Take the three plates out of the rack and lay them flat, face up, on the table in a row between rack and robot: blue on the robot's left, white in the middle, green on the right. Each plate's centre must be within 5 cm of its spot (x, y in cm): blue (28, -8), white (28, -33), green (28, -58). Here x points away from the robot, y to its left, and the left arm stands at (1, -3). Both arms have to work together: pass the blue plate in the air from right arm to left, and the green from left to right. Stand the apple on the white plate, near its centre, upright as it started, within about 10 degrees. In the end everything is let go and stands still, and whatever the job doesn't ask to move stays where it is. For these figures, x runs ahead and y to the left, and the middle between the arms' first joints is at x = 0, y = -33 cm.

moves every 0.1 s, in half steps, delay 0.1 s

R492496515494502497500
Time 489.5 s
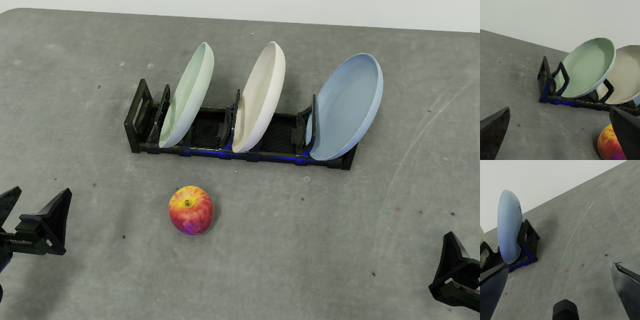C552 R573620311502520598588547488089 L438616328531514594591467475088

R485494530487504495500
R480480549481508492493
R477472561477510491493
R487478544487508493500
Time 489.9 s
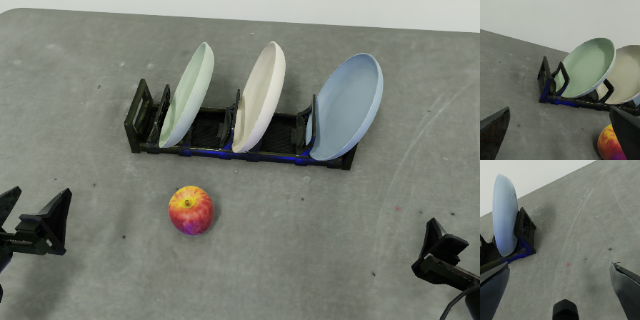C552 R568619319504536593589540480083 L438616328531514594591467475088

R487482542487510493494
R476484553477510491495
R479486547481508492500
R481490547479508492495
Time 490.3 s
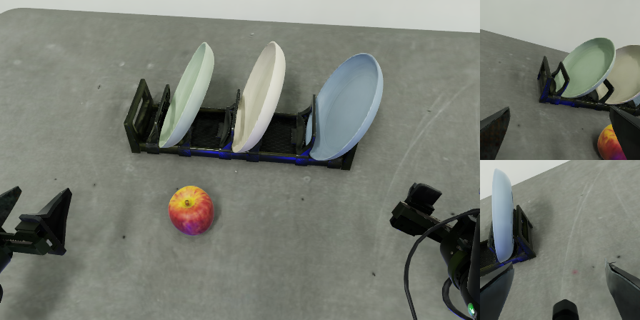C552 R564616328510545589590534472078 L438616328531514594591467475088

R476490553473508491495
R479490545477506493500
R481496543475508491494
R476494551471510489495
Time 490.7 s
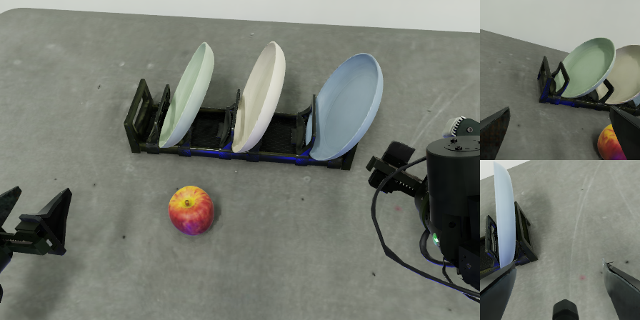C552 R560613337515556581590526465073 L438616328531514594591467475088

R477494543477508491500
R480498539474508489494
R476494549470508487494
R479496541475506491500
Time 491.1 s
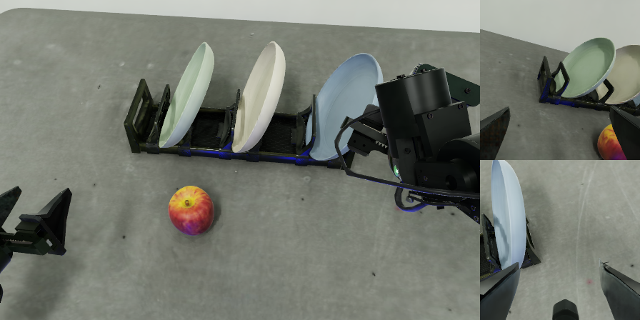C552 R554611349523569569590513457065 L438616328531514594591467475088

R485500530477506491495
R485500530477506491500
R485500530479506490500
R490504519483504492500
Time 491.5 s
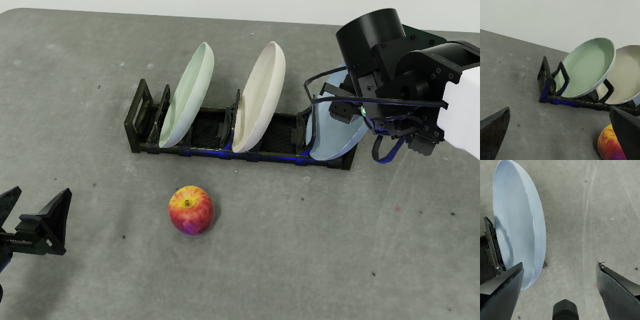C552 R551609356527575560589505454061 L438616328531514594591467475088

R495504509489504493500
R495504509489504493500
R495502511489502493500
R495504511489502493500
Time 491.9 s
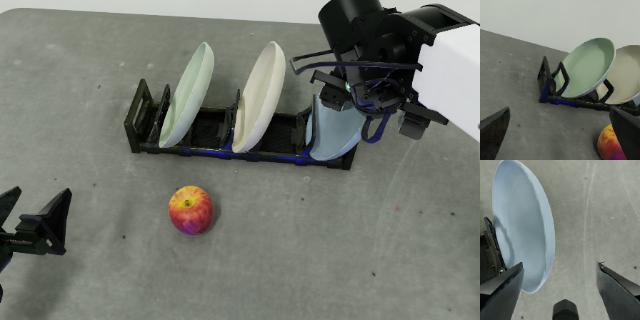C552 R549608359530579554588500452061 L438616328531514594591467475088

R495504511491502495500
R495506511491502495500
R495506511491502495500
R497506506491502495500
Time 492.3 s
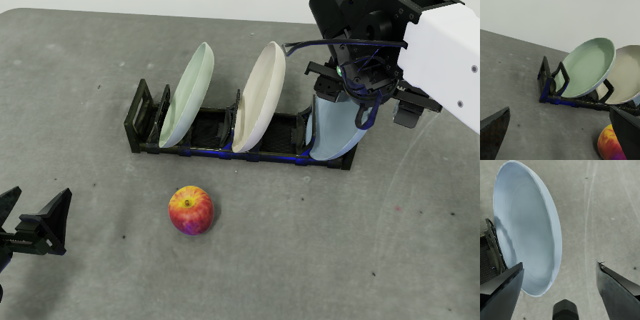C552 R548608362531581550587497452061 L438616328531514594591467475088

R498506500493502495500
R500508498496502497500
R500508498
R500508500
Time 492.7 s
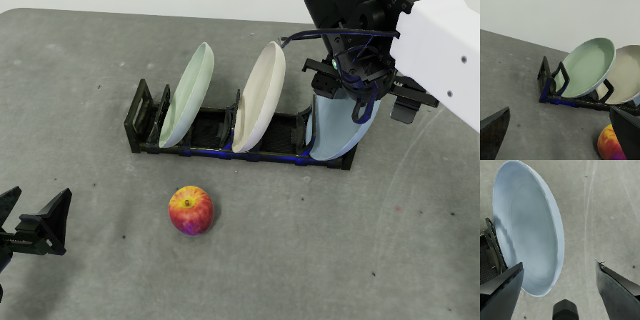C552 R548608362532581549587496451061 L438616328531514594591467475088

R500508500
R500504500
hold
hold
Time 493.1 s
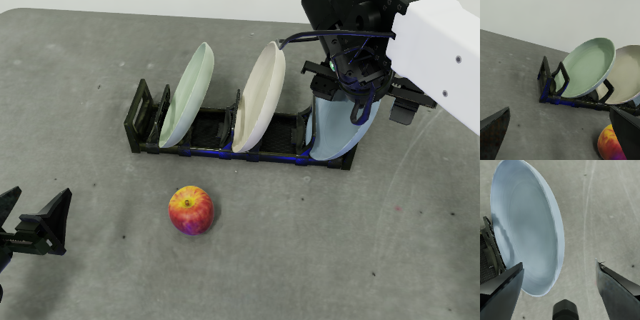C552 R548608362533581548587494451061 L438616328531514594591467475088

hold
hold
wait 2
R507512507500500500489
R512524515500500500489
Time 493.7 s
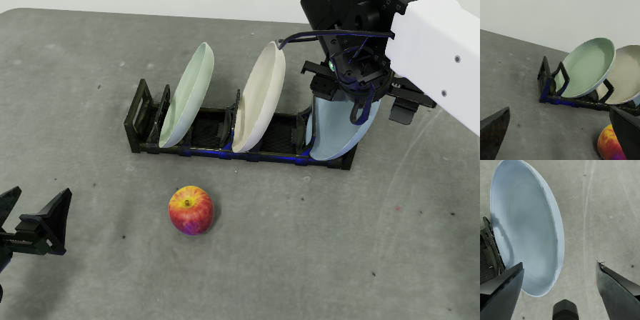C552 R548609362533581548587494451056 L438616328531514594591467475088

R517536520500500500481
R517536520500500500486
R512532519500500502493
R508522515
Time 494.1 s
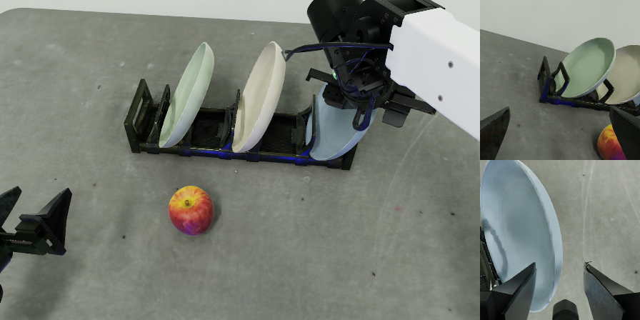C552 R551614365534581547586493450039 L438616328531514594591467475088

R505518511500498502489
R505516509500498502489
R505518509498498502494
R505518509
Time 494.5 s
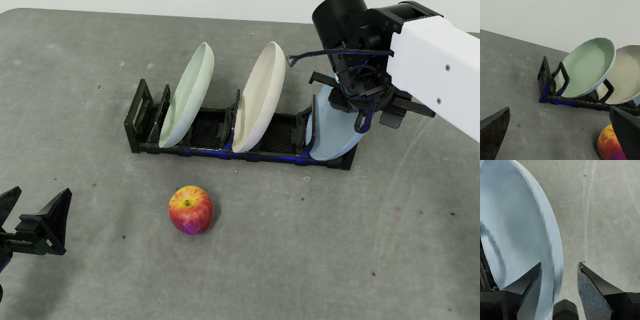C552 R552617367534581548586494450029 L438616328531514594591467475088

R505518507
R505516507
R503512506500498502472
R500508504500498502472
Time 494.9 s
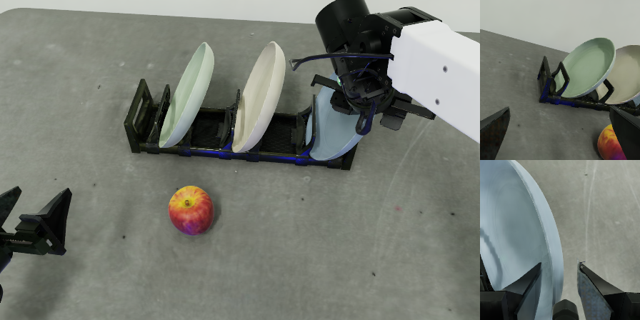C552 R553620368534581548586493450022 L438616328531514594591467475088

R500506502500498502485
R504506500498500500492
R504504502498500500492
R504506502498500500492
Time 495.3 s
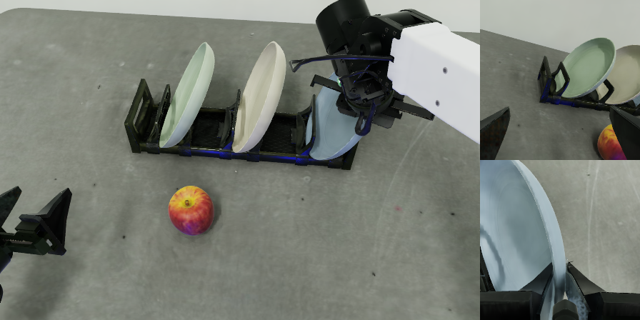C552 R553620369533581548587495450009 L438616328531514594591467475088

R504506500
R502504500
R502504500
R502504500
R502504500
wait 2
R505484487 L508498497492502497500
R509464475 L514494496485504496500
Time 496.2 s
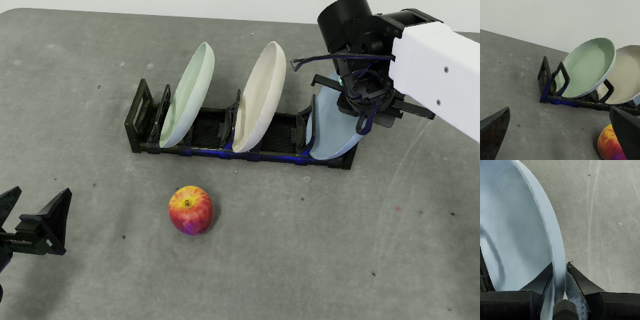C552 R553620369532581548587495451009 L438616328531515594591466475088

R513442460 L519490494479504492495
R521424453 L519492494477504493495
R519422459 L517494494477502493500
R513424456504502502493 L519494494475502491495
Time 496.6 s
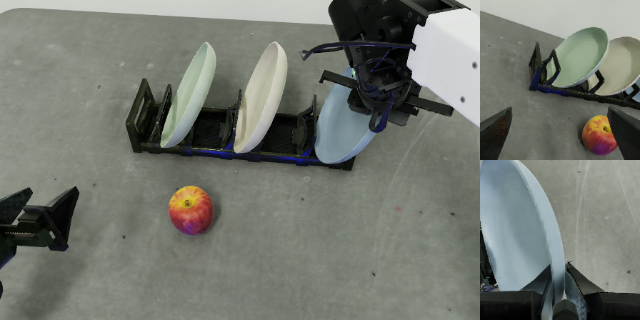C552 R556611361533583546587493451008 L443614327536527589588459477084

R506428451505500507493 L519492492475504491495
R500426448505498511493 L521490491475504491500
R485446441505494526493 L529492488469506490495
R474468433503492538493 L535490488462508488495
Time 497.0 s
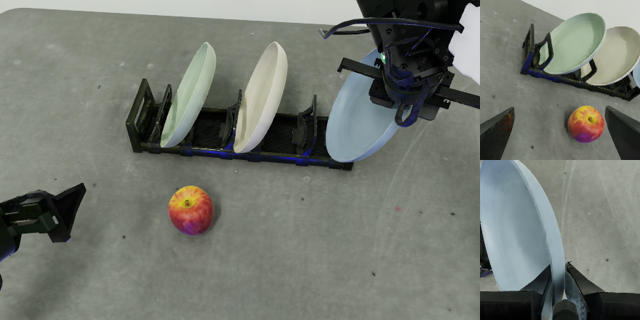C552 R557601353529584546587497451008 L447612326540538584586452481079

R466484432501490544493 L535488486460508487494
R464490436504490546493 L536488484460508487500
R462488438504490546493 L536490484460510487494
R461484440506492546493 L536490484460510487495
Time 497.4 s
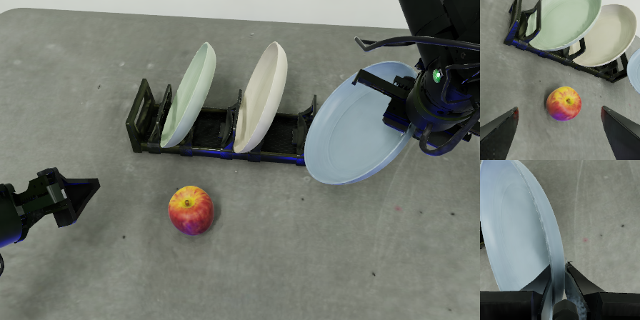C552 R553601339505589545588517455008 L453609324547553570581442490072

R451484441506492546493 L536488484460510487493
R443486442506490546493 L534488484462508486495
R453484463506492532493 L523494487473504491500
R446484472507494527493 L519494490477504493495
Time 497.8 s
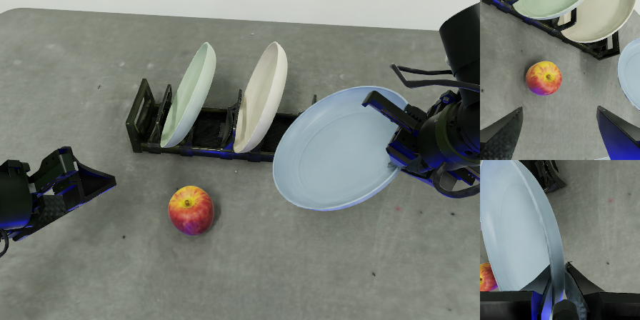C552 R546601327479588543582540458008 L460607321557564552575433501065

R434488470507494527493 L521492491477504493495
R423486461506492532493 L525490489475506491500
R419484465506494530493 L525490487473506491500
R422484471505496526493 L525490487473506493500
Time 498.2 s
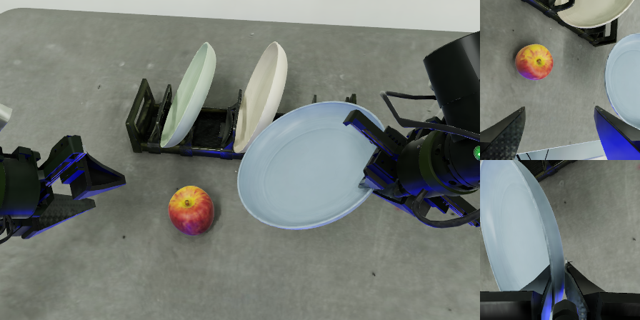C552 R536602321468585542577549460008 L464605320561568542572431508061

R428484474507496521493 L521492489475506493500
R447484482506498517493 L515496492481504494500
R456482487506498517493 L515496490481504494492
R461482491508498515493 L515494492483504496492
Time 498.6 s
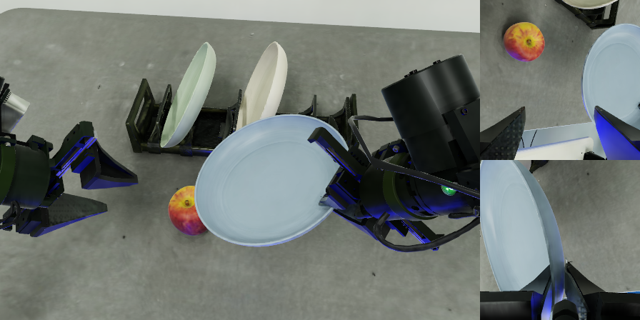C552 R524604316459581541573556461008 L468603318565570529569429515057

R462480488508498513493 L515492492483504496500
R469480492507498511493 L511494495485504496500
R475480493507498511493 L509496495488502497500
R477480495507498511493 L507498495490502497500
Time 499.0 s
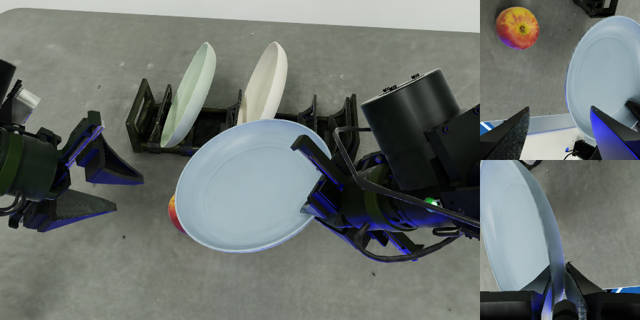C552 R520604314456580541571559461008 L471602318568570522568429520053

R481478496507498509493 L509496495488502497500
R488478499507498507493 L513494492485504496500
R492480501507498507493 L513494492483504496500
R492480501507498507493 L509496495488502497500
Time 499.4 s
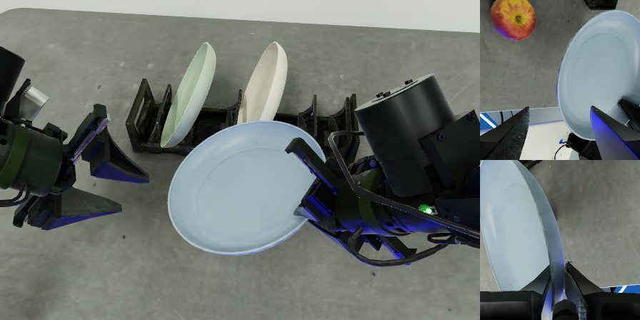C552 R519604314455579541570560462008 L472601317570570516566429524053

R492480501505498505493 L504498498494502499500
R492478499505498505493 L502500498
R492482499505498505493
R494488499
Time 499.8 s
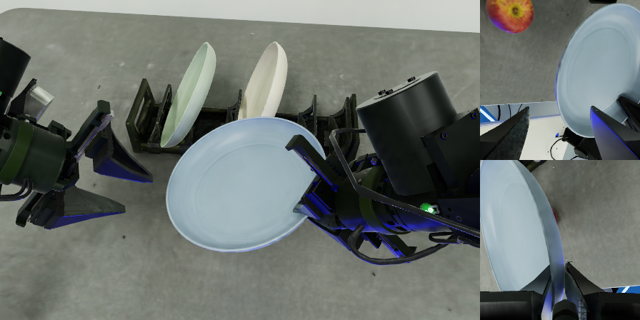C552 R518602314453577543569562463008 L473601317570570513566429526053

R496494500
hold
hold
hold
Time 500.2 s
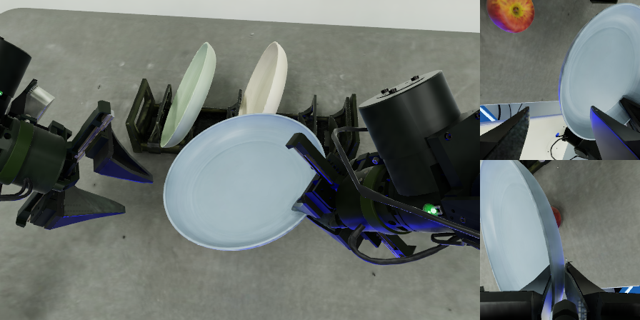C552 R518602314453577543569563464008 L473601317570570513566429526053

L510510503500500500491
L521520504500500498491
L527528507500498498486
L525528509502496500490
L524524511502496500495
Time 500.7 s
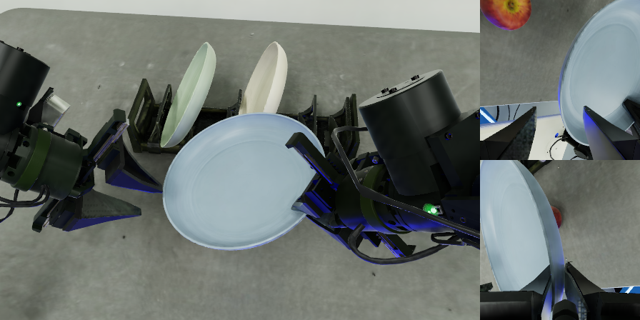C552 R518602314453577543569563464008 L477604317571569512565429526039

L515518510
L513516508502496500492
L511514507502498500492
L511514507
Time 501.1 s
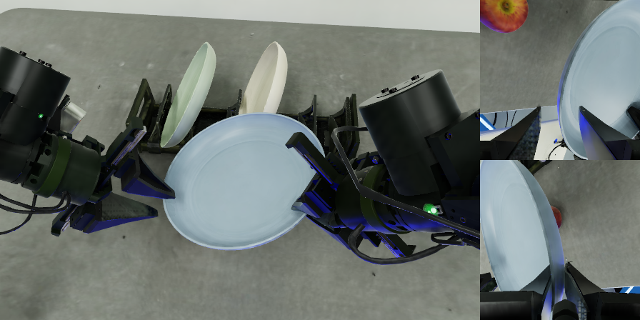C552 R518602314452577543569563464008 L481608318572569513565428525029

L511514505
L511516505
L509514505
L507510505502496500472
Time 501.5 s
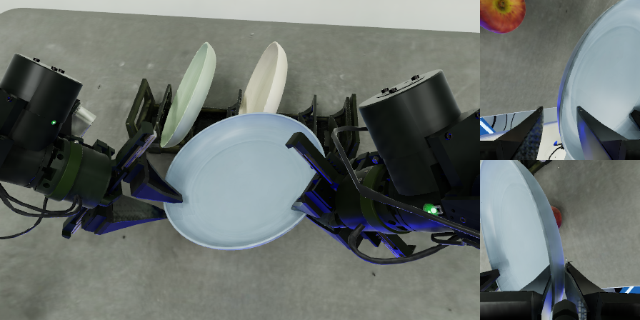C552 R518602314452577543569563464008 L482609318572568512564428525029

L502508504502496500472
L500504504502498500486
L500504504500498502495
L498504504500498502495
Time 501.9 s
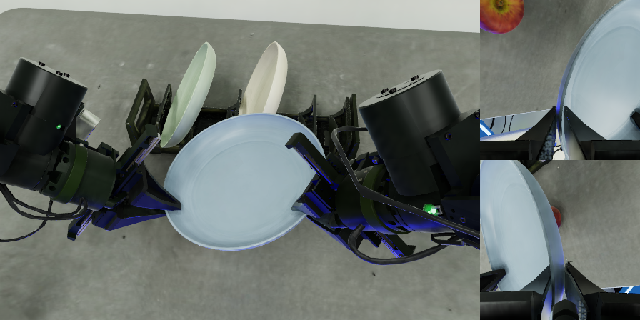C552 R518602314453577543569563463008 L483610318572568513564427525006

L498504502500498502495
L498502502
L498502502
L498502502
L498502502
L498502502
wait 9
R500498498500500500531
R502496498500500500531
R505496495500500500522
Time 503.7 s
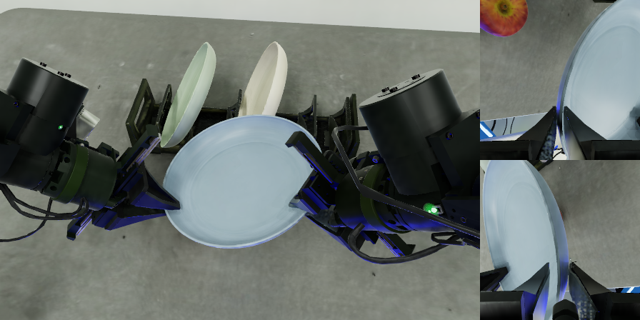C552 R517600314451575544568564465033 L482612320569571516566430527006

R511500493498502496505 L511490491499506492495
R524486483497502494507 L511490493499506492495
R537470473495502495507 L507492495501504494495
R545464470493498493510 L484504498502502498495
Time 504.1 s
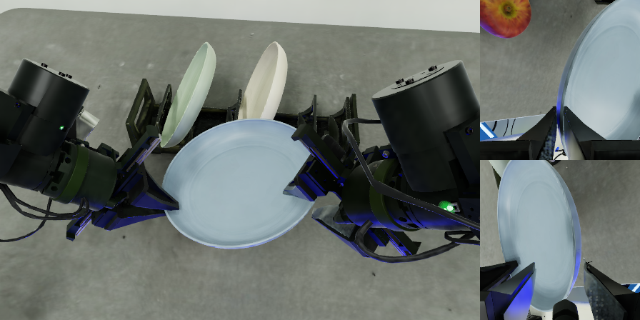C552 R519595312449574545566566466043 L483611319571569514565429526006

R549470470491494491507 L460514501500500502495
R540496483487488490500 L440524503501500506495
R530514494484486488500 L434530502501500508495
R518522500487486490500 L441528499501502506495
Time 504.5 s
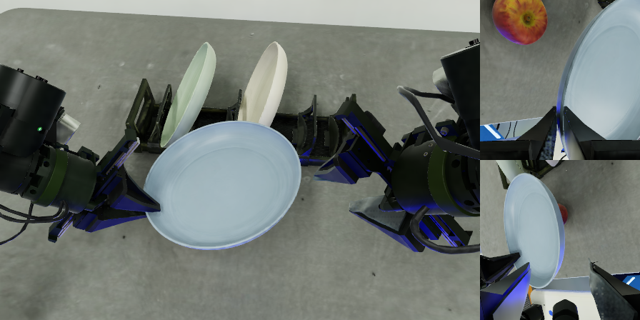C552 R525589310449576539570564467049 L473615320569571516566430527006

R516520500489486491500 L441526497501502506495
R516518502489486491500 L435528498501502506495
R516518502489488491500 L431530498499502508495
R516520500489488491500 L433530496499502508495
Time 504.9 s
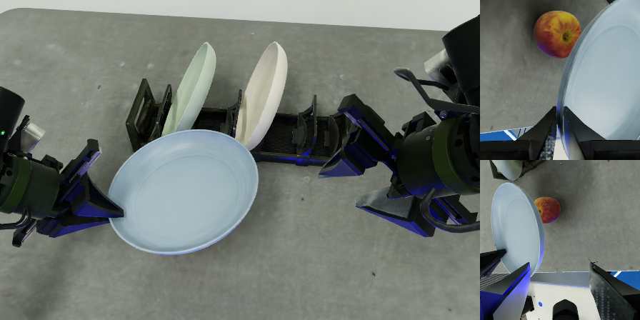C552 R527591313448579532574560470049 L461620321565574517569433529006

R516518500489488493500 L433530496499502506495
R516516500489488493500 L435532496499504506495
R516516500487490493500 L435530496499504506495
R514516498489490493500 L435530496500504504495
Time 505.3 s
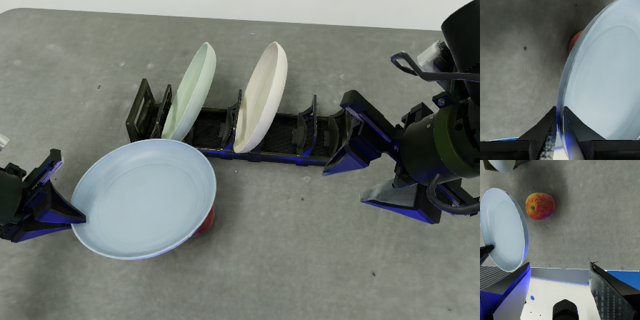C552 R528592315447581526576558472049 L449625322561577518571436530006

R514516496489490493500 L437530496500502504495
R514516496489490493500 L439530495498502504495
R514514496489490493500 L437530496498502504495
R514514496489490495500 L435530496499502506495
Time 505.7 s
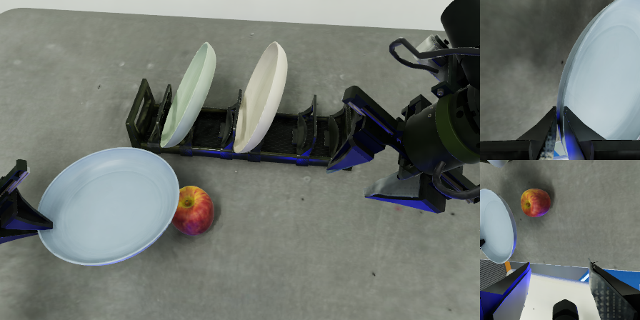C552 R530593317448583519579556475049 L434631323558579520573439531006

R511514493489494495500 L435530498499504506495
R507512489491498495500 L434530500499502506495
R507510489494500497500 L441528499498502504495
R507508489494500497500 L462532501
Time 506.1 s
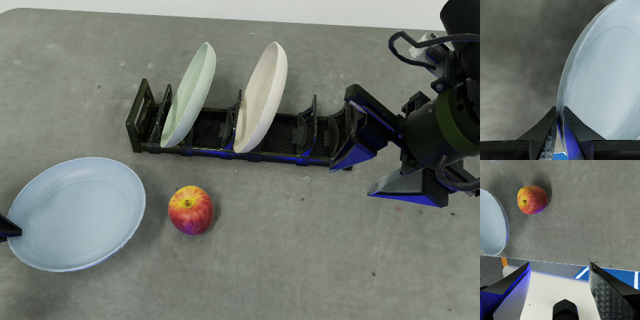C552 R531593317447583517580555476049 L421638324554582520576442531006

R505508489494500497500 L478536505500502502495
R507510491494500497500 L486536504
R505508493496500497500 L494524499
R503506496 L500520498
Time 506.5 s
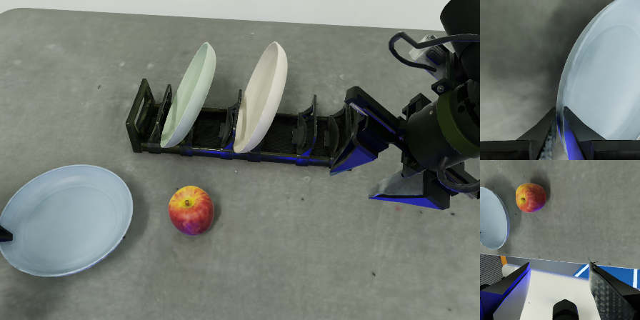C552 R531594316448584516580555476049 L417643325552583521577444530006

R504506498 L504520500
R502504498 L506520497
L506518497
L508516497
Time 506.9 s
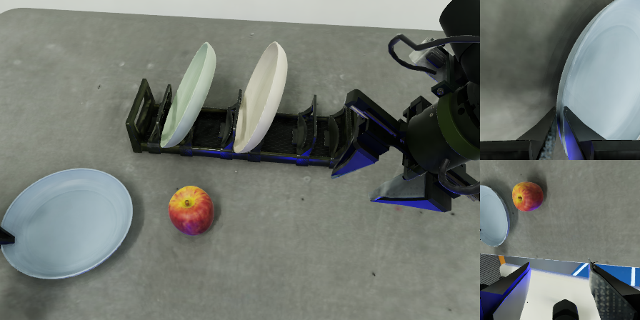C552 R531594316449585515581553475049 L416647326552583521577444530006

L508516497
L508516497
L507512495
L507506495
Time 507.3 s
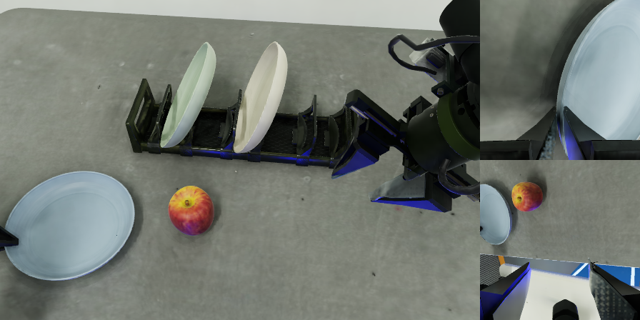C552 R531594316449585515581553475049 L416649327552583521577444530006

L507502493496500497495
L507500493496500497495
L507500491496500497495
L507500491496500497495
L505500493
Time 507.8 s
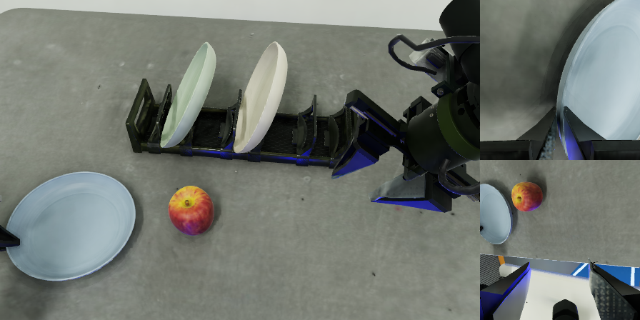C552 R531594316449585515581553475049 L417650327552583521577444530006

L503500496
L504500498
hold
hold
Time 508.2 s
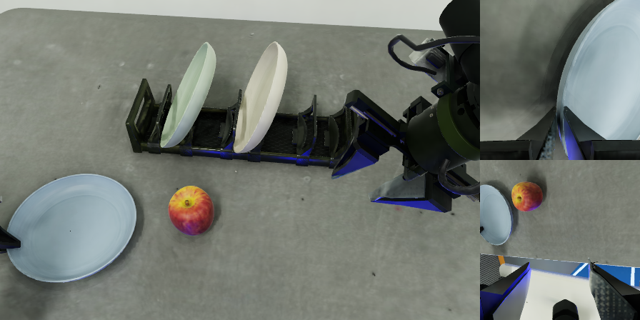C552 R531594316449585515581553475049 L417650326553583520577444531006

hold
L500498500500500498520
L500498500500500498520
L500494500500500500514
L496492500
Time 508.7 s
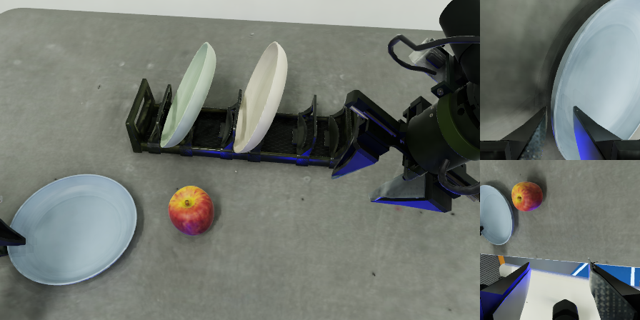C552 R531594316449585515581553475049 L418649326554582520576442531023

L486470498
L475450495
L484432498509506507508
L500426500515512508508
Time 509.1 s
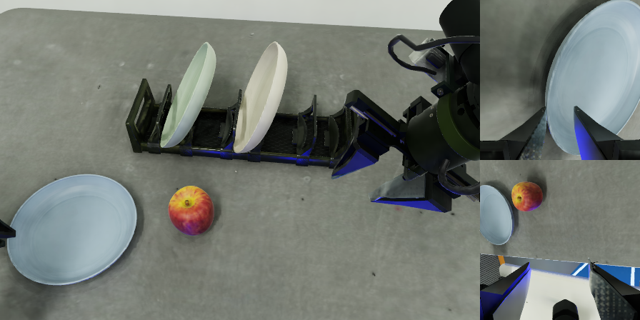C552 R531594316449585515581553475049 L415641326554582521576442530027

L528444515524518513507
L550468528530520515500
L559480537534520516505
L557482541536518518500
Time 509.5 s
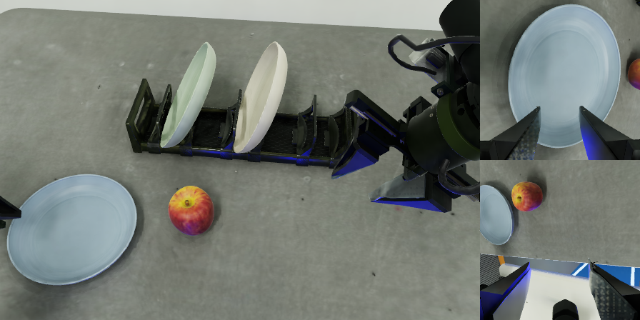C552 R531594316449585515581553475049 L422634329551582527583445512034

L556480544536518518505
L552480546537518520500
L552480546539516520505
L552480548539516520500
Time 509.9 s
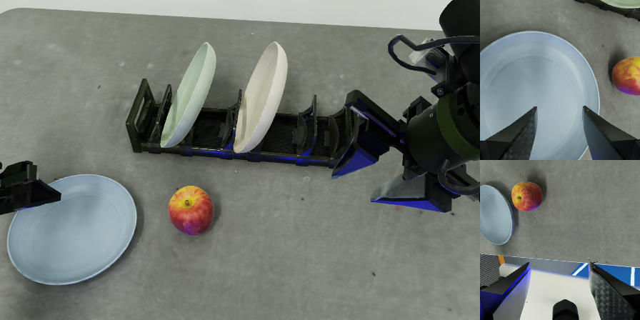C552 R531594316449585515581553475049 L437630336548579539588454484041

L550478550538516518505
L552476550540516517500
L552476550542516517500
L554474550542516517500
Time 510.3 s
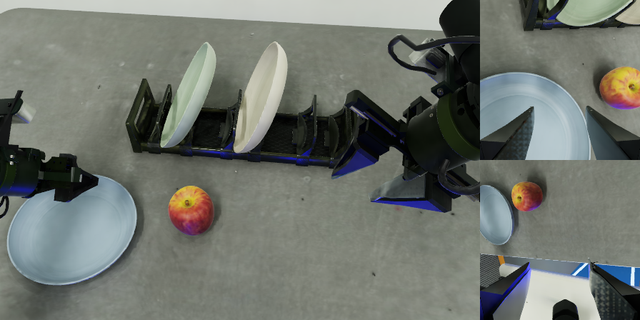C552 R531594316449585515581553475049 L449627343547573549587469463045

L555472552543516519506
L555474552543516519506
L555472552542516517506
L552470550540514515500
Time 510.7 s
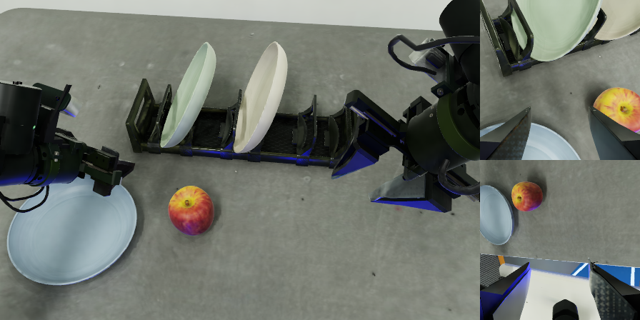C552 R531594316449585515581553475049 L460625350548566558583488446052

L533472538529508511500
L526472535527506509500
L526476533527508509500
L528478533525508507500
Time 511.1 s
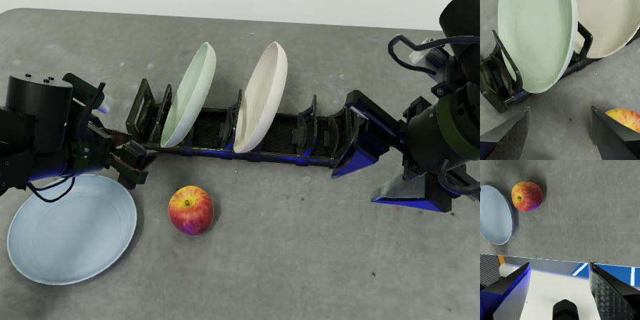C552 R531594316449585515581553475049 L468623354549560563578501438053

L522476530523504507500
L513478523517500504500
L509480521514500502505
L509484521514500502505
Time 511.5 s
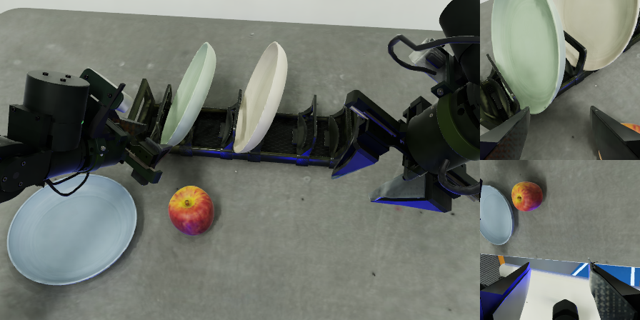C552 R531594316449585515581553475049 L471621356550557565575508435055

L511484521515502504500
L511482521515502504500
L511482521514500502500
L510482519514500502500
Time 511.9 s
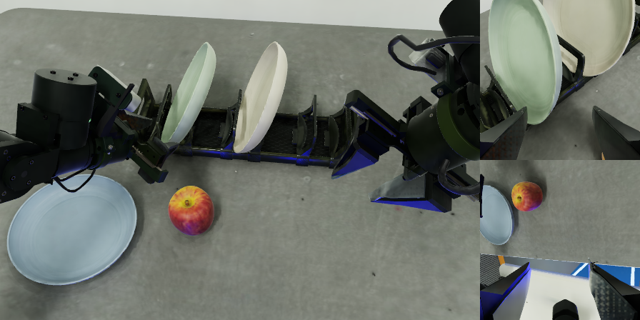C552 R531594316449585515581553475049 L474621358551555566573513433057

L506484517510498501500
L500484514508498501500
L497486512508496499500
L497488512506496499500
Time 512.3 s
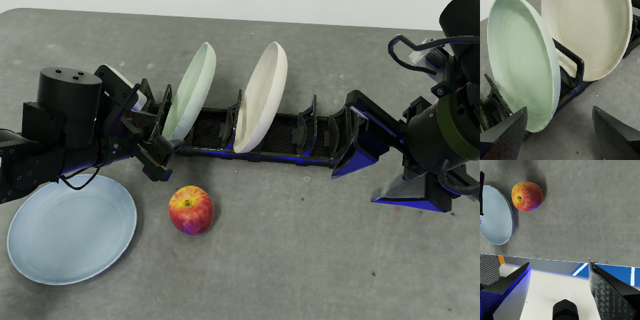C552 R531594316449585515581553475049 L475620359551554567572515432057

L497488512506496499500
L495490511506496499500
L497492508
L499494506
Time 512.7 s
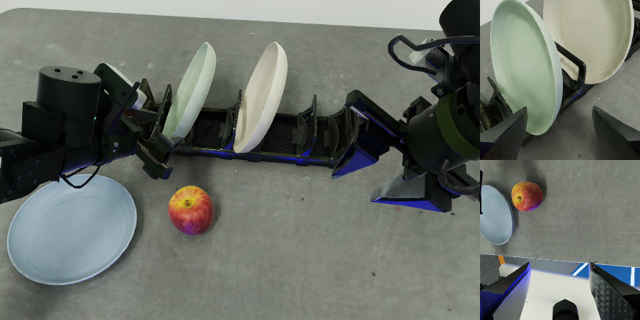C552 R531594316449585515581553475049 L475619360551552568573517433057

hold
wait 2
L509506511500500500493
L519514522500500500493
L523520527500502500483
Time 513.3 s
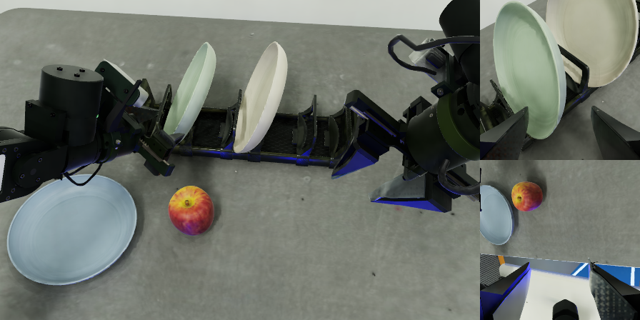C552 R531594316449585515581553475049 L476620361551552569573517434053

L525516527500502500487
L523512523500502500493
L518508516
L514508512500500500489
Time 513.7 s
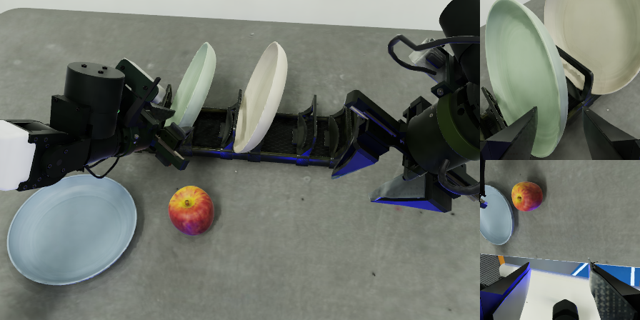C552 R531594316449585515581553475049 L480623367551553568572517433039

L514506512500500500490
L514506512500500500494
L511508511
L511508509
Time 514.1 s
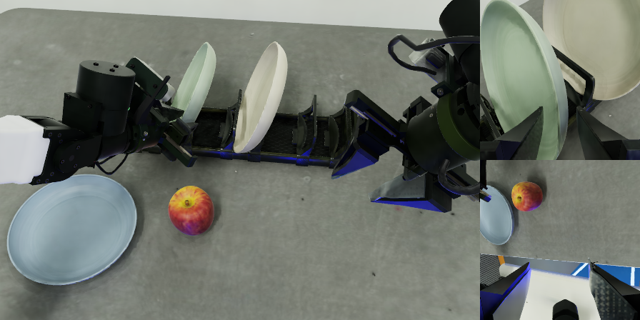C552 R531594316449585515581553475049 L482625369551553568572517433029

L511506509
L509504505500502498472
L506504503500502498472
L502502502500500500486
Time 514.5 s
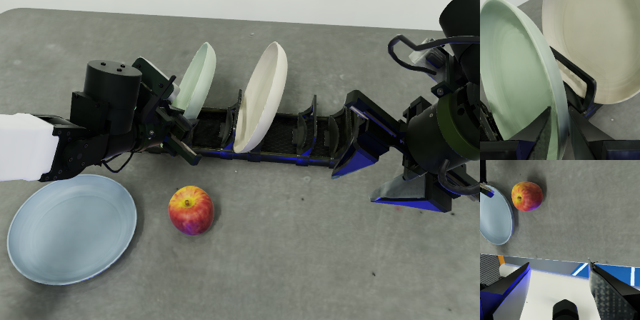C552 R531594316449585515581553475049 L483626370551552568572518433010

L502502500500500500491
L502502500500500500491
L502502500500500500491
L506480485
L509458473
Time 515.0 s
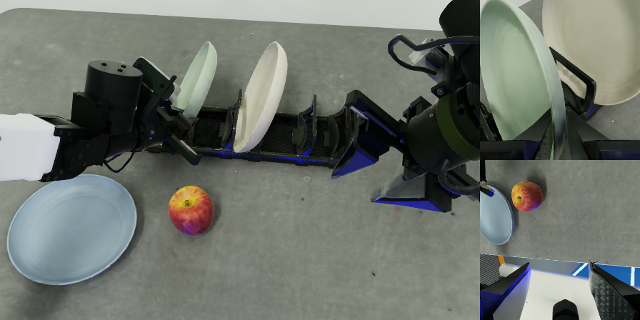C552 R531594316449585515581553475049 L483626370550553568572518433010

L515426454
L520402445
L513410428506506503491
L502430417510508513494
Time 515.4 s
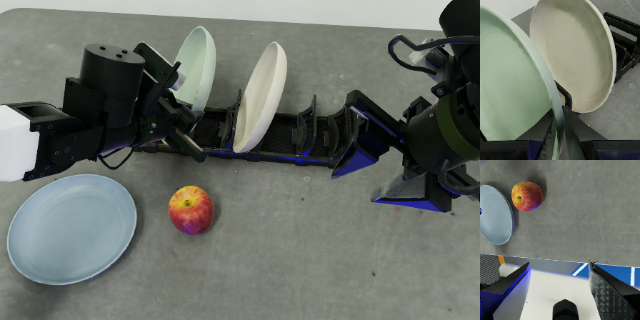C552 R531594316449585515581553475049 L488610359554551567569518430006

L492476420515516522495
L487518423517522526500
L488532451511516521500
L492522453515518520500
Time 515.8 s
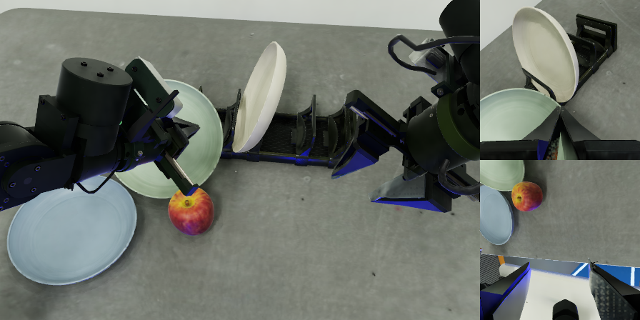C552 R531594316449585515581553475049 L487609346555553565558532425000

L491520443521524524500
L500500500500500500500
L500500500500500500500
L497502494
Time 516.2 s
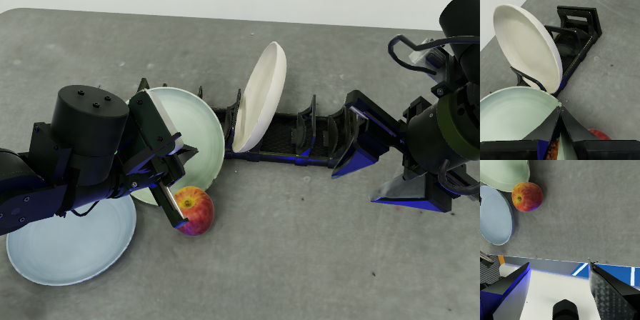C552 R531594316449585515581553475049 L486611343554553565553539425000

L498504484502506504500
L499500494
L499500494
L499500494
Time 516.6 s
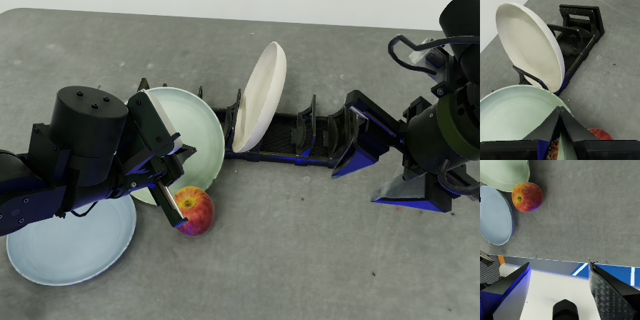C552 R531594316449585515581553475049 L486611341555553565551540424000

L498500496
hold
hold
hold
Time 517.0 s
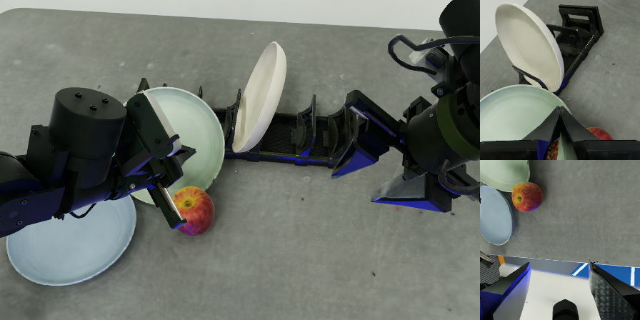C552 R531594316449585515581553475049 L486611340555553565550541424000

L483506506493498495514
L465510514487496492506
L448516522480496486505
L440522523476496483500
L456518515480498486500
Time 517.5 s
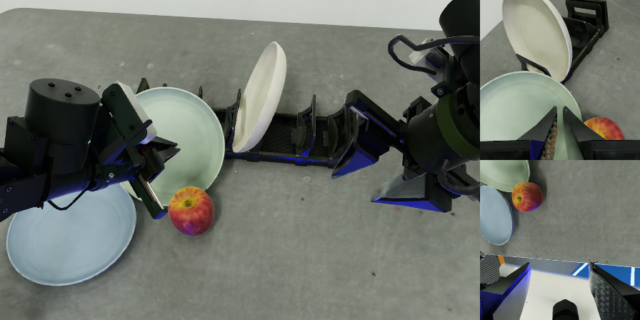C552 R531594316449585515581553475049 L477614345557555561556529422006

L458516515480498486507
L448518520478498483507
L446520521478496485500
L450520518478498485506
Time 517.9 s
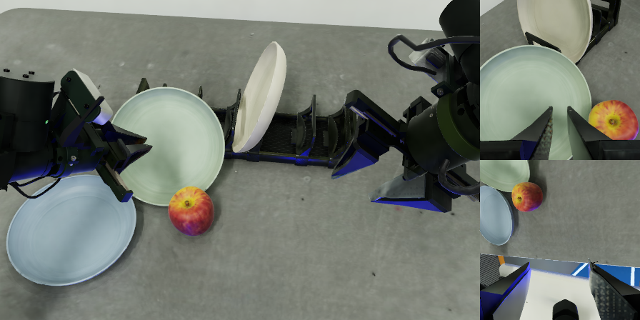C552 R531594316449585515581553475049 L468616348560556557560515422013

L446518523476498483505
L450516522480498484500
L452518522478498483507
L449520526473498479507
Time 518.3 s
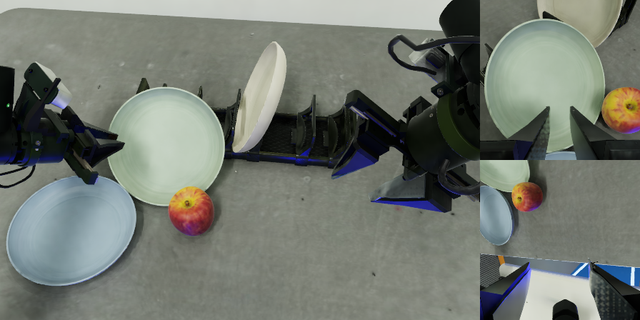C552 R531594316449585515581553475049 L456620354564558550564495423020

L464516518480498484500
L471516514478498485507
L474516519476498481507
L476516515480498484500
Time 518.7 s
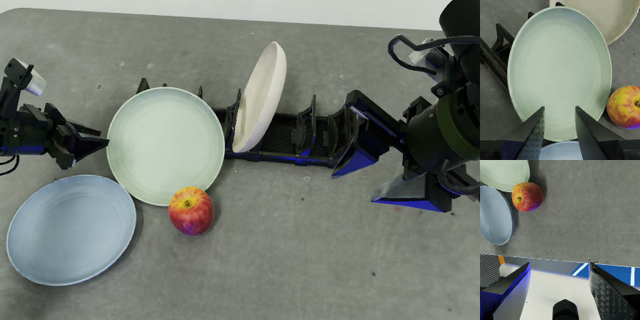C552 R531594316449585515581553475049 L448624358569557544566477428029

L487518512480498484509
L492516515478498483509
L493516511480496484505
L495514509480496484508
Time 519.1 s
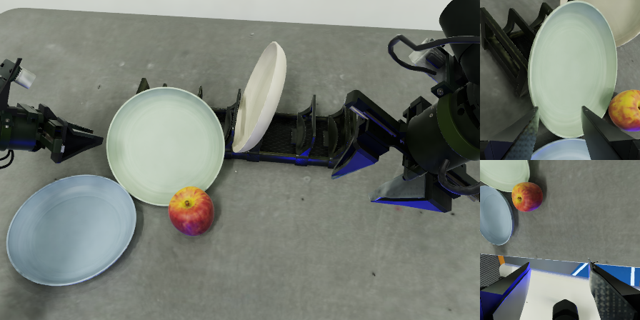C552 R531594316449585515581553475049 L445627361573556540565463434038

L497510510482496484508
L499512510482498486505
L499510508484498488500
L499510506484498488505
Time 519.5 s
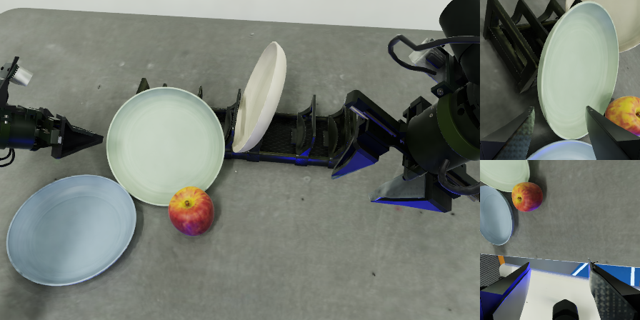C552 R531594316449585515581553475049 L445629363576554536563453439045

L499512506482496488505
L499512506484496488500
L500506504489498493500
L500502502495500495500
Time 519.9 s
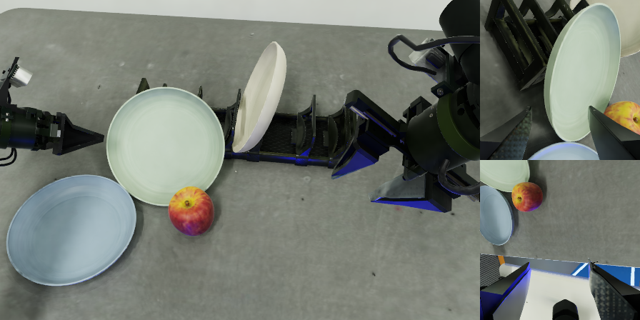C552 R531594316449585515581553475049 L444631365578553534562444445049

hold
hold
hold
hold
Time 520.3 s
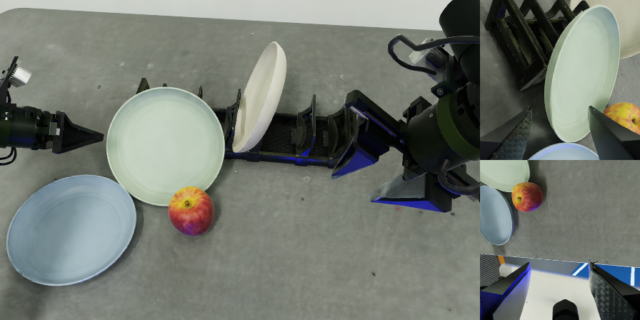C552 R531594316449585515581553475049 L444630365578552533561443445049

hold
hold
hold
hold
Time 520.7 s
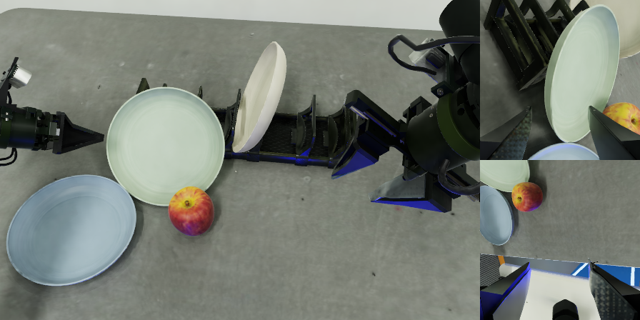C552 R531594316449585515581553475049 L444631365579552533561443445049

L505514505502500500500
L507526511506500499500
L516532516506498499489
L524526515504500500489
L526520515502500500494
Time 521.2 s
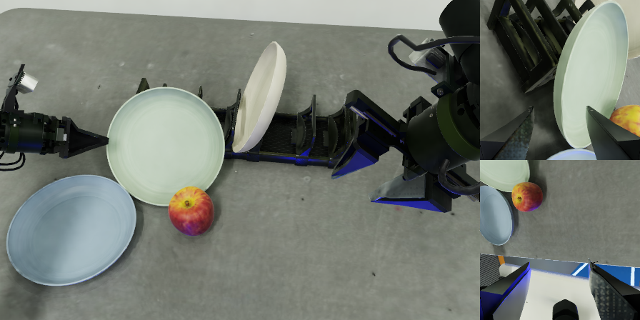C552 R531594316449585515581553475049 L447635367580550535560443443040

L515518510
L511516507500498502489
L511514507500498502489
L513514507500498502494
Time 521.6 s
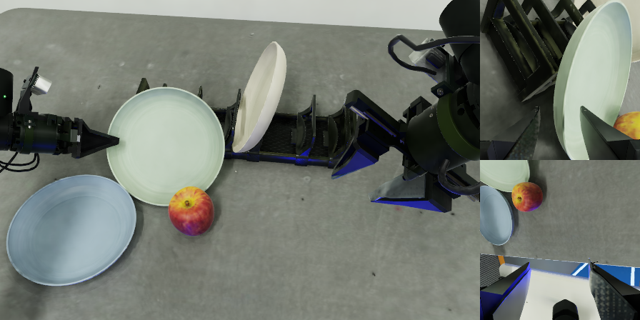C552 R531594316449585515581553475049 L450637369580549535559443443030

L511516507
L511516507
L509514505
L506510503500498504471
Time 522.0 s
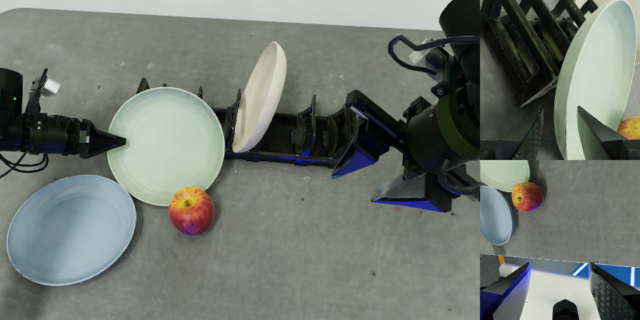C552 R531594316449585515581553475049 L452639370580549535559443443030

L502508502500498504471
L500508502498498502485
L502504500498500500494
L502504500500500500494
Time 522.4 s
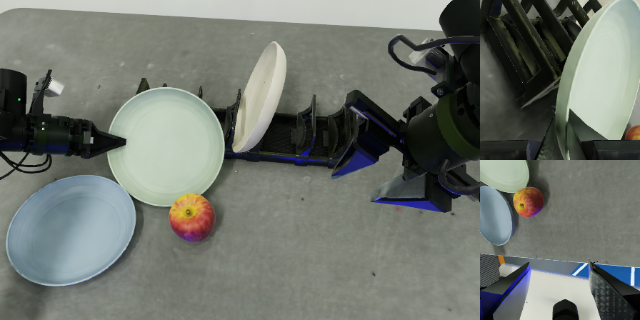C552 R531594316449585515581553475049 L452640370579550535560443444008

L500502500500500502494
hold
hold
hold
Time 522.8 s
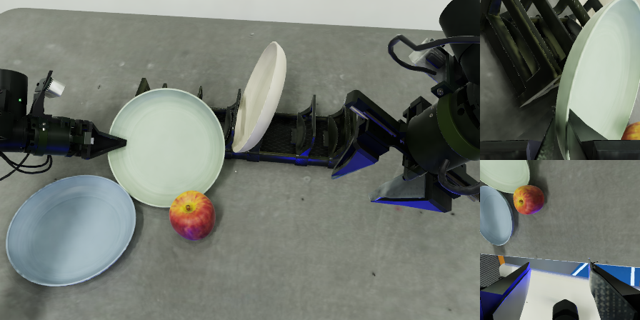C552 R531594316449585515581553475049 L452640370579550535560443444008

hold
L497482510
L496464519
L500442514496496498494
L502432502490494497494
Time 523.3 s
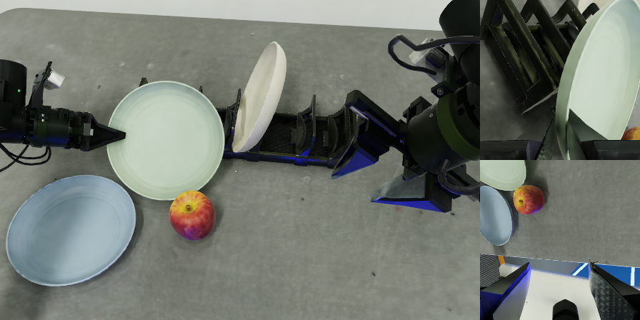C552 R531594316449585515581553475049 L452636372579551535561444444008

L513420472481488494494
L522418449475484493494
L528446430475486493494
L527478424477488493494
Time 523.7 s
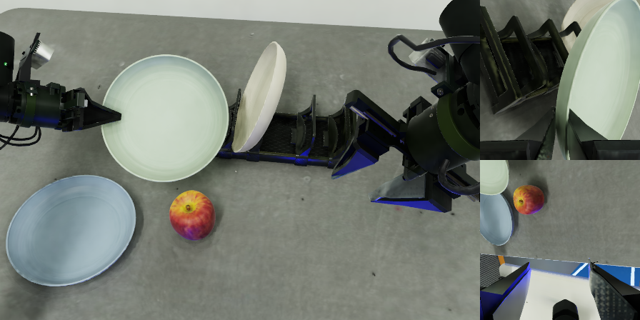C552 R531594316449585515581553475049 L455621366577553536564437456008

L525496422479488494494
L515492456490492497494
L520486461490492497494
L528484448485488496494
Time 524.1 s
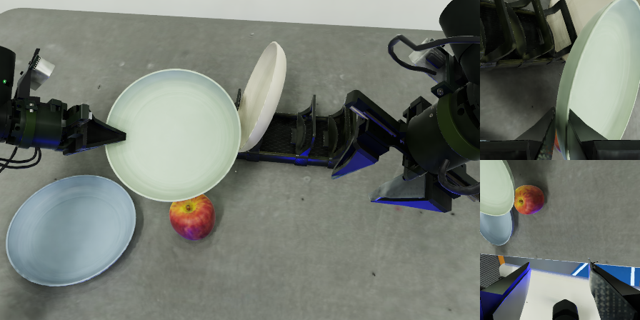C552 R531594316449585515581553475049 L459621355576556534565432466008

L538480433481488494494
L521486459489492495494
L522486463485490496494
L532482452481486496494
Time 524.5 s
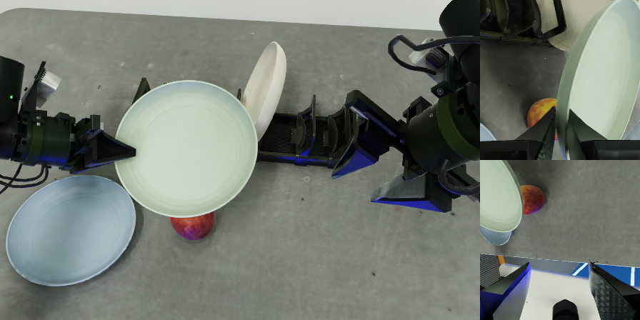C552 R531594316449585515581553475049 L464619345575558533566428478008

L543472440479484494494
L541474443477482493494
L540476445475482493494
L540476445475482495494
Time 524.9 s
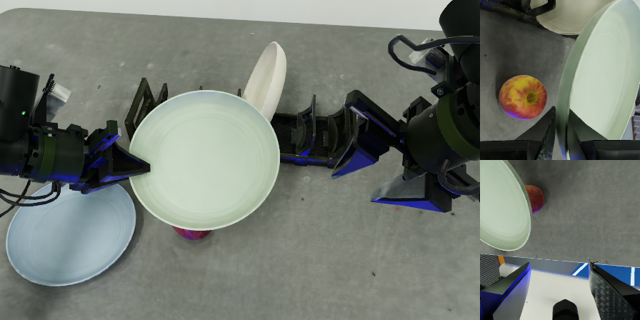C552 R531594316449585515581553475049 L473614334574560531565424493008

L538476447477482495494
L533478454479482494494
L528480462483484496494
L521482471485486496494
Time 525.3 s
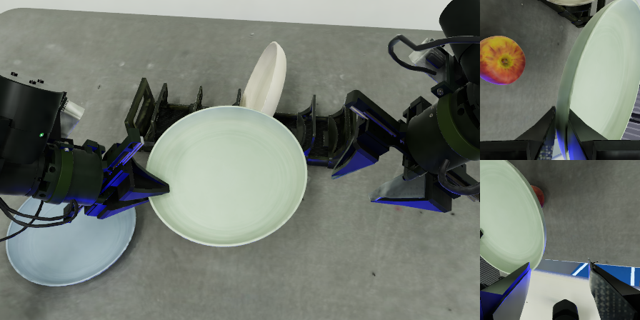C552 R531594316449585515581553475049 L480612325572563529564423508008

L512482484494490497494
L511482489496492497494
L511482489498492496494
L511482489498492496494
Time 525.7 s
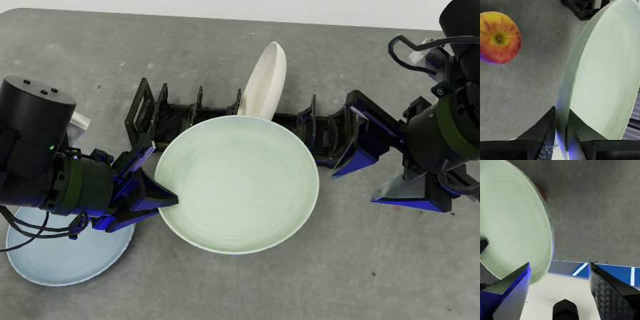C552 R531594316449585515581553475049 L483610320571565528563424516008

L509484491498494496494
L509484493498494496494
L509484493498494496494
L507482493500494498494
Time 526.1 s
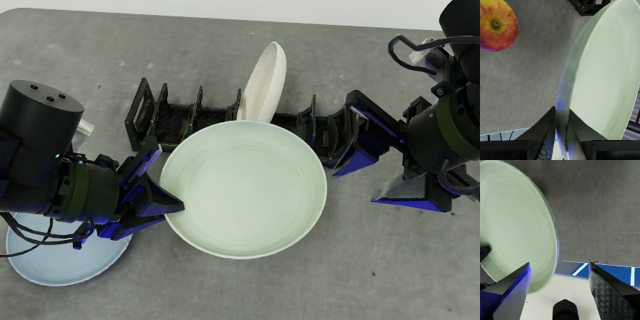C552 R531594316449585515581553475049 L485609317571565527562424521008

L505484495
L502486500
L500488504
L500488504
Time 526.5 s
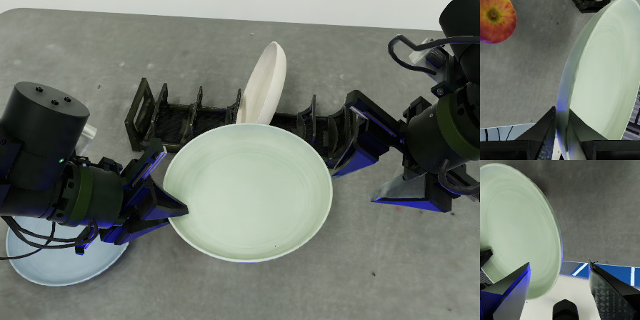C552 R531594316449585515581553475049 L486609316570566527562425523008

L500486504
L500486504
L498488504
L498492504
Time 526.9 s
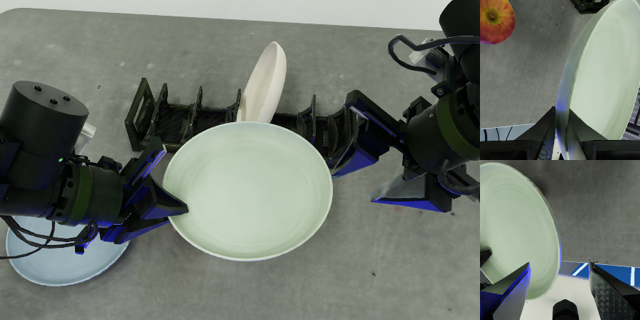C552 R531594316449585515581553475049 L486608316570565527562424522008

L500494504
L500496502
hold
hold
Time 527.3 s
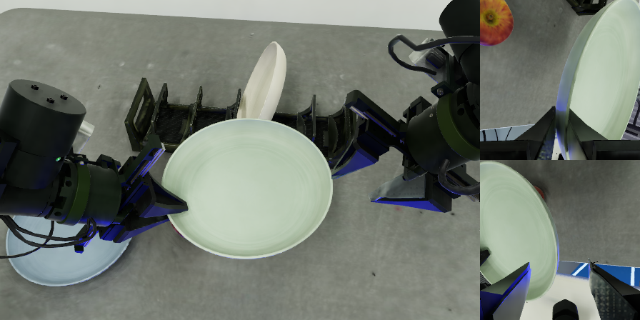C552 R531594316449585515581553475049 L486607316571565528561424522008

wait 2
R492512501500500500495
R486522502502500500495
R480530504502500498488
R481528506504502498490
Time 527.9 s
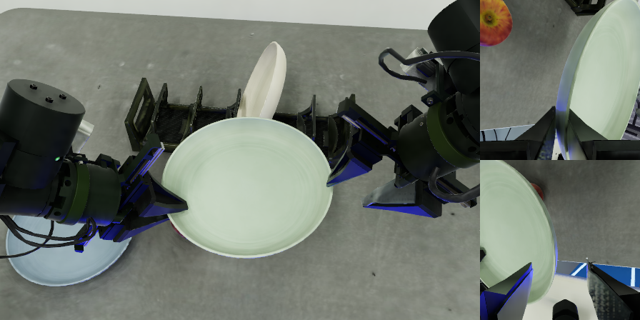C552 R529598315449585514581553476041 L486607317571565528561424522008

R483524508504502500494
R491514507
R493512505504502500492
R493512505502500498492
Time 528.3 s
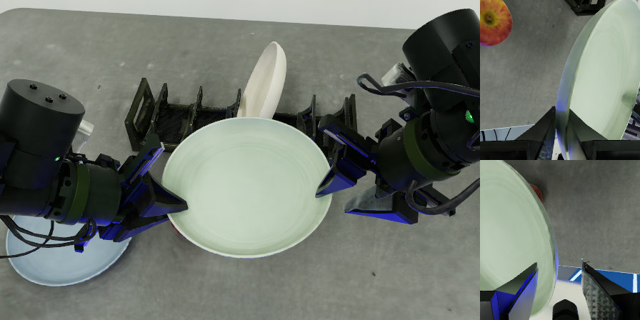C552 R527602316449585515581553476032 L486607317571565529561424522008

R491512505
R491512505502502500500
R492512503
R495508505
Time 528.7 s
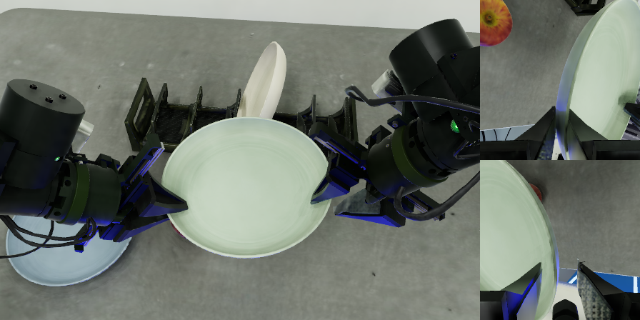C552 R525605316450585516582552476029 L486607317571565529561424522008

R497504504502500500471
R497504504502500500471
R498504502502500498485
R502504502500502498495
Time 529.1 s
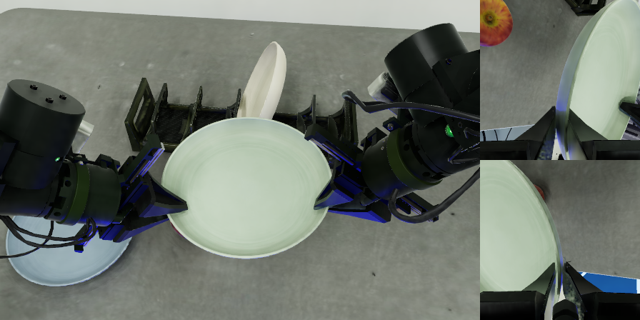C552 R524605316449584516581554477005 L486607317571565529561424521008

R502504502500500498495
R502504500500500498495
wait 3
L500498500498500498532
L498496500498500498532
L496496497500500500523
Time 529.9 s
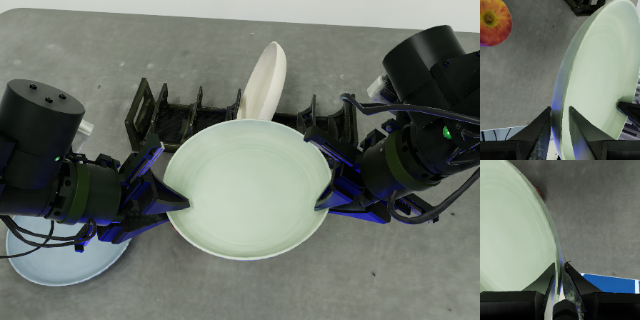C552 R525606316451586516582552476005 L486607317571564529560423522024

R494492501 L489496495500500502505
R494492501 L473484489498500502506
R494492503 L459474481497500504506
R516506502 L449468478501504506510
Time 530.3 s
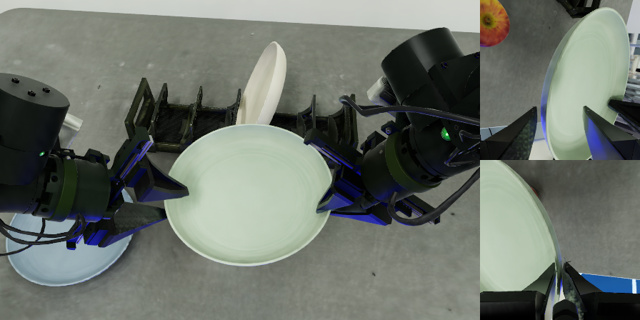C552 R525606316451586516582551476005 L482602316572562530558422522043

R538520499502502502496 L445470476503506508507
R558534497500504502496 L460486487509510509505
R564538496 L479502494515514510500
R548530498 L490510501513512508500
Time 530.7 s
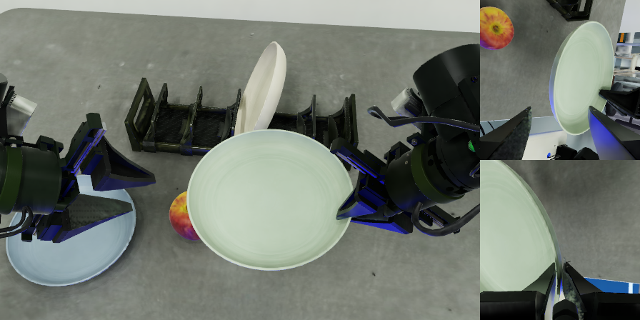C552 R534611316450585517581553474005 L475597314572562532561422514050

R548528496502500502496 L491510505519514510500
R554532496500502504496 L489510511526516511500
R544526497 L491510509521514510500
R542526495 L493510511524516511500
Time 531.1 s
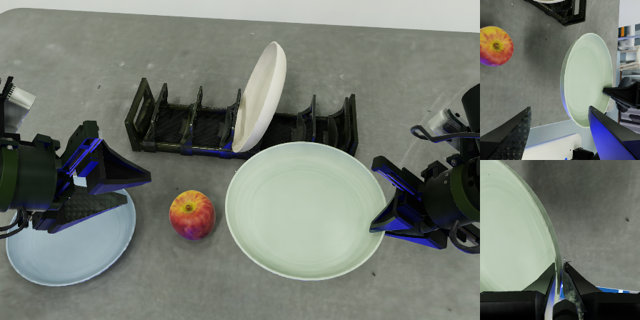C552 R544617315450585518580553472005 L474597317572560535565424499050

R550532494500500504496 L492510513530520513500
R560538493 L490510517536522514500
R556536493500500504496 L490510517536522514500
R552532494 L490508517536522514500
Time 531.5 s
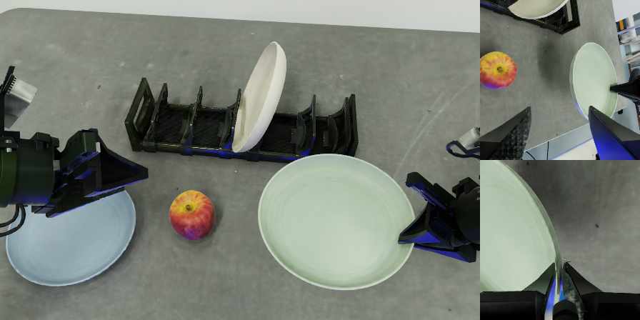C552 R555623315450584519579554471005 L472598320572558539568431476050

R548530494501500506496 L490508517538524514500
R545528492 L492508517538524514505
R541528493498500504496 L492508517538524514505
R537526493 L492508517536524514500
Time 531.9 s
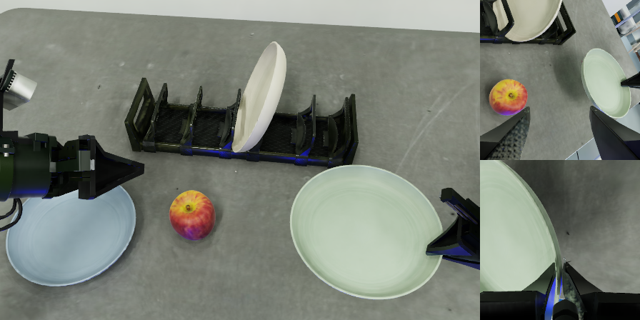C552 R564629314449584520578555470005 L471598324573554542568442455053

R536524494498500504496 L492508517536524514500
R534522494501502506496 L494508517536524512500
R531522492501502506496 L494510517536522512500
R529520492 L494510515536522512500
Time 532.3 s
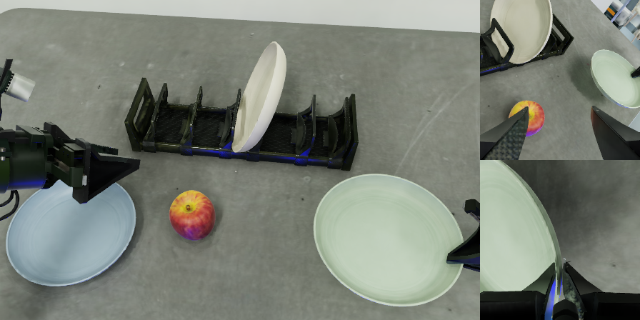C552 R573634314449583521577555469005 L469598328576547545564462433055

R528520495 L494508515536524514500
R524518495 L494508515534522512500
R522518497499500506496 L496510515532522512500
R518518498 L495510513529520511500
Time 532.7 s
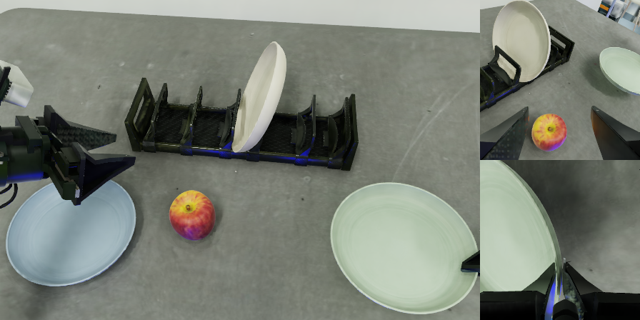C552 R579638313448583521577556469005 L467599332578542546557483419055

R512520501 L495510511527520511500
R506520501 L497510508525518509500
R504522502500502504496 L497510506521516508500
R500522500 L500508502511512505500
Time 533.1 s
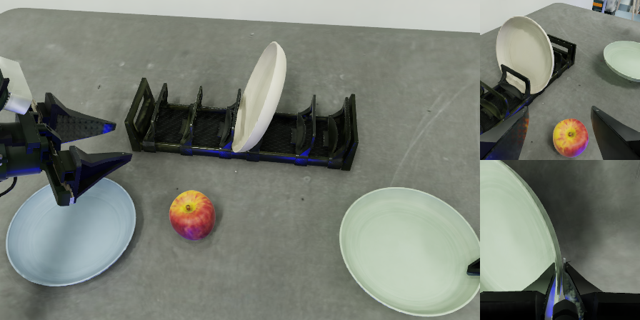C552 R582642314448583521577556469005 L466599335580539546550500413055

R496522502 L502508498502508502500
R494520503 L501508494
R494518501 L501506494
R492512499497502506496 L501508494
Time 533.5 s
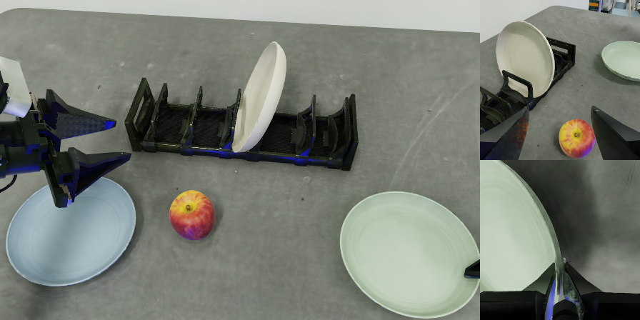C552 R583646315449583522577556469005 L466599335581537545547504412055

R492510499497502506496 L501508494
R490512499497502506496 L502508496
R490510499 L500508496
R490512497 L500504498
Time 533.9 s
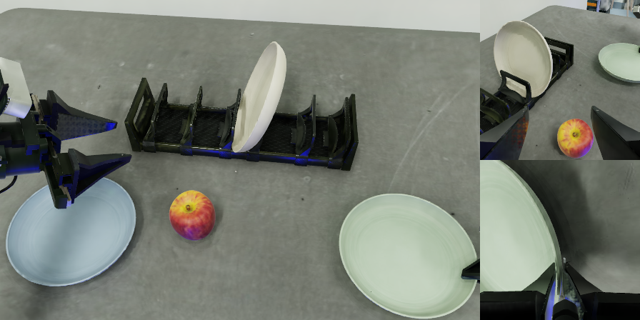C552 R583649315448583521577556469005 L466600335581538544546503411055

R492512499
R492510497
R492504497
R491500495
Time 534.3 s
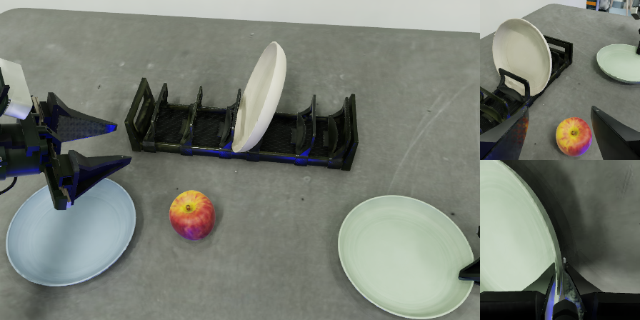C552 R583651316448583522577556469005 L466600335581538544546503411055

R491500495
R491500495
R491500495
R491500495
R494500497
R496500497
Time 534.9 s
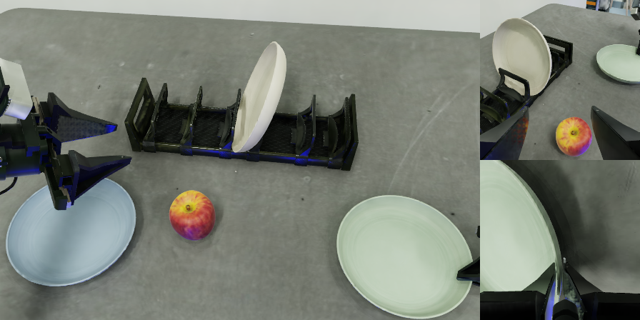C552 R582651316447582521576557468005 L466600335581538544546502411055

hold
hold
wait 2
R500498500500500500520
R500496500502500500520
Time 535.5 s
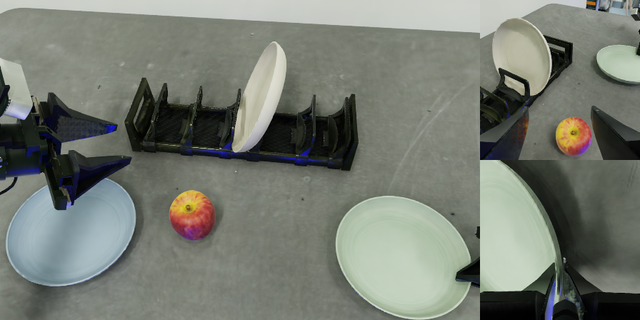C552 R581651315446582521575558468009 L466600335581538544546502411055

R502494500500500498514
R504494500
R513474494
R525454493
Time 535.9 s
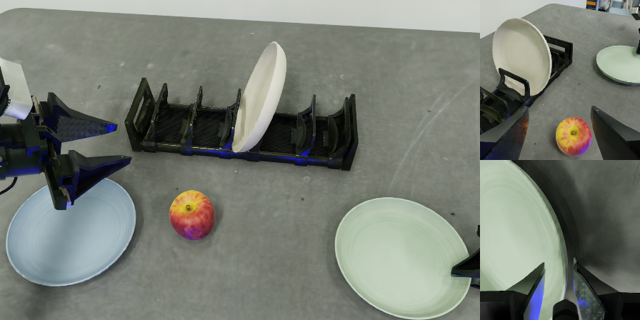C552 R581649315445581521574559468023 L466600335581538544546503411055

R505438491507494491511
R477434493513486488511
R450458500516482486513
R436486506516484486509
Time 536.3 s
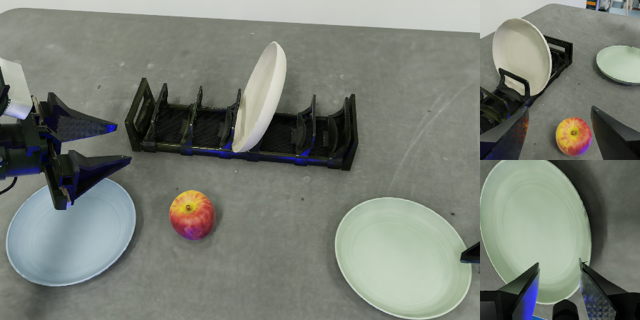C552 R577636315448582524579557477036 L466600335581538544546503411055

R433500512516486486505
R460502515512492486500
R462502517514494486507
R450502516518490484507
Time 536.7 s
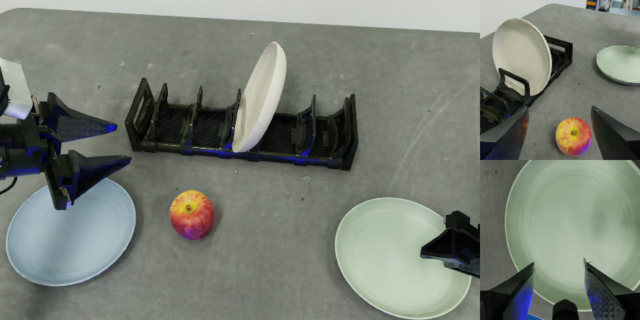C552 R565636316450582527583554489043 L466600335581538544546503411055

R438500520520488483505
R462500519516494486500
R462500521516494486508
R450498522520492483508
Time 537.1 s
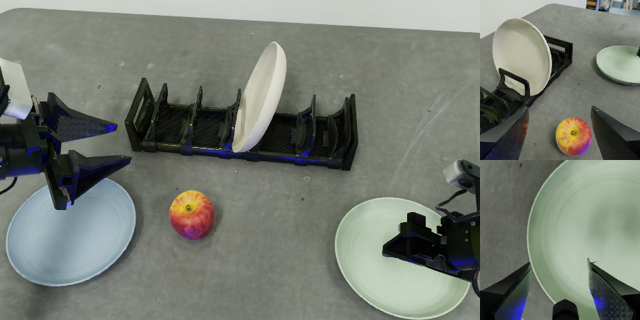C552 R554636317452582530586550501049 L466600335581538544546503411055

R436496524522490483500
R460496523519496488500
R461496525519496488508
R449496524522494485508
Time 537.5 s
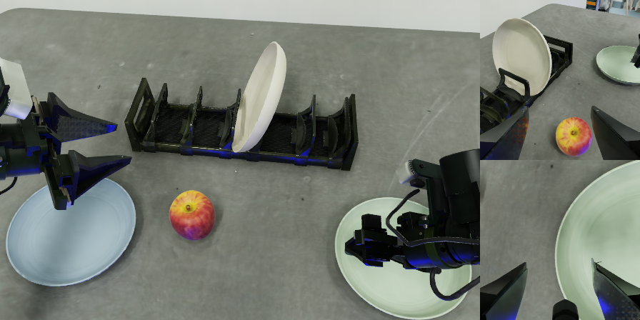C552 R542636319455582534589543514058 L466600335581538544546503411055

R437494528524490485500
R461494525519496490500
R459492527521496489508
R445490529525494487508
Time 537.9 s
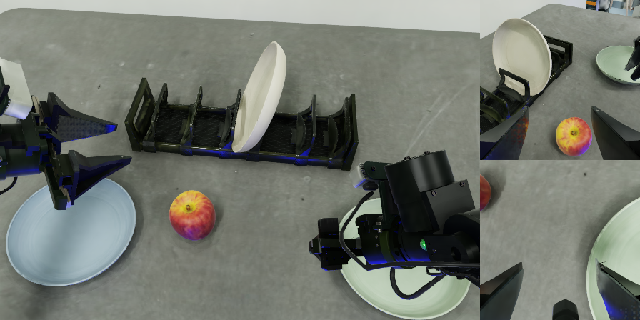C552 R531637320457582538590536525065 L466600335581538544546503411055

R431488532527490487500
R455486532523496491500
R455486530523496491508
R443488531525494489508
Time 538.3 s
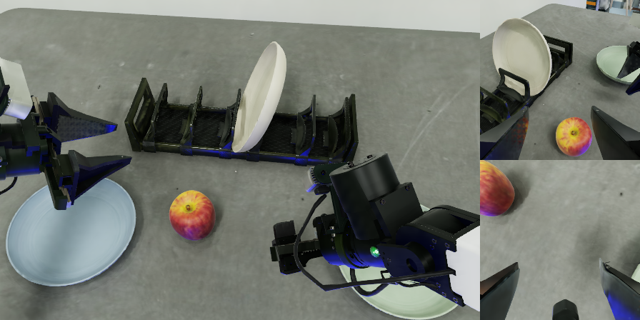C552 R519637322459580543589527536072 L466600335581538544546503411055

R429486533527490489500
R453484530523496491500
R451484528523496491507
R445486529523494491507
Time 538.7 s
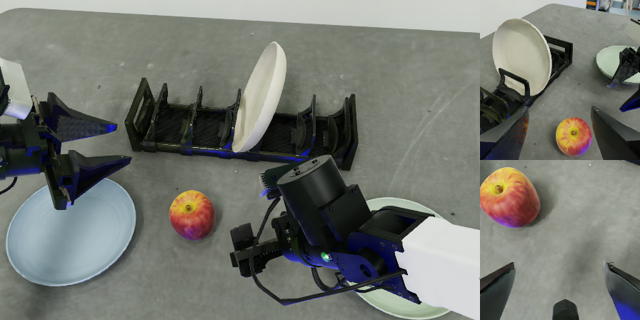C552 R508636325460578548588517545079 L466600335581538544546503411055

R443486527523492491500
R455484528523494493500
R475486523518498496500
R481486522516500496506
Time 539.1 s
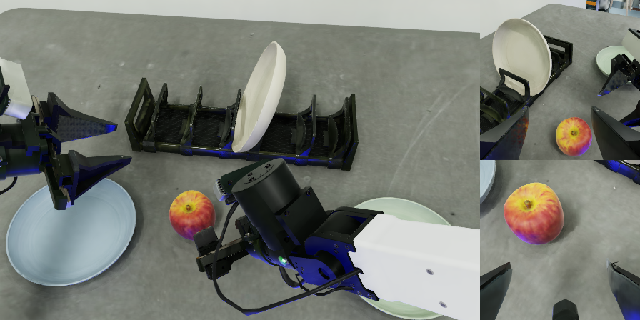C552 R499636326460576551585510552082 L466600335581538544546503411055

R478486521514500496506
R476488519514500496500
R482488518514500498500
R484488520514502498500
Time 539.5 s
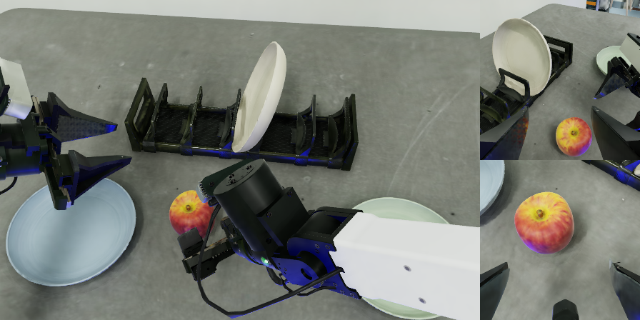C552 R494636327460575553583506555087 L466600335581538544546503411055

R484486520512502499500
R484486518512502499500
R486488518512500499500
R492488517510502499500
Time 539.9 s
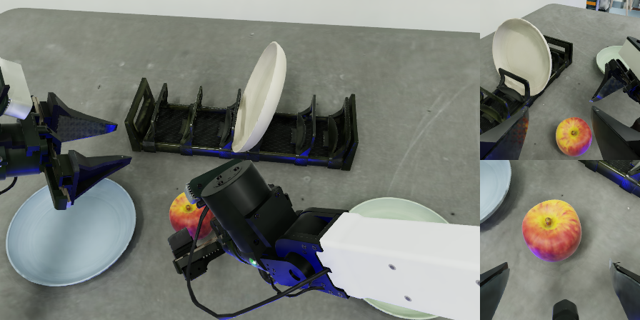C552 R492636328460574554582503557087 L466600335581538544546503411055

R496488517510504499500
R498488516508504499500
R500490514508504499500
R502490514508504501500
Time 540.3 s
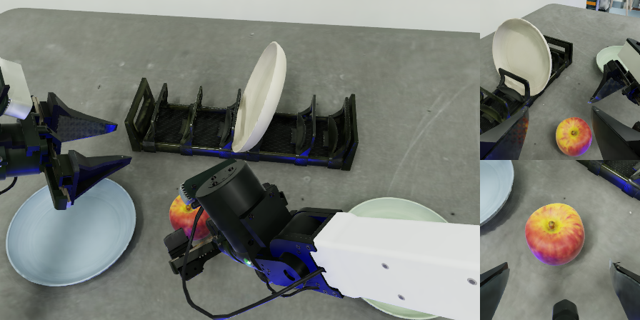C552 R491636328460574554582502557087 L466600335581538544546503411055

R502490514506504501500
R501492510
R503496506
R503496506
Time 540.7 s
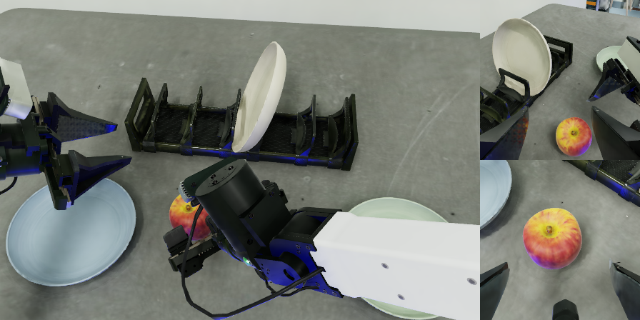C552 R491635329461572556583501556087 L466600335581538544546503411055

R500498504
hold
hold
hold
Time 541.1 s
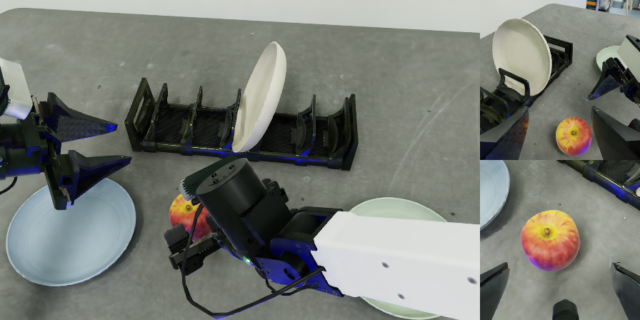C552 R491635330461572557583501556087 L466600335581538544546503411055

hold
R487510506
R473522511
R472530516
R476530519
R481528522
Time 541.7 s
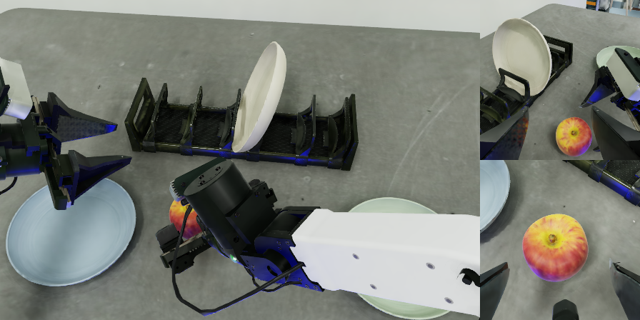C552 R487639332461572557583500556087 L466600335581538544546503411055

R483528524
R482528520
R482526518
R486522514
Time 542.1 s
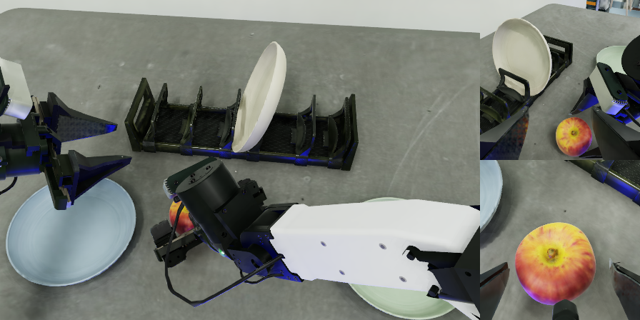C552 R484645337461572557583500556087 L466600335581538544546503411055

R489518511
R493512507500498500463
R494508503500498500463
R496506500500500500476
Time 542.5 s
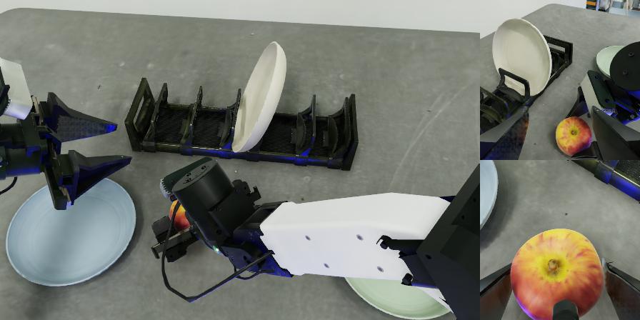C552 R482647339461572558583500556072 L466600335581538544546503411055

R498506500498500500481
R498504498498500500482
R500502498498500498482
R502478502
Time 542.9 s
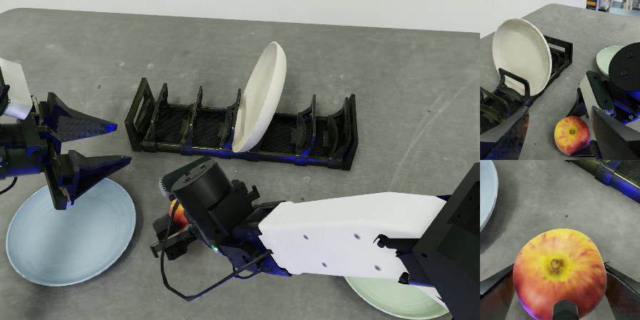C552 R482647340461572558583500556069 L466600335581538544546503411055

R505456507
R507438511
R507434511
R506464501
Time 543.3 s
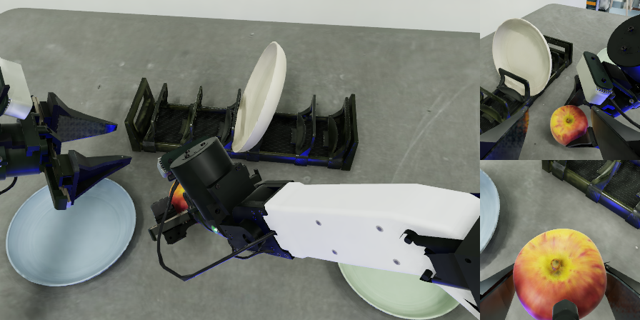C552 R483636342461571558584500555069 L466600335581538544546503411055

R503492496
R503508494
R500506496
R500506496
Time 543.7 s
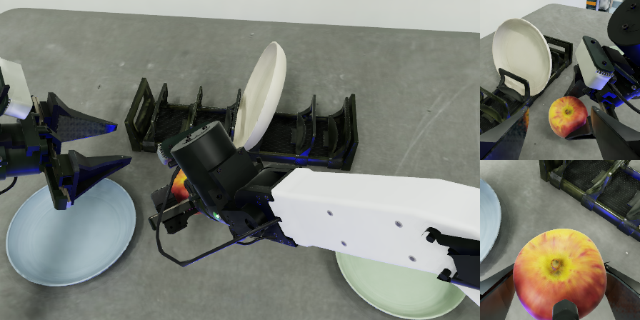C552 R483634342462572558583500555069 L466600335581538544546503411055

R500506496
R500504496
R500504498
R500504498
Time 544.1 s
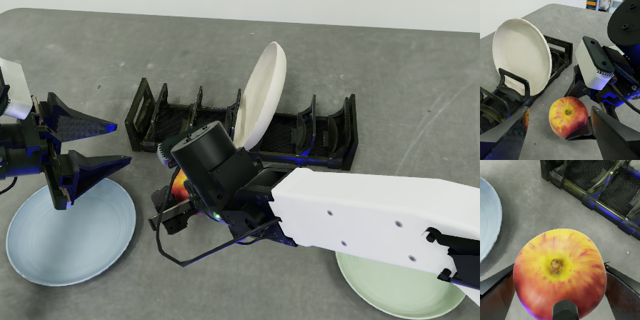C552 R483634342461572558583500555069 L466600335581538544546503411055

hold
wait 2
R525498493 L518510512
R549498490 L535520522
R567490490 L542526531
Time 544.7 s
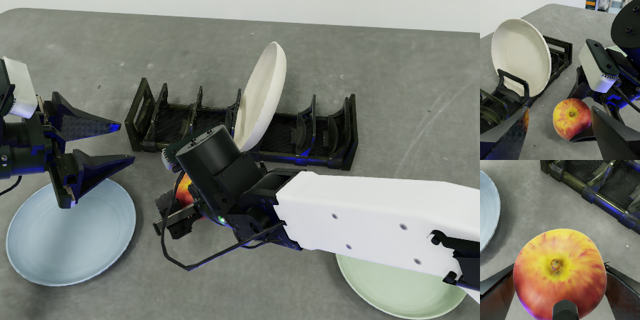C552 R488636340462574556583500556069 L469602336582538543545502411055

R569484490 L541526535502496502500
R544488495 L525516525
R540490495 L525516523
R551490490 L533520526
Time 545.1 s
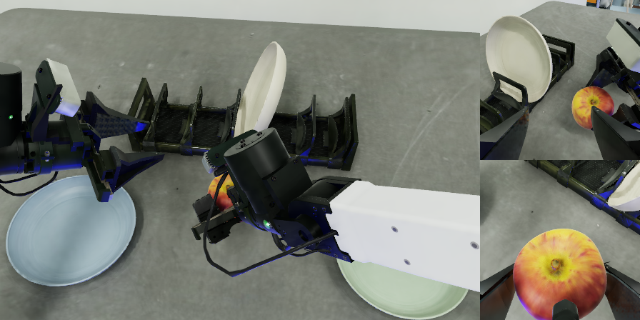C552 R499635338462573557583500556069 L476605341581539543546503411055

R563488490 L538526530
R559488491 L536520532
R555490489 L534514532
R553488490 L532514530
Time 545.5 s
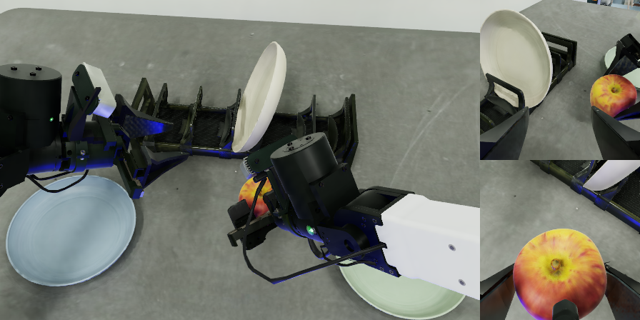C552 R511633336462573557584500555069 L483611346581540543546503411055

R549490490 L529514527
R547492488 L529514525
R545494489 L529512525
R543494491 L527512523
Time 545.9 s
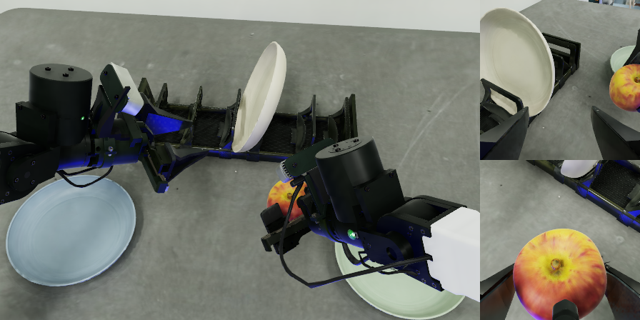C552 R520632334462572558584500555069 L488614349581540543546503411055

R539494491 L525512521
R537494491 L523510521
R535494490 L521510520
R531494490 L521510520502496502500
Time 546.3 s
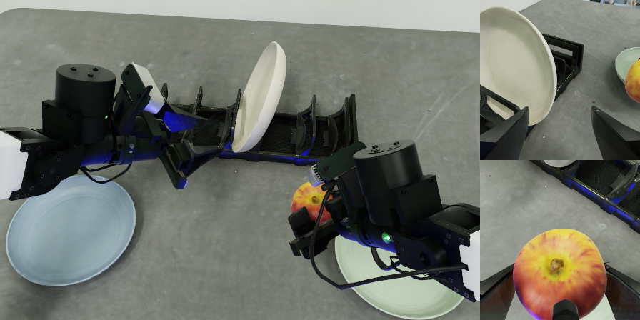C552 R529632332462572558584500555069 L493616353581539543546503411055

R529494492 L520512518
R529494492 L518512518
R527494493 L516510516
R525494493 L516510516
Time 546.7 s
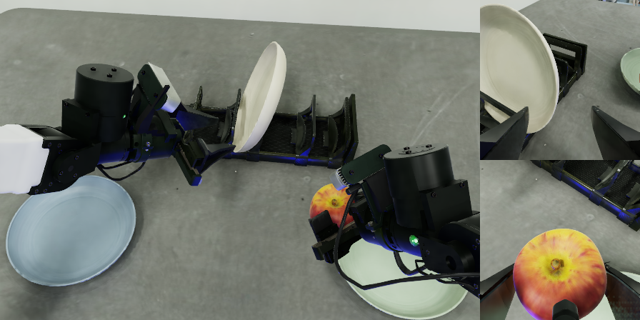C552 R534631331462572558584500555069 L497618355580540544546504411055

R523494493 L516510514
R521494493 L516510514
R511496495 L509506509
R509496495 L503504506
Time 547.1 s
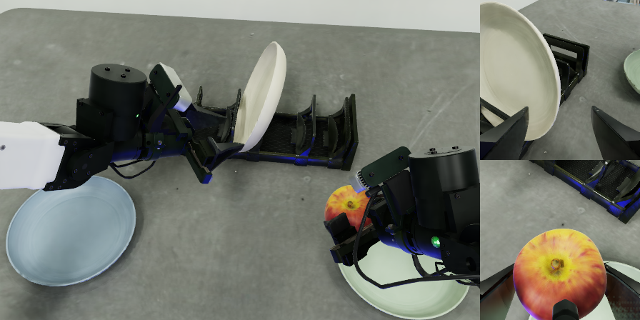C552 R539631330462572558584500555069 L500620357580540544546504412055

R512496497 L500502504
R512494497 L500502504
R512494497 L500504504
R511494495 L500504504
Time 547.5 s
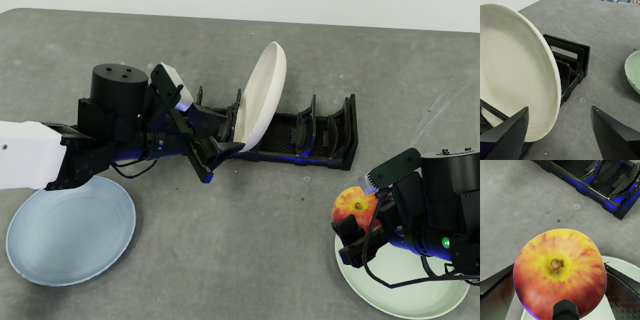C552 R542631330462572557584500555069 L500620358580540544547504412055

R509496495
R504496498
R500496498
R498496498
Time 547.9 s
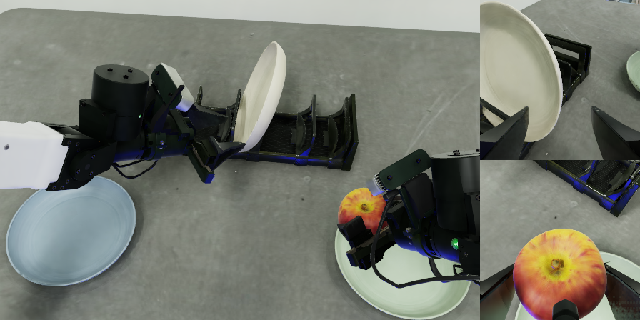C552 R543631329462572557584500555069 L500620358580540545547504412055

R498496500
R498494500
R498494500
R498494500
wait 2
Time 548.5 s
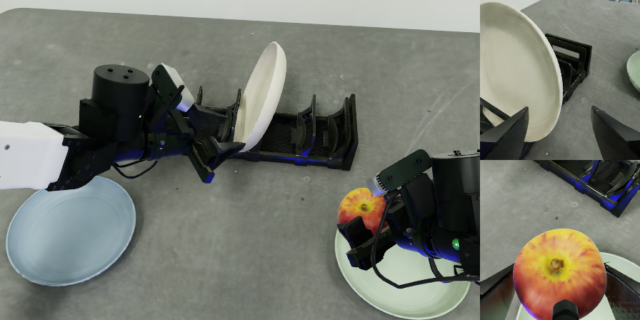C552 R543630329461572557583501555069 L500620358580540545547504412055

hold
L513506505
L524512511
L532514514500502500492
L530512516500502498492
L530512513500500498488
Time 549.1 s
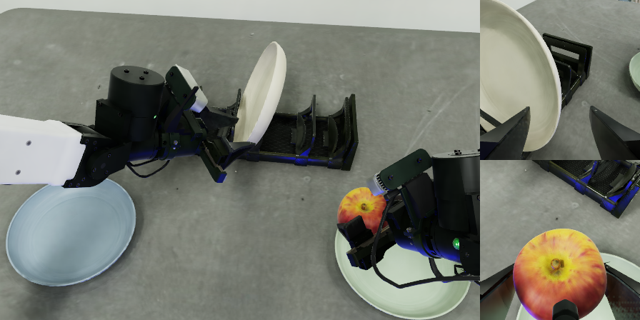C552 R543630329461572557583501555069 L505623360581540544546504411048

L526512511500500498492
L522508512500500500484
L516506512500500500487
L509506507500500500465
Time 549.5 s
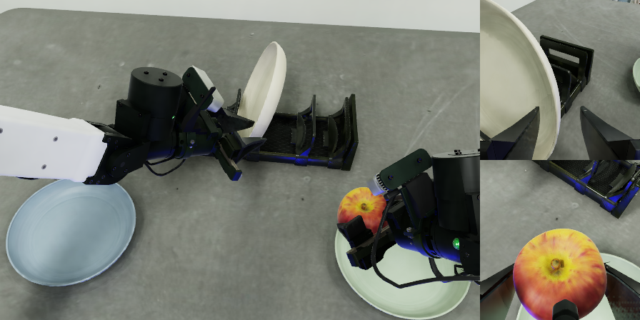C552 R543630329461572557583501555069 L509625363581539544546504411030

L504506502500500500471
L502502502500500500486
L504500502
L504498500
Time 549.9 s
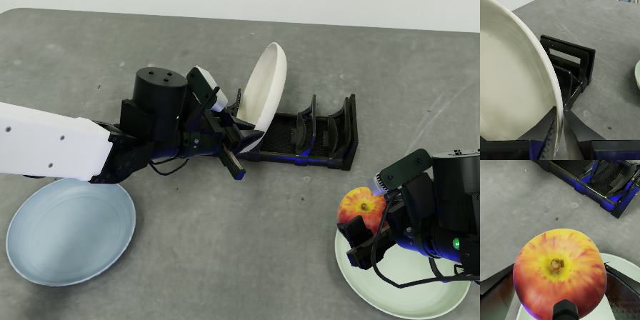C552 R543630329461572557583501555069 L510625363581540544546503412006

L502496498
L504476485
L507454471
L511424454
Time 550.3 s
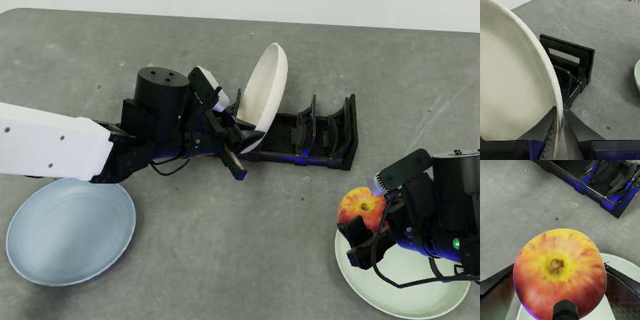C552 R543630329461572557583501555069 L511623360580541543546503411006

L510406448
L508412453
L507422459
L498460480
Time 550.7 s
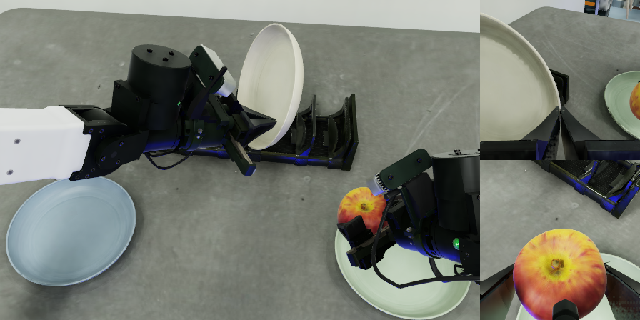C552 R543630329461572557583501555069 L514608352582539543545504411000

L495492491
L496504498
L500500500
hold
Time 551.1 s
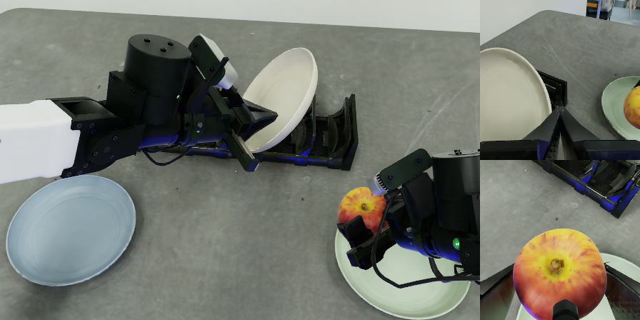C552 R543630329461572557583501555069 L513604351581539544546504411000

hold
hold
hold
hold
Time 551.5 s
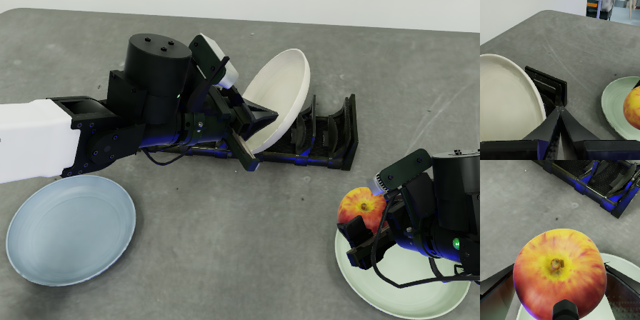C552 R543630329461572557583501555069 L514604351581540544546504411000

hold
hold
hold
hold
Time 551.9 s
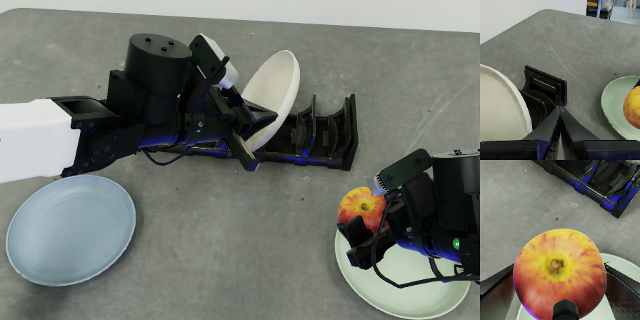C552 R543630329461572557583501555069 L514604351581540544546504411000

hold
L497506506495498505514
L494512515489494509510
L489524524480488517524
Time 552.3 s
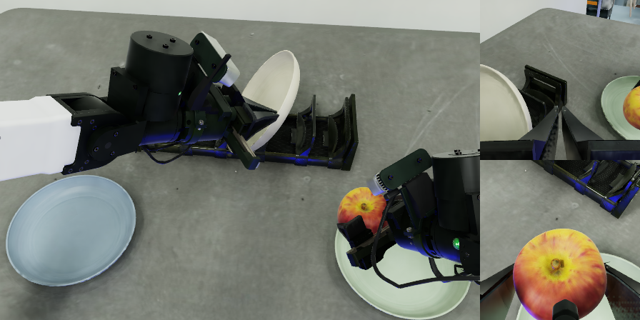C552 R543630329461572557583501555069 L514604351580542543547503412011

L485532528474486519517
L486528518482490514510
L488526514484492514520
L490522515484490514519
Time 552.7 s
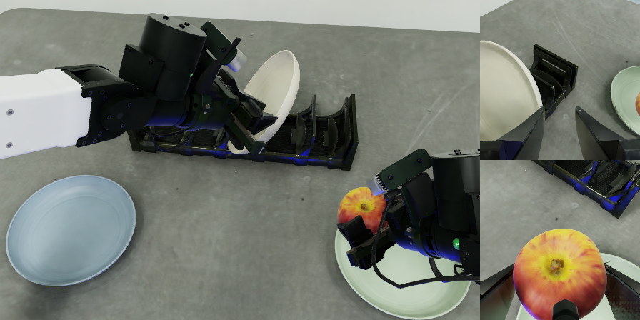C552 R543630329461572557583501555069 L512608356572555543553497415036

L488520516483490512510
L488520514485492510500
L493516509491496507500
L493514509493496507513
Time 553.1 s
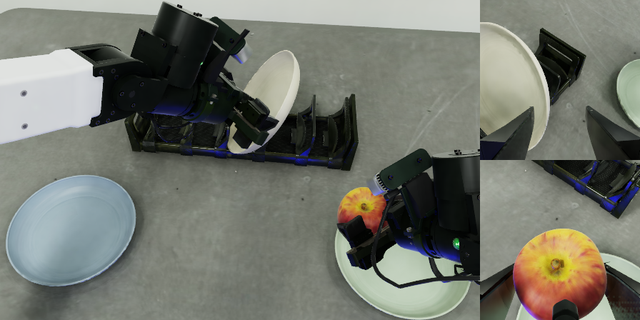C552 R543630329461572557583501555069 L510611358566563541557493418045

L493514511491494507513
L493514511489494509507
L493514509489494509500
L493512505493496505500
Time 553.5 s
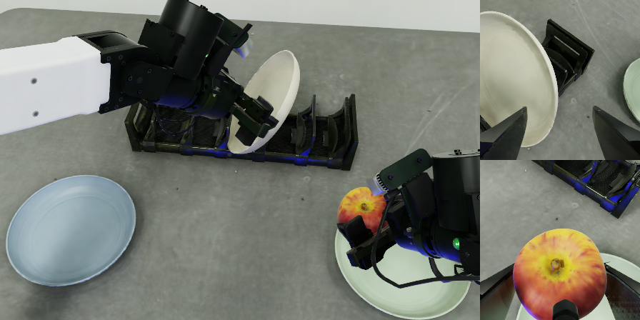C552 R543630329461572557583501555069 L510612360562568540560492421057

L494508503
L498506502
L498506500
L500506500
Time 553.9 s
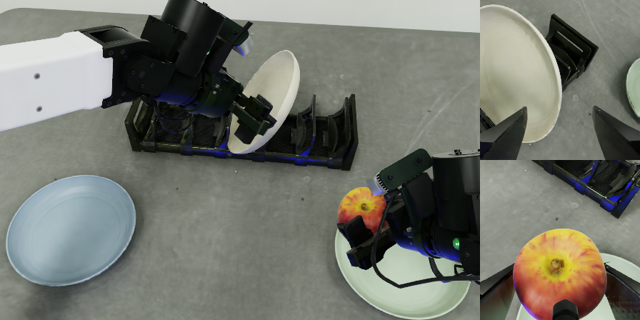C552 R543630329461572557583501555069 L509613361561569540561491422057

L500504500
L500504500
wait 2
L509512505500502500493
L517520510500502500493
L524524515502502500484
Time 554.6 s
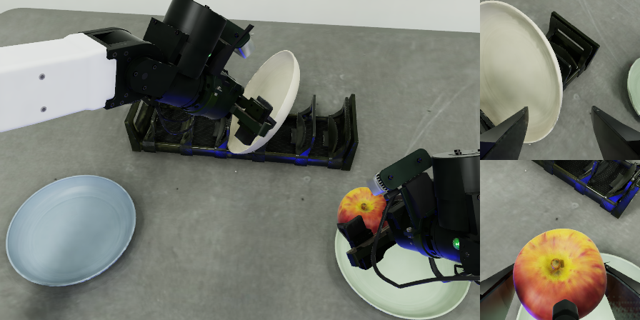C552 R543630329461572557583501555069 L510616361560570539561491422052

L526518517504500500488
L526514515504500500493
L518508512
L513504510502500498490
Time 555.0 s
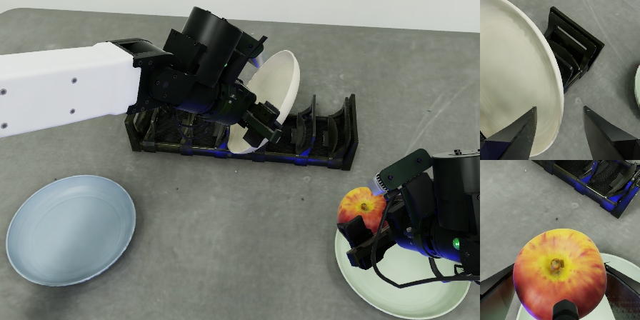C552 R543630329461572557583501555069 L514620363560570538561491421040

L511504511502500498491
L513506510502500500495
L513506508
L513506508
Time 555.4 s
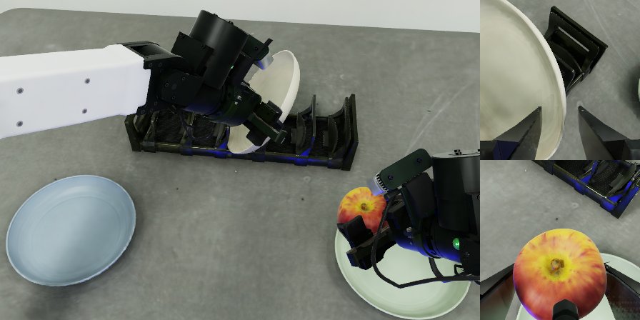C552 R543630329461572557583501555069 L515622365560570538561491421031

L511502507
L509500505504500498469
L507498505504500498469
L506498503502500500484
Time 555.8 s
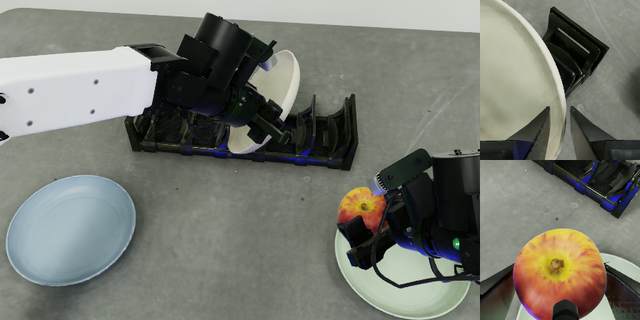C552 R543630329461572557583501555069 L517622366561569539560491421006

L502502502500498502495
L500502502500498500495
L500502502502498500495
hold
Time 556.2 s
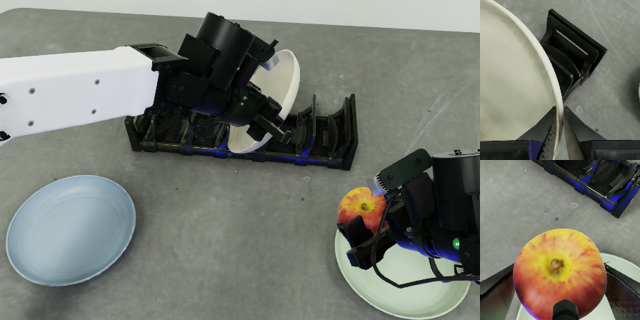C552 R543630329461572557583501555069 L517622366561569539561491421006

hold
hold
hold
L506488499
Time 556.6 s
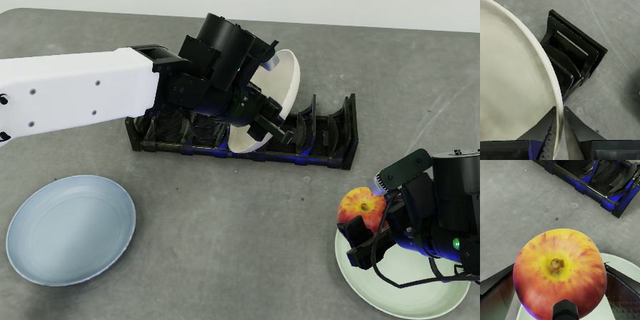C552 R543630329461572557583501555069 L517623366561569539561492421006

L512478499
L516468496
L519466494
L519462494
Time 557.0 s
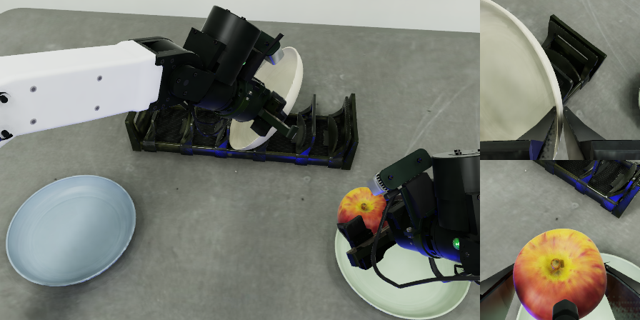C552 R543630329461572557583501555069 L519619366559570540562492422006

L519462494
L517462492
L515462490
L514458482
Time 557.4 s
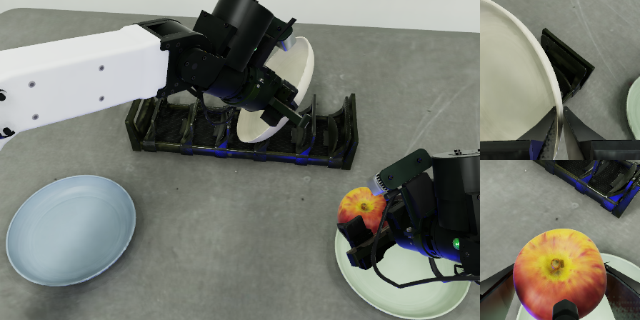C552 R543630329461572557583501555069 L522614365560570540561492422006

L513452476
L510448469
L508440467
L508436467
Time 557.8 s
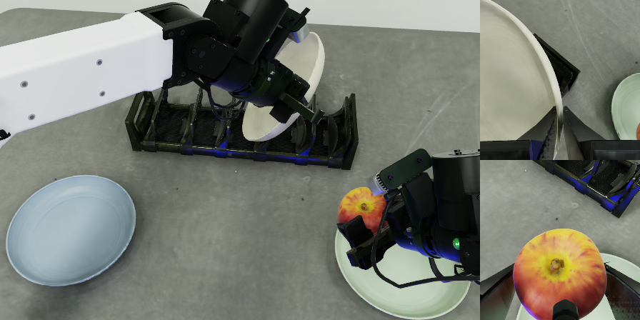C552 R543630329461572557583501555069 L525608361559571539561492421006

L508436467
L503456477
L499472490
L496482500
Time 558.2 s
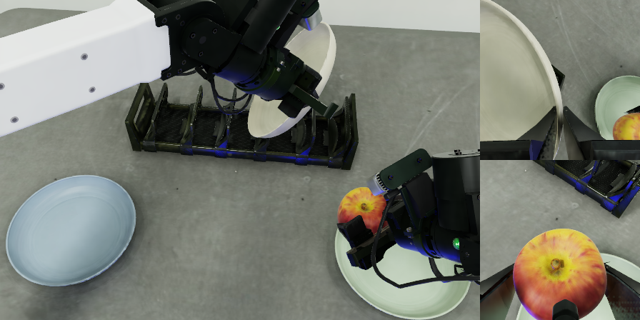C552 R543630329461572557583501555069 L526601356560571539561492421006

L498482500
L498480500
L498480500
L498484500
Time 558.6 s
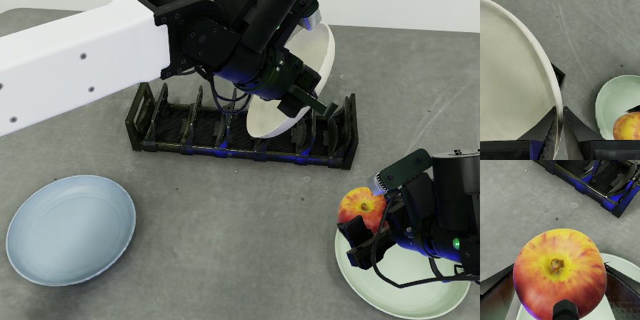C552 R543630329461572557583501555069 L526600356560570539561492421006

L500488500
L500494500
hold
hold
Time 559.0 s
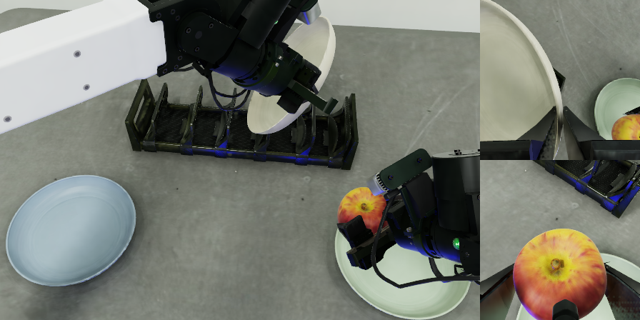C552 R543630329461572557583501555069 L526599356560569540561492421006

hold
L490504487503506506496
L481510472507512511496
L470516453512520519496
L467522440517526522496
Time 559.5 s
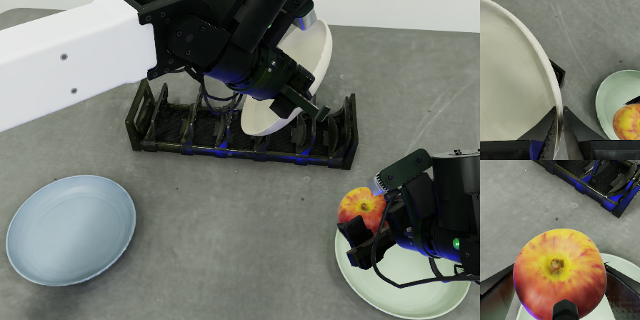C552 R543630329461572557583501555069 L523599352559571539558497419006

L479514460512518515496
L477514462512518515496
L466524454517522520496
L475518461512520517496
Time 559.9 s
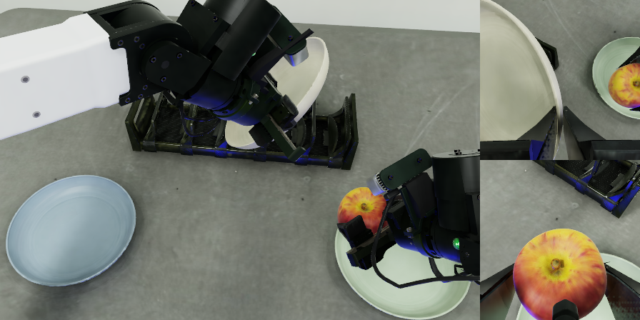C552 R543630329461572557583501555069 L516603342555575537544512411006

L477520462514522516496
L466534456517524522496
L476526465512518517496
L478528468512520517496
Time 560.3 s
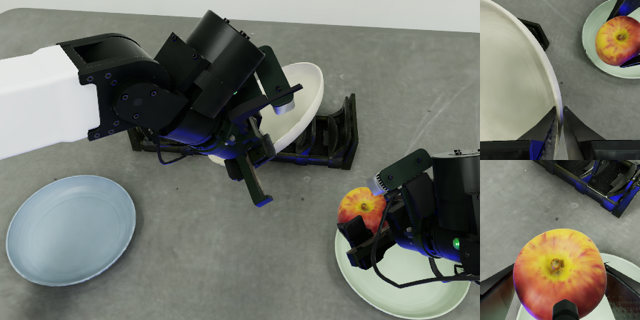C552 R543630329461572557583501555069 L511607334551578536530523407006

L470540465517524520496
L478532470512518517496
L479532474514520514496
L470542469516524518496
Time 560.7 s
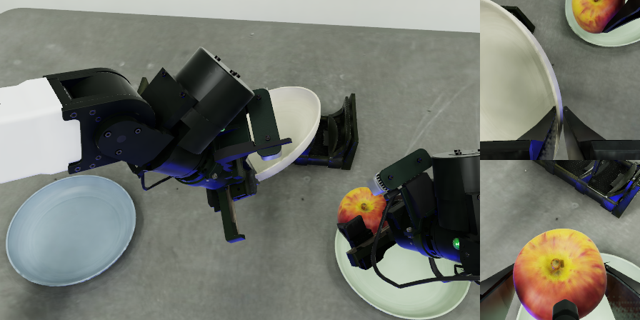C552 R543630329461572557583501555069 L506613329547580537516533407006

L479534474512518517496
L479534474512518517496
L470544469516522518496
L477536475512518515496
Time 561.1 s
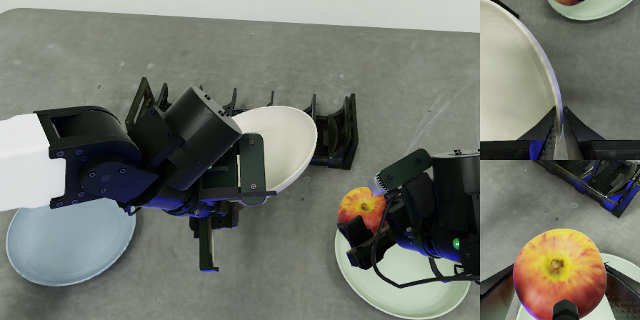C552 R543630329461572557583501555069 L500621323542582538499542409006

L479534474512520517496
L472540469516524518496
L477534473512518517496
L477534475512518517496
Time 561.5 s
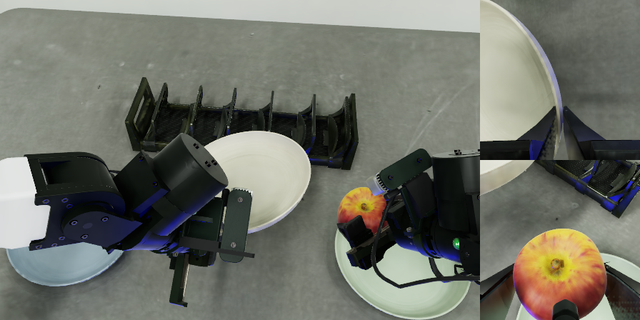C552 R543630329461572557583501555069 L495627318539584539484547414006

L472542469516524518496
L477536475512518517496
L477536477512518517496
L470540471516522518496
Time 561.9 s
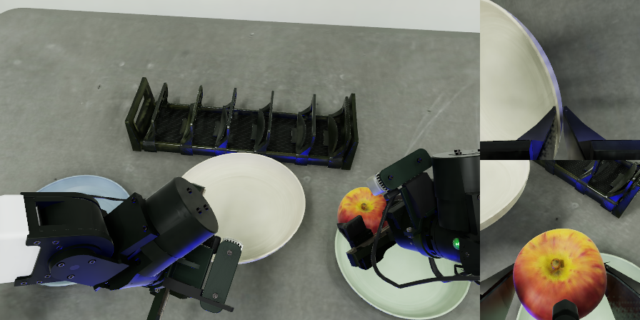C552 R543630329461572557583501555069 L490634313535584542467553422006

L475536475510518515496
L487534490507510509496
L494538499507506505496
L492544497505506505496
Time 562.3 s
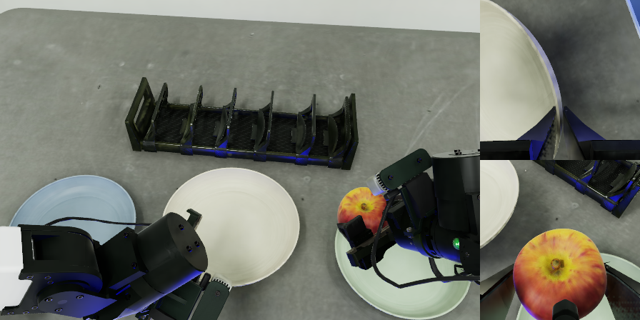C552 R543630329461572557583501555069 L486641309532584544455554429006

L494532497502506504496
L498526502
L500526504
L500526502
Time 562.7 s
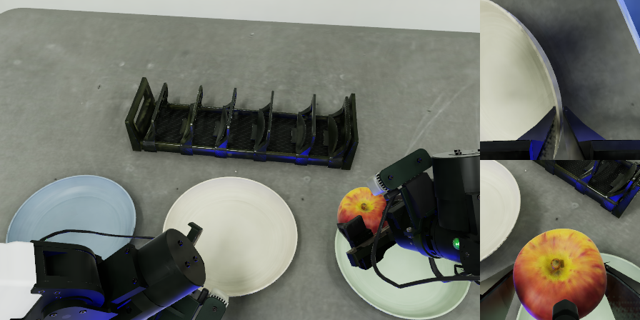C552 R543630329461572557583501555069 L486646310532584544452554431006

L500522502
L498522502
L498522500
L498522500
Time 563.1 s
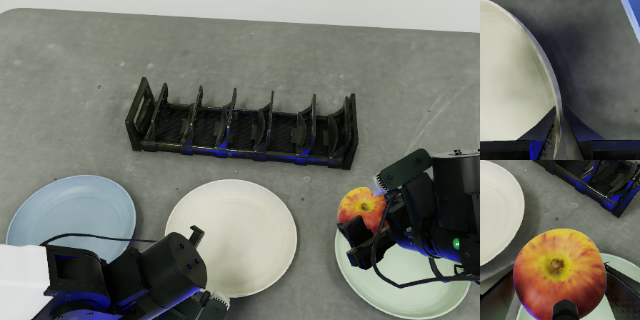C552 R543630329461572557583501555069 L486649311532584545452555431006

L500518498
L498514496
L498510496
L498510496
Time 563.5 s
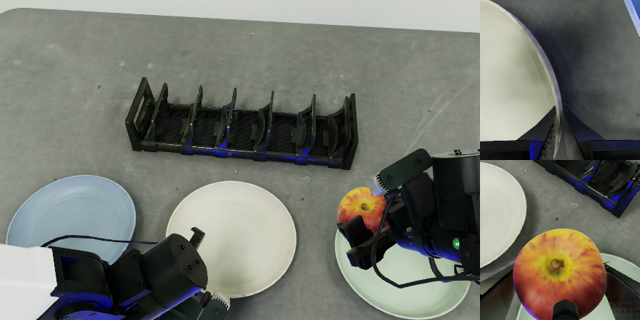C552 R543630329461572557583501555069 L486650311532584545452555431006

L498508496
L497508494
L497508494
L498506496
L498506496
L498506496
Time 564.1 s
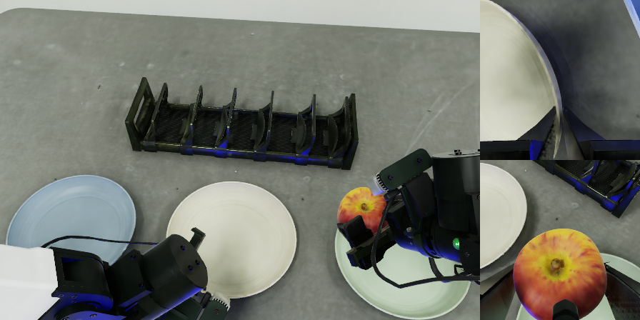C552 R543630329461572557583501555069 L486651311532583545452555431006

L496504497
L496504497
L496504497
L496504497
L498504496
L498504496
L496504498
L498504498
L498502496
L498502498
hold
L498500498498500502520
L500500498498500502520
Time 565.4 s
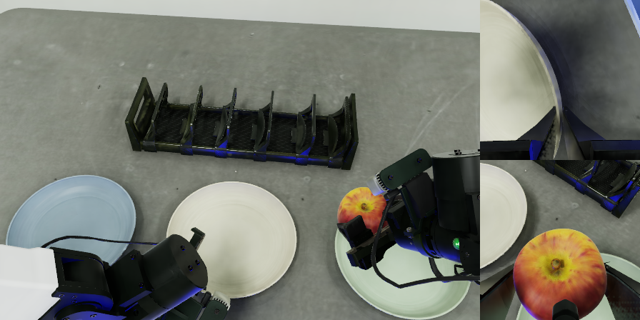C552 R543630329461572557583501555069 L486651311532584544453554431008

R478504501 L502494502502500500514
R454506502 L507484507505498495500
R436506504 L502468502
R431504508 L498454498503498496500
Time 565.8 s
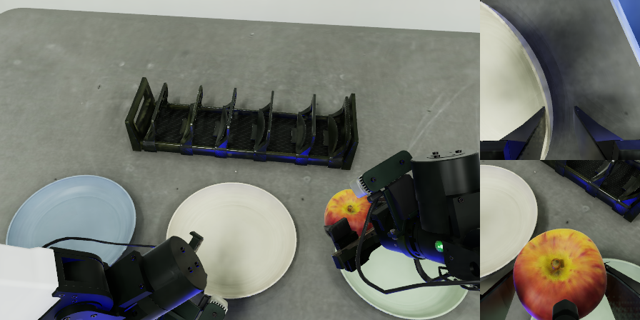C552 R535632328460573556582501557069 L484651309530586542451552430024

R435502510 L500450496503498496500
R435502510 L493440495505498495509
R431504508 L485432494506496497509
R427504509 L481424492505496495505
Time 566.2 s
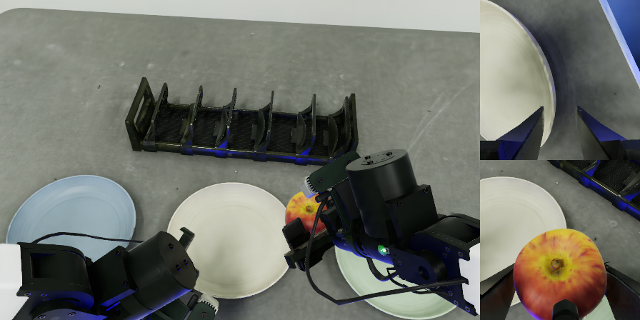C552 R523632329460573556582501557069 L482644307530586542450551430030

R457502507 L488448497503496496500
R459502507 L476450503504496498512
R449506508 L463442507506498497512
R436508506 L457428507505498495506
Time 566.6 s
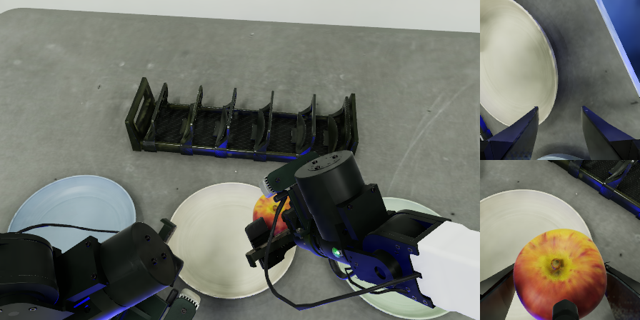C552 R510634330460573556582501557069 L476634305530586542451552430043

R448520506 L455432508505500495507
R459532507 L454436506503500496507
R471542508 L474456505
R479544507 L495476505
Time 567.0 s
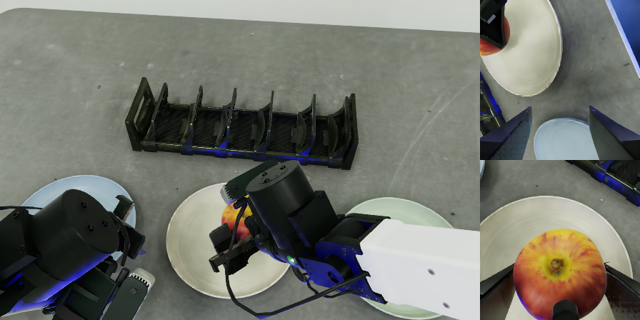C552 R502639330461573556582501557069 L468625306530585543452552430049

R489534505 L505486505
R494528503 L507484507505500495500
R498518504 L507484507505498495500
R500518502 L507484507505498495500
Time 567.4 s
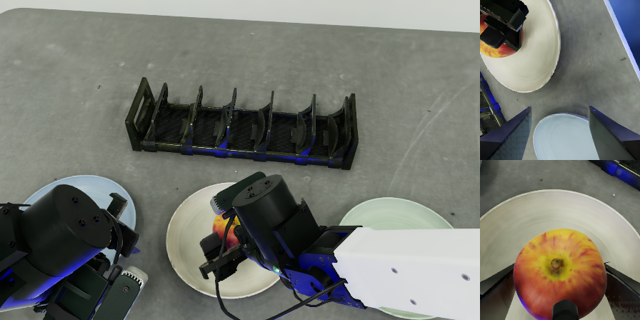C552 R499645331460572557583501557069 L467624305530586542451552430049

R504512500502502500520 L505486507503498496500
R504506500502502500520 L505490505
R506502497500500498515 L502494504
R507500495
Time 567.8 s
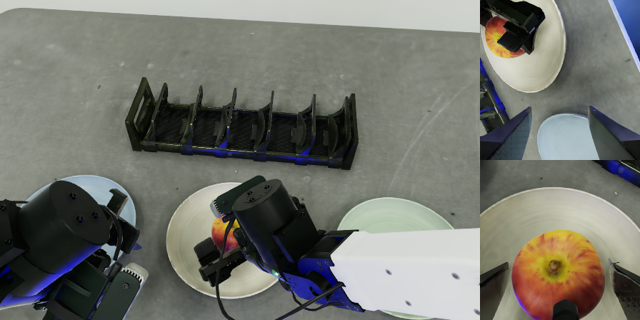C552 R499645331460572557583501556086 L468623306531585543452553430049

R514484486
R519468476
R522458469
R524462469
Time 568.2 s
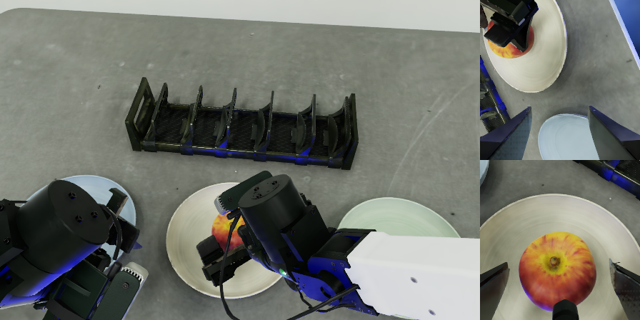C552 R500639328459571558582501557087 L468623306531584543452554430049

R525472473
R519482478
R516486482
R514486486
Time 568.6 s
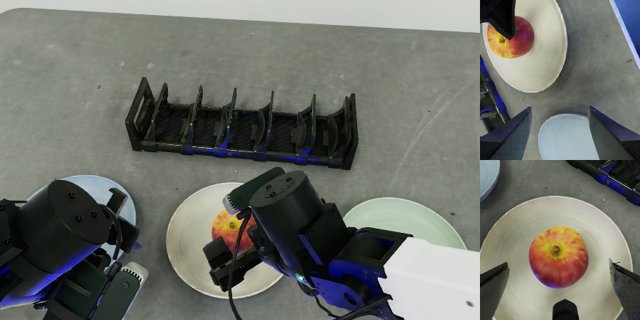C552 R503632323459572557582501557087 L468623306531584543452554430049

R513488490
R511490493
R509490493
R507490493
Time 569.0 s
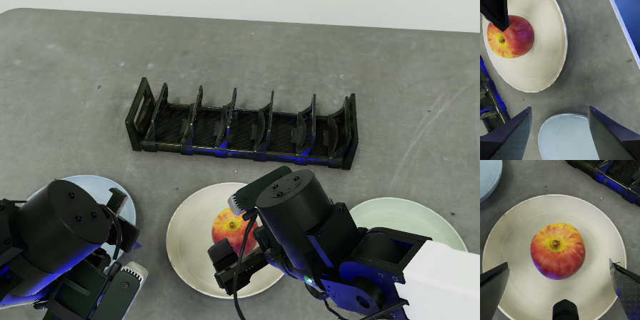C552 R505630322460572557582501557087 L468623306531584544452554430049

R507490493
R509494495
R508496497
R504500500
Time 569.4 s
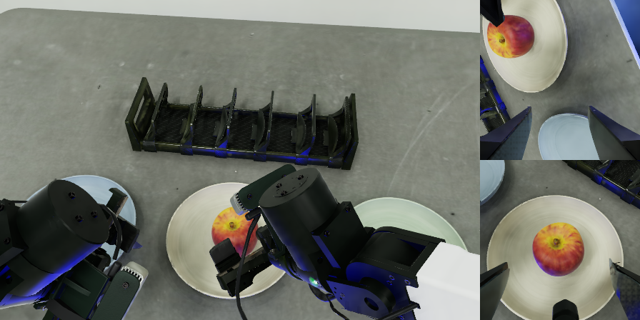C552 R505627321460572557582501557087 L468623306531584544452554430049

R504502502
R504502502
R504502502
R504502502
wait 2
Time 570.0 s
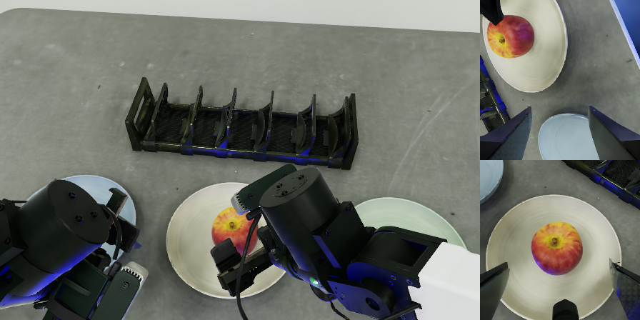C552 R506627321460572557582501557087 L468623306531584544452554430049

hold
hold
hold
hold
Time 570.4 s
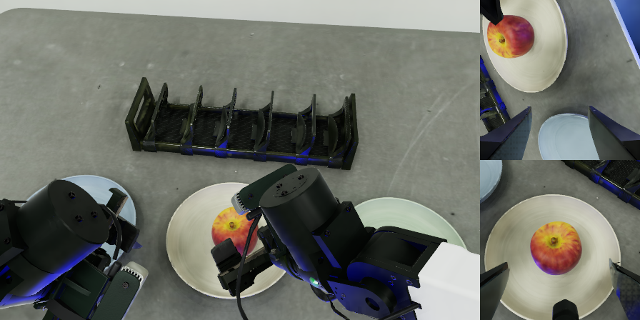C552 R506627321461572557583500556087 L468623306531584544452554430049

hold
hold
hold
hold
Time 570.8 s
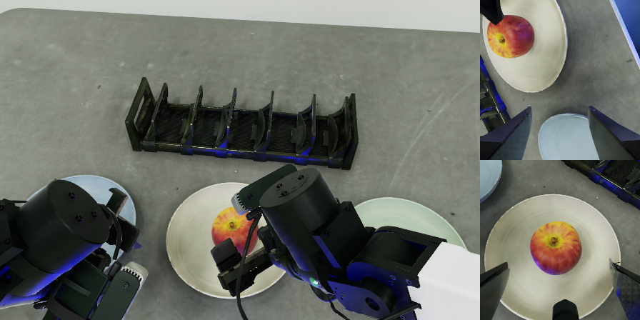C552 R506627321461572557583500556087 L468623306531584544452554430049

hold
hold
hold
hold
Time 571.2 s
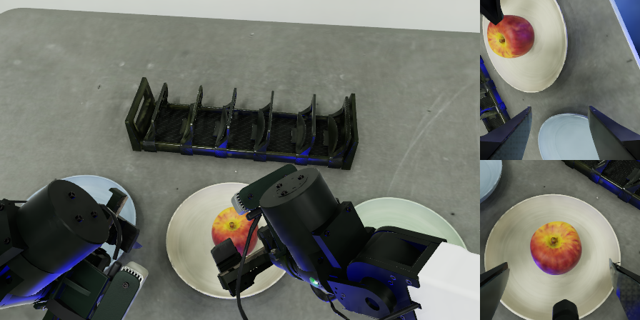C552 R506627321461572557583500556087 L468623306531584544452554430049

done
